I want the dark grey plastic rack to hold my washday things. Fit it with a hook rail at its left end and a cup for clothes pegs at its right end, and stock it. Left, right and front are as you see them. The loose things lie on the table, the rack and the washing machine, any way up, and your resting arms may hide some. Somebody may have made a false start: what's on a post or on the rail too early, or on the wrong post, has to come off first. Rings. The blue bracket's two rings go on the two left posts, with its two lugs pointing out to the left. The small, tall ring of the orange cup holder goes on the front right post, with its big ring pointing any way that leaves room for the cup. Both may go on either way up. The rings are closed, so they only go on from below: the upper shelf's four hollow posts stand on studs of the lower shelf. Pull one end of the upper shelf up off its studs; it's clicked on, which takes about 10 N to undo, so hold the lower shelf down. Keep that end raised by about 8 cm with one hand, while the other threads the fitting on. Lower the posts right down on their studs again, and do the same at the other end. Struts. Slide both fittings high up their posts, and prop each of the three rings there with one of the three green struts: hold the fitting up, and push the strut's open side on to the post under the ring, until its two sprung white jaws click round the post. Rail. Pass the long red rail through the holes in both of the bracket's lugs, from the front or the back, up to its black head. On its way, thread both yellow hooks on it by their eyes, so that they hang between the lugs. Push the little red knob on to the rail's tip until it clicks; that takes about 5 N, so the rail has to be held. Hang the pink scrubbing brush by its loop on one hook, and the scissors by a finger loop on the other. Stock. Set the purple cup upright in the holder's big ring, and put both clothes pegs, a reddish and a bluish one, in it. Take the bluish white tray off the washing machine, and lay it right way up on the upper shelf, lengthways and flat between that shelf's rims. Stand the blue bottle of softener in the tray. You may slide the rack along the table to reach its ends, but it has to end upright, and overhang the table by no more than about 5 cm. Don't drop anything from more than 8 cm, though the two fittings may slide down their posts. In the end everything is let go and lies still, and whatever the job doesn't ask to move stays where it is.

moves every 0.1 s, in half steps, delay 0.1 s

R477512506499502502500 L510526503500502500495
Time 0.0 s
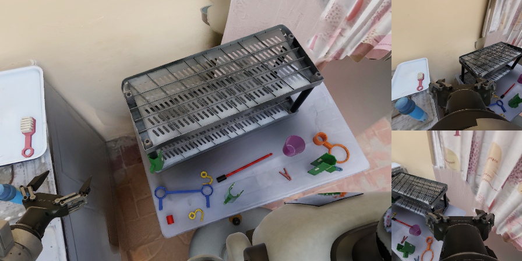C568 R666665386442558557570500571102e690646260 L424666293511559580599500486102e464634157

R452522512497504503500 L521550506502502501495
R418540516494504505500e499500496 L537584509502504499486e511484491
R397546523496504505500e501498498 L546604514502506499488e504482493
R387558520493502504500 L553616512501508496482
R385556519493504504500 L552614514503508497487
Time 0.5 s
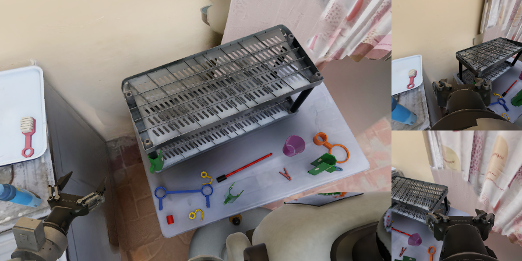C568 R650673392443557559574504567102e689647260 L431684295513557581599501483087e465633156

R389550520494506505500 L548612513502506499482
R389550520494504506500e502492526 L548614513502506499488
R397548521493506510495e508480530 L548612515505506497482
R409554518491510508495 L546614514503506497488
R414554513488512511476 L545616512502506499482
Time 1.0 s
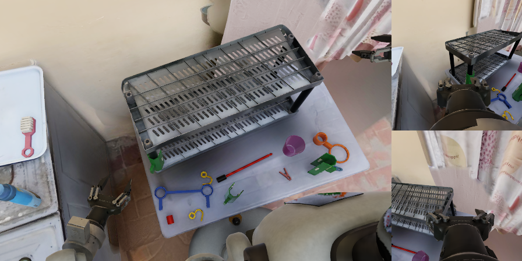C568 R625686399445557561579513560100e688649266 L443713299519554582597502477061e463640159

R417548512487514515479e486524531 L544614514502506499488
R426546515487518515466e485524529 L539606510501504498484
R434548511485518514477 L532594510502504501490
R439542508487516515470 L525570508502504501490
R446536511490514514481e475534520 L518552503501502498495
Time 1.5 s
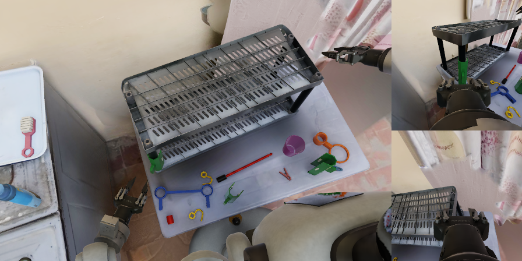C568 R608699402448558562585529544058e683658272 L454738303523552582596503472039e460651166

R460526509493510510482e490512518 L506526502
R471520506493508508490 L502510499
R487510502497504503495
R494504500e503494505
Re507488504
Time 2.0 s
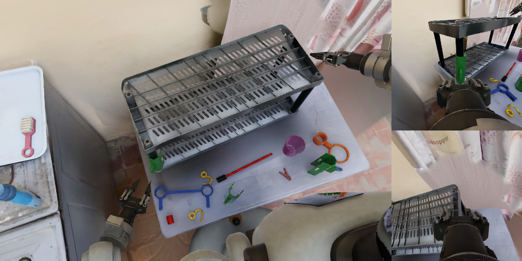C568 R601704404448558563585537536037e680663275 L455743303524552582596502471036e460654167

hold
hold
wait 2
R488508511 L504508514500502500500
R477518520 L509516526498504501500
R468530530e488502540 L510524536498506501500
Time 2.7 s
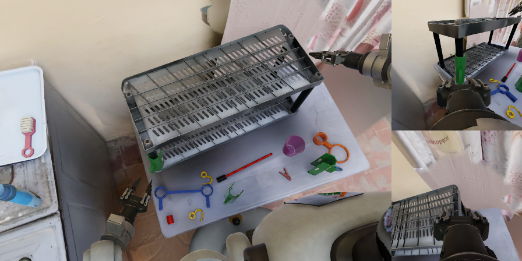C568 R599705405448558563586537536037e679662277 L456744305524552582596502471036e460656169

R464536535e487498548 L512528543498506501500
R474532532 L510528536
R478524525 L506522527
R486516517e498488527 L503518518
R490514512e509474526 L500514513
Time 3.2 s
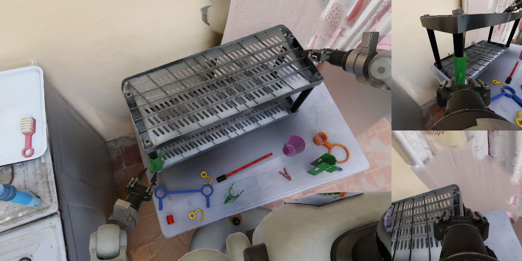C568 R592711412448557563585537536037e675665286 L459749313526553581595502467036e457663176

R500510508 L500508506
R499506504 L499506502
R500502500499500502463e508484509 L498504499498500499464
R500502500499500502463e508484507 L498504499498500499464
R501502498500498500475 L498504499500500500475
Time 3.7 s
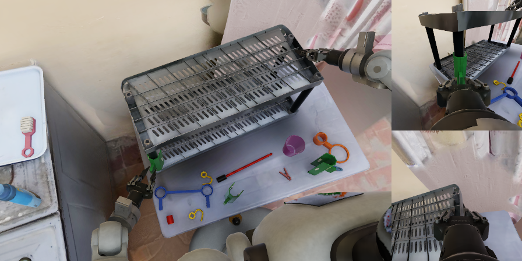C568 R592713414448558563586538536017e677661289 L459750315526553581595502468017e457664177

R491498495500498500492 L498502499500500500491
R493498496499498502493 L500502500500500500491
R493498496499498502493 L500502500500500500491
R494498498
R494498498
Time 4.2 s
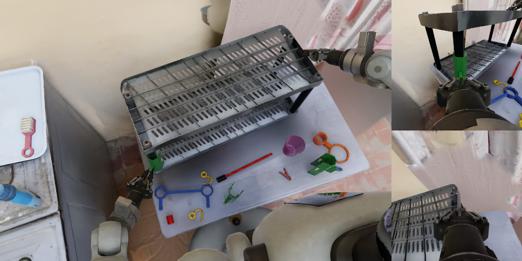C568 R592713414448558563586537536008e677660289 L459750315526553581595502468010e457664177

R494498498
R497500497
R497500497
R497500497
R496500499
hold
L501496496
L500492494
L493492477
Re512474510 L488492463
Re513470512 L482494457
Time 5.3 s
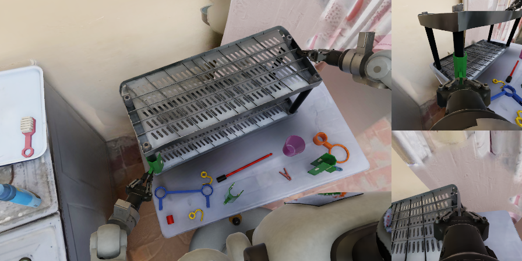C568 R591713413447557562585538537008e677660290 L458750312527553580594502467010e457662175

R509498505 L481492459
R509500505 L495490461500504500491
R509498505 L512488462501508498491
R507498504e512474510 L563478478504524493491
R505500504e511472512 L604470488505538489491
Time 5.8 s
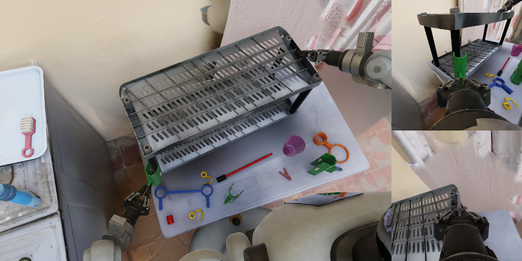C568 R591713413447558562585538537008e679657291 L460749301532553579592501462010e457657171

R504500501 L622470517509544492491
L615476542510542495491
R508500502 L610482565511540497491
R511500504 L605490574511538499491
R526500510 L602508575506530502491
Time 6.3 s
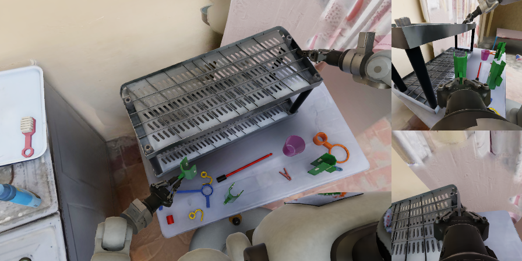C568 R592713414447558563585538537008e680653292 L490745308562545564572499431010e451663182

R540500514500502500493e513470504 L599522572501526504491
R557500518e516464503 L592530562497518503491
R563500519501504498493 L577532555496512505491
R567500521 L557528539495508503491
R565500520 L543516530498506501491
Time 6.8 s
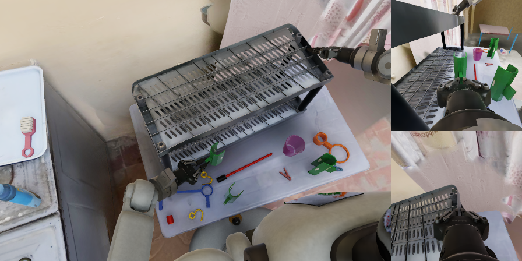C568 R602713417448558563585538536008e682649292 L513752323571549551558500419010e452678201

R570500524500504500493 L516510517
R570500524 L506500506
R571500522 L497498503
R571500522501504498493 L497496503
R571500522 L497496503
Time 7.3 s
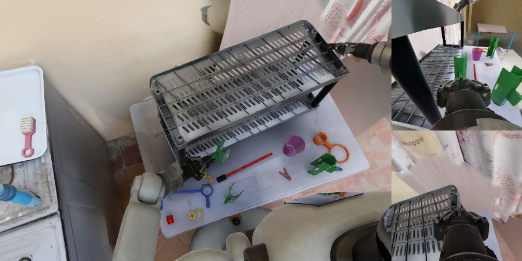C568 R617713421448557564585538535008e684646291 L517754325572550549556500417010e454682205

R569500521501506498493 L496496505
R565502520 L497496503
R557500518 L497498503
R544500514
R532500510
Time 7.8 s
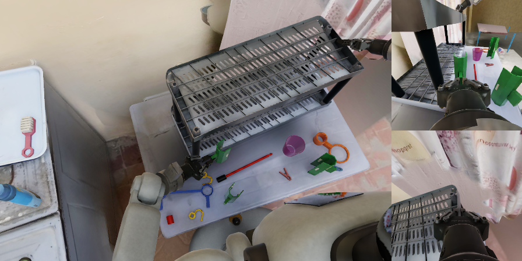C568 R631713426450557565586538533008e684644292 L517754326571550549557500418010e454682205

R515500505
R506500502e505484506
Re505484506
hold
hold
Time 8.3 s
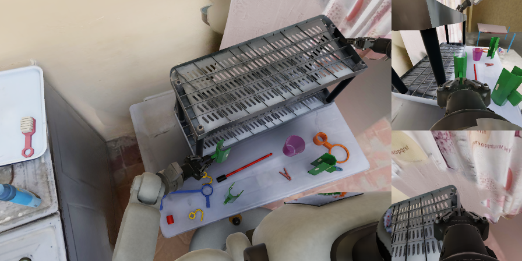C568 R633713427451557565587537533008e684643293 L516754326571550549557500418010e454682205

hold
R501500498500500500514 L500510500
R500500500500500500507 L502522501
R500502500500500500517 L502530501
R501508498498500499511 L502530501500502500491
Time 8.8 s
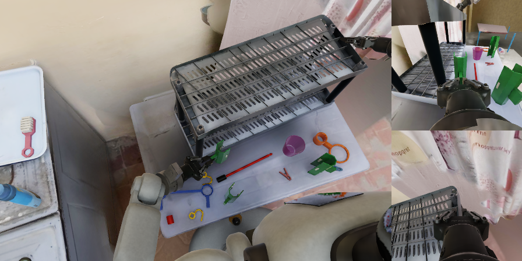C568 R633712427450557566587537533016e685641292 L516756326571550549557500418010e455683206

R515492479498500499509 L502524501
R526472462 L502516501
R531468461 L502508501500500500514
R523472467 L502504501500500500508
R510488480 L502502501500500500524
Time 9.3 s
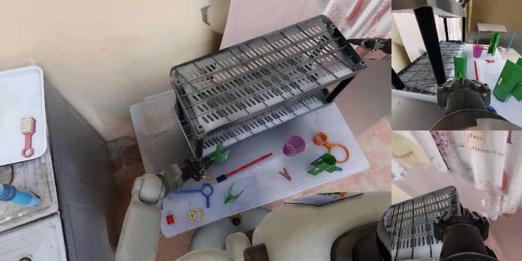C568 R638708421451557565587538532026e689635288 L516760326572550549556500417014e456684207

R504496493 L502502499500500500518
L503502497500500500513
L503502497
L503500497
hold
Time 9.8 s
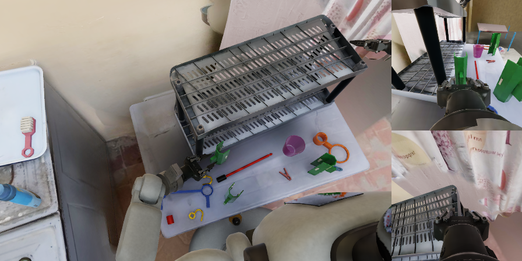C568 R639707419451558565587538533026e690632287 L516760326572550549556501417034e456684207

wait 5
R476484490501500498500 L479488487
R453466483504500495500 L458474473
R415442470504498493500 L412476479503498505500
R396430458505496491500 L388484491505494510500
R379422452505494489500 L384498529496498511500
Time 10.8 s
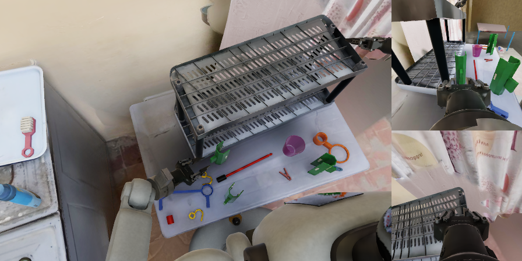C568 R629699416454558567589533532026e691627285 L506757322570550550557502418034e452680205

R381424453505496489500 L398506561486504510500
R375432451502494492500 L415494599486504510488
R375442451500494492500 L433498603486502510488
R369456451498496493500 L460494596493502508477
R364464452497496495500 L474494586496500507483
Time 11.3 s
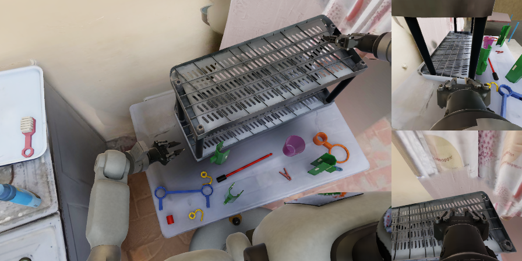C568 R601684405459562567591524533026e690628287 L485756340566561543554500416022e445680222

R360476451495496496500 L483498562496500505481
R360484451493496496500 L488496546499500504489
R358492450491496495500 L492500520
R358492450489496495500 L498498508
R356492450489496496500
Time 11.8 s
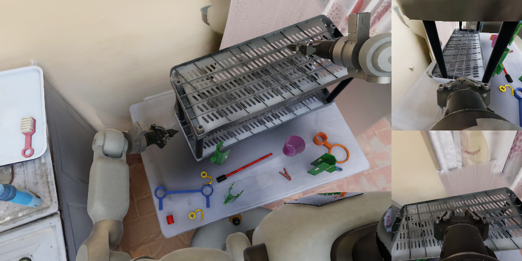C568 R569681393464569562593521531026e674649305 L482755352564565542554500416000e446681235

R360492453491496495500e389520604
R365498450491498495500e388500597
R371502450494498494500
R375516445494494494500
R378528440494494494500e389498554
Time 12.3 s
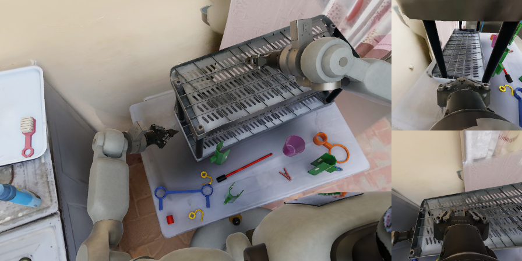C568 R536681380466576556593519530026e646656327 L482755352564565541554500416000e446681235

R388540436497494495506e406480548
R393546434502494494506
R398556429500492494509
R398558425500492494506e401490522
R411554435502494494506e409486518
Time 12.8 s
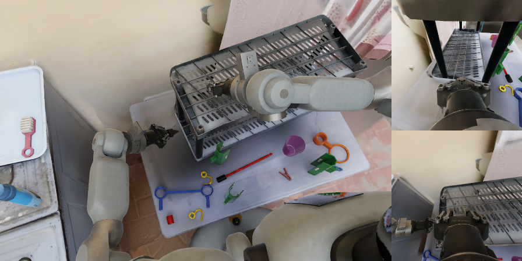C568 R508692363466578552592517534034e621656336 L482755352564565541554500416000e446681235

R419546444504492495500
R443536461501494496500
R458528468
R481516488e476474511
R495508496e491470516
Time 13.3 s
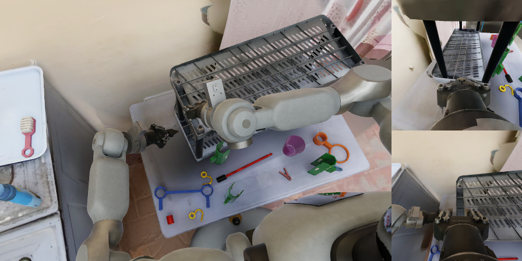C568 R492701351466579551591515538038e604656338 L482755352564565541554500416000e446681235

R503498509
R503500503
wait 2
R493514508 L519516508
R488528513502498499500 L536532517
R484542518e489482509 L556550523
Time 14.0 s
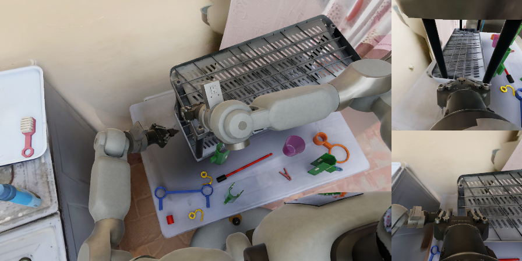C568 R491702352466578552591515538038e603652339 L484757353564565542554500416000e447682237

R482548517e486478510 L559560526
R486534525 L544558520
R490528520 L526554512
R491520514 L500540506
R494516506e492484506 L496528499
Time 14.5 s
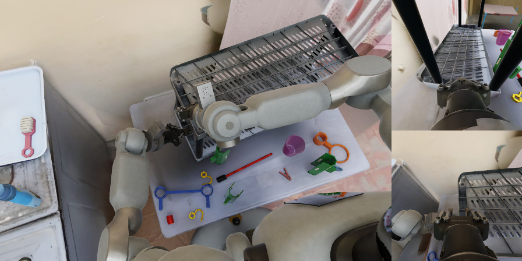C568 R487711357466578552591514539038e601650340 L495770358564564541554500416000e455688244

R495510503e493476510 L492518498
R498502506 L494512498
R499502502500500500462 L496508499
R498500499500500500462 L497506497
R498500499500500500474 L495506494
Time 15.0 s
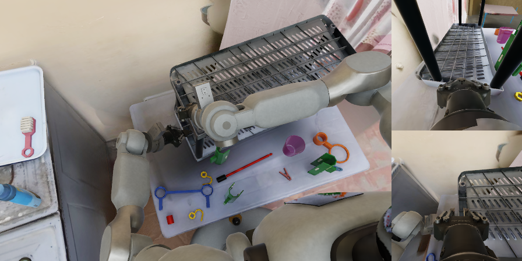C568 R486713358466578552591514539017e600648341 L495773359565564542554500416000e456688245

R500500500500500500493 L495506496
L495506496
L495506496
L495504496
L495504496
L497504497
L497504497
L497504497
L497504497
L497504497
L497504497
L497504497
R502496501 L497504497
R504492501 L497504497
R506486502498500501496 L497504497
R507480504 L497504497
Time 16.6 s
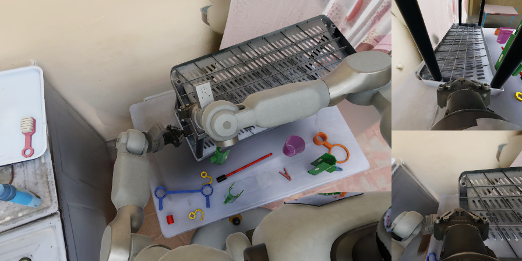C568 R486712358465578552591514539005e601647342 L495773359565564542554500416000e457688245

R511470505499500504496e519468512 L497504497
R515462507498500506496e527464515 L497504497
R516456509498500508496 L497504497
R516456509498500508496 L497504497
R517456507498500508496 L497504497
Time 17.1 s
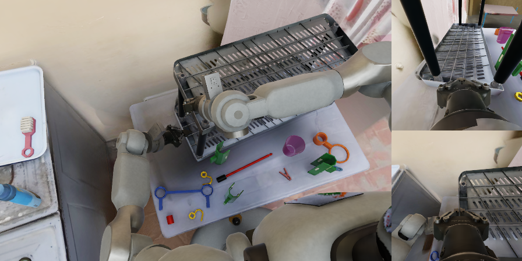C568 R490704359462578550590519539005e606641344 L495773359565564542554500416000e457688245

R517456507498500508496 L497504497
R514460509498500506496e529466509 L497504497
R512466508498500506496e525464508 L497504497
R510474507 L497504497
R507482504499500504496 L497504497
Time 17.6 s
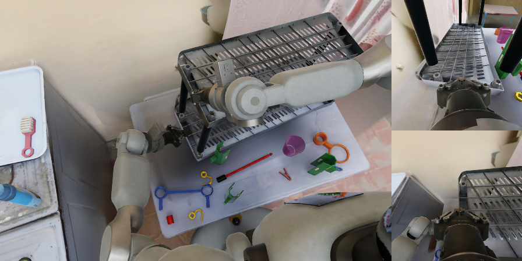C568 R493695361458577548589525538005e614636345 L495773359565564542554500416000e457688245

R503490503 L497504497
R501494502e501490502 L497504497
R500498500e499490502 L497504497
L497504497
L497504497
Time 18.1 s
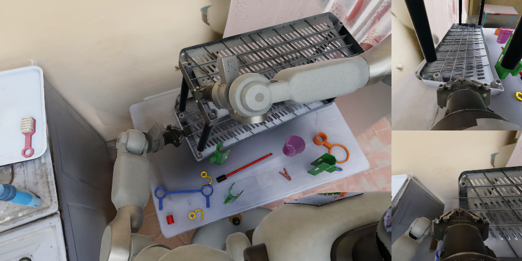C568 R494693361457577548589527538005e615634346 L495773359565564542554500416000e456688245

L497504497
L497504497
L497504497
L490476493
L484446491
L462412480
L451388475505502497500
L443406460501490498500
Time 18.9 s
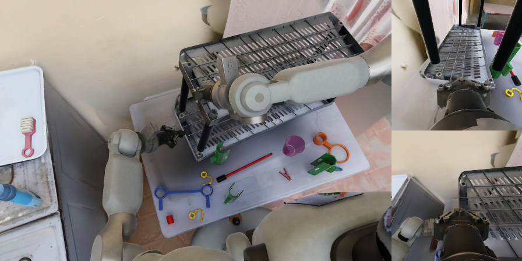C568 R494693361457577548589527538005e615634346 L488763354564566541555499416000e452685237

L450426451496478499500
L472458435490466499500
L478470435486454498500
L489478428486452498500
L485476426487452500500
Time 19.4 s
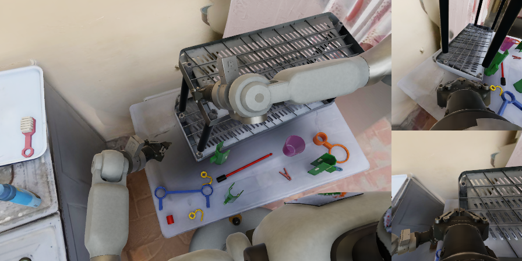C568 R494693361457577548589527538005e615634346 L475753338549571551578491438000e448679212

L483482413489456501500
L476488401491460503500
L479504391491462508514
L486512389491464510510
L496524384489468509521e576456402
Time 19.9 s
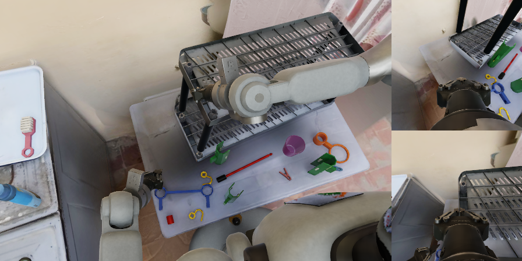C568 R494693361457577548589527538005e615634346 L467756311522580556596492474005e463674183

L493528387491468510514e575452414
L500528399491472508520
L500526410492474506513
L497514441496480507513
L499510456497486503507
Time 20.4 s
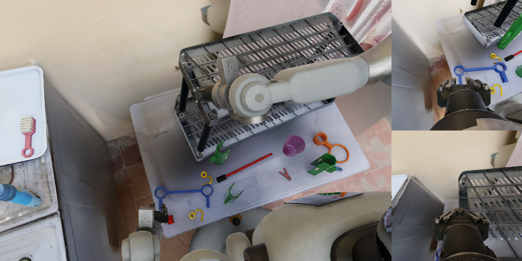C568 R494693361457577548589527538005e615634346 L464765283500587550600500500032e481665165

L502498486502494501500e504486489
L500494500e491490495
L503492509
L507494511
L505494510
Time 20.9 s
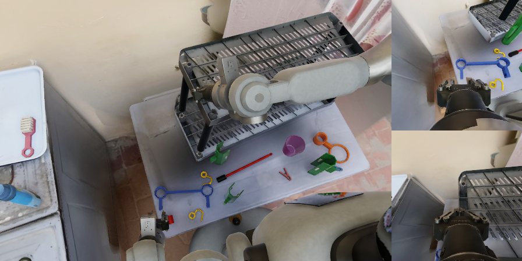C568 R494693361457577548589527538005e615634346 L463766279497587549600501504037e485662162

L504494507
L503496505
L501498504
hold
hold
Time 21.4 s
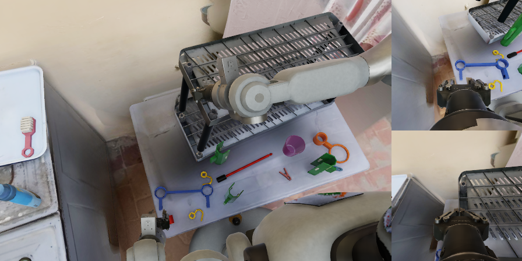C568 R494693361457577548589527538005e615634346 L464766280497587550600501504037e485662162

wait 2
L500514506
L500528513
L500544519498500499500
L499554523
L498548520e475526528
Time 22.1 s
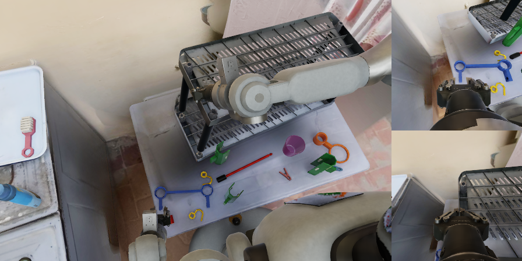C568 R494693361457577548589527538005e615634346 L465771284498586550600500504037e484666165

L496538513e473516521
L498526508
L498518506
L498512501
L498508501
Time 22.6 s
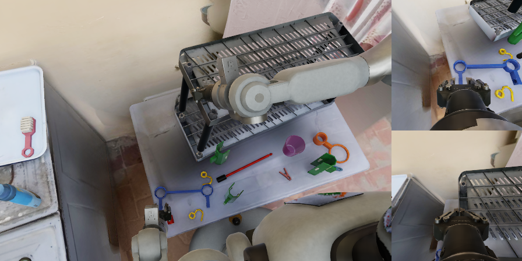C568 R494693361457577548589527538005e615634346 L464778287498587550600500504037e480671170

L498504499500500500463e484496504
L498502499500500500463e483496501
L497502495498500499474
L502504494498500499489
L500504494498500499489
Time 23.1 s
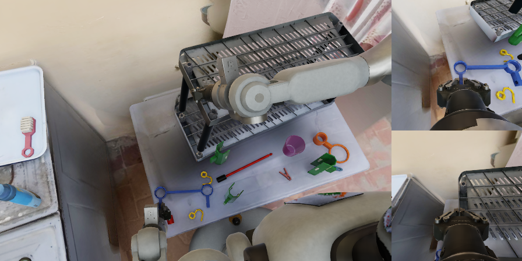C568 R494693361457577548589527538005e615634346 L464778288498586550600500505012e478670171

L499504496498500499489
L499504496
L499504496
L499502496
L499502496
L499502496
L499502496
L499502496
L499502496
L498474499500502500490
L499446504
L486428559508526500490
L477424608515548498490e354478560
L465436627514556502490e334478597
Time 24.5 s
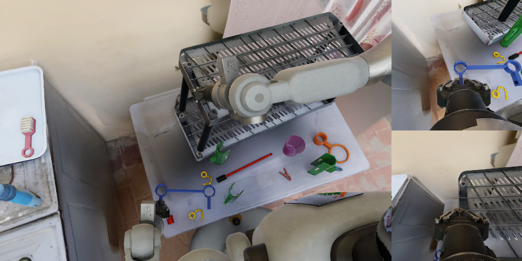C568 R494693361457577548589527538005e615634346 L464770293506586551600498492012e469667173

L478456619508556502490
L488476614500556506490
L489486612496556511490
L500494609494556513490
L500498609491554514490
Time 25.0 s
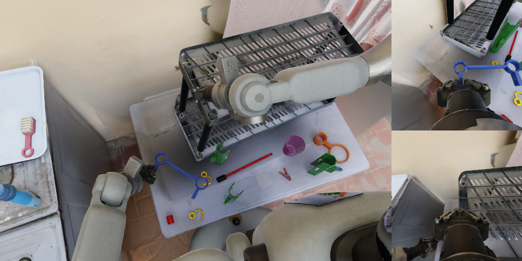C568 R494693361457577548589527538005e615634346 L461762321527586542582502443012e438665205

L505496612492550512490
L508494616495548509490
L522494620498540501490
L524492625497532497490
L529490616498522493490
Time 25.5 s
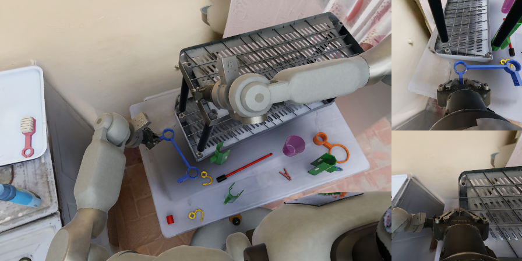C568 R494693361457577548589527538005e615634346 L465761349536590523551502414012e435669243

L528490607501516490490
L516494576500510492490
L512496556500506494490
L504498528
L503498511
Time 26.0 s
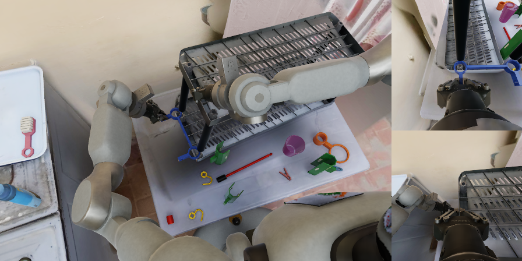C568 R494693361457577548589527538005e615634346 L471759369544588518540499409012e444670268

hold
L503496503
L503496503
L503496503
L501496502
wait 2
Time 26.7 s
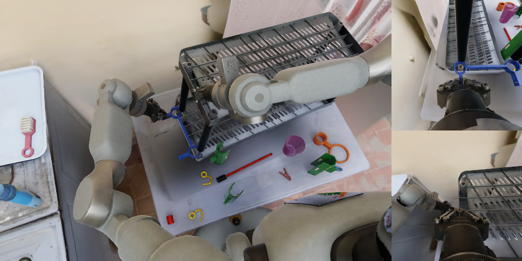C568 R494693361457577548589527538005e615634346 L471759370545588518540499408012e445670270

hold
L510500503
L519504506
L531506507
L542506507
L528500504
L514492502
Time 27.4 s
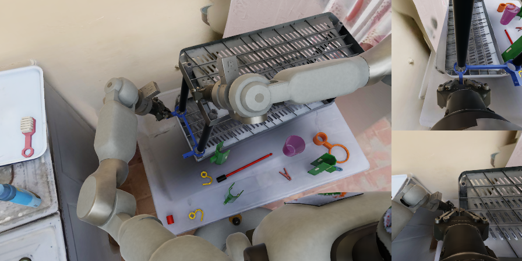C568 R494693361457577548589527538005e615634346 L476759371544588518540499408012e446671270

L504490499
L500486500
L498486499e485486500
L498486501e485484502
L499486502
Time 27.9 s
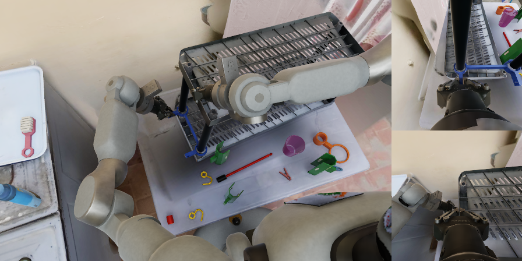C568 R494693361457577548589527538005e615634346 L477757371545588518540499408012e445670270

L504486501
L505480504
L503476503
L505470504
L505466504
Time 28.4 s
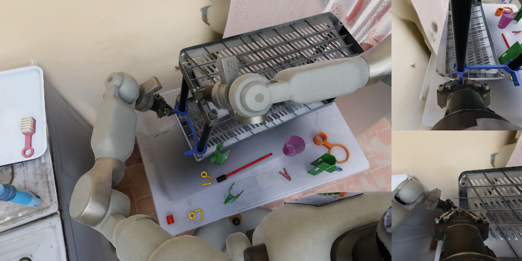C568 R494693361457577548589527538005e615634346 L478752371544588518540499408012e443668270

L506466506
L504466507e484480504
L505474504e484480504
L503482503
L504494501
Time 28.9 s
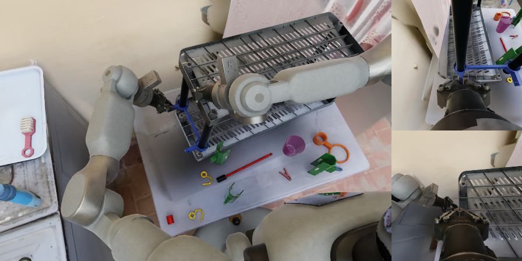C568 R494693361457577548589527538005e615634346 L478745372544588518540499408012e440664270

hold
hold
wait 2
R498504499 L502494501494500506490
R496508499501500498496 L502488501491502516490
R492516498501500496496 L506482506495502509490
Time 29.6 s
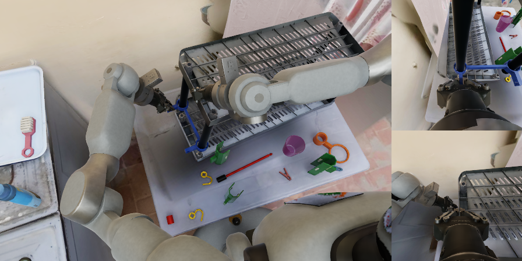C568 R494693361457577548589526538005e615634346 L478744372541590516540498408012e440663271

R491522495503500497496 L508484502
R487526494503500497496e474492502 L501484498501500496490
R487528494502500494496e472490504 L500478500504500495490e481482492
R487528496502500494496 L498478501504500495490e481480494
R487528494502500494497 L496482501503502497490
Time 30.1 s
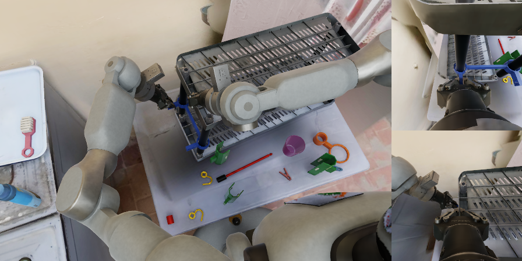C568 R491699360460577549590522538005e609634346 L479740372542590515540497408012e439660272

R487528494 L498482499503500497490
R487528494503500497497 L496480499502500494490
R487530494504500495497 L496478499502500494490
R489530495502498494497e473500498 L494480500504500495490e483482493
R489528496501500496497e475500499 L494478500e481480492
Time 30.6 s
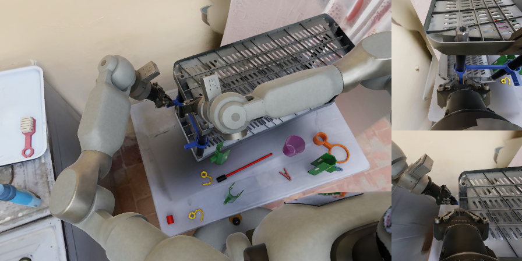C568 R489707358463578551591517539005e603636345 L478735372545588517539497408012e436658271

R489528496501500496497 L492480498503500497490
R494526492502500494497 L499482498
R497524489 L494484498501500496490
R500522485 L498480499
R503522484 L495474503e487478500
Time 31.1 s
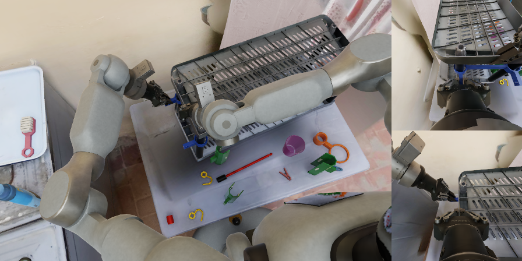C568 R487712357466578552591514539004e598637345 L477730371548586518539497408012e434655269

R504518487 L497476503e487476502
R504516487 L498486501
R504516487 L499494502
R506516487 L499496502
R502514494
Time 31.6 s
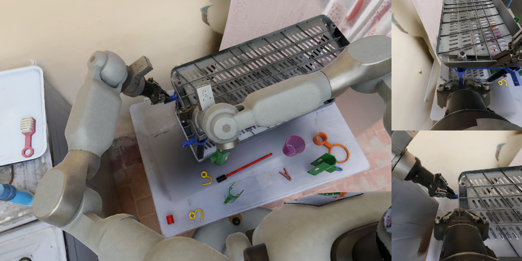C568 R487713357465578553591515538005e598638344 L477727372548586518539497408012e432652269

R500512500
R499506502
R499502502 Le494486500
Le494486500
hold
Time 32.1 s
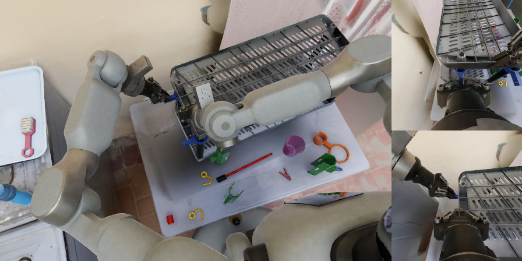C568 R486713357466578552591514539005e598637345 L477726372548585518540497408012e431651270

hold
hold
hold
hold
hold
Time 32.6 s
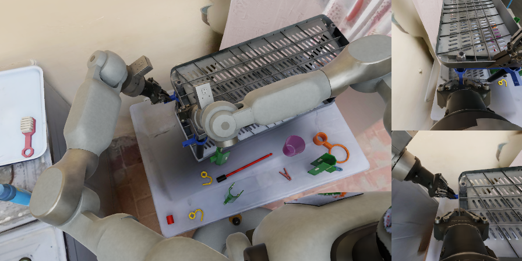C568 R486713357466578552591514539005e598637345 L477726372548586518539497408012e431651270

hold
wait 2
R501502498501500498514
R500502500501500498510
R502502501500500500520
R503500503500500500513
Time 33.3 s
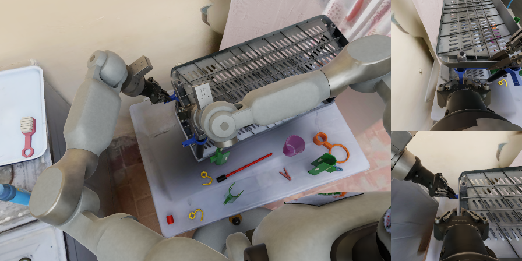C568 R486713357466578552591514539015e598637345 L477726372548586518539498408012e431650270

R512476487500500500509
R520452469
R528422456507486511500
R536410452511472520500
R548414452513462525500
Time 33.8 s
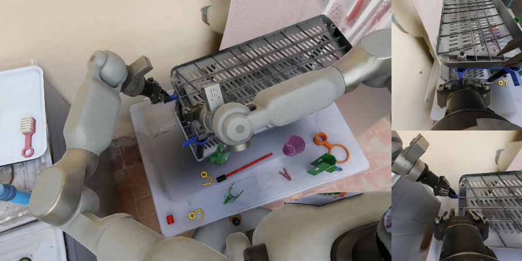C568 R491703352459575552588517545026e606633345 L477726372548586518539498408012e431650270

R550418453516456530500
R557446444515456532500
R561468437513458531500
R568508421507462531500e662530422
R571532417505464533500e650544406
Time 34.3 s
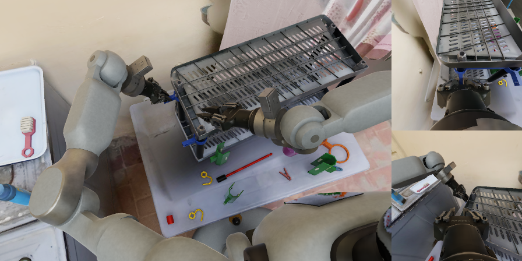C568 R502686339422550537556530577026e643629339 L477726372548586518539498408012e431650270

R576566408498466533500
R576576410500468535500
R573588418500470534500
R569590425501472530500e534552445
R550586461512482522507e509562463
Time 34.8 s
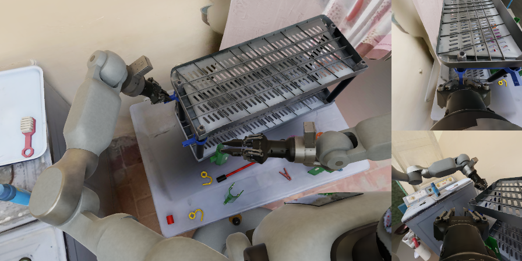C568 R518698314402518508515540591026e667639320 L477726372548586518539498408012e431650270

R529582494520492517507
R496572539530502511522
R478570571537510503519e468570490
R467558586538516499525e470570480
R466552590534520498516
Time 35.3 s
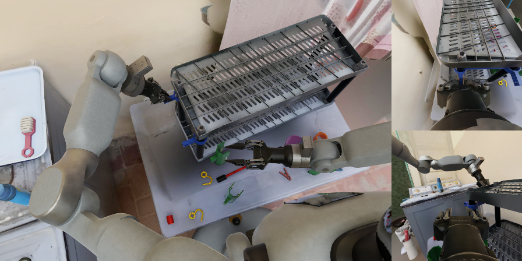C568 R520716319400505508509517598049e664653316 L477726372548586518539498408012e431650270

R471536568525514499516
R476524549519510500509e480542483
R490512526510506501505e494530479
R496504511
hold
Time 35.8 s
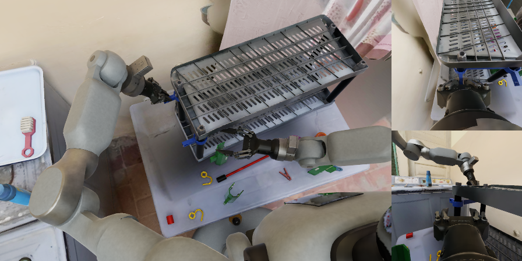C568 R515724332402504518518500598068e659664313 L477726372548586518539498408012e431650270

R498496501
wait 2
R487494502500498500500
R474494502
R459492504502496501500
R450492506500494500500e475526499
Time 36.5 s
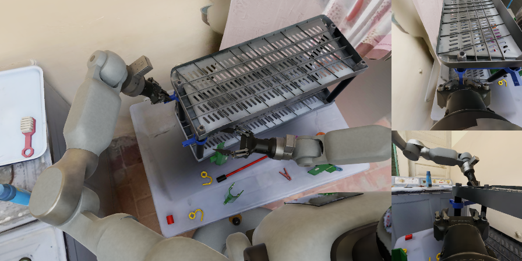C568 R511723332402504517517500599068e657665313 L477726372548586518539498408012e431650270

R454494507e478528491
R465498510
R476504503
R482502505
R490502505
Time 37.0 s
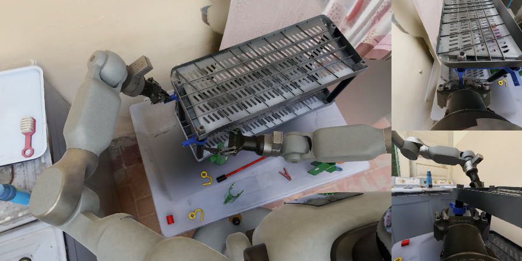C568 R502722333401503515515500599068e652669313 L477726372548586518539498408012e431650270

R494502505e500512485
R497502503501500498460e502512486
R500502500500500500460
R500500500500500500460
R501500498500500500460
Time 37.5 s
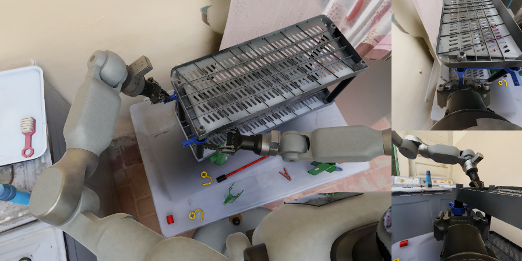C568 R501722334401504515515500599046e651671312 L477726372548586518539498408012e431650270

R501500498500500500460
R501500498500500500460
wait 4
L498500499500500500514
L498500499500500500506
hold
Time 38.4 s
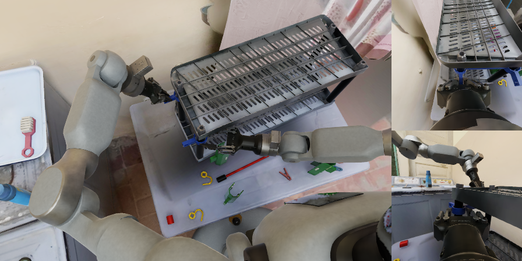C568 R501722334401504515515500599046e651671312 L477726372548586518539497408015e431650270

hold
hold
hold
L500500500500500500516
L500500500500500500516
L500500500500500500512
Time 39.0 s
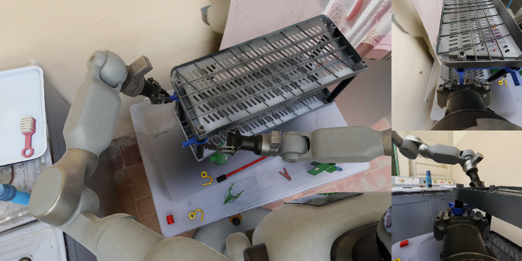C568 R501722333401504515515500599046e651671312 L477726372548586518539498408025e431650270

hold
hold
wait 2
L487476494
L474452488
L481432459506490487500
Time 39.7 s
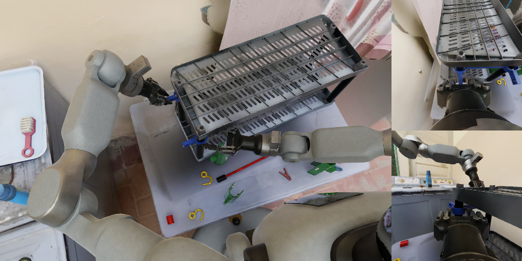C568 R501722333401504515515500599046e651671312 L475724371548586518539497408033e429649266

L500428427510482476500
L511444395509478471500
L534446391512478468500
L545468382510484474500
L549484381508490480500
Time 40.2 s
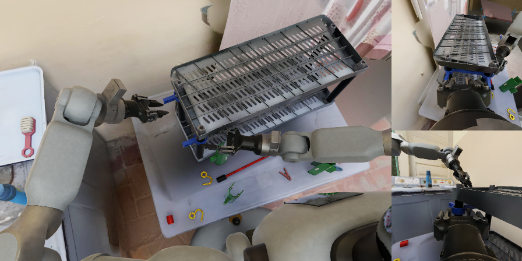C568 R501722333401504515515500599046e651671312 L475708351561570536556494417033e419641237

L562504381505498485500
L564520380503502490500
L570530381503504490500
L569538379500504492500
L566546386501500490500
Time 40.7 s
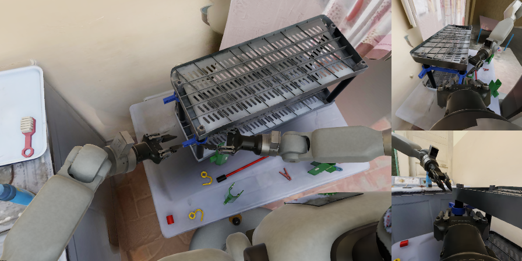C568 R501722333401504515515500599046e651671312 L488711323567560543557494418033e416619217

L564552394503496490500
L561568397507494492500
L560574406509492490500
L559586411510488488500
L554592418510486488500
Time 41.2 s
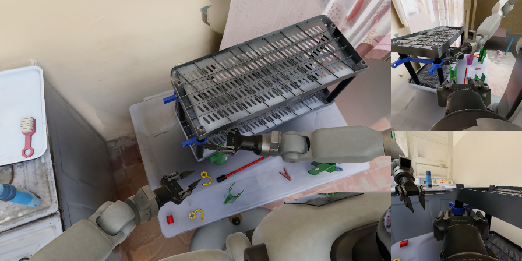C568 R501722333401504515515500599046e651671312 L502726300569551552562497421033e417616215

L548598419510484488500
L545598422511484491500e535618446
L539594426511484493500e546612433
L528582442511484493500
L520564456506490495500
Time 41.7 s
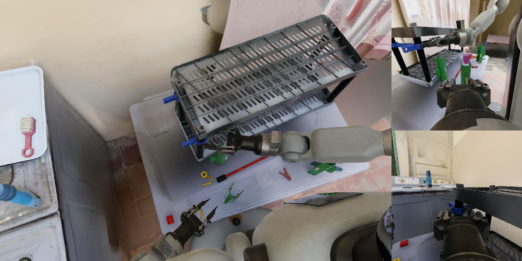C568 R501722333401504515515500599046e651671312 L514747283565537566571500430033e423640207

L513550464502492499500
L506526481
L505510489e510510486
hold
hold
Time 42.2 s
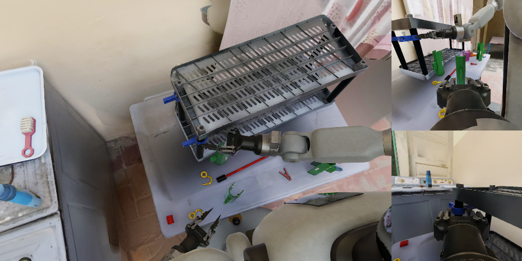C568 R501722333401504515515500599046e651671312 L516755277562535570575501433033e428650201

L504500499
L505500497
hold
hold
hold
hold
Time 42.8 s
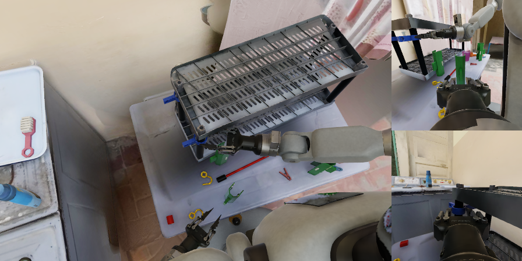C568 R501722333401504515515500599046e651671312 L517755277562535570575501433033e429650201

hold
L511506512
L521512521499502498500
L529514534
L532522539500502500500
L532518533
L519514527e524528489
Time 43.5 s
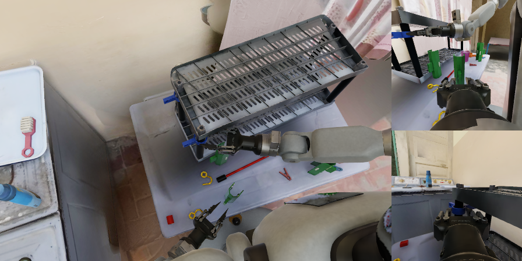C568 R501722333401504515515500599046e651671312 L524758283564534569573500432033e432656201

L510512516e519520487
L507508512
L502508507
L500504506
L499502504500500500467
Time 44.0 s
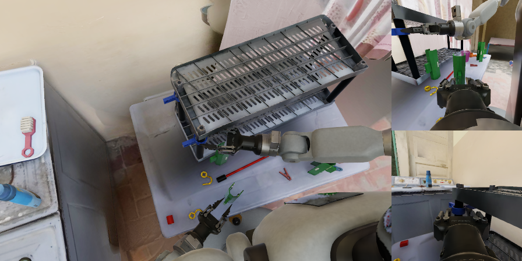C568 R501722333401504515515500599046e651671312 L527760286564534569573499432033e436661200

L497502503500500500467
L497502503500500500477
L498502501500498500491
L498500501500498500491
L498500499500500500491
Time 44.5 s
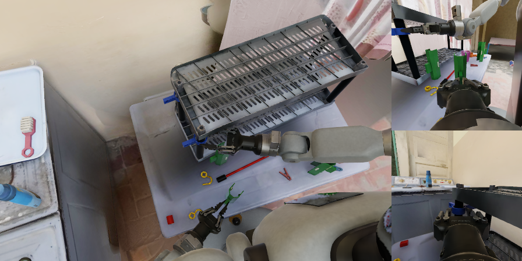C568 R501722333401504515515500599046e651671312 L527760287564534569573499432010e435660200

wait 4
L493476502
L491450503502498501491
L449438516510492503491
L413440525516486503491
L387456534512484508491e476446489
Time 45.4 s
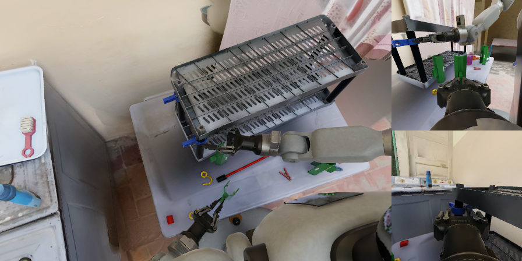C568 R501722333401504515515500599046e651671312 L519752289560532573576503435010e431653200

L388466537508484509491e480450490
L389474549501484511491
L389486556494486513491
L393490563490488514491
L395494568488488513491e480458517
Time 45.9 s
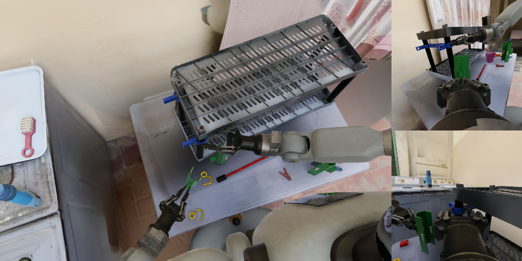C568 R501722333401504515515500599046e651671312 L489746300546537581584511447010e424640202

L395492570487486515491e486464512
L394494566485486514491
L398496567486488512491
L399496571488488513491
L418498575491494508491
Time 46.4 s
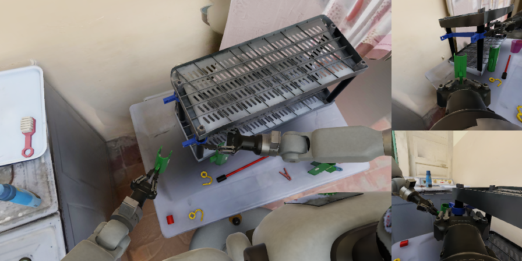C568 R501722333401504515515500599046e651671312 L462747316531553579589514456010e421633207

L442500580496502501491
L474504590500508492491e528594498
L493508596504514487491e538618512
L523512603511522478491
L539516606512526474491
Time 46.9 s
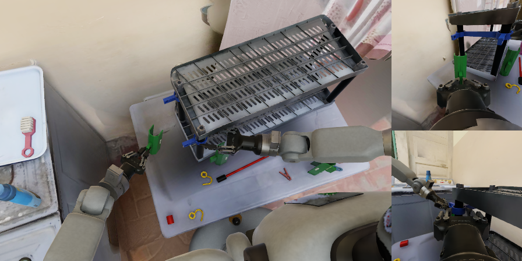C568 R501722333401504515515500599046e651671312 L457748337542552575585508447010e426650211

L546520594512526474491
L541520586511522478491
L524520564507516483491
L517516545504512489491
L502512521499504496491
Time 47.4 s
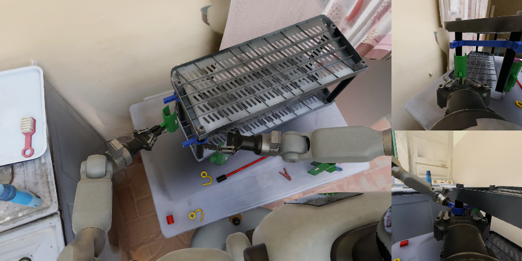C568 R501722333401504515515500599046e651671312 L469750358566534567572497430010e438674233

L497504510e512512510
Le509508499
hold
hold
hold
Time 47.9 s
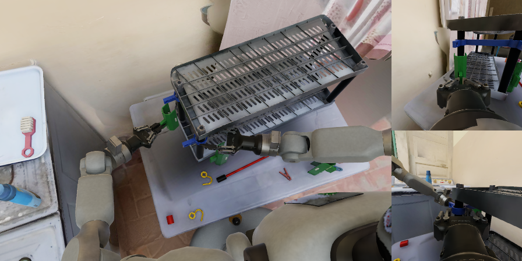C568 R501722333401504515515500599046e651671312 L469751360567533566571497430010e440676237

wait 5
L505496504
L508490509501502502491
L516482517503504505491
L518478522502506507491
L521482525
L529486530
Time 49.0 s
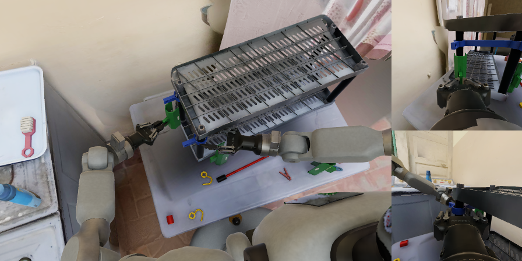C568 R501722334401504515515500599046e651671312 L471750362567536564570499428010e440676238

L533494529
L528500525
L522498524
L521498521
L516500515
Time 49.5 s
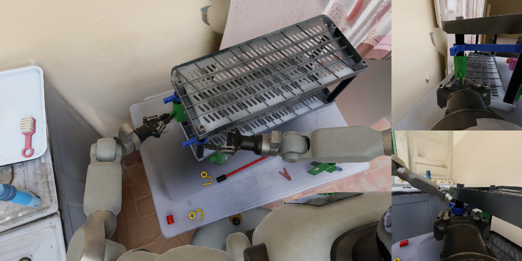C568 R501722334401504515515500599046e651671312 L478749368568536564569499428010e442677242

L515498513
L506498508
L499498504
hold
hold
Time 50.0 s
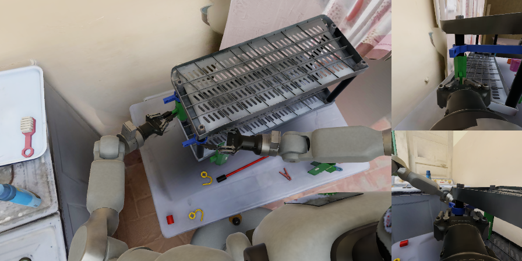C568 R501722334401504515515500599046e651671312 L480748370568535564569499428010e443678243

L499504502
L500508500
L502508499
L502506499
L502504501501500498514
L502502501501500498508
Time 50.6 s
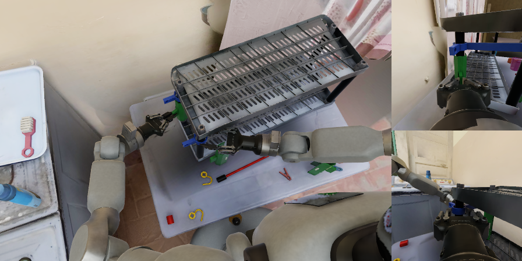C568 R501722334401504515515500599046e651671312 L480750370568535564569499428010e443678244

L502500501500500500506
hold
hold
hold
L499502498500500500516
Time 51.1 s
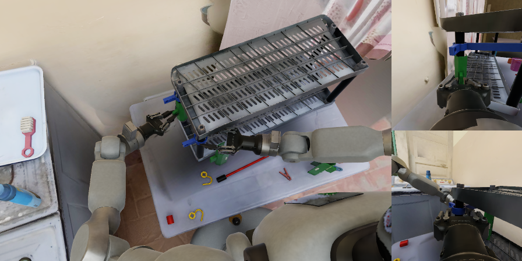C568 R501722334401504515515500599046e651671312 L480750370568535564569499428018e444679244

L499502498500500500516
L500502500500500500512
L500502500
L500500500
hold
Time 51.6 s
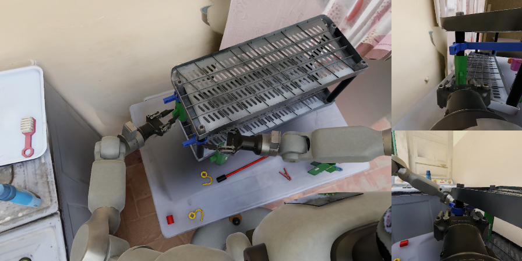C568 R501722334401504515515500599046e651671312 L480750370568535564569499428032e443678243

hold
L481490480
L462480461
L465482422507496492500
L490484396514496483500
L515506371513496479500
L518500374516494476500e529514398
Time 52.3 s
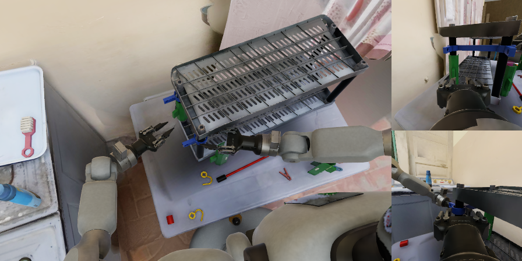C568 R501722334401504515515500599046e651671312 L475747353569525568570498429033e441676229

L537508380512498483500e537516407
L552510393508500488500
L576506408505508497500
L593510416500514506500
L593518443500520508500e532512464
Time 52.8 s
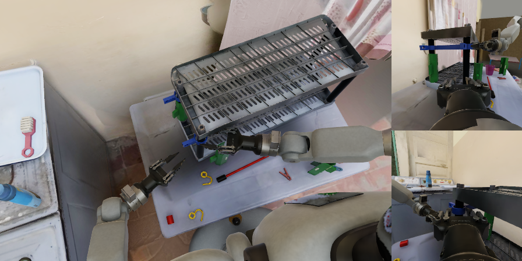C568 R501722334401504515515500599046e651671312 L488750324572514568569497427033e446678210

L584526465500520506500e545532489
L556526496501514502500
L533530502501512502500
L512518508
L506510502e513512504
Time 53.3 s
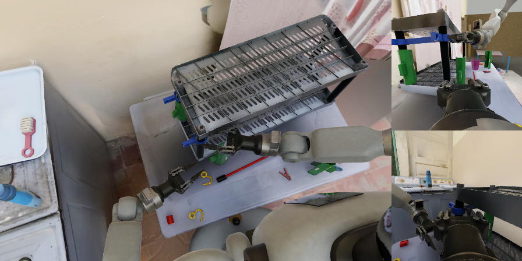C568 R501722334401504515515500599046e651671312 L504757318581517556557500418033e452682209

Le511508499
hold
hold
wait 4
L512504510498508499500
L523508520498514499500
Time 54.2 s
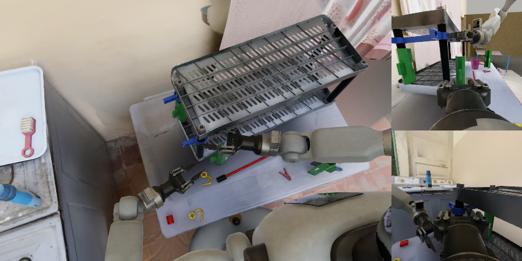C568 R501722334401504515515500599046e651671312 L505758318581518555556500417033e454684210

L534506533502512499500
L539512529500508500500e532528537
L539510522e533526521
L528502523
L517500518
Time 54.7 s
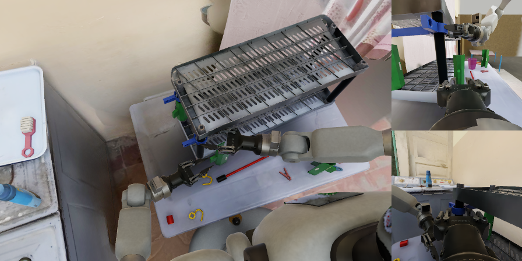C568 R501722334401504515515500599046e651671312 L514760323585518549550499413033e459689218

L515500513
L510500507
L506500506e515510505
L503500503500502500467e514508502
L501498504501500498467
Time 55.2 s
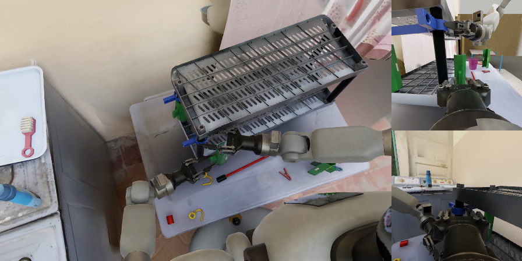C568 R501722334401504515515500599046e651671312 L516761326586518549549499413028e461691219

L498500501500500500477
L499498504502500501491
L499498502502500501491
L499498502500500500491
hold
hold
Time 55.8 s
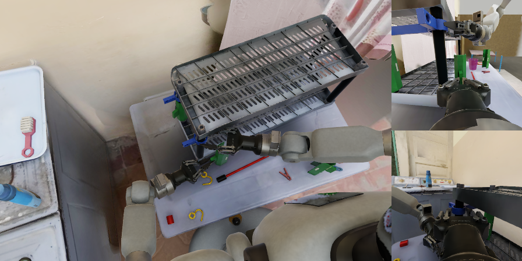C568 R501722334401504515515500599046e651671312 L516761326586518549549499413010e462691218

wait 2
L498476499
L495454496502498501491
L468454469504488501491
L447466440504482501491
L429476424494480505491e494454391
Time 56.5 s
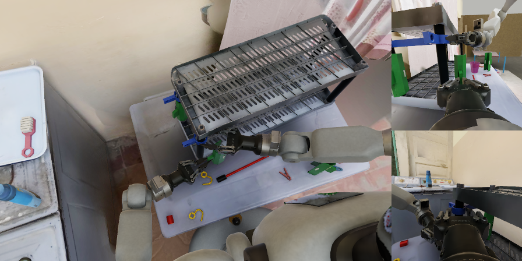C568 R501722334401504515515500599046e651671312 L512754322583517554554500416010e459687210

L422468434489480507491e492446397
L423468458490482505491
L429474474491484501491
L450490514499490496491
L464506543507494492491
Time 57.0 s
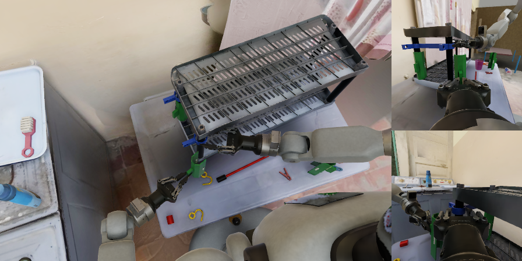C568 R501722334401504515515500599046e651671312 L493748311573524564567496426010e456677192

L475512553509496492491
L483518535504496493491
L493512517e519524520
L499506504e517514507
hold
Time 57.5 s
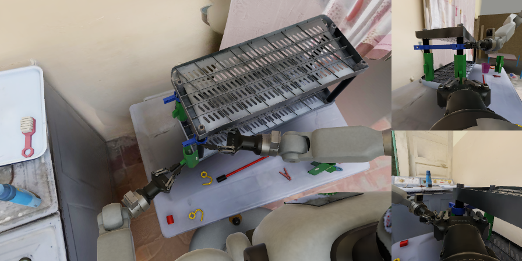C568 R501722334401504515515500599046e651671312 L488749320572517567569496428010e458683200

hold
hold
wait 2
L505498504501502502491
L508492509503504505491
L517488520
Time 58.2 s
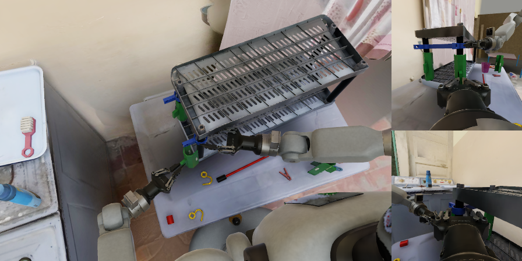C568 R501722334401504515515500599046e651671312 L488750320572518567569497427010e459683201

L523490526
L532496526e520518510
L534498527e524520511
L527496527
L520494525
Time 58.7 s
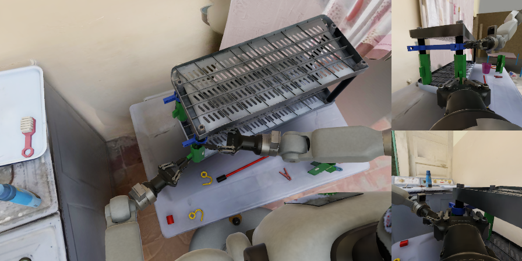C568 R501722334401504515515500599046e651671312 L494749326572518566568498427010e462686203

L520496517
L517496514
L510496509
L503496505
hold
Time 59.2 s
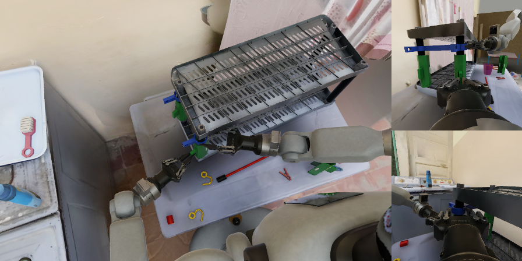C568 R501722334401504515515500599046e651671312 L497749329572518567568498427010e463687204

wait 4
R500506500 L502502501
R500512500 L500508500
R499520502 L500510500
R500524500 L500508500
R500522500e496520480 L500504500500500500514
R500516500e499520477 L500502500500500500508
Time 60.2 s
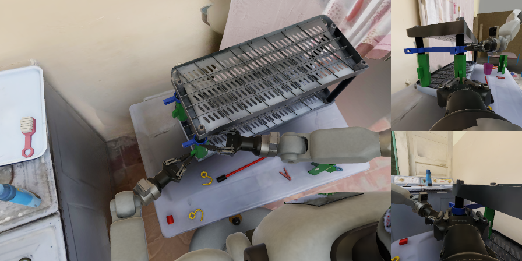C568 R501725334401504515515500599046e650673311 L497750329572518567568498427010e464688205

R499508502 L500502500502500501523
R499504502 L500502500500500500517
L500504500500500500512
hold
hold
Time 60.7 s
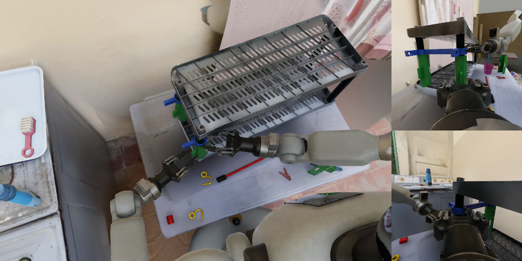C568 R501727334401504515515500599046e650675309 L497750329572517567568499427033e464688205

hold
hold
R502502501500500500522 L483496482
R502500501500500500522 L464492466
R500500500500500500520 L455492463
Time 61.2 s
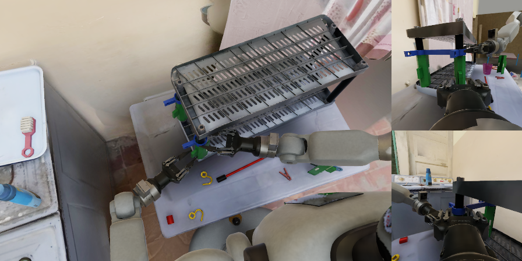C568 R501727334401504515515500599054e650675308 L496750327573517566567499426033e464687205

R500500500500500500507 L462492474
L481494486e504498489
Re503506490 L490496497e508502494
Re503506490 L498498501
hold
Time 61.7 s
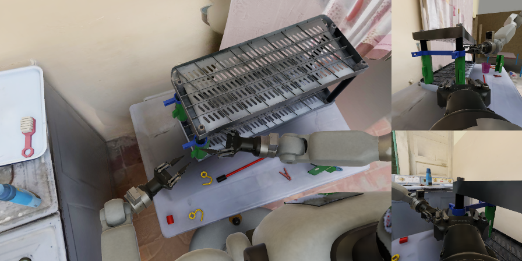C568 R501727334401504515515500599067e650675308 L491748322573517567568499426033e462685201

hold
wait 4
R528498496 L498510472494496506500
R557498492 L498520447488492511500
R571522480496502486500 L500530410483488516500
R565542466491502474500e560472468 L499530393479486521500
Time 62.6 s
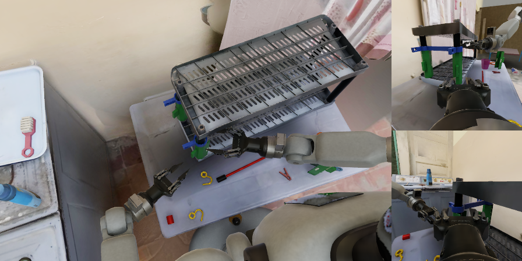C568 R508728333401506515515500599067e655673306 L490752315568526569571498430033e463681192

R544562451485500462500e546480472 L502534379476486522505
R527576452483502453500 L501528387478484523505
R519566458486500452500 L503530388479484521505e553430410
R521560460488496452500 L506530387477484520500
R525544479494492452500 L500526399480484519500
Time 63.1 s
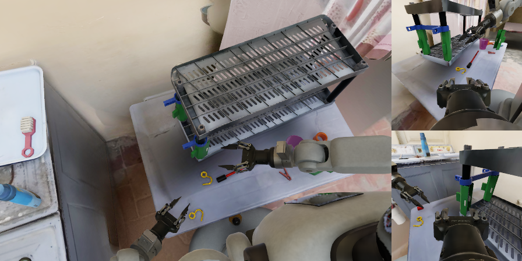C568 R519747323412546513517506598067e663668303 L489763285550553569581500441038e472664168

R527534487496488451500 L502522411483486516500
R526518498502482453500e476490537 L500516437488490513500
R527510502505478456500e467488546 L501512454491494508500
R527508506508472461493 L500504481497496503500
R528512504507466464493 L500502494
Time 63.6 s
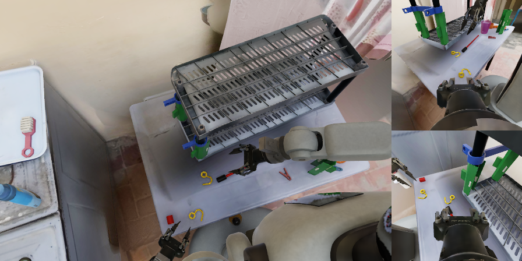C568 R529757320441580502504501600066e657664313 L489768267537566565586503449038e481652157

R531520501507460469484
R534526500509454471487e439440584
R534526500506458475483e436438579
R530522503507462477489
R522518505505472485489
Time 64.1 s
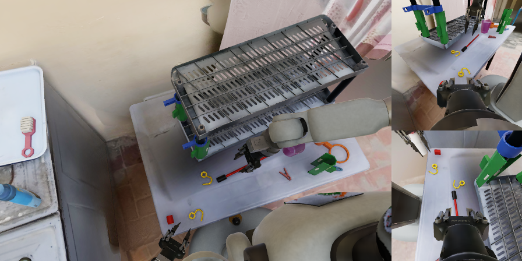C568 R537762319465593489468499595045e644654330 L489768266536567565586503450038e481652157

R515514498504478489494
R510508503502490494500e475476521
Re488484513
R503500505
hold
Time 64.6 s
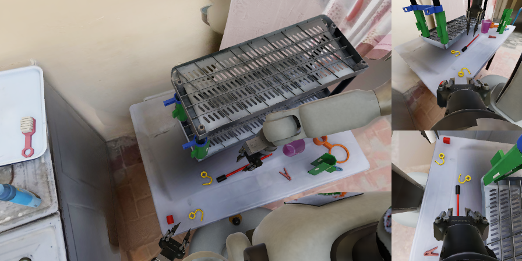C568 R539764319473595487457500590037e637648336 L489768266536567565586503450038e482652157

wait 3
R494516494 L508510509500498500500
R485530487 L517522520499496502500
R483544480 L527532527500496500500
R483552482e459520504 L529536530501496498500
R487548488e460512507 L519532527
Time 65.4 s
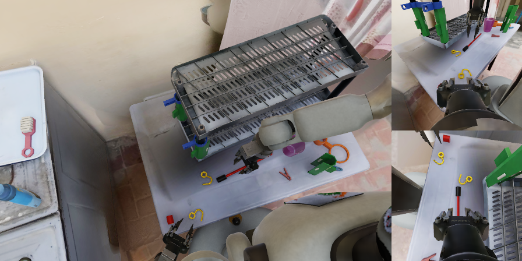C568 R536770317473595487457500590037e634652336 L491772271533567566588504452038e484657159

R493540496 L516528522
R494528500 L510520516
R497522495 L512516510
R497514497e481492509 L508512502
R499508498e479486512 L506508500
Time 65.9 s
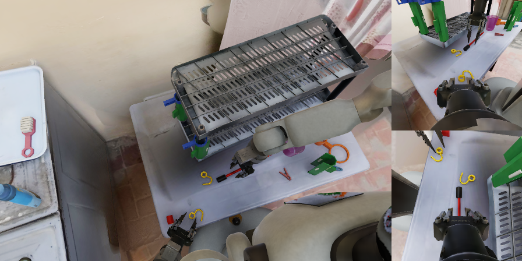C568 R534778315473595487457500590037e628654336 L494777276533567567588504453038e485663162

R501502502502498499463 L504504499500500500461
R501502502500498500463 L504502499500500500461
R501502498500500500475 L504502499500500500472
R500500500500500500492 L504500499500500500477
R500500500500500500492 L504500499498500499477
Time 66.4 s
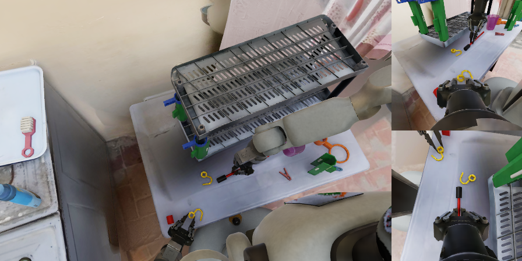C568 R534779315473595487456499590010e625653338 L494778276533567567588504453023e486663162

R500500500500500500492 L502500499498500499477
hold
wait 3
R500470500 L500472500
R499442498 L500442500502502501490
R469424478500482513492 L475434526514512515490
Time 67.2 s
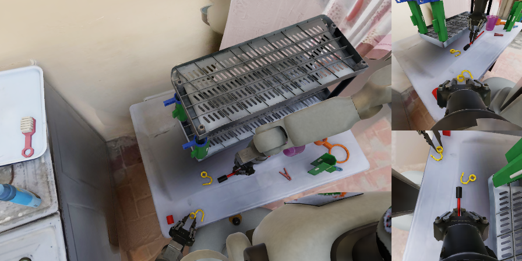C568 R535776315474596488456500590010e626651338 L495775275533567566588503453023e485662162

R446424456499466523491e484448524 L456444549523520528490
R437434439500456527492e471456525 L443460564528524538490
R434442436501452530491 L440468572533526542490
R442442430500450527492 L441470576534528540490
R450440430500448527491 L444472575531528541490
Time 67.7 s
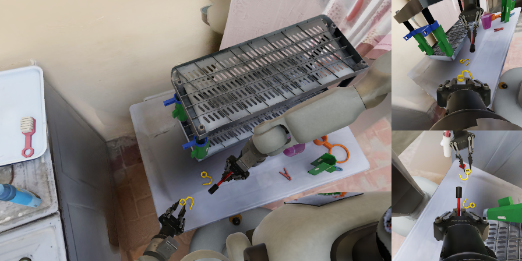C568 R521759303459588477431487571010e622642343 L485764288529560574571538441023e479661163

R459434431498448527492 L447464584531528541490
R469434430499448525491e484486505 L455458591530528539490
R478430428499448523492e488488505 L460452596532530539490
R479424425497448522492 L466450596532530539490
R484430436504448522491 L477448587529530540490
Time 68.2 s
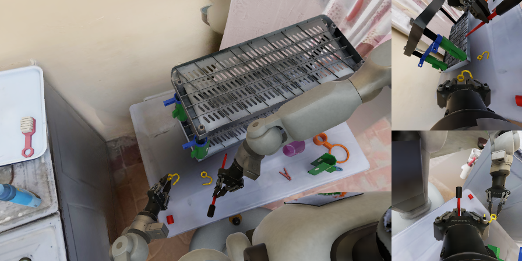C568 R512742285457578455411469533010e617636345 L473754310530549582534575443023e469668172

R486438452510450522491 L486444579529528540490e443506543
R490456472519454519491e478488504 L500436567531528541490e444494533
R489466488526456518492e482494503 L510434555531528541490
R490476497526464516491 L524428543529528540490
R494484505529468515491 L528422538531526541490
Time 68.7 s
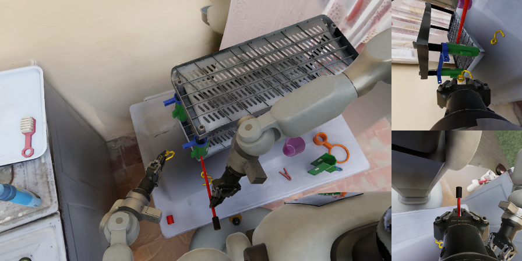C568 R510731277464579450413453488010e610632346 L472739327535539585489592463023e458669181

R498490508522476511492 L539428535529524536490
R499494502515482507492e502510499 L544440532524520530490e472490516
R500498500508492502491e512524495 L547468529514512517490e486504517
R498494493 L551494524505504506490
R501496498 L543506517
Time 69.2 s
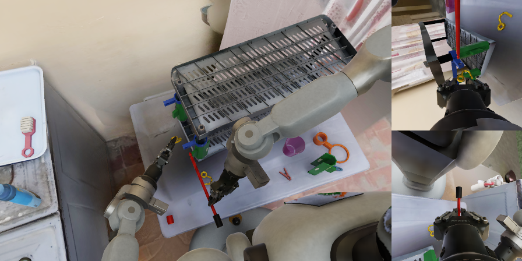C568 R509730278466584457419450468010e608630347 L482728334540533586461590484023e453668184

L531502514
Re509516497 L512498510
Re509516497 L505496506
L499496504
L499496504
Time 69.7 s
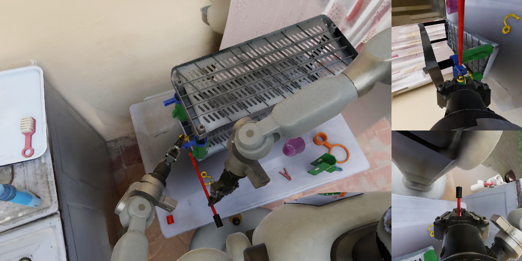C568 R509729278466583457419450468010e609632346 L487729336540533586461591484023e456671185

hold
hold
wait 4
R499504504 L500506500498496499490
R498506508 L499510502496492499490
R495510515500498500492 L502510501495492496490
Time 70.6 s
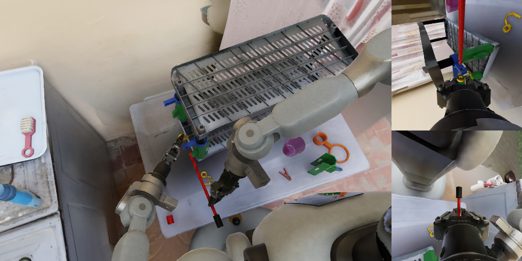C568 R509729278466583457420450468010e610633346 L487729337538533586461590483023e456672185

R493512517e506520495 L504510499495494496490
R492510519e508524494 L503506497
R491502516 L503502497
R492500520 L503502497
R492500520 L501504498
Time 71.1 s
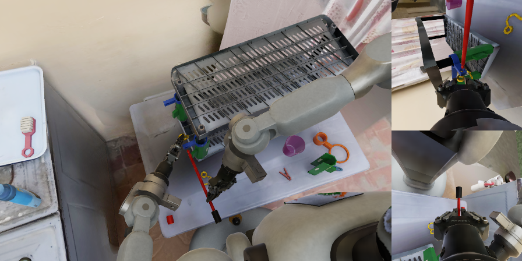C568 R508731282466583456420450467010e610636346 L487730337535534587463590479023e458673185

R490500524e506514495 L501504498
R487500527e506518495 L501502498
R485500529 L501502498
R486500531
R486500533
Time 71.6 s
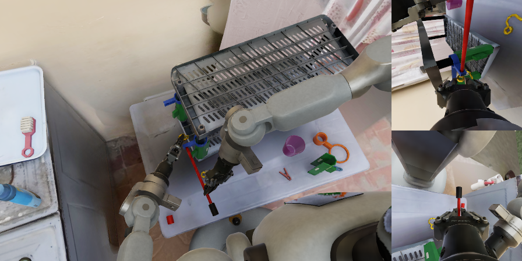C568 R505731288466583456420450467010e611637345 L487730337535535587463590479023e459673185

R486500533e501514496
R486500531e502518494
R486500525
R490500520
R493500515
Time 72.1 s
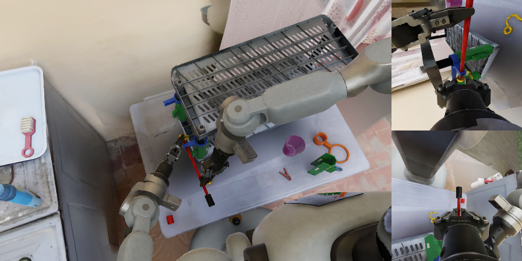C568 R502731294466583456420450467010e611639345 L487730337535535587463590479023e459673185

R498500508
R496500505e501508496
Re501510496
hold
hold
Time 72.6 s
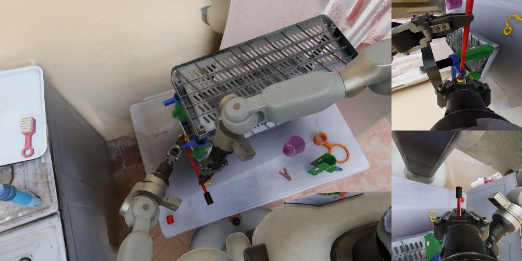C568 R502731295466583456420450467010e611640344 L487730337535535587463590479023e459673185

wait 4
R498500506
R496500513
R491500522
R487500529
R486500533e495512496 L500502500
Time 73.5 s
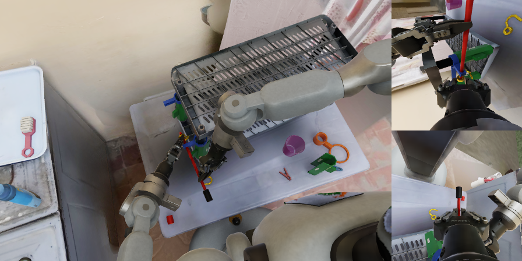C568 R501731298466583456420450467010e610640344 L487730337535535587463590479023e459673185

R485500535e495516496 L500506500
R485502527 L500508500
R489502524 L500506500
R492502512 L498504501
R496504505
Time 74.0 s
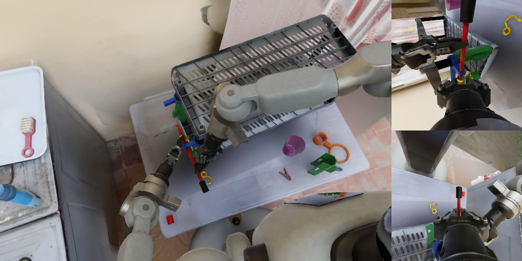C568 R498731305466583456420450467010e609642344 L487731337536535587463591479023e458673185

R498504501500500500514
R500502500500500500506
hold
hold
hold
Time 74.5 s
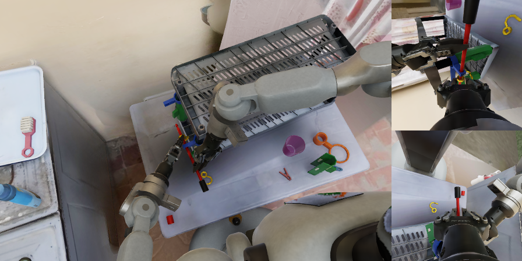C568 R498732306466583456420450467016e608642344 L487731337536535587463591479023e458673185

hold
R500500500500500500515
R500500500500500500515
R500500500500500500511
hold
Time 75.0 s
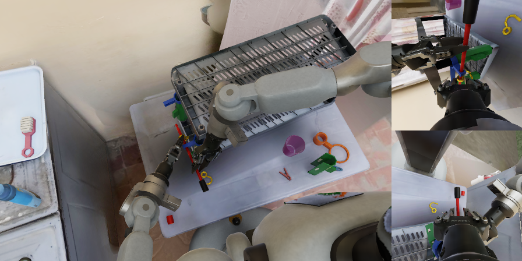C568 R498732306466583456420450467029e609642344 L487731337536535587463591479023e459673185

hold
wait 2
R509494497501506511505
R519488491501512523505
R537484480499518537511e639544463
R540480471498522547509e663554439
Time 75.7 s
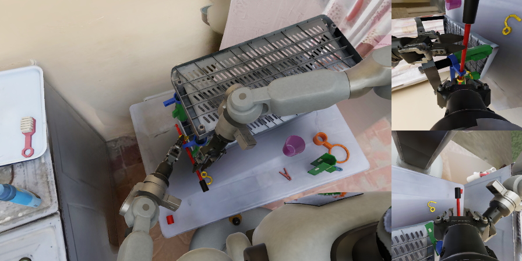C568 R499730306453579460425441471035e620645341 L487731337535535587463590479023e459673185

R540490460495526549506
R531498455495526551500
R529504453495524551500
R531512453496526547500
R527512458496524541500
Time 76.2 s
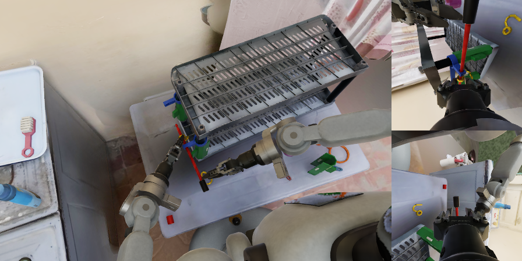C568 R506727299415546475456411484042e652657323 L487731337535535587463590479023e459673185

R525512460495520536500
R518514476498514527500e523536444
R516518482499510518500e513530458
R507508498499508510500
R504508501
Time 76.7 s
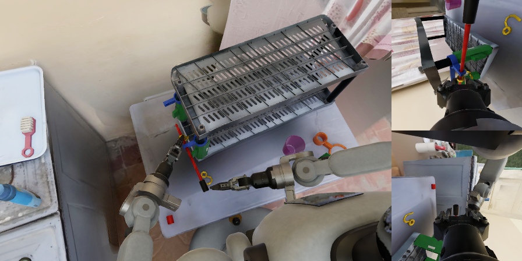C568 R510729291403521487480402490042e660666309 L487731337535535587463590479023e459673185

hold
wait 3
R491506501
R483510501502498501500
R476512497504496501500
R472514496
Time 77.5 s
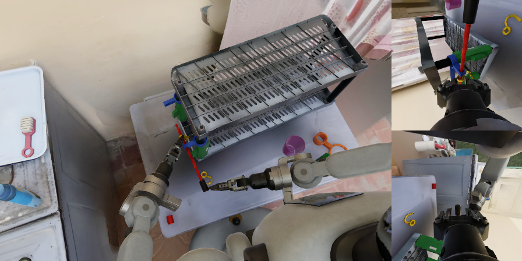C568 R508731291403521487481402490042e658668309 L487731337535535587463590479023e459673185

R476512497504498501500
R484510499
R492506500
R494502498
R496500499500500500460
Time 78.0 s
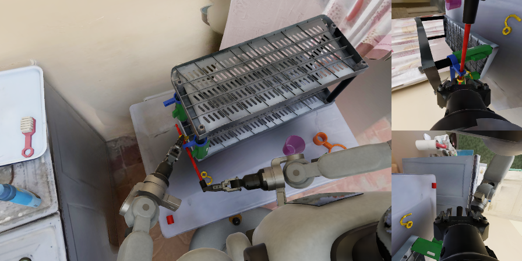C568 R504733291403520487481403487042e654670310 L487731337535535587463590479023e459673185

R498500499500500500460
R498500499500500500470
R500500500500500500481
R500500500500500500481
R500500500500500500481
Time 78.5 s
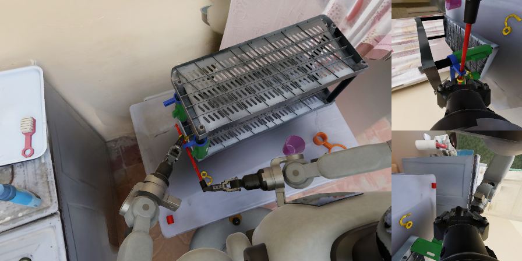C568 R504733291403520487481403487020e654671310 L487731337535535587463590479023e459673185

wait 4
R498498499 L500500500500500500505
R498496499498500499490
R496494499496502499490 L500500500500500500514
R496494499 L502500501500500500513
R498494499496502499490 L491490476500500500510
R498494499 L481480452
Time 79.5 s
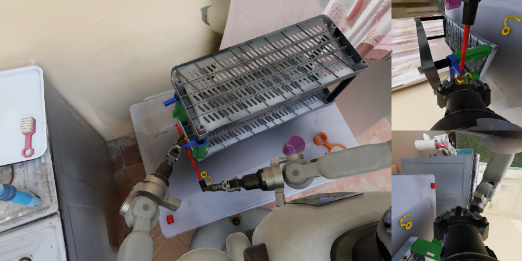C568 R503732291403521487481402489020e654671310 L487731336535535587463590479034e458672184

L449490436487504496500
L424500433471510491500
L420520446459510491500
L436540457453510490500
L463550470451508489500e404440567
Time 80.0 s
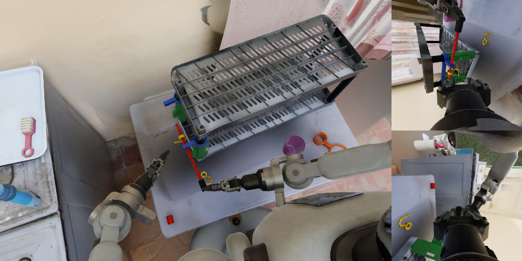C568 R503731291403521488480402490020e654671310 L474734321544551574468586459035e446658182

L472554483452506492500e402442587
L488560479450508491500
L488564478449506489500
L496558486451504489500
L503558490451504489500e484536591
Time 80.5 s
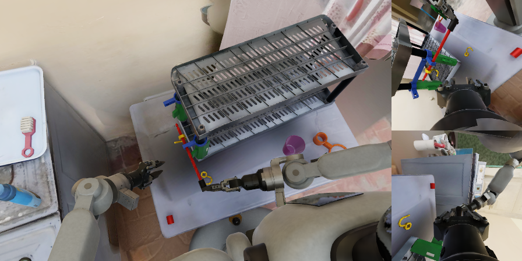C568 R503731291403521488480402490020e654671310 L470749314554573542473562426035e430652202

L526552498452502485500e500554594
L537550501451498483500
L562546509452496479500
L572544516454494480500
L574538517460494481505
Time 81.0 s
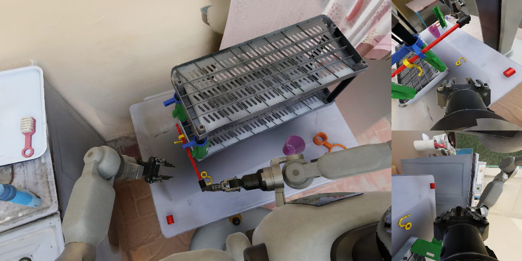C568 R503731291403521488480402490020e654671310 L481761313566575507480527406035e433667225

L569532515463494484505
L546524512472494489505
L534518511480496492500e510504555
L511510504489496496500e494490532
L499504502
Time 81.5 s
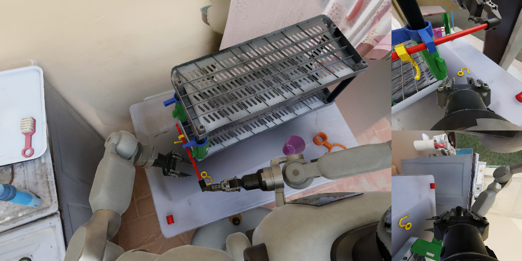C568 R503731291403521488480402490020e654671310 L495767316574567491485504401041e441676242

L496500501
hold
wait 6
L513510498
L525520495
L543534488
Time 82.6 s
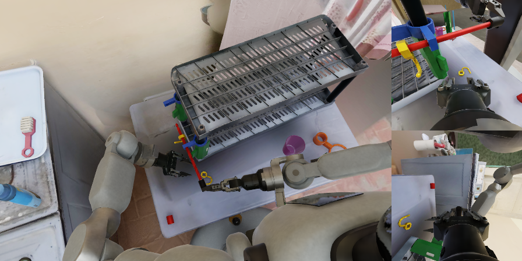C568 R503731291403521488480402490020e654671310 L496769316574567492486503401041e441676243

L551540484e509508505
L544536486e506504508
L530528492
L519518500
L517514499
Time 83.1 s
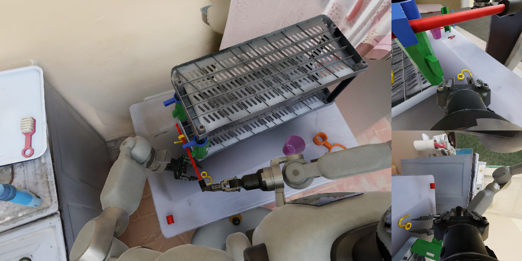C568 R503731291403521488480402490020e654671310 L505776314574567492486503401041e443678244

L509508497
L507506496
L505504497502500501460
L505504497502502501460e495494503
L504502495500502500470e494494505
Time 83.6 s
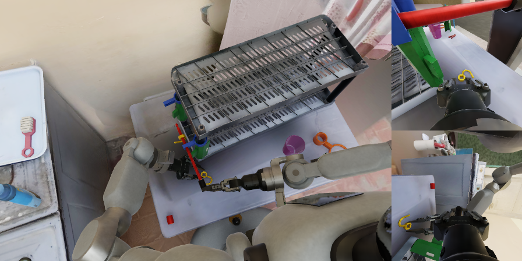C568 R503731291403521488480402490020e654671310 L507778315574567492486504401027e444679245

L499502496500502500477
L499502498500500500477
L499502498500500500477
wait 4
L498472499
L496444499
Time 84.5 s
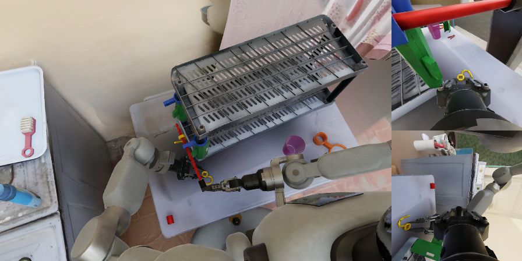C568 R503731291403521488480402490020e654671310 L507777314574567492486503401023e442677244

L478434512519498508490
L459440519535498517490
L440454513543498524490
L443458522549498524490
L442460520549498524490
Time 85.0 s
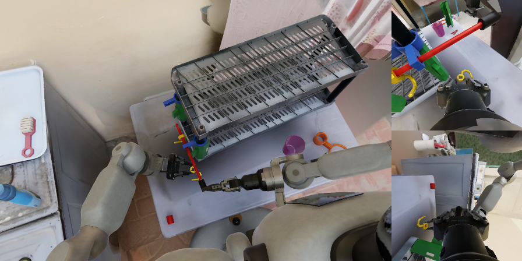C568 R503731291403521488480402490020e654671310 L494766317563577512487525404023e431665230

L442456524550500522490
L443448535550502520490
L443444541550504520490e484448451
L444438552553506518490e489460461
L449432557554508516490
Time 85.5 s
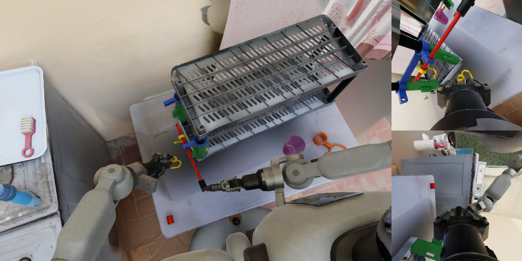C568 R503731291403521488480402490020e654671310 L476755326547574548477563425023e424650216

L460430563552506514490
L473428567552504514490
L493430571552500514490
L502428574553498512490
L524438570548500508490
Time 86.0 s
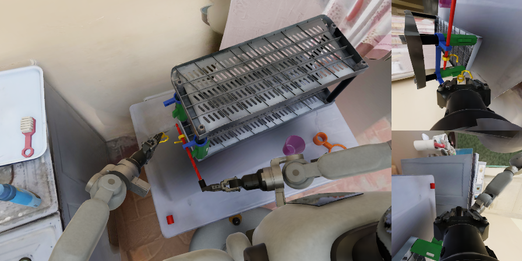C568 R503731291403521488480402490020e654671310 L468737344540549577464586464023e424647212

L529454563539500508490e534568498
L538478547522500503490e533562502
L542498532507498498490
L535502521
L531502514
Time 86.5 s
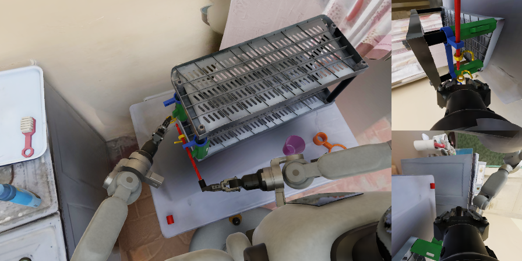C568 R503731291403521488480402490020e654671310 L476731355538533586460590483023e430660212

L518498510
L508494507
L505494504
L505494504
L505494504
L503496503
L503496503
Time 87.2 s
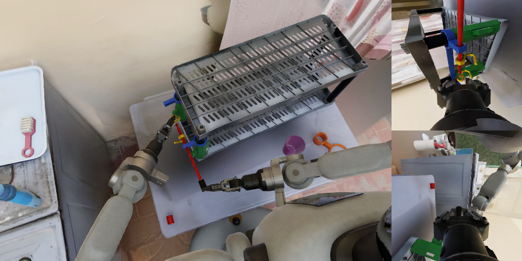C568 R503731291403521488480402490020e654671310 L479732356539533586460590484023e431662213

L503498503
hold
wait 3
L496498499
R499502502 L495494496
L495496496
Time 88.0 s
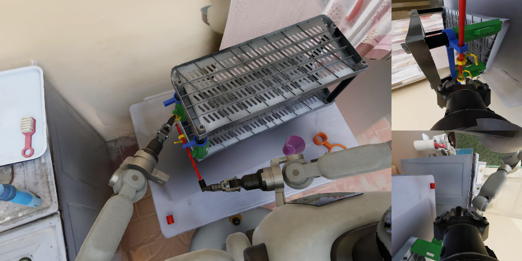C568 R503731291403521488480402490020e654671310 L479731356539532586460590484023e431662213

R499500502 L494498498
R498500508 L496498501
R494500513 L496500501
R492500519 L496500501
R491502522 L496500499
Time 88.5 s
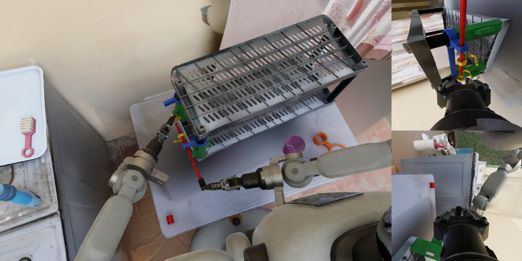C568 R502731292403521487480402491020e654671310 L479731356539532586461590484023e431661213

R490502526
R489500528
R490500524
R491500522
R495500517
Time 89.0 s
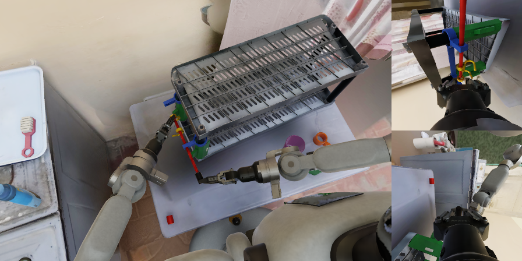C568 R500731298403521487480402491020e652671312 L479731356539532586460590484023e431661212

R496500513
R498500508
R499500504
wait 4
R498500508
R496500511 L500500500498500499490
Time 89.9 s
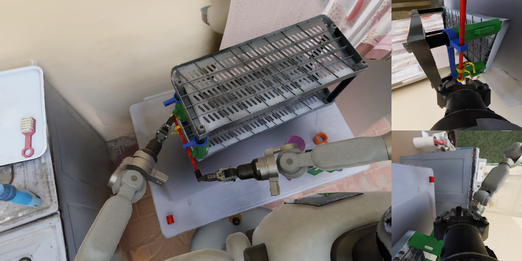C568 R499731299403521487480402491020e651670313 L479731356539532586460590484023e431661212

R495500517498498499490 L500500500496498499490
R494498521 L501500498494498498490
R492498527 L501498498
R492498525501498498490 L501500498494498498490
R489500528
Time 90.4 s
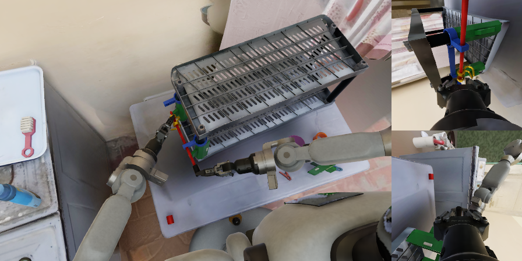C568 R498731304403521486480402491020e649670314 L478731356538535586462590481023e431661212

R489500530
R488500526
R488500526
R487500527 L502498494
R489500528 L505498489
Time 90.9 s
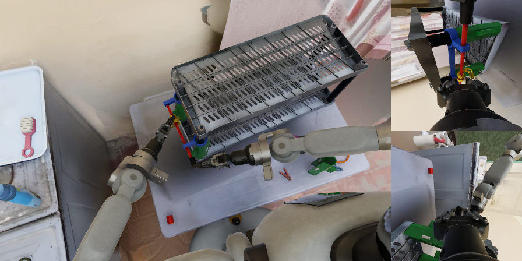C568 R495731311403522486479403491020e646670317 L479731355538536585462590479023e430660212

R490500526 L507500483
R488500526 L510500480
R490500524 L510498480
R491500522e492508498 L510498482
R492500519e493508496 L507498485
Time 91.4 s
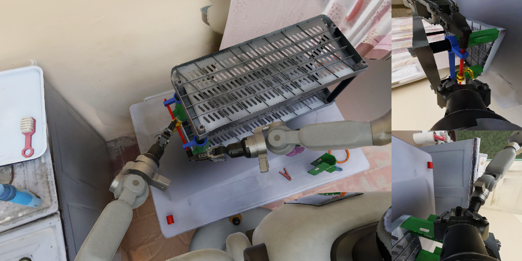C568 R493731316403522485479403491020e644669319 L480731351538536585462590479023e430658210

R493500515 L505500489
R495500509 L504500493
R498500508 L504498495
R498500508
R498500506
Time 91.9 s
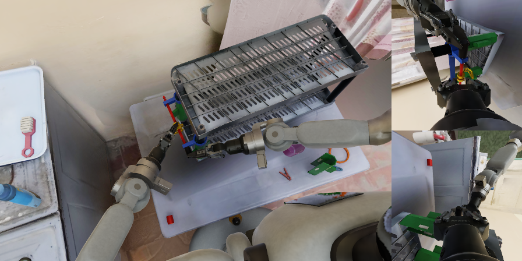C568 R491731319404522485479403491020e642670319 L482731349538536585462590479023e430657209

R499500504
R499500504
R499500504
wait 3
L495500509504492501490
L492500520508484502490
L488502532511472504490
L484502537515466507490
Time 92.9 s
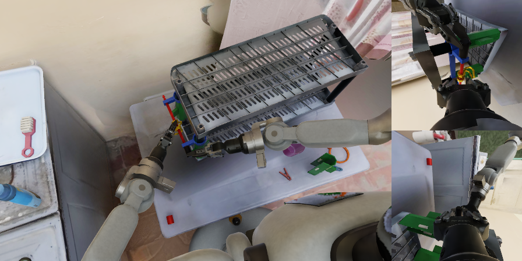C568 R491730320403521485480403491020e642670319 L480731352530533590462590480023e432661208

L486504540515464507490
R503502497 L481504540515464505490
R502500488 L477504541513466504490
R501500477496494501490 L469504539513468506490
R500500473496494501490 L472502531508476507490e565554507
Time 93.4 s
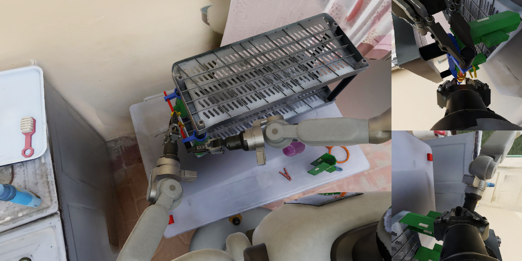C568 R491730324403522488479403490020e642670319 L479731360501521598464591481024e446677209

R499502475 L476502522507482504490e561544500
R498502472 L477502514504488501505
R498502472 L481502507
R498500472 L482500505
R500502473 L484502505
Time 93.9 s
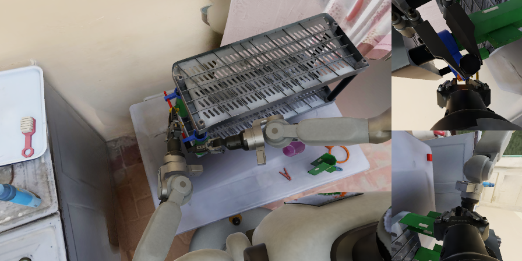C568 R491730324403522488479403491020e642670319 L477731364492516598463591482024e456685209

R499502475 L484502504
R499502477 L484502504499498502514
R498502479 L484502504500498500513
R498498487 L491502501498498499510
R499498491
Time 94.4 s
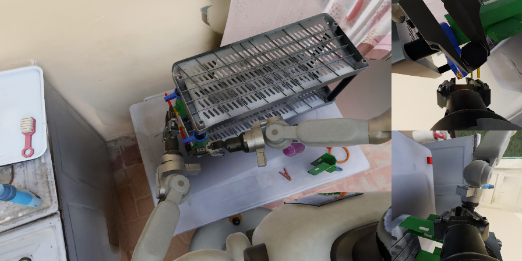C568 R491731321403522486479403491020e642670319 L475731364490517598463591481034e456685209

R497498495 L504498501
hold
hold
L506498468
L508492440
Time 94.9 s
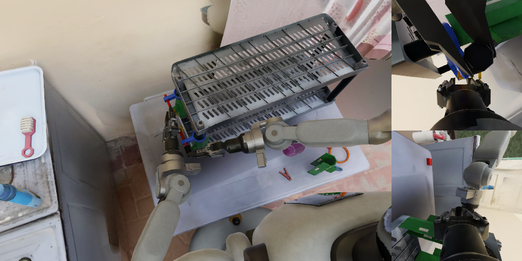C568 R491731320403521485480402491020e642670319 L475731363490517598463591481035e454683208

L500498399488510513500e476442415
L490496378478520523500e447406406
L480500368470524529500
L486500370467528532500
L491512374466526529500
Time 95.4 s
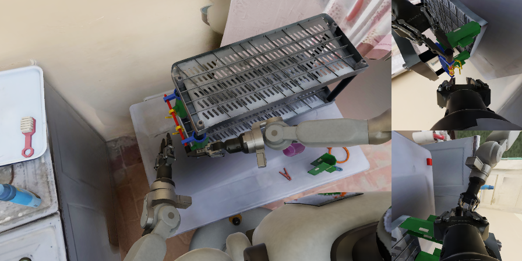C568 R491731320403521485480402491020e642670319 L472732335499533594445579472035e443663192

L496526377464522529500e447378482
L502544377462516528500e471410485
L503554382463512526500
L511562384465516527500
L513566383463518531500
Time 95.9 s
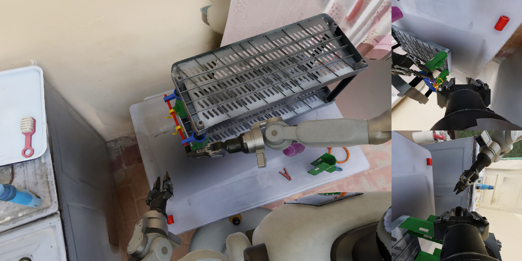C568 R491731320403522485480402491020e642670319 L470743304501563578422549461035e429636189

L519570376461518532508e505496489
L522568381463520532508e517514478
L518562393468518530509
L516554407471516527505
L510540432479512521500
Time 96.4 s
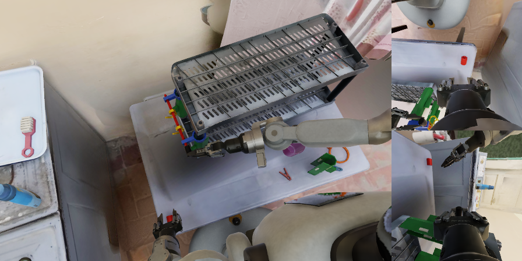C568 R491731320403522485480402491020e642670319 L474760274491583555406511467044e430636188

L509530450485508514500
L501516475493504508500
L500506492
hold
hold
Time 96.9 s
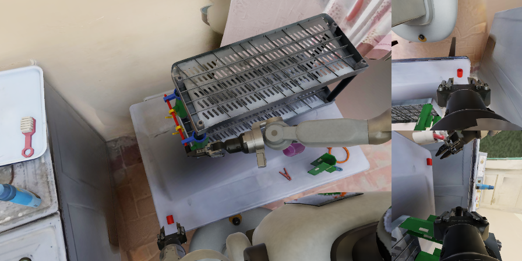C568 R491731320403522485480402491020e642670319 L475765266486587548404500472046e434640185

hold
L498516506500502500500
L498530512500506500500
L495542515500506500500
L492548519500506500500
L490544518
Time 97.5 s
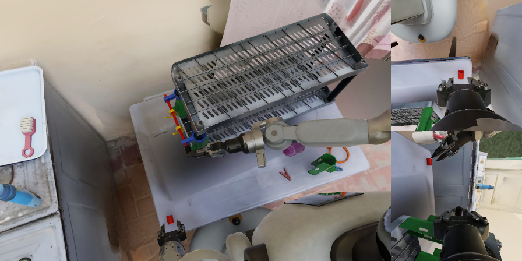C568 R491731320403522485480402491020e642670319 L475771269488586549403501475046e435645185

L491536516
L497524510
L496518507
L497510503
L499506502
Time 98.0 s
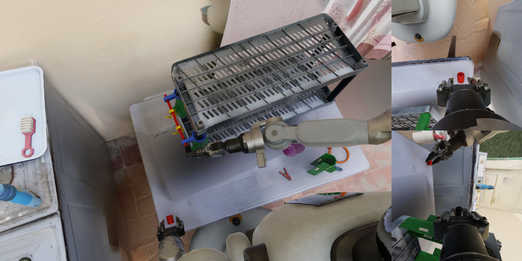C568 R491731320403522485480402491020e642670319 L473778272488586549403500476046e438650185

L502502501500500500460
L502502501500500500460
L501502498500500500464
L501500498500500500477
L501500498498500499477
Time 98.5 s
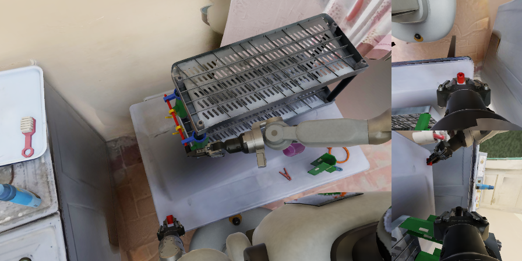C568 R491731320403522485480402491020e642670319 L473778273488586549403500476024e439651185

L501500498498500499477
hold
hold
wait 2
L498472501
L497442503
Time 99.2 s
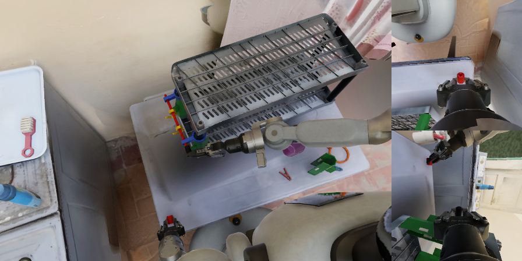C568 R491731320403522485480402491020e642670319 L473777272488587548403500476024e438650186

L480430546509494497490
L462434582517490491490
L439444611522486490490
L431454615522486490490
L428458620522486490490
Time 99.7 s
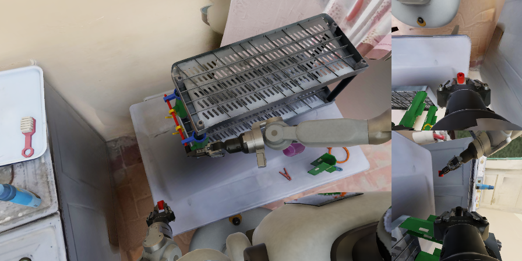C568 R491731320403522485480402491020e642670319 L465764287490583555405509469024e431643190

L426460619520486489490
L437458623519488487490
L445458623517490486490e507538517
L456458629514492481490e509548526
L466460630511494478490
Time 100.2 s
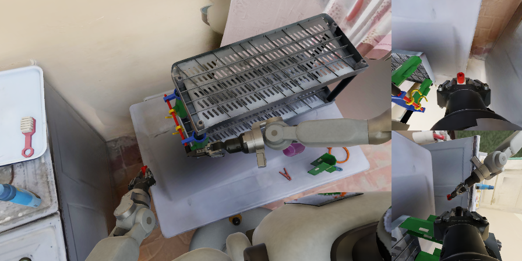C568 R491731320403522485480402491020e642670319 L451754317495575566412527462024e430648196

L473456636511498478490
L482456635510500474490
L484460633508500473490
L484462633508500473490
L489462632506502473490
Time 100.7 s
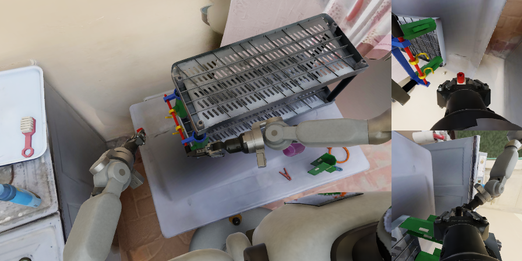C568 R491731320403522485480402491020e642670319 L448743351512569572421550465024e433662210

L487464630506500473490
L510466618508502467490
L538472600510506461490
L562482571510506461490e509512567
L575486550510508461490e504504554
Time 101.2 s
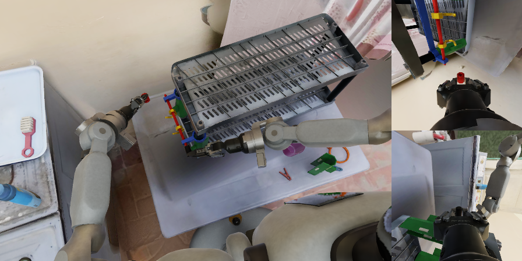C568 R491731320403522485480402491020e642670319 L454733380535555575439575474024e437673233

L562496530506508473490
L545498522504504480490
L523498513501502490490
L509500505e493492508
Le491490503
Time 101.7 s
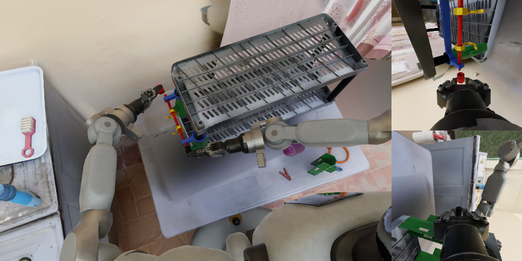C568 R491731320403522485480402491020e642670319 L466732386549544576454586479024e439675240

hold
hold
hold
hold
hold
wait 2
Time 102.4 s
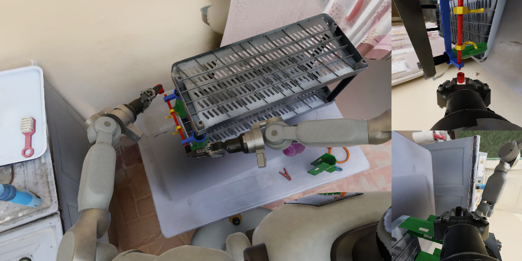C568 R491731320403522485480402491020e642670319 L466732386548544576454586479024e438674241

hold
L503500505506496502490
L505498510510494503490
L515502500508494502490
L511498497508494502490e495496484
L510500488e488488484
L508502480
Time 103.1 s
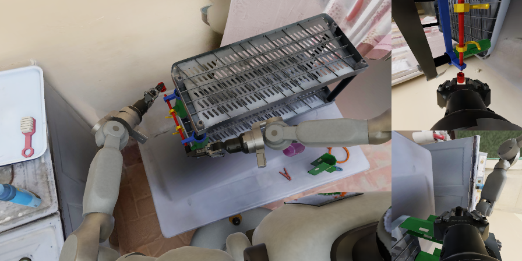C568 R491731320403522485480402491020e642670319 L468731388544540581453586483024e439675238

L507502477
L510502476
L505502476
L505500478
L506500479
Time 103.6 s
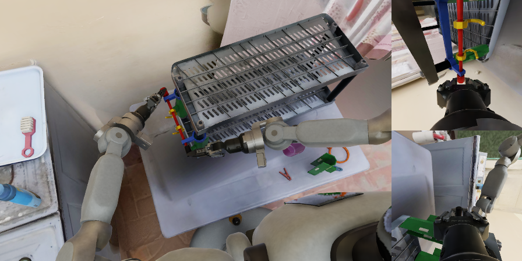C568 R491731320403522485480402491020e642670319 L470731382544540581452586483024e437673234

L506500479
L509500478
L511502478
R502502507 L514502481
R501502509 L512504483
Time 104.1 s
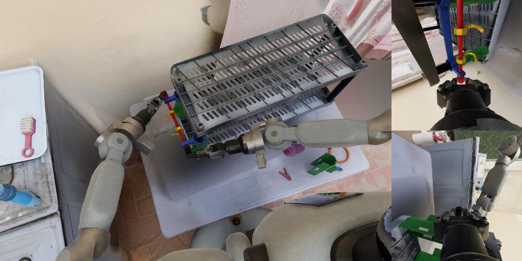C568 R491730319404521484480402492020e642671319 L471731379542539582452586483024e436672230

R501502509 L510504488
R501502509 L509506490
R501502511 L511506491
R501502511 L511506491
R501502511 L511506491
R501502511 L511506491
R501502509 L511506491
R501500509 L511506491
R502500507 L506502495498500499490
R501500504 L500500500500500500490
R499500502500500500490 L500500500500500500509
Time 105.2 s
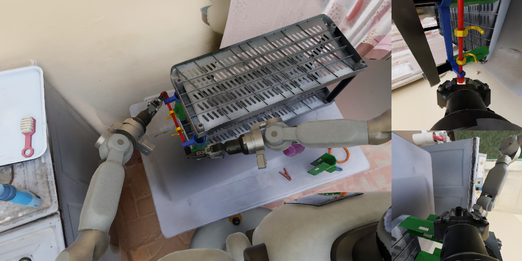C568 R491730319404521484480402492020e642671319 L471730378542540582452586483024e436671229

R500502500
R500502500500500500514 L501502498500500500520
L501500498500500500520
L501502498500500500515
R502500501500500500492 L501502498500500500505
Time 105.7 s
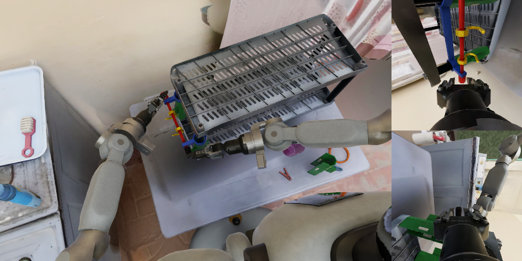C568 R491730319404521484480402492030e642671319 L471730378542539582452586484041e436671229

R502500501500500500489 L498502499
R500500500500500500492
hold
hold
hold
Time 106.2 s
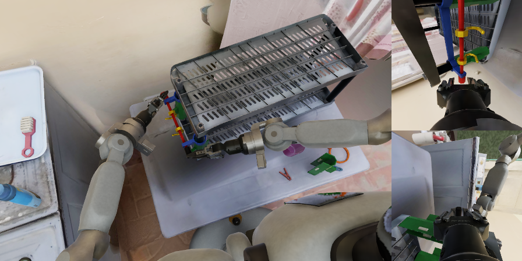C568 R491730319404521484480402492022e642671319 L471730378542539582452586484043e435671228

hold
R500502500500500500521 L478496483
R500502500500500500521 L454492467
R530494505500500500515 L421478444497488503500
R560486510 L410462431494476506500
R565488512 L419448423492464512500
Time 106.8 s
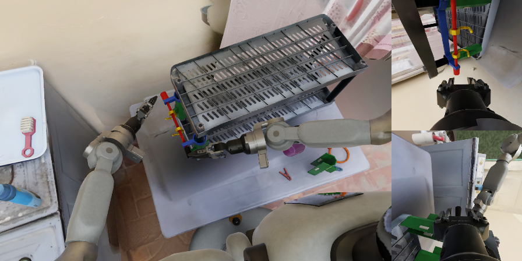C568 R494730319403521484480402492042e644670319 L459728370536541584452585479043e431663221

R552488508 L431434424491456514500
R525492499 L445432420491458514500
R509498499 L443432422491458514500e476396449
R500498494 L444442416488462513500e483396461
R499500496 L447448413488468513500
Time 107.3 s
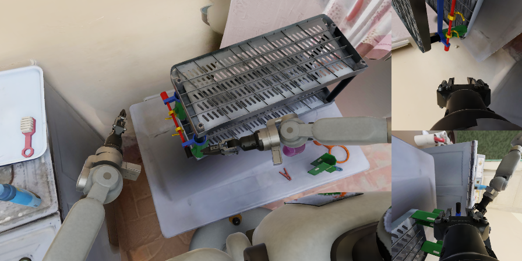C568 R503728321403521485480402492042e652665317 L435714349493551586456575451043e424639202

L448456411486476512500
L448464404483480509500
L444470397481486509500
L448472396481492509500
L446480389479492508500
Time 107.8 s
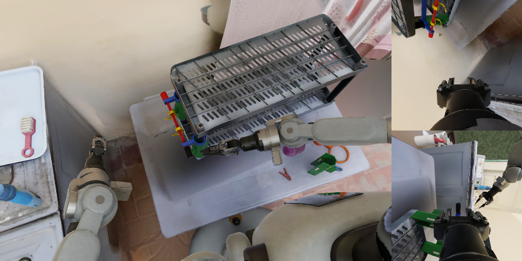C568 R503728321404521484480402492042e652665317 L420706324472562573460561432043e433631183

L446482389477494507500
L444482391477496507500e557468436
L442482390479494508500e555462444
L445486387477492507500
L447488387475490505500
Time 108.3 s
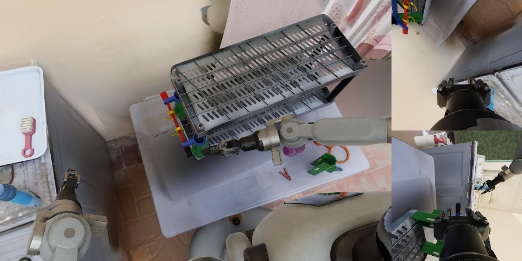C568 R503728321404521484480402492042e652665317 L405703294463574557461543419043e448626165

L444488391476486503500
L440490388476482503500
L439494385476478503500
L441498386477476501500e526506485
L443500386477472499500e517516491
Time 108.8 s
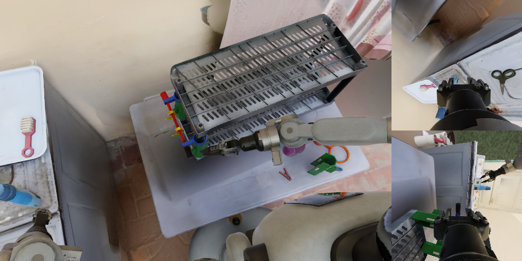C568 R503728321404521484480402492042e652665317 L390701265454583532473522406043e457620158

L440500388477470499500
L446498402479474500500
L452500410481476500500
L465500437485482500500e494518505
L474500454490488499500e497522503
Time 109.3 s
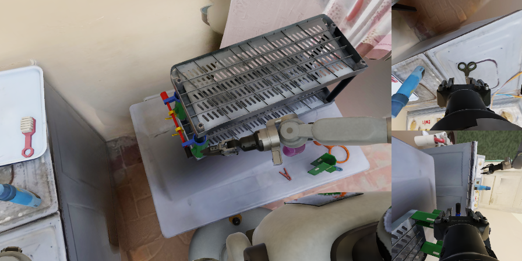C568 R503728321404521484480402492042e652665317 L377701238450586504496503400043e459620157

L488500484
L497502495
hold
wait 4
L498516501
L496532501
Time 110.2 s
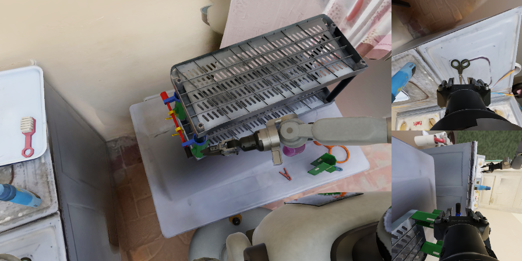C568 R503728321404521484480402492042e652665317 L375702234450587500500500400043e458622158

L488542498
L482544499500498500500
L480538496
L482532497
L486522498
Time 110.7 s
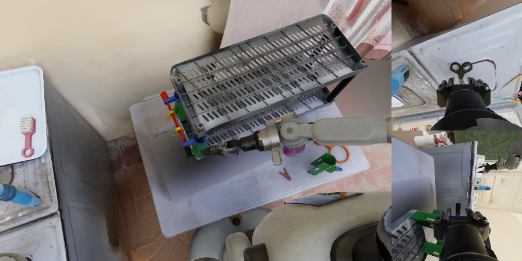C568 R503728321404521484480402492042e652665317 L371711234450587500500501400043e456624160

L490516499
L492510498
L496506501
L498502501499500502460
L500500500499500502460
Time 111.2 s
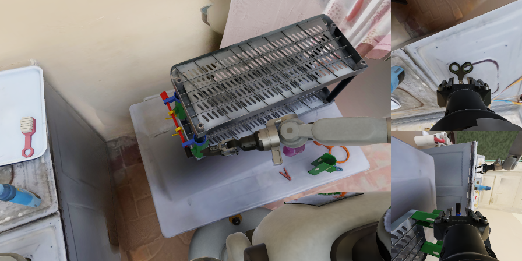C568 R503728321404521484480402492042e652665317 L369714234450587500501500400038e454625161

L500500500500500500467
L502500501500500500475
L500500500500500500475
L500500500500500500475
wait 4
L502470501
L502440501
L534420519508502494490
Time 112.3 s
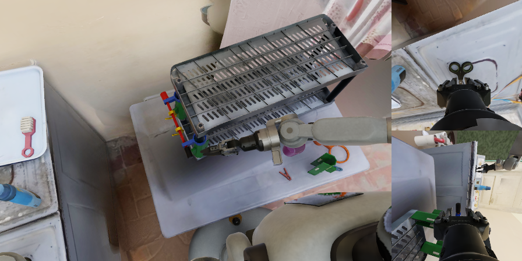C568 R503728321404521484480402492042e652665317 L370711234450587500501500400026e455624160

L573420535515504486490
L596424548518508483490
L602428555520508481490
L605432553521508479490
L604432551520508481490e533470481
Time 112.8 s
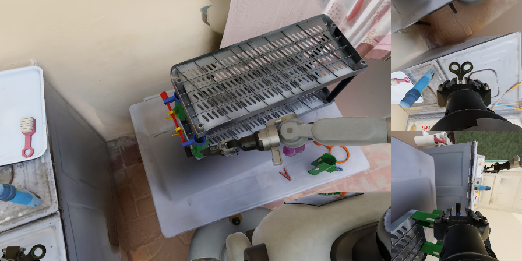C568 R503728321404521484480402492042e652665317 L391693244466593515499515401026e463623155

L604448544520504481490e535468481
L603466540521500479490
L599498532520496477490
L594524527518490476490
L595560523517484472490
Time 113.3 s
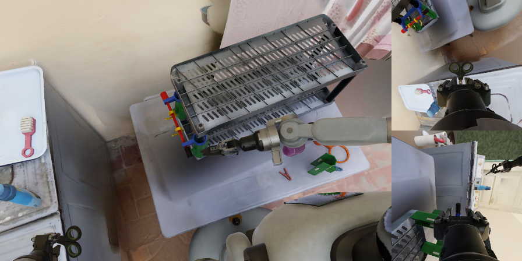C568 R503728321404521484480402492042e652665317 L418685255484593533504534406025e472621151

L593580518518482470490
L581588529513484471490
L572586543510486474490
L558574570506494479490
L547566586501498482490
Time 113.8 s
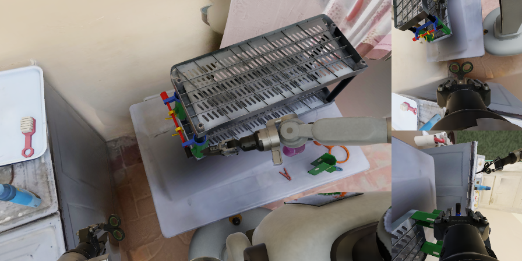C568 R503728321404521484480402492042e652665317 L438705264501590543526541413025e475629152

L530558606498502487490
L521554615495504488490
L514550624497508491490
L512550623495506490490
L511552621493506489490e364470651
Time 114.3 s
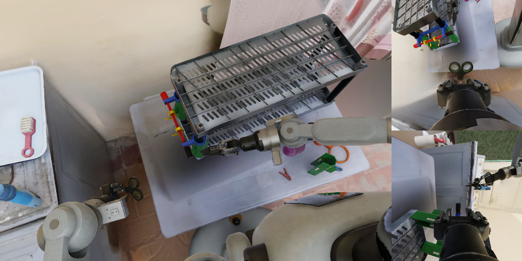C568 R503728321404521484480402492042e652665317 L446719293514590541528536411025e443634175

L509552620494506492490e374436672
L504556616492506493490
L504552602492506493490
L480534565493502502490
L483542568494504500490
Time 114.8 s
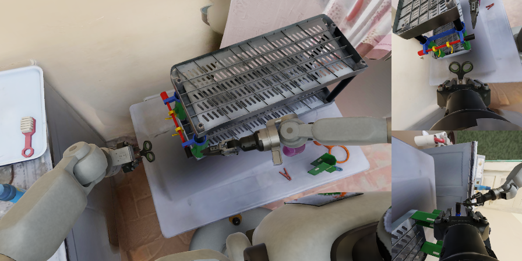C568 R503728321404521484480402492042e652665317 L452730323524590536526530408025e416610225

L507552599494506492490
L504548635495506494490
L502550630495504494490
L507540594497504497490
L511528558
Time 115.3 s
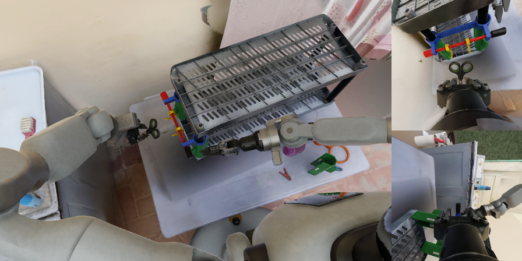C568 R503728321404521484480402492042e652665317 L455741348532590530523523405025e422603266

L515518526
L518510516
L508504509
L505500506
hold
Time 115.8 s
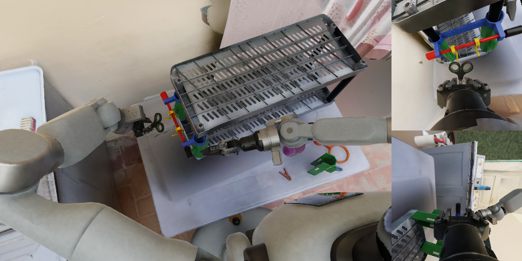C568 R503728321404521484480402492042e652665317 L458745353532590529523522405025e425606274

hold
hold
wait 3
L507504498501502496490
L514506496500502494490
L519510493500504492490
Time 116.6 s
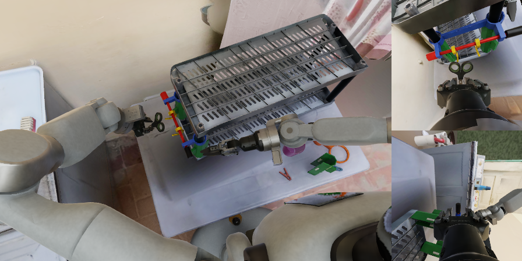C568 R503728321404521484480402492042e652665317 L459745354533590529523523405025e425607274

L525512493501504490490
L525514499500502494490
L523514507
L524512511502502494490
L520514508503500490490
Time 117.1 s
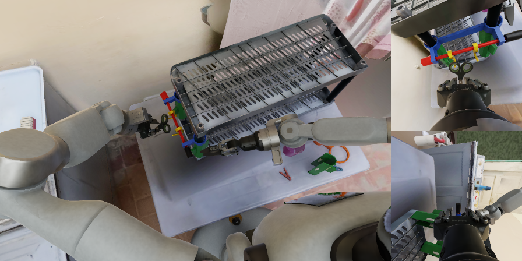C568 R503728321404521484480402492042e652665317 L465748354539587529522522405025e426610276

L519516508505500489490e509512517
L522514511506500487490e512512521
L517518505506502487490
L511520504507500485490
L515516507509500478490
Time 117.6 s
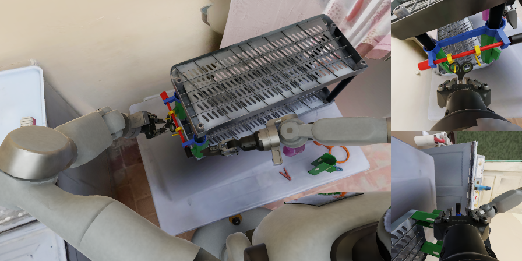C568 R503728321404521484480402492042e652665317 L471752356549580533524524406025e428616280

L515512511513500473490
L508516507510500476490e513546512
L506516506508500480490e516542515
L503512505507500485490
L498510501505500491490
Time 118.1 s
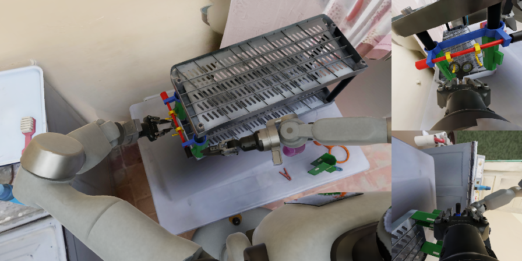C568 R503728321404521484480402492042e652665317 L476755358565565539530526408025e430627282

L499502504
hold
hold
hold
hold
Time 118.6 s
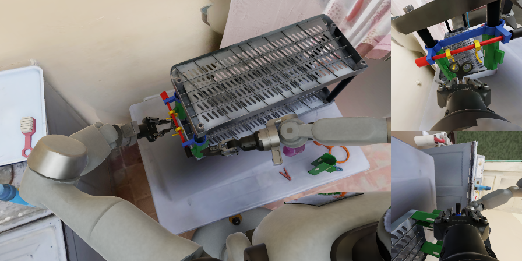C568 R503728321404521484480402492042e652664318 L476755359567562541530527409025e431630282

R529510503504492489500 L501502498500500500504
R555520504508486480500
R590528515516482469500 L501500498500500500514
R610536509518476462500 L501500498500500500511
R621532514519474460500 L501500498500500500526
R621528516516476461500 L500500500500500500519
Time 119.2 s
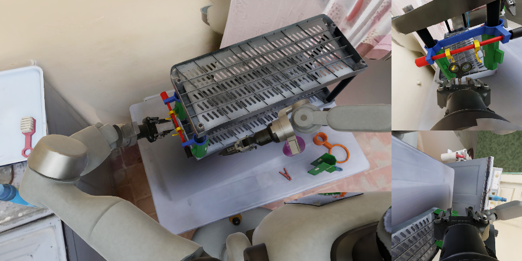C568 R522736322416547473459412477042e659653320 L476756358567562541530527409036e431629282

R619524520515480465500 L490490493500500500513
R619522522514482467500 L479480487
R619516528512488468500 L460468479
R620510531511490472500 L454460473
R622506533510492474500 L436442489505508516500
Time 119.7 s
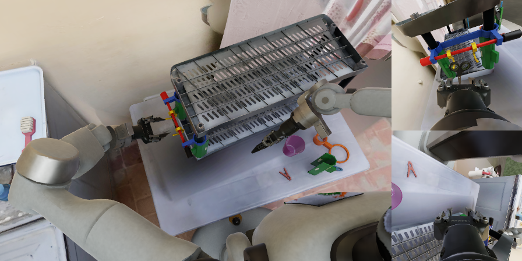C568 R553742327440573468439432459042e668639319 L471751355567562541530527409052e428625278

R621504535508496475500e526428498 L424430504511516533500
R620502537510496476500e514410510 L418412527517518541500
R624504540510494474500 L416414522515520546500
R622512538509492471500 L414414520515522546500
R621520535509490471500 L414412520517522545500e482446436
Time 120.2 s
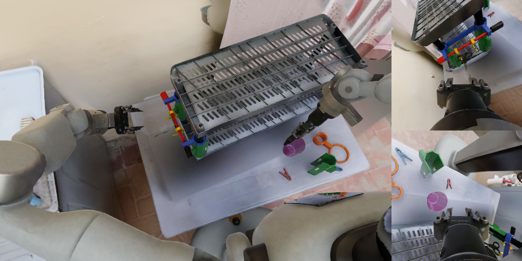C568 R584744336460587471429451450042e672622319 L449733357549578538503542409052e422606268

R620532533510484468500 L405418509517522545500e479462426
R616540530511482464500e462454536 L407416509518524543500
R611550528510478459500 L405418504518526543500
R611558528511474457500 L399424496516526543500
R596558521509474463500 L397430489517526541500
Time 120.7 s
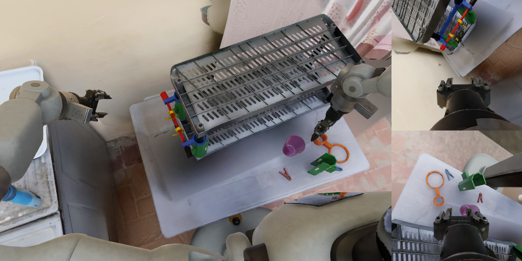C568 R614754344494597477427480435042e665611327 L423713359523588542463548421052e419595252

R586556514506478466500 L397426489519528541500e487508419
R564542509506484475500e439500542 L397434481517528539500e488520417
R546530506504488480500e440494538 L399438481515530538500
R528512504501494490500 L400454471511532539500
R510504503 L396470458508532536500
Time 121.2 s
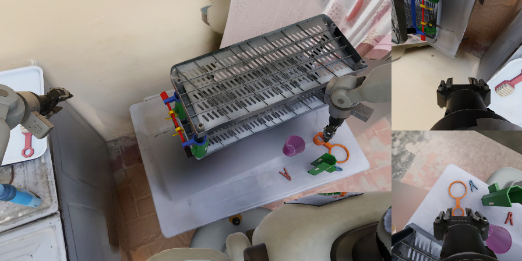C568 R630764347520596483436500423042e652612336 L396696354503586551426536443052e416598233

Re468482517 L397494441500536534507
Re456476522 L395506432496536534507
R505498504 L406514431495532530508
L419518437494530525505e503496482
Re457480518 L441512455495522517500e502472499
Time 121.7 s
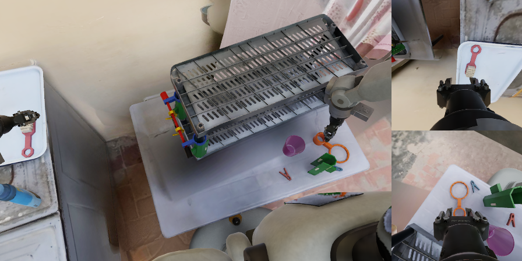C568 R631764347521596483436501423042e647610339 L372697338494586550404509472060e416606221

Re440474524 L449504463495514515500
R504496507 L472500483500506508500
L491502495e501488504
Le502484507
L496498501
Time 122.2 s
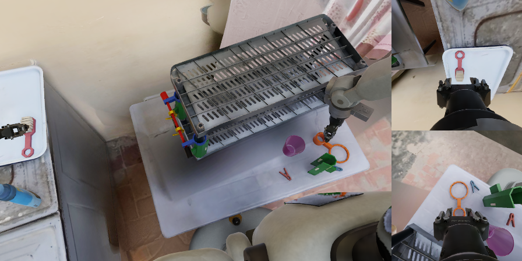C568 R631764347521596483436500423042e642608341 L364699332491587549402501481062e416603221

L498496501
L498496501
hold
hold
hold
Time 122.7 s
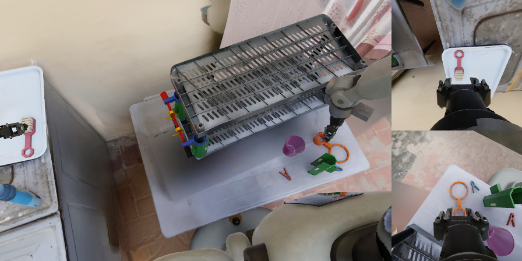C568 R631764347521596483436500423042e640607342 L364698333491587549402501481062e416601222

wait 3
R506514494 L503516505
R512528487498498501500 L505530512499502502500
R516540482e471528512 L503540518e500476548
R517546484e466532515 L499538523e501474559
R516542490 L495536517
R514536490 L495532515
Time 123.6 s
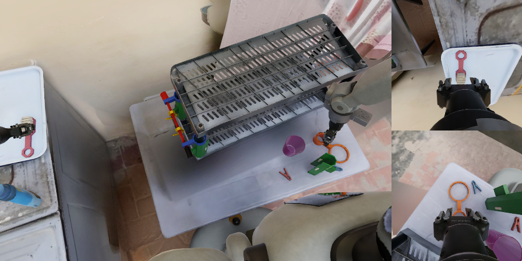C568 R633772345520596483437499423042e636612344 L365707336491587549402500482062e416598230

R506526494 L495520515
R504518495 L496512511
R501512498e479508506 L498504508
R499508498e477504507 L500500506
R502502499498498499460 L500498506502502501460
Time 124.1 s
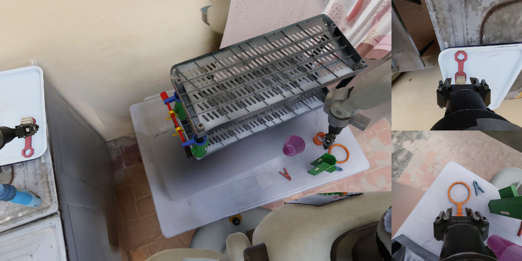C568 R634777344520596482436499423042e634616344 L364712338491587549402500482062e416598236

R502500499498498499460 L500498506502502501460
R502500499500500500470 L501498504500500500460
R502500499500500500488 L501496504500500500463
R502502499500500500487 L501496504500500500463
R501502498498500499487 L499498502500500500463
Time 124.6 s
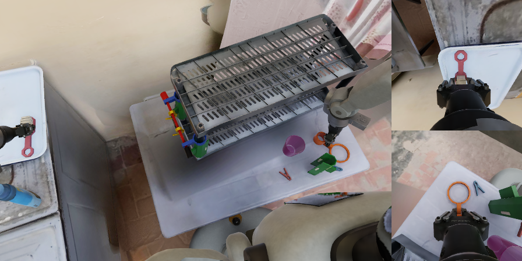C568 R635777344520596482437499423014e632616345 L364711338491587549402500482037e416598237

L499498502
L500500500
hold
hold
R501472498 L502472499
R501444496 L502444499
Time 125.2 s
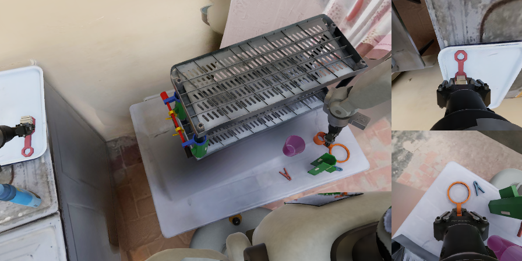C568 R635777344520596481437498423014e633614344 L364710338491587549402500482037e416598235

R497404489503518497490 L531436501504486489490
R494382473506536495490 L562450496503472476490
R489374461505546497490 L592466495504464468490e501516435
R487378454505552497490 L601472498504460466490e504518440
R474392456503550497490e524404457 L605490486504460468490
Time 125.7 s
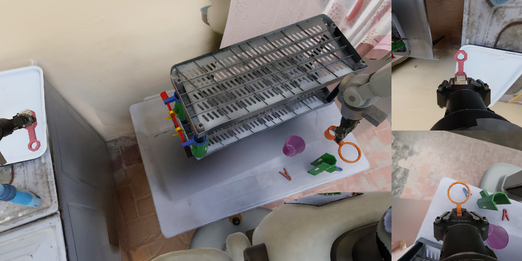C568 R634752339518596480418504443014e642594338 L375697338494587549410517459038e417598223

R460402459501548498490e505414464 L606502480504460466490
R443424468499544498490 L609516471502460465490e520420489
R428442469496542499490 L600524460501460469490e522412496
R402466472491536501490 L604542448499460468490
R386482475490534505490 L609552444500458466490
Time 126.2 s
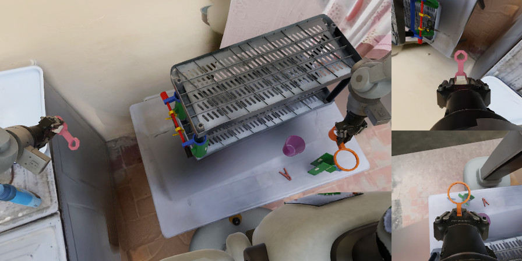C568 R620732328510595471401505484014e642578332 L399698332501585552442543431038e420589216

R379496479490534505490e470520522 L608552449497458468490
R379502479490534505490e476532524 L606556453495460467490
R378518481492532506490 L602562467494462467490
R386530484495532503490 L597568478490464465490
R396550485499532502490e471566533 L594576495484466464490
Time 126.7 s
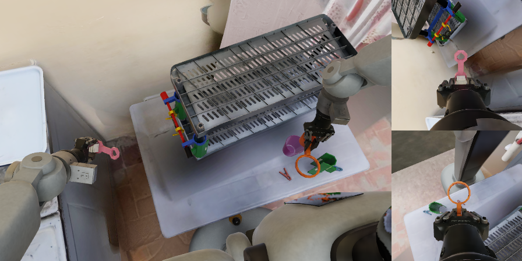C568 R590733323494593462401501517014e633584338 L424712322506586551488551415038e421589214

R404564487502532501490e480580531 L584582507478468462490e471620512
R412582486504534499490 L575584523476470461490
R415594491507534496490 L562588530474470463490
R419602490508534494490 L564588536474468463490
R421604492510534495490e469620513 L561586540474468463490
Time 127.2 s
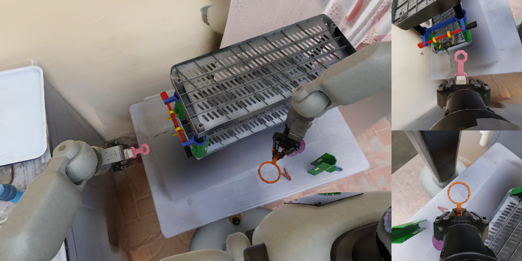C568 R567752321486595471412501547014e623603346 L445734324524591534527528408038e417626217

R429598493509530497490e480620504 L561586540474468463490
R435592488506528500490 L561592533473468465490
R460572494504516499490 L551566526482480476490
R482554497 L540540519491490489490e531556528
R494534505e506540494 L525516514497496497490e519534514
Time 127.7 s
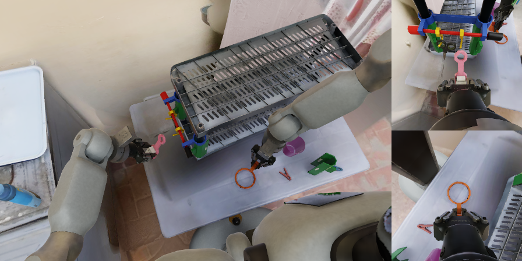C568 R554774320483597480424500565014e616627347 L460753332542588524552499414038e426658228

R495522503e515532492 L526508510
R498510501500502500527 L510504503
R499506502500500500527 L508502502
R500504500500500500523 L503500503
R498500501500500500507 L503500503
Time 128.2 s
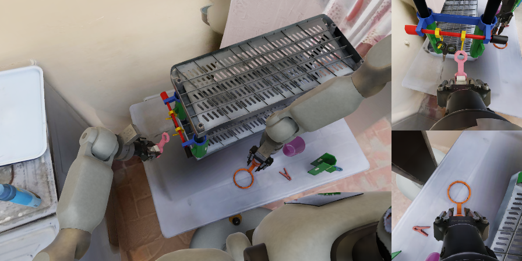C568 R553778320483597481424500565036e617632346 L463755333543587524553498415038e429662229

L504502501
L504502499
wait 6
L505496504499500504490
L511494505497500510490
L522498509498500506490
L526504510
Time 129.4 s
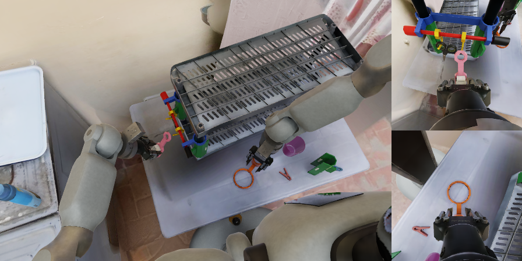C568 R553778320484597481424500565040e617632346 L465754334539589523553499415038e429663231

L522510509502500499490
L520512510503500497490
L522514509504500493490
L520516508505500489490
L519516508505500489490
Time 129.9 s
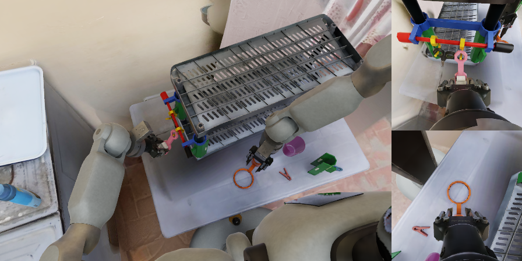C568 R553778320484597481424500565040e617632346 L471757337542587525552499415038e431666232

L516516509507498490490
L518514510509498484490
L519514508510498480490
L514514510513498479490
L515516511513498479490
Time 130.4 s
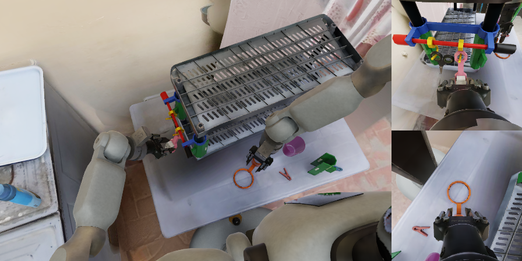C568 R553778320484597481424500565040e617632346 L477760340554578532552500415038e435670231

L510516509510498480490
L510512509510498482490
L505510506508496488490
L503510503505498491490
L499504502502498494490
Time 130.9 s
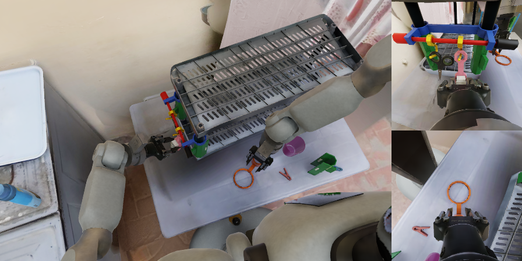C568 R553778320484597481424500565040e617632346 L481762342564566539552500415038e439675231

L495500503
L495498503
hold
hold
hold
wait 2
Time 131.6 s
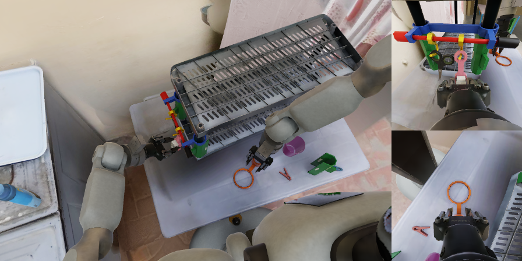C568 R553778320484597481424500565040e618631346 L481763342565565540553499415038e439675231

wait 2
R506472506
R511444512
R527408529501512502500 L500500500500500500514
R541390536503522505500e614426483 L500500500500500500506
R552382543505526506500e636428466 L500500500500500500526
R550382541505530506500 L500500500500500500521
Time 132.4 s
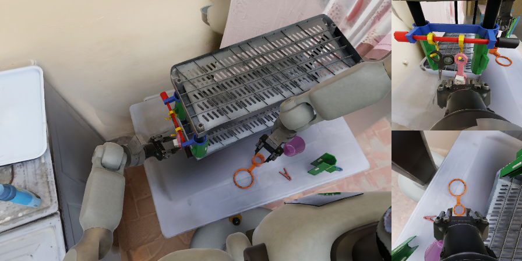C568 R560760327481597484431498572040e632619344 L481762342565564540553499415046e439675230

R549382544505530506500 L490490493500500500515
R549384544504530507500 L479480487
R553386546505530506500e618452417 L463464476
R555386546505530506500e612466407 L461454471
R547384550504532507500 L485450439485492500500
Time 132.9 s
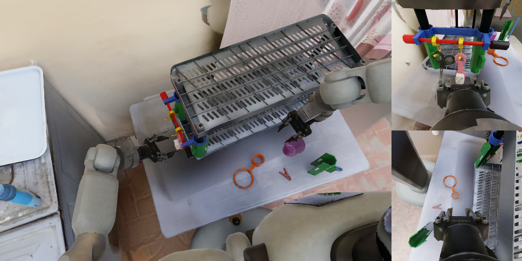C568 R574731338474596493453494588040e662603328 L476758339565564540553499415064e436671226

R549384553504532507500 L516446413469482499500
R548390561504534507500 L546442393463480499500
R548396567503538509500 L553436389461478498500
R547404577501540511500 L561446395463478497500e486438431
R548408588498542512500 L564456409470478497500e495450440
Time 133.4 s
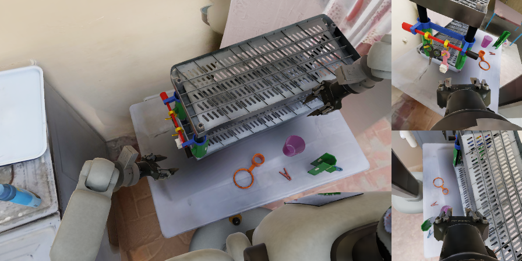C568 R587704352468595503483491598040e681600306 L479745316559575532569474432064e428655209

R549416599498546514500 L573478439481476494500
R551422606498548514500e517518472 L574498464490478497500
R558442604498548514500 L589526498504474495500e540542464
R561458602500550515500 L595544525514474496500e552562472
R574486594502552515500 L604562536518474495500
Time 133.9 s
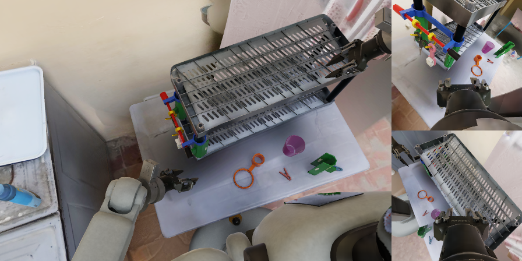C568 R599685376460590515525495597040e687603297 L496745308552576539582467454064e435656197

R581502590504554514500 L604566551524472497500
R592532583503556511500e509504478 L599558560525474499500
R595544579506556508500 L597550559525478501500e593580504
R597556574505556510500 L591528566528484504482e586568514
R595560571507556511500 L589516565527488506482
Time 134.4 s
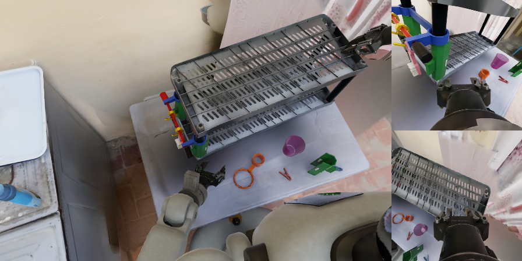C568 R620689399463584539569497573040e689605292 L520759323540563566591477467062e458678194

R588554567506550508500 L584492574529490509465
R577548555504542507500 L583478578530494511474
R544526532503524503500e498504508 L551482545519498506468e535528528
R517512507502506501500e500504500 L520498510504500501480e495506517
Re501502498 L498506499499500502488e473496515
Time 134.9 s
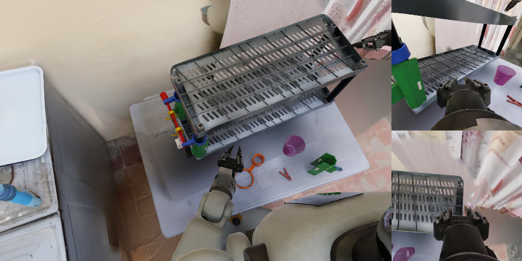C568 R637699411473580554589499545040e689608293 L537756338532550581595490469016e473690199

Re500502500 Le471496518
Re500500500 Le471496518
Re500500500 Le471494518
R514508510500508500500 L524486524511500505500
R513508512500508500500e498500506 L522488524511500505500e497510530
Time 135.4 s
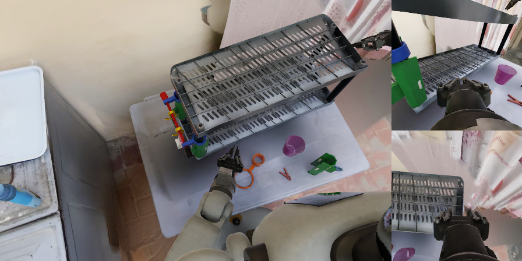C568 R637699412473580554590499545040e689608293 L537756339531549582595492469009e468689203

R507506504e499500502 L518494510e480502530
Re500500500 L496504499e466494527
Re500498500 Le466494527
Re500498500 Le468492528
Re500500500 Le468492528
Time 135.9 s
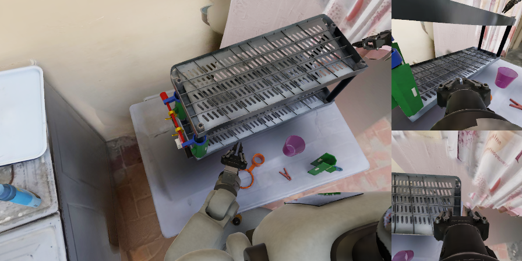C568 R638700413475580555591499542040e689608293 L540755341530547583595494469009e465690209

Re500500500 Le468492528
R513508512501510502500 L521490525509498505500
R513508512501510502500e498498506 L521490525509498505491e501510536
R508506502e499498502 L516496509504498499491e485500535
L505500510503498503500
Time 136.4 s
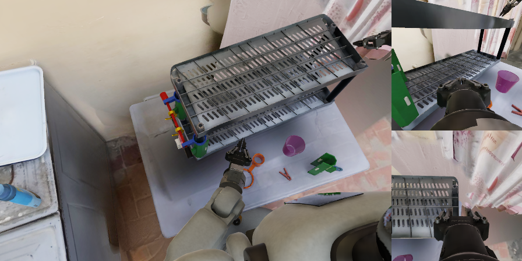C568 R640701414476579556592500539040e689608294 L544753344529543585595497469002e464691215

Re500498500 L506500508e489500528
Re500498500 L505500504e480496530
L507498511505498504500
L505498510505500504500
L504502501
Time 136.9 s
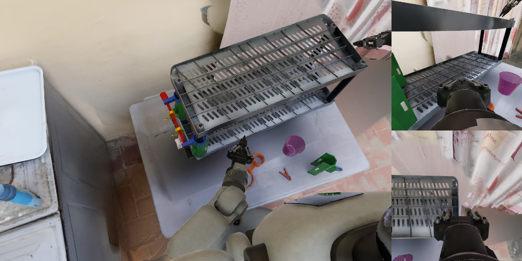C568 R640701414476579556592500538040e689608294 L546752347527541587595500470000e462691220

L494506498
L494506498
L494504498
L494504498
L496502499
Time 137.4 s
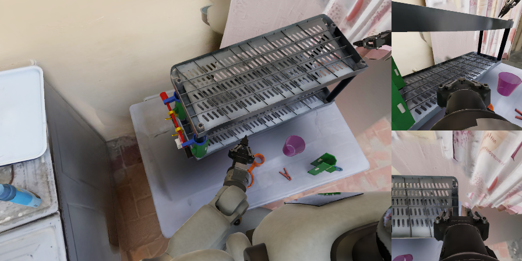C568 R640701414476579556592500538040e689607294 L546752347528540587595500469000e462691221

hold
hold
hold
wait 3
R493514508
R486528517
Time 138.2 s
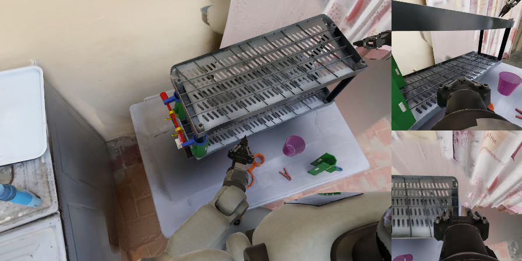C568 R640701415476579556592500538040e688607295 L546752347528541587595500470000e462691221

R487542521
R489548524
R494542521
R497534516
R498524512
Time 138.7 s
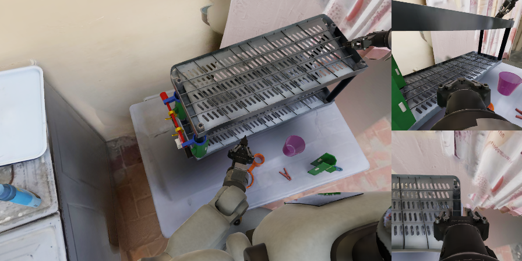C568 R636710420476579557592500539040e683605305 L546752347528541587595500470000e462691221

R498518508
R501510504
R501506504
R499502502500500500461
R500500500500500500461
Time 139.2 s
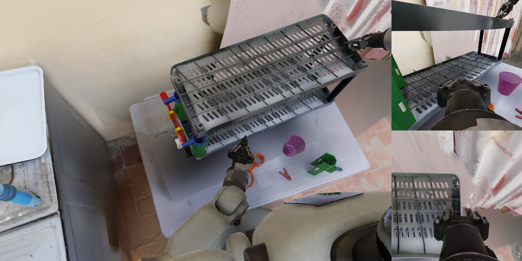C568 R635713422476579556592500538034e681605308 L546752347528541587595500470000e462691221

R500500500500500500473
R496500499500500500492
R496500501
R496498501
R496498501
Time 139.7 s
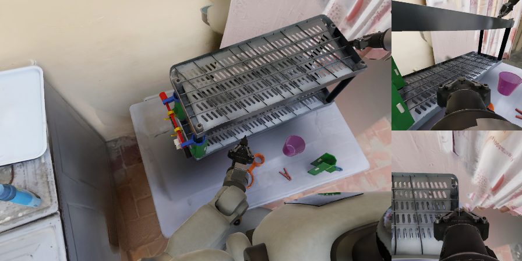C568 R636713422477579556592500538002e681605308 L546752347528541587595500470000e462691221

R496500499
hold
hold
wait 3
R494500498
R490500497
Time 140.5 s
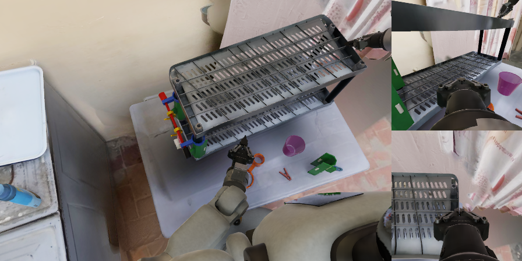C568 R636713422477579556592500538002e681605308 L546752347528541587595500470000e462691221

R474500490
R459500483
R443500476
R435500472
R434500471
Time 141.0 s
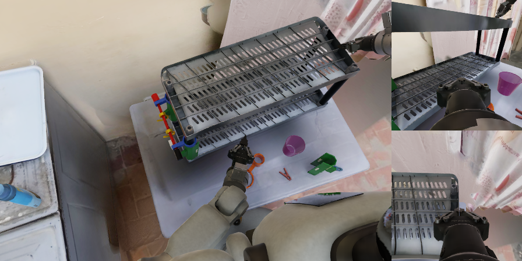C568 R627713419478579557593499537002e681605309 L546752347528541587595500470000e462691221

R434500471
R433500473
R433500473e496512507
R434500471e495516509
R436502470
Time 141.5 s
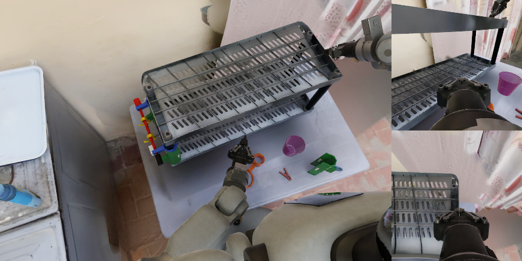C568 R612713412478579557593499538002e679606311 L546752347528541587595500470000e462691221

R435500472
R435500474
R439500473
R446500477e489512515
R461502484e493514508
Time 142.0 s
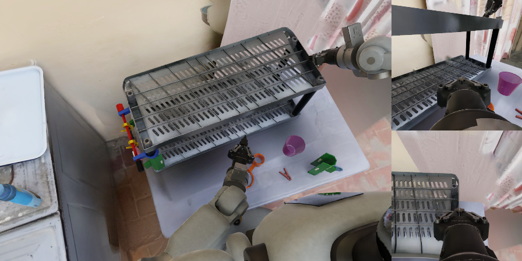C568 R597713406477579557593500538002e676607315 L546752347528541587595500470000e462691221

R472500489
R489500495
R498500499
hold
hold
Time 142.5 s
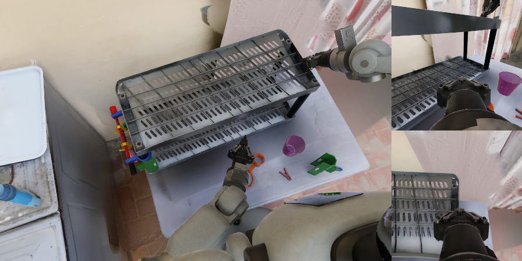C568 R592713404477579556592500538002e675608317 L546752347528541587595500470000e462691222

hold
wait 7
L506512527
L515524553
L525540589
L527554609500502500500
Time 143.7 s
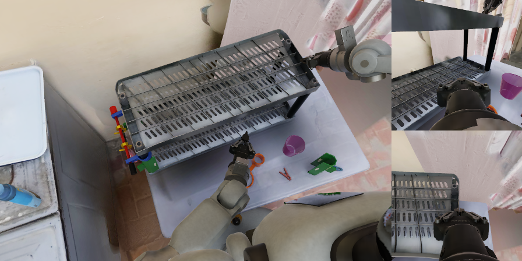C568 R592713404477579556592500538002e675608317 L549755354528540587595500469000e466693227

L526560619
L519564617e578518593
L515568586e569510576
L506568561
L499562525
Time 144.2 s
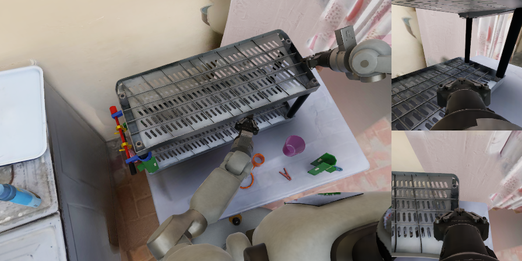C568 R592713404477579556592500538002e675608317 L556767380529539587595499468000e482698248

L498544506
L499528496
L501516496
L505506497e493496510
L505502497e491496510
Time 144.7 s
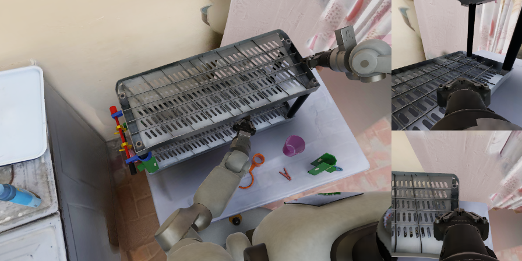C568 R592713404477579556592500538002e675608317 L556775382529540587595500469000e487698252

hold
hold
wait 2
L500506500
L500508500
L500510500
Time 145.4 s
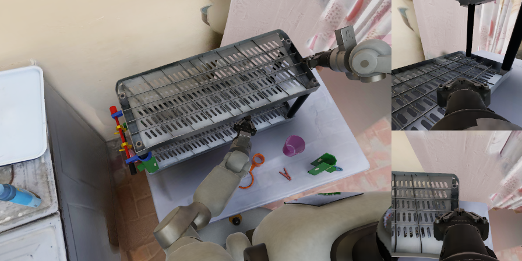C568 R592713404477579556592500538002e675608317 L556775382529540587595500469000e486698253

L499512498
L499512496e493496510
L499512496e491496510
L497512495
L495512494
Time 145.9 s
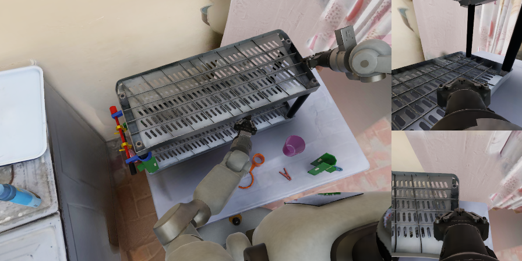C568 R592713404477579556592500538002e675608317 L557775383529539587595500469000e485697255

L495512494
L495512494
L496512493
L496512493
R498496499 L495512494
R498490499 L495512494
R494480498501500496499 L495512494
R490472497 L495512494
R480454498506498495499 L494512494
R473442498506498495499 L494512494
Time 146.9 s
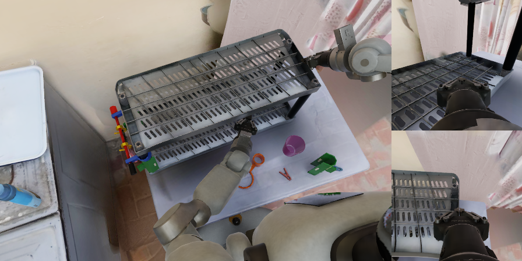C568 R592710403480580556592497538002e674607317 L557775383529539587595499468000e485697255

R471440497506498494499 L494512494
R471442497506498494499 L494512494
R470444495504498493499 L494512494
R470446495504500495499 L494512494
R472450496506498495499e491490508 L493510496
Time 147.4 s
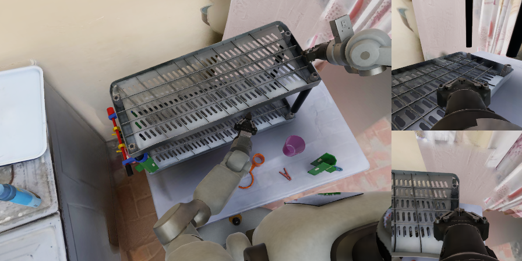C568 R587698401485580559592489538002e673603318 L557775383529539587595500468000e485697255

R475456494506498495499 L493510496
R478466495 L494510494
R482472499502498499499 L494510494
R488484498 L493510496
R490490499 L493510496
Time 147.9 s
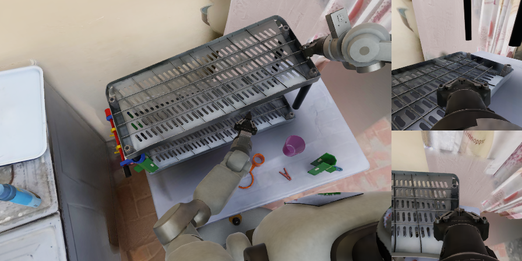C568 R584691400488579561591484538002e671601320 L557775383529539587595500468000e485697255

R494494500 L493510496
R494494500 L493510496
R494494500 L493510496
R494494500 L494510494
R494496500 L494510494
R496498501 L493510496
R496498501 L493510496
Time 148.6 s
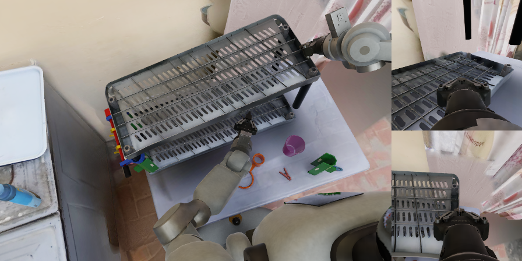C568 R583690401488578561591484538002e671601320 L557775383529539587595500468000e484697254

L493510496
L493510496
L493510496
L493510496
L493484488
L491456481
L489428453
L495406434506502495500
L488424409502508492500
L488440398500514494500
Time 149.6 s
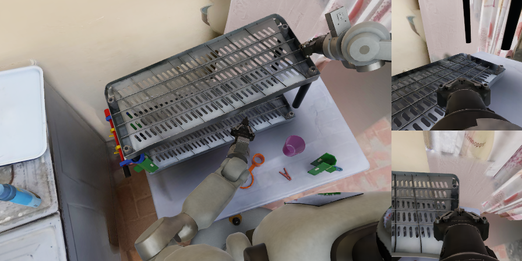C568 R583689401487578561591485538002e671601320 L551765370528541586595501468000e472695244

L485468386496522493500
L493484381492530491500e421458430
L484496382493526496500e431456431
L480496387497522497500
L485498393498520499500
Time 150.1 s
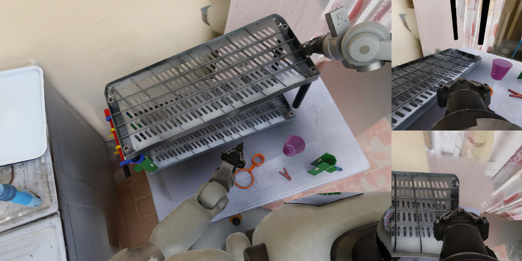C568 R583689401487578561591485538002e671601320 L544763341546546576587495451000e452685226

L482504394498516501500
L493502414498512501518
L496504430499510504518e484476464
L500498452499508504536e492484470
L498502460497506503525
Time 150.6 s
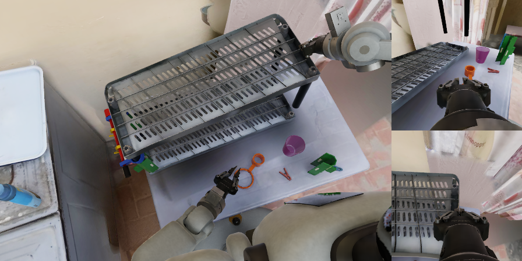C568 R583689401487578561591485538002e671601320 L540766317553550569581496441017e442676217

L497500468499506504536
L499502464498506506525
L500504460498506506536
L502504461499506504525
L500504465497506503531
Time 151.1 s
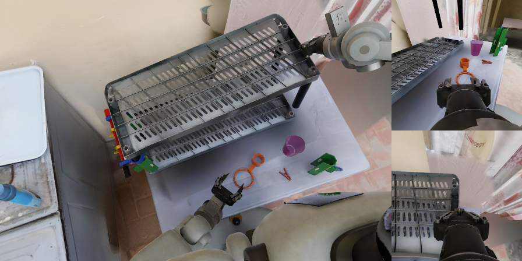C568 R583689401487578561591485538002e671601320 L537769308553555565578499438069e439672213

L501502471497506503519
L504498480499504502519
L507496483500504500511
L507494492500502500506
L506494500
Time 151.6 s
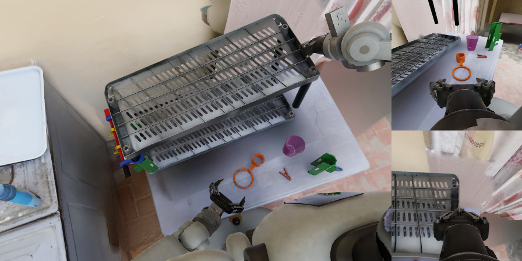C568 R583689401487578561591485538002e671601320 L536771301553558562576499435100e438670212

L508492500
L508492500
L508492502
L508492502
L506494502
L506496502
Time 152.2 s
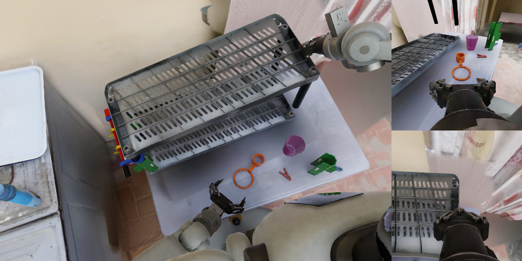C568 R583689401487578561591485538002e671601320 L536770301553558562576500435101e438670212

L504498501
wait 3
L512508510
L523518522
L531530535502500501500
L532538539
L526536531
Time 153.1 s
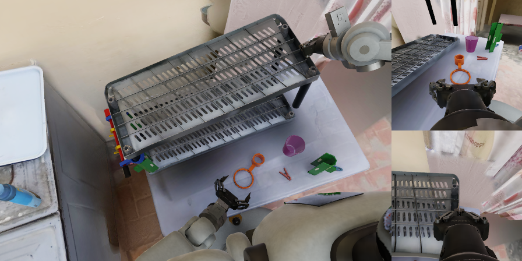C568 R583689401487578561591485538002e671601320 L543773306554557562576500435101e442675214

L515530526
L507522517
L505516512e517514499
L502512507e512510495
L496508505
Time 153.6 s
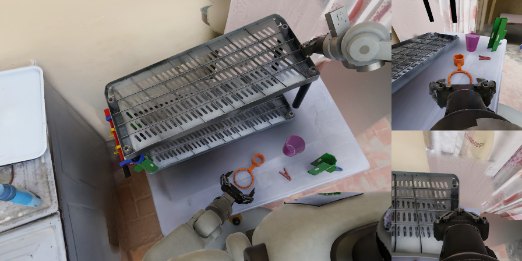C568 R583689401487578561591485538002e671601320 L547778311554557562576500435101e448681217

L495506503499500502460
L495504503500500500460
L497502503500500500460
L495502503500498500460
L495502503499498502460
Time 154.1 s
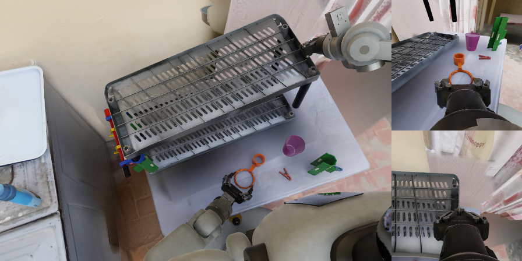C568 R583689401487578561591485538002e671601320 L547779311554557562576500434080e449682217

L497502503500500500460
hold
hold
hold
hold
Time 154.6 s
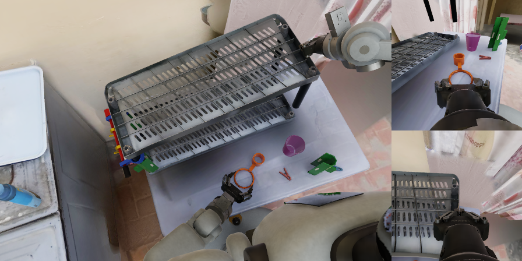C568 R583689401487578561591485538002e671601320 L547779312554557562576500434080e449682217

L498476501
L499450504
L524428539505500489490
L550422570506500479490
L555426588502496480490e533530521
L551432587498494480490e540534519
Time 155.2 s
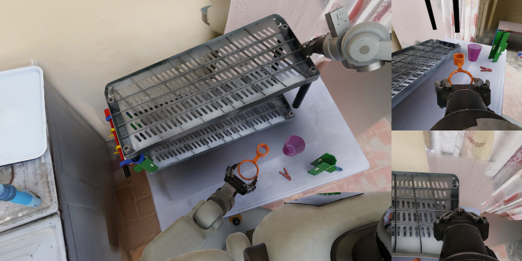C568 R583689401487578561591485538002e671601320 L551767320557553563576495435080e449682219

L548438567486490485490
L537446555473486494490
L546440548467484498490
L551440545466482500490
L569458542479484506490
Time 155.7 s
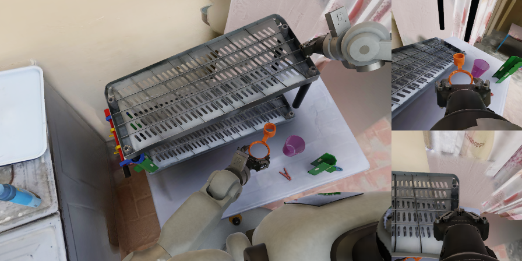C568 R583689401487578561591485538002e671601320 L561757335552564557583477450080e460691226

L583476544490488512490
Re499500502 L558490522496494505490e545518550
L555502519502496507490
Re499500502 L527510513503498509490e516504536
Re499500502 L532496499e496496532
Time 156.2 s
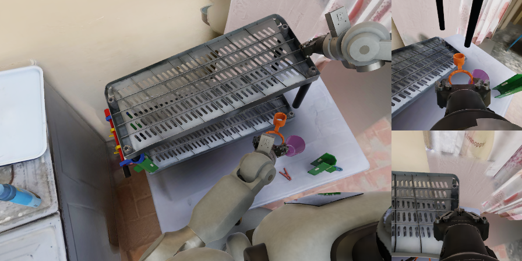C568 R583689401487578561591485538002e671601320 L575753343542571556589480459080e477698237

L529506515503498509490
Re499500502 L532506512504498507490e524502537
L549498505503500503490e521500542
Re499500502 L510504507503498505490e498494535
L531500507503500505490
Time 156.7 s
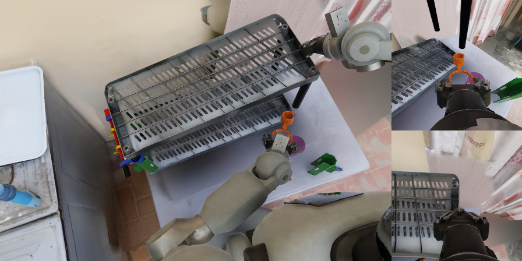C568 R583689401487578561591485538002e671601320 L582754345537572558591486461080e481698246

L519500506
L515498500e505498512
Le493496508
hold
L502498499
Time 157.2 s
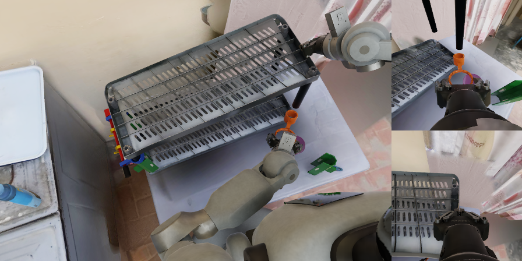C568 R583689401487578561591485538002e671600320 L585755346535573559591488461080e483698250

L502498499
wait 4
L505498510
L509498519501502498490
L515498534501504496490e490484553
L514498542e488480567
L504496535504502501490
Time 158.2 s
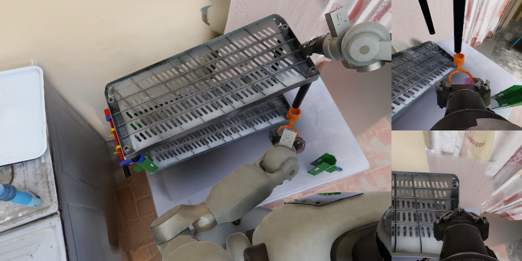C568 R583689401487578561591485538002e671600320 L587754350538571559590486459080e482696255

L504496514
L506492502
L503488505e481480540
L504490507e480474552
L500494513
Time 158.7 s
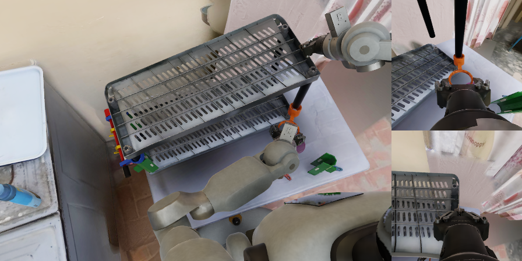C568 R583689401487578561591485538002e671600320 L588752354538571559590486458080e480693264

L504502507
L506502508e495484530
L506502508509500497490e486484525
L503506509518500495490
L505510506519498491490
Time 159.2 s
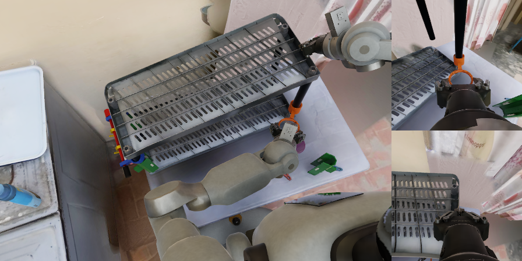C568 R582689401487578561591485538002e671600320 L589752356539568562590487458080e477690270

L505510506520496489490
L503504503524496489490
L501500502529496488490
L498488499519498491490
L497480497509500497490
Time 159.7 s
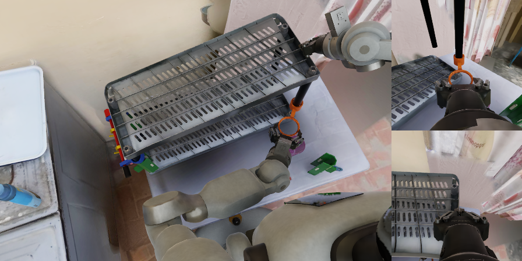C568 R583689401487578561591485538002e671600320 L589753357542549576590488458080e475692264

L498470499
L499470498
L498476499
L498482501
L498490501
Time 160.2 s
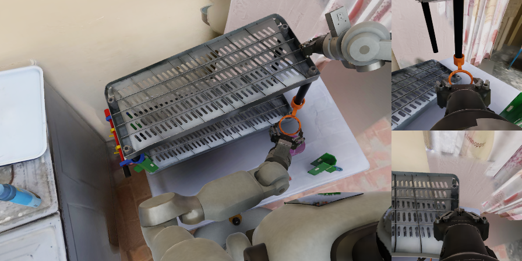C568 R583689401487578561591485538002e671600320 L588747356543546577590488457080e473691263

L499496502
hold
hold
R502506501 L497496503499498502490
R506510502499500502499 L496492505
R510520503497500503499 L501482502499498504490
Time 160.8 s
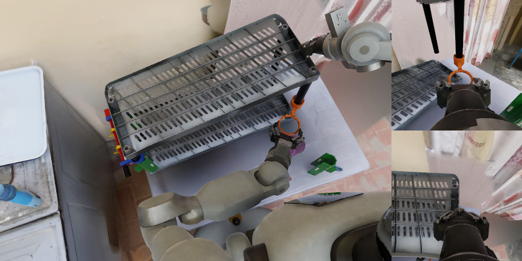C568 R583690401487578561591485539002e671601320 L588747356542547578590489458080e473691264

R513524504496502505499 L501480502
R515530505 L503474505499500504490
R517532507498502506499 L501476502
R517534507498500506499 L503470505499500504490
R519534508498500506499 L503474503498500506490
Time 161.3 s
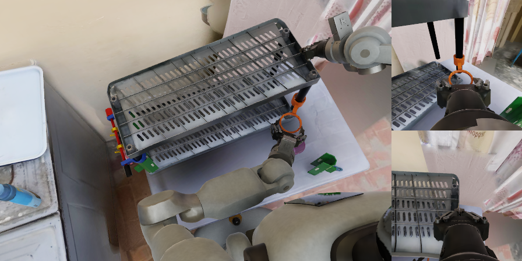C568 R586696402484579559592489539002e673603319 L587742356540550577590492458080e473690265

R517534507498502506499 L505470506499500504490
R517534507498502506499 L505472504499500504490
R517534507498500506499 L505472504498498506490
R517534507498500506499 L507472504
R517534507498502506499 L508470507499500504490
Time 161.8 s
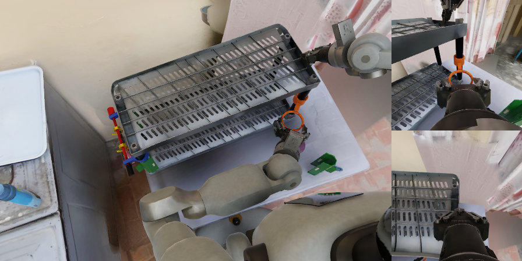C568 R589705403480579558592495539002e675607317 L588737356537554576591496458080e474690267

R517534507498502506499 L506474506498500506490
R516530503498502506499 L508472507499500504490
R515528498 L507478504
R512524493 L505476506499500502490
R512524489498500501499 L503472505e501486525
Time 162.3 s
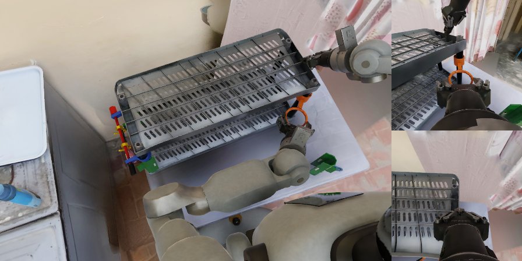C568 R592711404477579557592499539002e676609316 L589732357535556575591499458080e476690269

R510520488 L503474505e496484528
R507516490 L500476508
R507516490 L498484508
R507514490 L498490508
R505512497 L496494507
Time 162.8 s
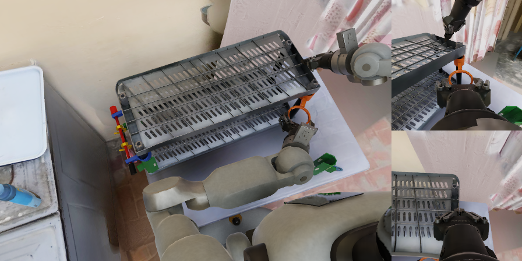C568 R592713403476578558592500539002e676610315 L590728356536557574591499458080e476687274

R501510502 L496496507
R501506504 L496496507e495486522
R501502502 L499498504e494484525
L499500502
R504502499
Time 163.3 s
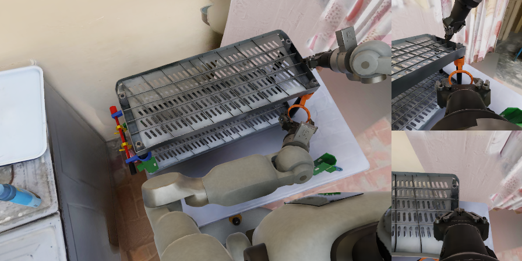C568 R592713404476579557592500539002e675609316 L590727357535556575591499458080e475686276

R504502499
R504502499
hold
hold
hold
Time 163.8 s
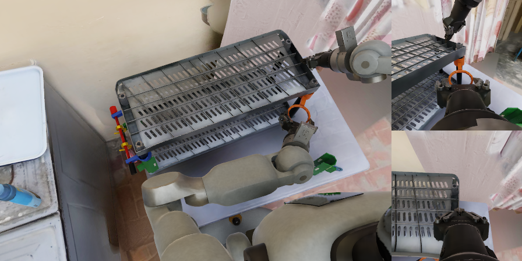C568 R592713404476579557592500539002e675609316 L590727357535556575591499458080e475686276

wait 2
R502502501500500500514
R502500501500500500512
R500500500500500500523
R496494505502500501515
R504472489502500501510
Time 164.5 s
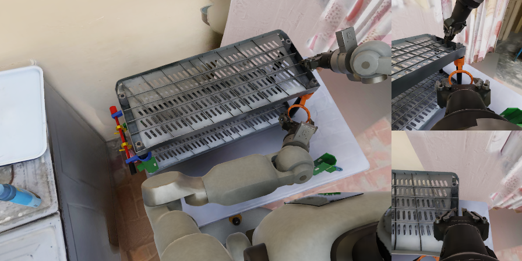C568 R593714403476579556592500539020e677609314 L590728357535556575591499458080e475685277

R511450472
R540430466511496505500
R564422469520492510500
R589446463521492513500
R591464461525488514500
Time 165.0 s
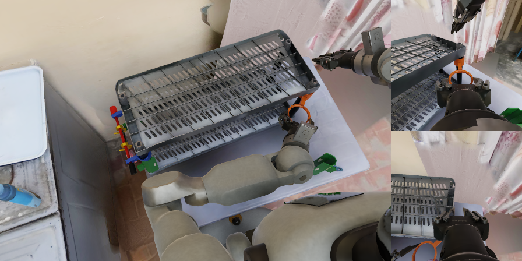C568 R603700397470573562590500543026e687611296 L590728357535556575591499458080e475685277

R587506443523484507500
R577536425522482503500
R566558407518478501500
R569566404517478499500e503480417
R569570406515480498500e499464448
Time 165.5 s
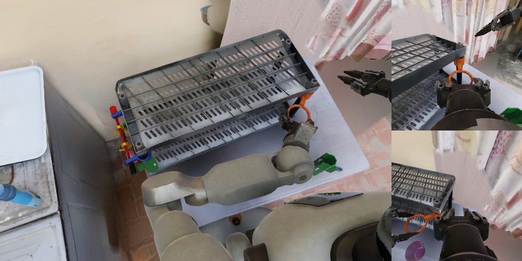C568 R621704380454556569580492559026e695619260 L590728357535556575591499458080e475685277

R565574403514478496500
R557574403508478494500
R547576401500480492500
R531572401494482492500
R519572397488482492500e501478511
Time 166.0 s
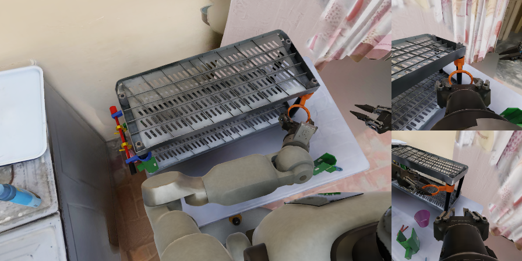C568 R633721356443552563566483573026e695614252 L590728357535556575591499458080e475685277

R508572394482482490505e501476517
R498574393477482487505
R493570393475484486506
R490570390476484489500
R489562400478484489500
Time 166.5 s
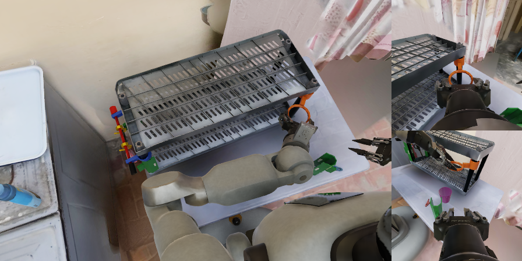C568 R634739329441568544553491585032e695610255 L590728357535556575591499458080e475685277

R492556412480486490500
R492540437485490493500e501496538
R494530452489492496500e500498535
R496514478494494498500
R500504494
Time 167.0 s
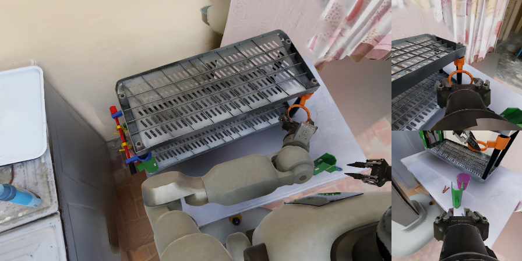C568 R633750312442576529544500590033e695609262 L590728357535556575591499458080e475685277

hold
hold
hold
R489512503
R475522507
R464534510499500502500
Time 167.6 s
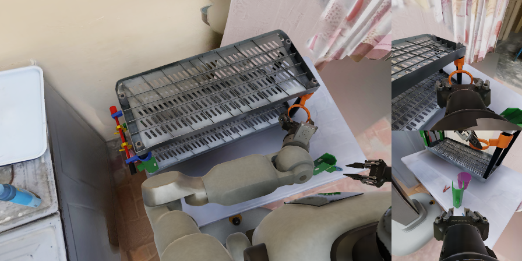C568 R631752312442577528544500590033e695610265 L590728357535556575591499458080e475685277

R461540511
R468534509
R475528505
R486522504
R489516501
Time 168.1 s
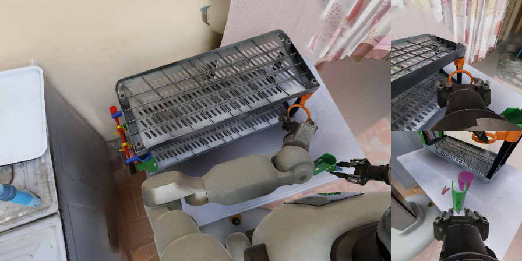C568 R624760315442576528544500590033e693616282 L590728357535556575591499458080e475685277

R494508500
R496504499
R498502499501500502468
R500502500501500502468
R501502498500500500478
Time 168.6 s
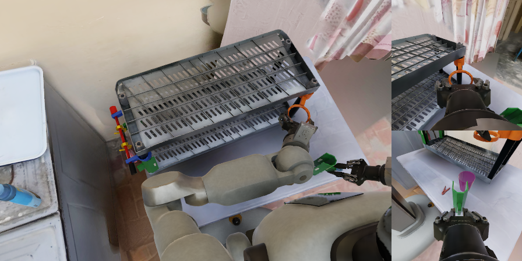C568 R623761315441576528543500590016e692617285 L590728357535556575591499458080e475685277

R500500500500500500492
R500500500500500500491
R500500500500500500491
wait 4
R501476504
R501452509
R505448564503508505491
R508460611505512510491
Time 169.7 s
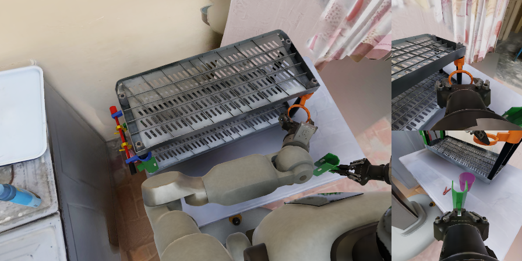C568 R623757316441576527544502590010e694615279 L590728357535556575591499458080e475685277

R511466635505510506491
R511470629499508502491
R487476630501512498491
R468486626504514495491
R448490607504514495491
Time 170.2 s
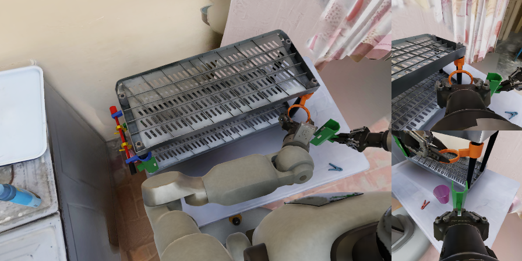C568 R624750346443575534554503584010e693616283 L590728357535556575591499458080e475685277

R450494594502514494491
R459496567501508496491e487520536
R468494551502506499491e492520520
R487500523
R493498508
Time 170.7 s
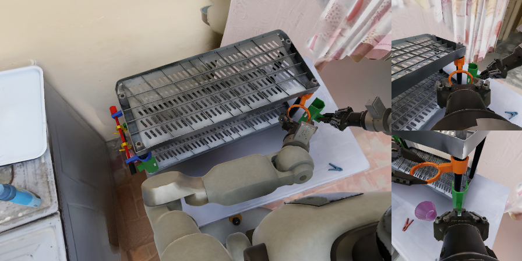C568 R615750364450577540562500578010e689620293 L590728357535556575591499458080e475685277

hold
R499498504
R499498504
R499498504
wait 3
R493496502 L500492500
R486494504 L500486500
R476492509499500504491 L500486500
R471490514 L501490502
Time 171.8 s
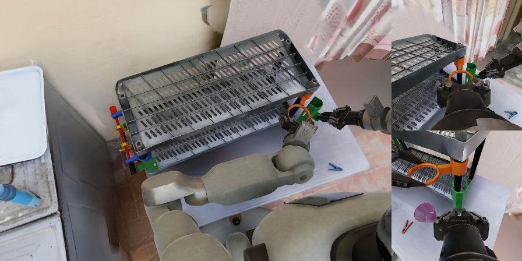C568 R613749365450577540562500578010e688620295 L590727357535557575591499458080e475685277

R471492518 L500496500e497488518
R473496521 Le494486519
R470498522
R474498523
R477498520
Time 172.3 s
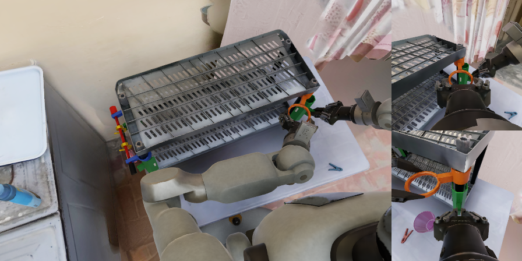C568 R606748369449576540562501578010e686621299 L590726357535557575591499458080e475684279

R478498518
R481496515 Le497488516
R488498511 Le497488516
R496500507
hold
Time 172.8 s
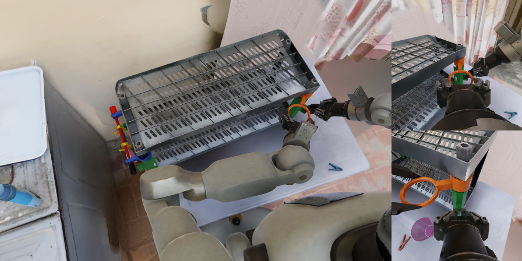C568 R602748372449576540562501578010e684623303 L589726357535556575591499458080e474682280

hold
hold
R499502502
R499506502
R500508500
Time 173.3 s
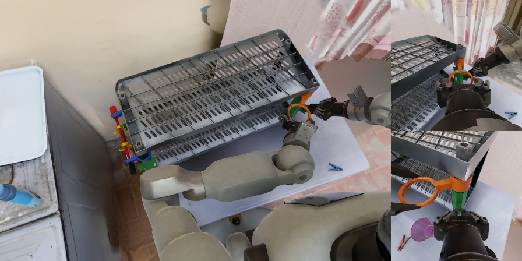C568 R602749373449576540562501578010e684623303 L589726357535556575591499458080e474682280

R500506500
R500504500500500500514
R500502500500500500508
R501502498500500500506
hold
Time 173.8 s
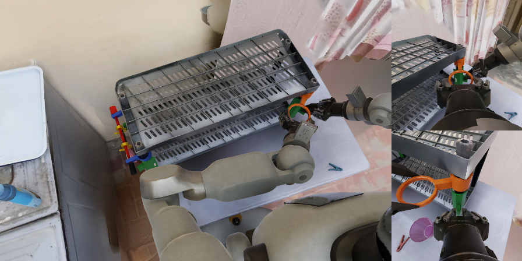C568 R602749373449576540562501578018e684623304 L589726357535556575591499458080e474682281

hold
hold
R501502498500500500517 L502506501
R501502498500500500517 L502512501
R514482490500500500512 L499518502
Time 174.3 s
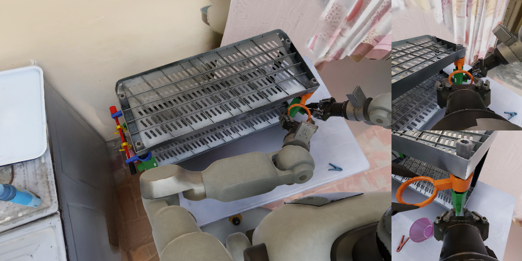C568 R602749373449576540562501578027e684623303 L590726357535556575591499458080e474682281

R525462480 L498524499
R527460479 L498522499
R518466483 L496520499
R509480490 L498512499
R501492498 L498508499
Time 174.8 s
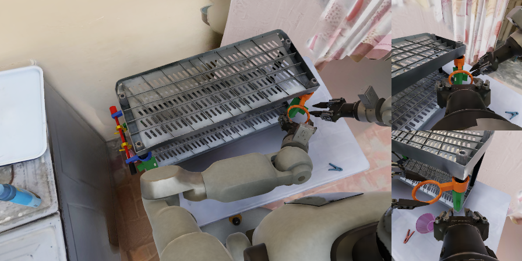C568 R607743369449576540563501578034e688619295 L590729358535556575591499458080e474683280

L498506499
L498506499
L498506499
L500504500500500500522
L500502500500500500522
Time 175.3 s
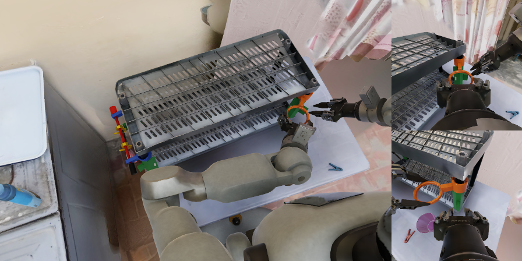C568 R607742369449576540563501578034e689619294 L590730358535556575591499458080e474683280

L500500500500500500520
L501500498500500500507
hold
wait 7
R517510499497504489500 L490484478
R532522497494508479500 L480468456
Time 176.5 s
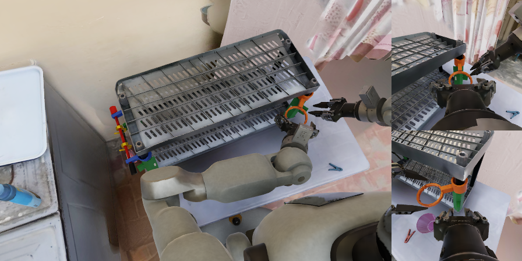C568 R608743369450577540563500578034e689619295 L589729357535556575591499458101e473682280

R534520483487508469500 L451448456502504507500
R535516469480506463500 L427434465503510511500
R506496454478500468505 L406422494506514514500
R489488442475496473505 L397418514507516517500
R460494440480496483523 L390418523509516519500
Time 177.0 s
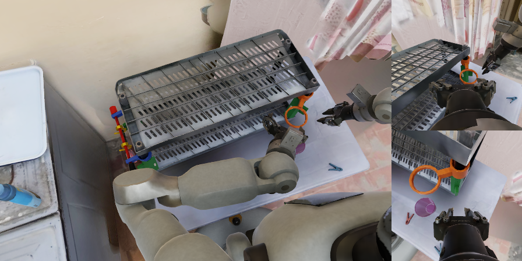C568 R616747361478594527566494575036e687619297 L572716350535558574587509452101e457674277

R444502443488498492521 L391420521511516520500
R439510433489498495533 L387420526511514520500e400378492
R440512431489498496523 L390422523509516519500e405368483
R442510438490496497529 L391424521510516522500
R450510445490498497518 L387428520509514524500
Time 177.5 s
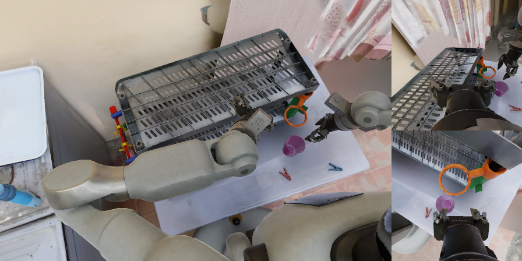C568 R603748346485597516565497576077e682620306 L545698355535559573576527441101e432647273

R462508459492498498518 L390430518506514521500
R473506471496498499510e477494535 L385430521506514521500e445390420
R488504484498500499506e481482528 L380440517505512518500e456404411
R498502493 L376450514504508516500
L369466512500504515500
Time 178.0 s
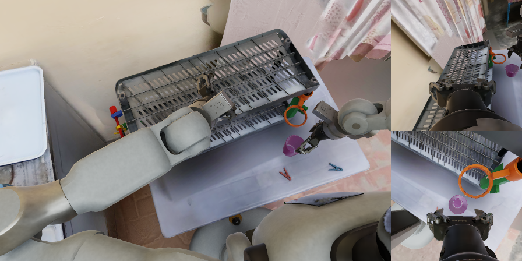C568 R596749338486598512564500577098e677621314 L517682358535562570560543433101e417622254

L369472510496502511500
Re485476521 L362480506495498511500
Re482470526 L358486505493496510500
L359490503491496508500
L358488505491496508500
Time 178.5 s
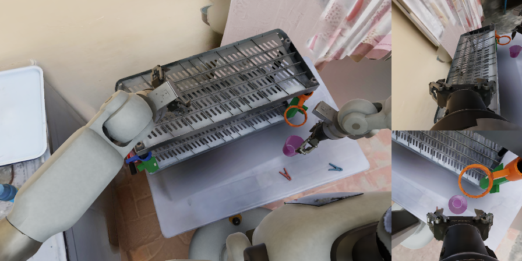C568 R596749338486598512564500577098e675617317 L485677358531569566553545428101e414615232

Re483474522 L355490503491496508500
Re477468528 L356488504493496508500
L355486503493494508500
L357484502493496508500
L355484501494496506500
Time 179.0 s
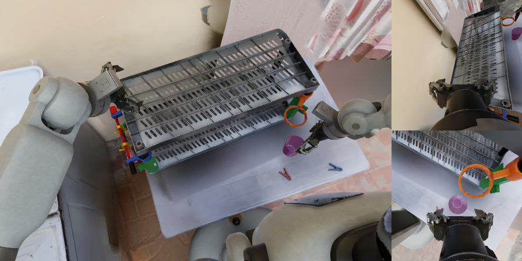C568 R596749338486598512564500577098e673614319 L452676357525576560550542424101e415614224

Re475470526 L353486501492494506500
Re472466529 L356492491491496510500
R503500503 L364494487491498510500e498512512
L373502471487500509492e498514512
L376510460484500510492
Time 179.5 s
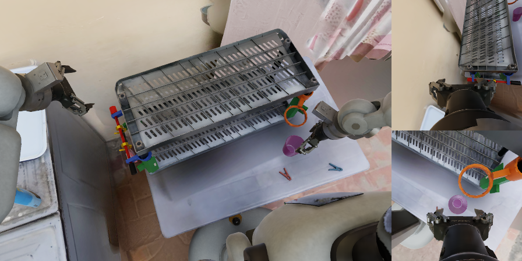C568 R596749338486598512564500577098e670611322 L419676354519584552546539420100e415615225

Re477474520 L383522445484502512482
Re474472523 L390526435482504511486
L393530425479506512479
L394532423479506512486
L396534422479506512480
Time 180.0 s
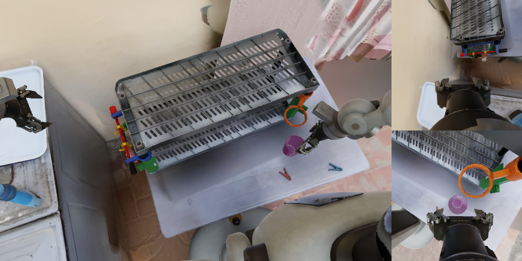C568 R596749338486598512564500577098e667608325 L394682339512592537538531413079e415616227

Re481480515 L397534420479506512486
Re478478516 L397536420479506512479
L399536421479506514486e499516518
L408534426479504512482e500516519
L423526439485504508489
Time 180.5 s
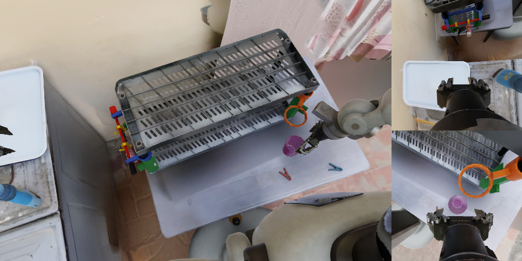C568 R596749338486598512564500577098e665606327 L366693317501599516526515405047e414617230

L439520452488502507489
Re484486510 L455516461490500505494
Re486488510 L478508483
L492502493
hold
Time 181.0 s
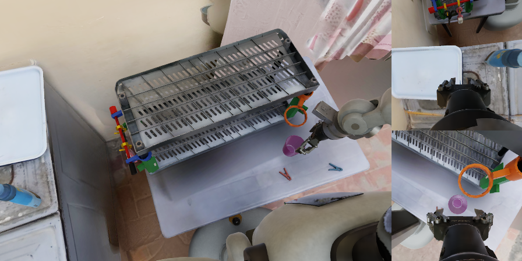C568 R596749338486598512564500577098e663605328 L355696308497600508523508403035e414618233

hold
hold
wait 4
R491512501505498497500 L502516501
R485524502509496497500 L504532501501500498500
R484536499505496497500 L504550499
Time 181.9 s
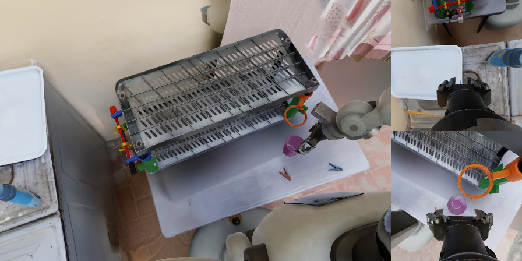C568 R595751339487598515563497577098e661606329 L355698309497600508523509403035e414619233

R489542501 L504558501499500496500
R491540508 L504550499
R496536505 L500538500
R496526505e495528503 L499526502
R497518503e500522500 L502520501
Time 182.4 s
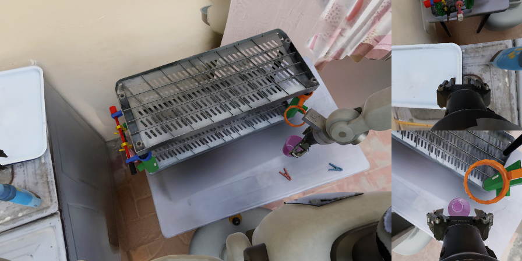C568 R593760340488598516562495578098e655612334 L355709309498600508524508403035e415621235

R499510502 L502512501
R499506502 L500508500
R498502501502500499460 L501504502500500500465
R498500501502500499460 L502502501500500500465
R497500497500498500460 L502500501500500500477
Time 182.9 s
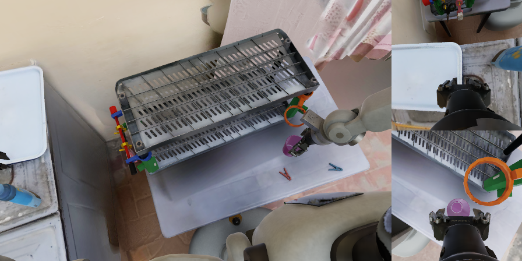C568 R593762341489598517562494578082e655615334 L355712309498600508524508403017e415621236

R497500497499500502460 L502500501500500500490
R500500500500500500460 L502500501500500500490
R500500500500500500460 L500500500500500500490
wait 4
R505476489 L502470501
R511452478 L502442501
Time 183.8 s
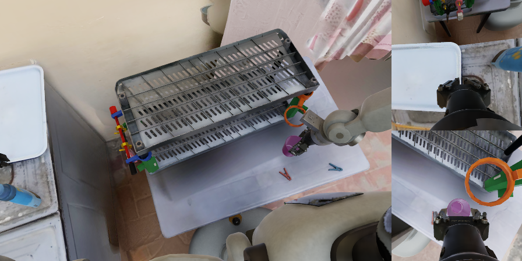C568 R593761340488598516562494578075e657614333 L356711309499600507523507403011e415621235

R507418463496504505490 L541434510508506500490
R503396451493510510490 L583442515513514498490
R496386453490512512490e593454407 L621456521514524496490
R490386457491512510490e584464403 L635466529515526498490
R488384486494506505490 L641470525515526498490
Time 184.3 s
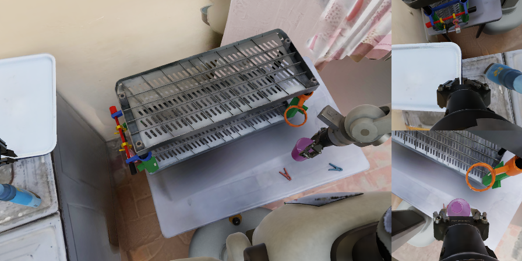C568 R595739330485598511567502574075e671602320 L372699310501599514515514402011e415617222

R493384508496500499490 L643472519514528496490
R498388541499494491490 L640474520511530497490
R496390560500490487490e436360516 L640474520509530497490
R489414582505502491490 L640474522507534498490
R495440597509514492490 L637476523504538499490
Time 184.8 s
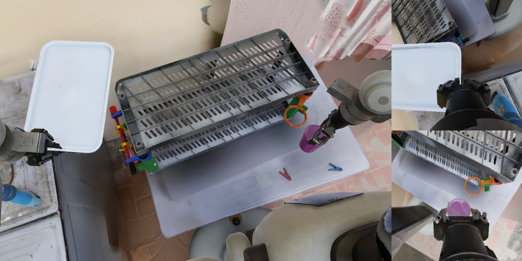C568 R593712334489599505566503575075e672585312 L406693314508597522492522403011e417614211

R480478592508526500490e438448531 L635482525498542499490
R471500594509534505490e431460541 L635484531496548501490
R483510570508528502490 L626490547496550505490
R489510551506520502490 L614494558498550508490
R490504524501510502490 L599500579501554511490e495556618
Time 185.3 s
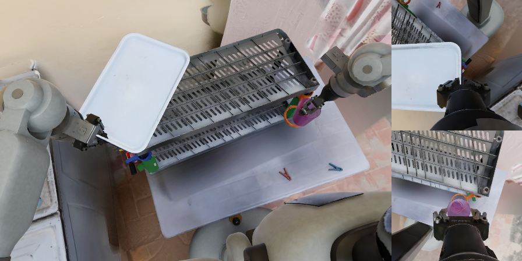C568 R588708354490599513582500558075e658573319 L438691321513598514455518413011e416617223

R499502510e469474505 L584504595502554513490e504554629
R499500502e466466502 L580512608505554512490
R505498504 L568514611505554516490
R503500503 L559512600504546514490
L552512589503540511490
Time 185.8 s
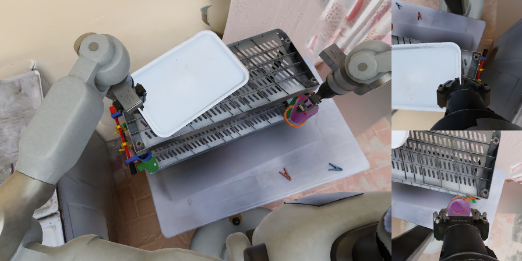C568 R587709356490599514583501556075e653570321 L459694346506599511417511446011e418625254

Re470474501 L533508569503530509490
Re466470502 L526504550502522507490e520478552
R505498504 L511500526501510504490e509474526
L501496511
L495498503
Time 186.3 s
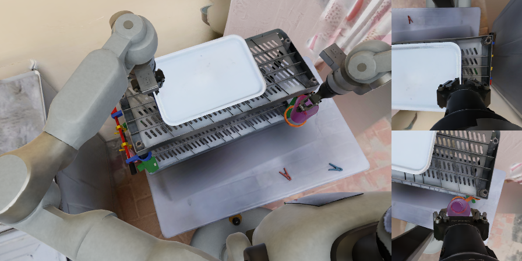C568 R587709356490598514583500556075e650567321 L466696358502599511407506464011e423623270

L499496502
L499496502
hold
hold
hold
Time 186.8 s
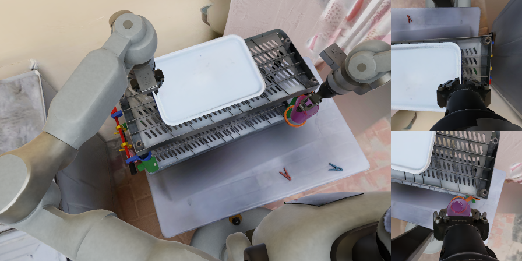C568 R587709356490599514583501556075e649567321 L466696358502599511407506464011e423623270

hold
R498508506 L500508500
R496518511496500499490 L499518498
R497534510 L500532492
R498544508496500501490e470516530 L502540488e495484494
R498550501e469520532 L502542488e497476497
R504552501 L499536491
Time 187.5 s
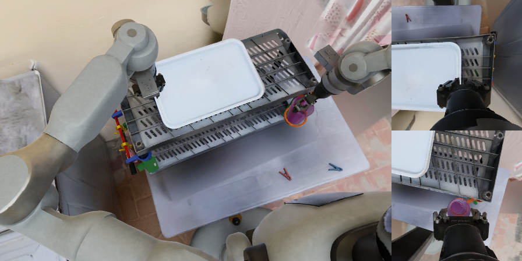C568 R586715358489599512583502555075e645570326 L466702358502599512407506464011e422623269

R504550495 L500534494
R502544494 L503536490
R499532496 L503530490e499484502
R499524496 L502522492e499476504
R497514497 L499512498
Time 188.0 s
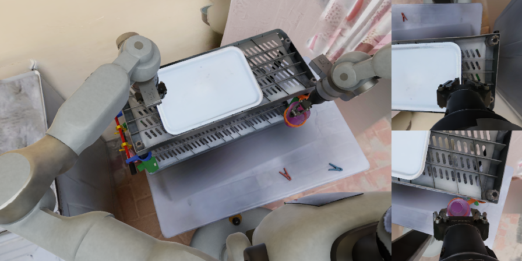C568 R587725359490599512583502555075e642575331 L466710356502599512407506464011e422621269

R499508496 L501508498
R501506496500498500522 L501506498498498499514
R501504496500500500522 L502504499498498499506e501492502
R504504495500500500520 L502504499e501492502
R501502496500500500506
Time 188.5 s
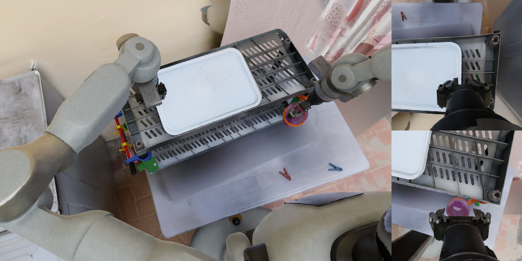C568 R587726358490599512583502555093e641576332 L466710356502599511407506463017e422619269

L501504498
L501504498
hold
L501502498500500500515
L501502498500500500515
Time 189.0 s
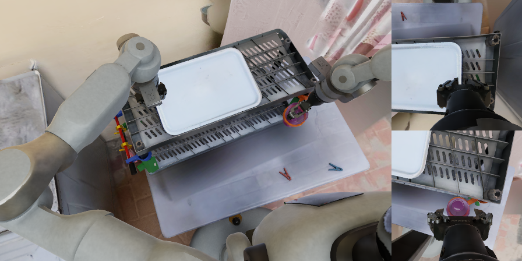C568 R587727358490599512583502555096e641576332 L466711356502599511407506463018e422619270

L500500500500500500511
hold
hold
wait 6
R503472497 L499470496
R506446494 L498438493
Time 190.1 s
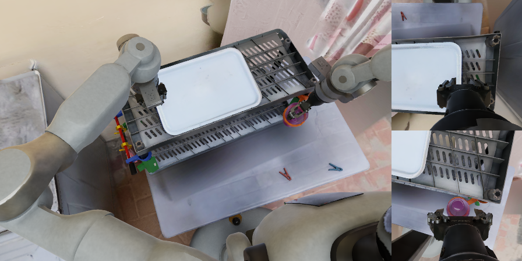C568 R587726358490599512583502555096e642576331 L466710356502599511407506463030e422618268

R522448477497490497500 L476424468508496500500
R536468459495482494500 L460430440513492500500
R555510435491474489500 L443452405514488502500
R566544422488466486500 L444464395516486501500
R573564414486470479500 L439472387516484503500
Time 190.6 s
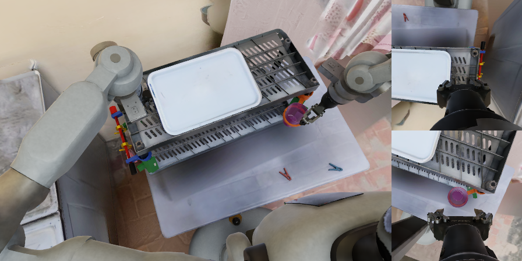C568 R595720349494600507573500568096e645570326 L456696341500598519410508456030e416614247

R573568414485476473500e436520545 L437468391513484504500
R571572419485478466500e408532560 L439464391511482504500
R570574428486480464500 L434460394509478505500
R567580439485478466490 L430458395504476507500
R565582453484476470490 L431456397501476509500
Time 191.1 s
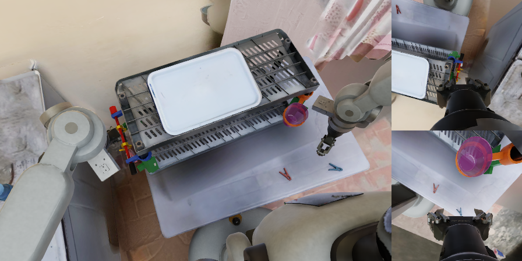C568 R611736331517599497559493581096e632578336 L440689315493596527419510443030e418615209

R561586471481474473473e404592546 L425456404501474509500e549474394
R562588483479472475478e407598538 L421456409501474509500e555452402
R557580497482474478470 L406462419500474513509
R551574497485478481481 L398468429502476515509
R537554501488484486482 L383474445505476518522e545448449
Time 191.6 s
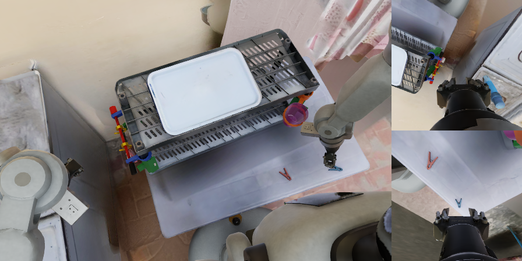C568 R627759323542590487536497593059e611602347 L418678289478595524435504424035e431610182

R527540500490488491490 L373476459508474521517e538436464
R515520507497494495494 L379482465506476521523
R508506502 L391486473505480516515
R503498503e485498500 L419492479505486512514e507474496
R503498503e484498499 L438492483503488509508e506468500
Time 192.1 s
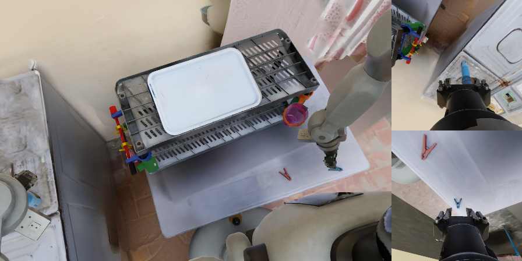C568 R632766322547587485529500596045e606612348 L390674281459588524449500414065e438602175

R501498504 L468494488500494506505
R501500502 L487496496
L494496498
L495498496
L497498497
L497498497
L496498499
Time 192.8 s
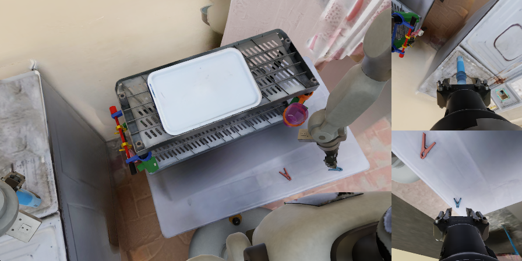C568 R632765323548587486529500596045e604612348 L384673280455586523453499412071e439599175

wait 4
R506514495500498500500 L491514503
R512528489500494500500 L479526506501502498500
R519540485 L476544509
R521544486 L472550508501502498500e488484519
R521540492 L480546511e488480519
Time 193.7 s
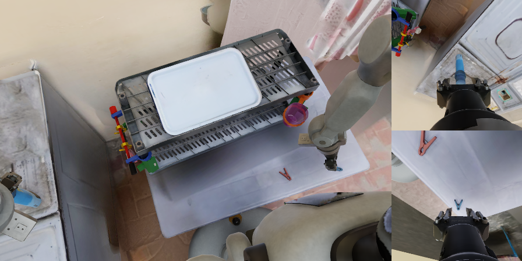C568 R634771321548587487526500596045e604617348 L379678281456586524452500412071e437599176

R521534494e521536498 L484538505
R516524496e520526498 L491528508
R510516495 L494522505
R503510497 L497514503
R501508496 L501510502
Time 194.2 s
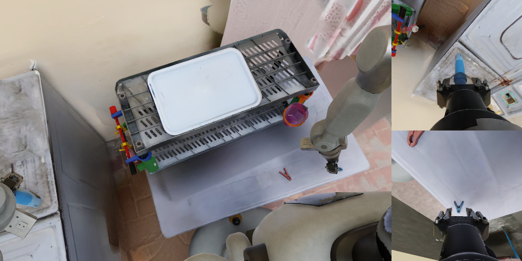C568 R638777320548587487526500596045e607624348 L376685282456586524451500413071e435597180

R501504498500498500460 L503506503501502498460e499490504
R500502500500498500460 L503506503501502498460e499490504
R500500500500500500467 L499500502500500500460
R499500498500500500480 L499498502500500500460
R499502498500500500479 L501500504502500501460
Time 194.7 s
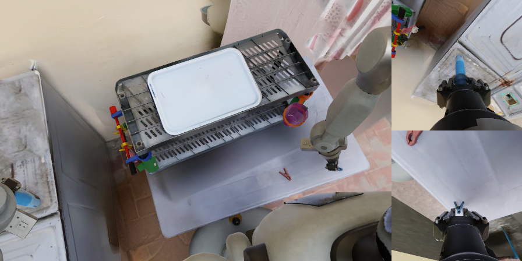C568 R638778320549586487526500597022e607624348 L376686282456587524451500413043e435596180

R499500498500500500479 L501500504502500501460
hold
hold
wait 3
R500470500 L502472501
R499440502 L502444501
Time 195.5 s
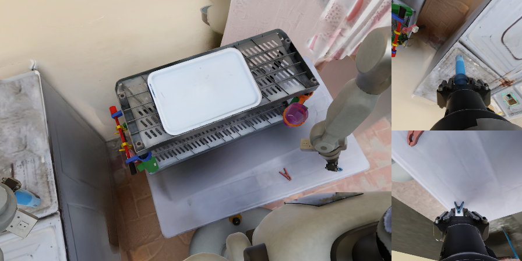C568 R638777320548587487526500597022e608622348 L376685283456587525451500413043e434596181

R475410520506510508490 L526442531502504501490
R453392530512520514490 L551458560504508499490e487486523
R434388545517524518490 L584482589505514497490e473488542
R423392545517526520490 L587494592504514499490
R423392547515528519490 L594500596504514499490
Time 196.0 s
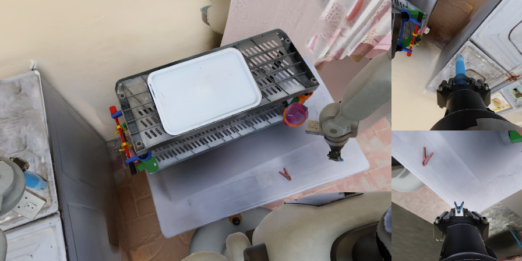C568 R628754326538592489540495592022e614597346 L387676295458586529446502416043e432595185

R425390548514530517490 L593498593504514499490
R429388547510530514490e506384447 L595496594505514497490e457532572
R431386548507530512490e490390443 L593494593505514497490e459538579
R432398559507530512490 L589488592505516497490
R427412567510532514490 L591484591505516497490
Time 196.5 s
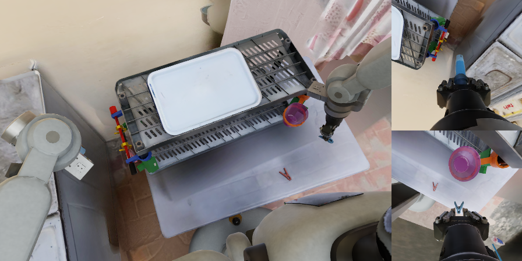C568 R609727336522597487565495576022e619569335 L410675319463585537437506423043e421605203

R414436582517530520490 L589478590507514496490
R407452593522528524490e499468475 L593470593508516494490
R423482579521522521490e498492493 L587466592508516494490
R443504564516516515490 L587468590508516494490
R472538529508510509490 L589476584505518497490e503532606
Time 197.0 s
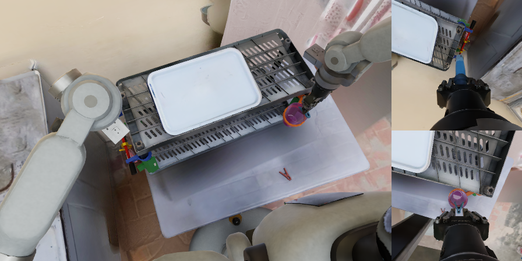C568 R589715354503600498582499557022e620561329 L434669342472584546427513433043e415623229

R493560510 L592480581504518501490
R503564497 L596494569502518507490
R504556501e513554531 L600504562500520508490
R501542504e518544522 L605518553496524513490
R498530501 L606524551497524516490
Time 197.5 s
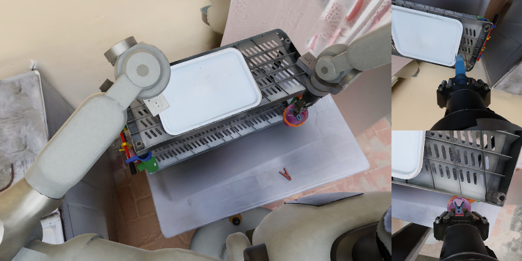C568 R587728356501600500584499555022e620571335 L459667360478582552416511447043e418624255

R497514503500500500504 L600526541497520516490
R501504502 L587524535497518516490e536460586
R501500504500498500514 L561516527498514512490
R501500502500498500507 L542512519498510508490
L515506511498504506490
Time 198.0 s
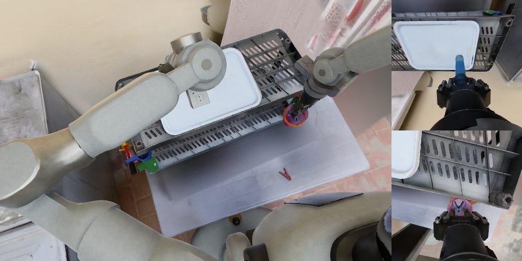C568 R586731357500600500583500555027e620574337 L482673369478581554408500462043e426618276

L505500506e505482510
L495498503e500482500
hold
hold
hold
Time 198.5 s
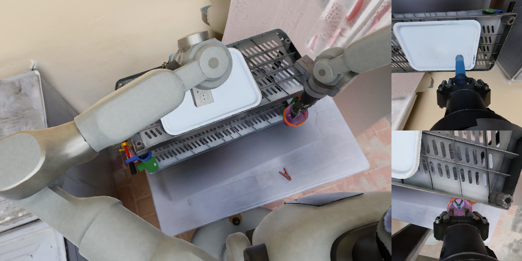C568 R586731357500600500583500555029e621573336 L483674370477581554407498463043e427616278

hold
R500472500 L498512501
R500442500 L498524501502500501490
R498418480499498498500 L496542501504500501490
R499412456497494495500 L494552498e499488498
R498450418490490493500e495456467 L495544496e499472502
R496490392482490490500 L494520500
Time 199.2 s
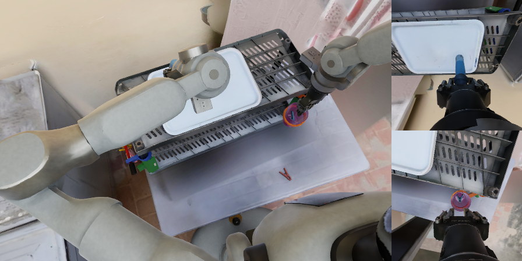C568 R587716351503600498582499557029e621564330 L483682371477580556407499463043e427616278

R496546390472494489500 L498510501
R495582406469498491500 L500508500
R497608428480502492505 L498506499e503472505
R496616444490500493505e485618562 L499506498e505462506
R499622449495498494509e504632556 L499506496
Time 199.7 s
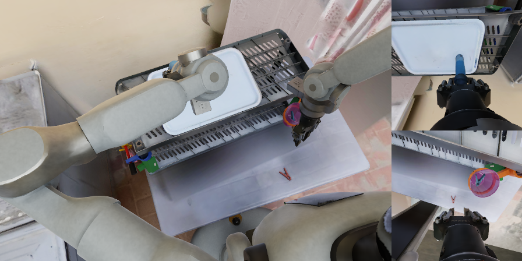C568 R586732329512597479580503559031e613575338 L482683371477579556407499463043e427612278

R495626448499500498506 L499506496
R496612453499500498508 L499506496
R498598460499498496505e514618521 L501506498e506470506
R497574476501500498505e536600511 L501506498e506462506
R493554475 L499506496
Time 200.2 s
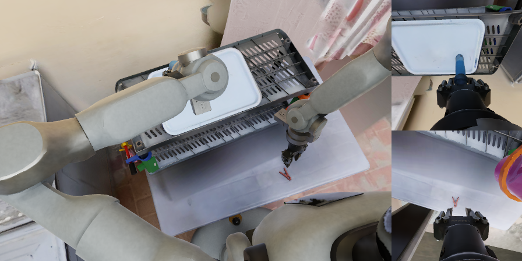C568 R587759319516596479579500561042e612604347 L482683372476579556407499463043e427608279

R494526492 L499506496
R498508499e506514500 L499504496
R497500503e508506500 L499504496
L499506496
L499504496
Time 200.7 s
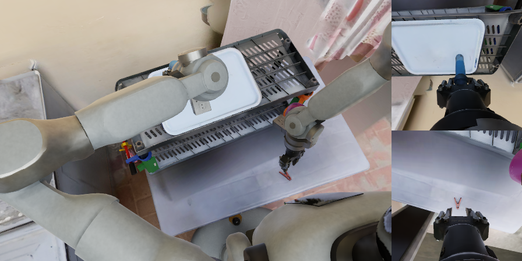C568 R586764317515597479580501560043e615612348 L482683372477579556407499463043e428606279

L501504498
L501504498
L501504498
R499516496 L501502498
R500530492502500499500 L500498500
R504546489
R504552487e523564494 Le504474501
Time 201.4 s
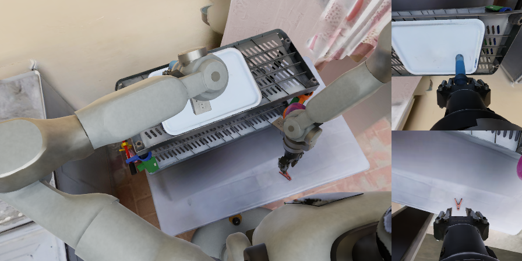C568 R586768316515597479580500560043e615616348 L482683371477580556407499463043e428605279

R507546490e531562493 L500498500502500501514e506468502
R504536489 L498498501502500501512
R501526496 L498498501500500500538
R501520498 L501492504502500501531
R500512500 L502482494502500501521e503472497
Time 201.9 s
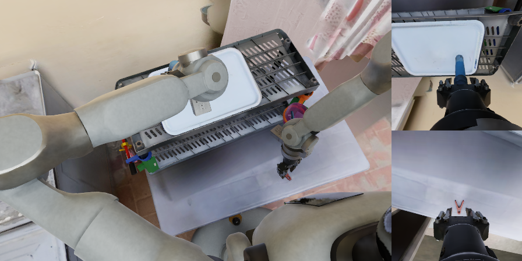C568 R587777313516597479580500560043e618626347 L482684371477580556407498463068e429601279

R500506500e514512496 L507472485502500501506e502462492
R500502500500500500460e516510496 L514456475
R501502498500502500460 L517450465
R498502501500500500468 L514442462
R499500502500500500481 L509442459
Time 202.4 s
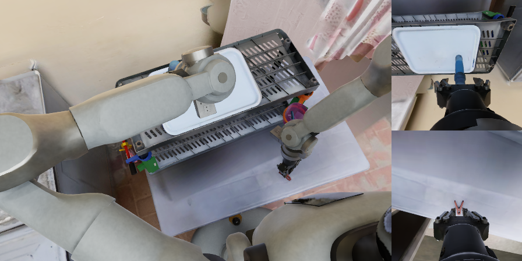C568 R587778313516597479580500560021e619628346 L484675365476580556407498463082e428595276

R499500502500500500481 L489450455e484460449
R500500500500500500481 L470456453e478464430
L464470460
L476478470
L488490484
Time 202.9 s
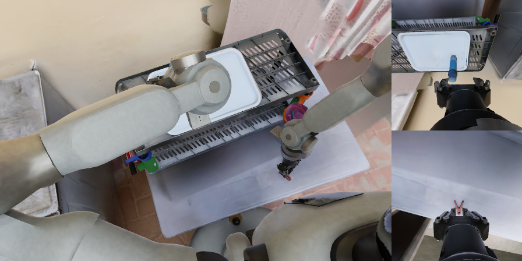C568 R587778313516597479580500560021e619628346 L480664355476579556407498463082e424589265

L495496494e500488487
Le502488494
hold
hold
hold
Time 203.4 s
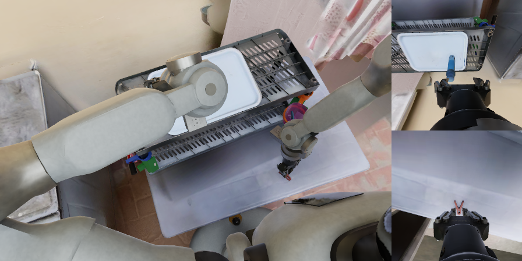C568 R587778313516597479580500560021e620627346 L479663354476579556407498463082e423588262

R499470502
R501440504
R502402520497494503490
R506378533494488506490
R508370549496486507490e555384485
R511370547496484505490
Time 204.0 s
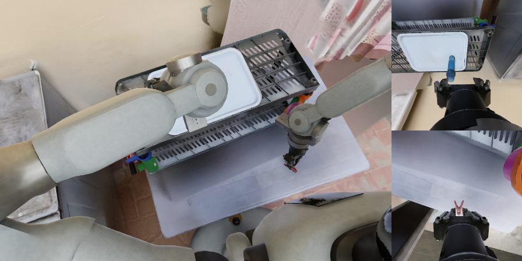C568 R589758318515596478577503564021e626610345 L479663354476579556407498463082e423588262

R511372547500490506490
R509370551506494508490
R511374552514502509490e540374443
R509376551519508508490e536372431
R504398568521512506490
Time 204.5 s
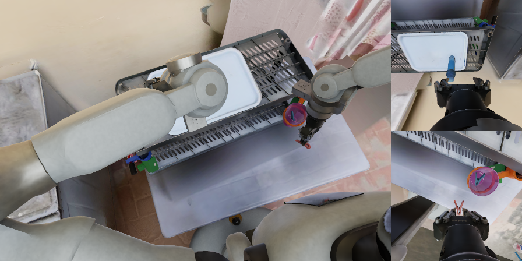C568 R591726331509598483573504568021e639583336 L479663354476579556407498463082e423588262

R493424584520516508490
R481462601520518508490e487458481
R472488617519520508490e461474503
R486524579511512504490
R497550537506506502490
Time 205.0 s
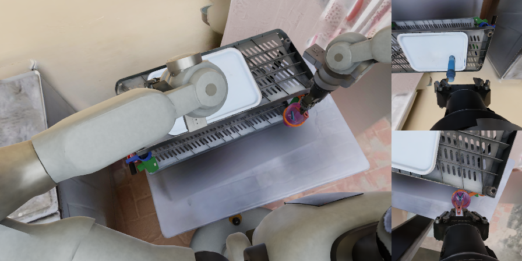C568 R587714355501600500582499557021e639570329 L479663354476579556407498463082e423588262

R500560500e464524529
R501556496e456518526
R505542497
R506532495
R502516499498500499505
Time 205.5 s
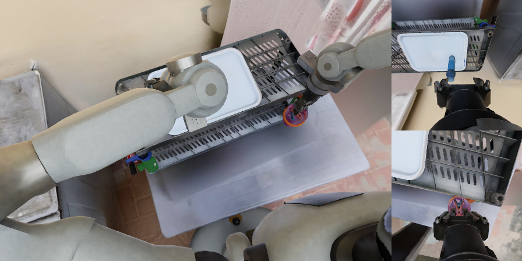C568 R586726357500600501583499556021e633575335 L479663354476579556407498463082e423588262

R501506498e487496502
Re487492500
hold
hold
R502500499500500500514
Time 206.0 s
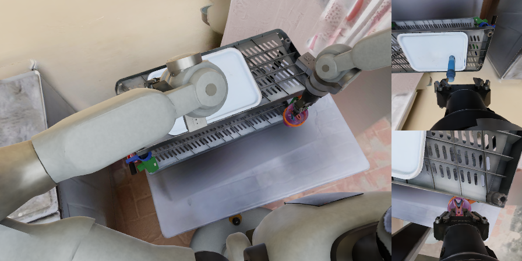C568 R587727357501600500583499556021e631576336 L479663354476579556407498463082e423588262

R502500499500500500508
R501500498500500500505
hold
hold
hold
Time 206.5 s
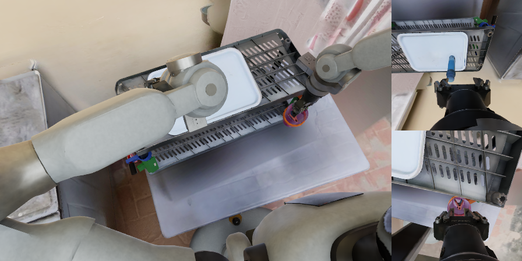C568 R587727357501600500583499556029e631575335 L479663354476579556407498463082e423588262

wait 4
R500478500
R500456500
R501430498
R504416495e504430453
R508422481e501428450
R514436469
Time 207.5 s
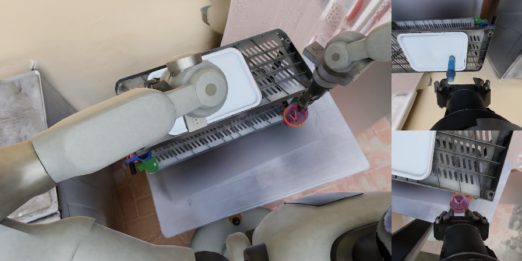C568 R587713356500600500583500555029e633565328 L479663354476579556407498463082e423588262

R516458463
R511470472
R507486483e483474482
R502496494e477482493
hold
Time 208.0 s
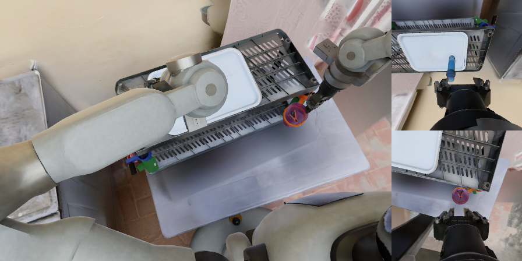C568 R589705350500600500583500556029e634556320 L479663354476579556407498463082e423588262

hold
hold
hold
hold
hold
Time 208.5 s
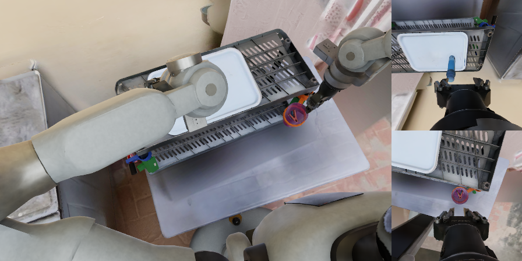C568 R589705350500600500583499556029e632556320 L479663354476579556407498463082e423588262

hold
hold
hold
hold
hold
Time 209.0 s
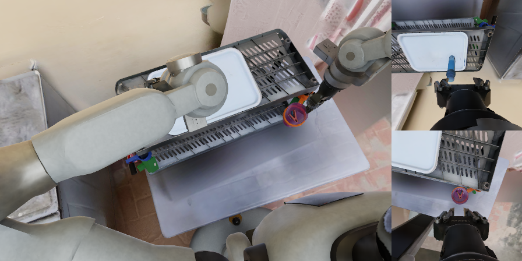C568 R589705350500600500583499556029e632556320 L479663354476579556407498463082e423588262

hold
hold
hold
hold
hold
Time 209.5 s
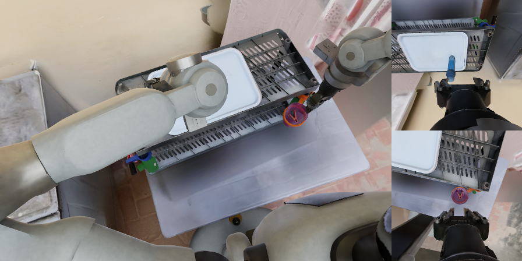C568 R589705350501600500583499556029e632556320 L479663354476579556407498463082e423588262

done
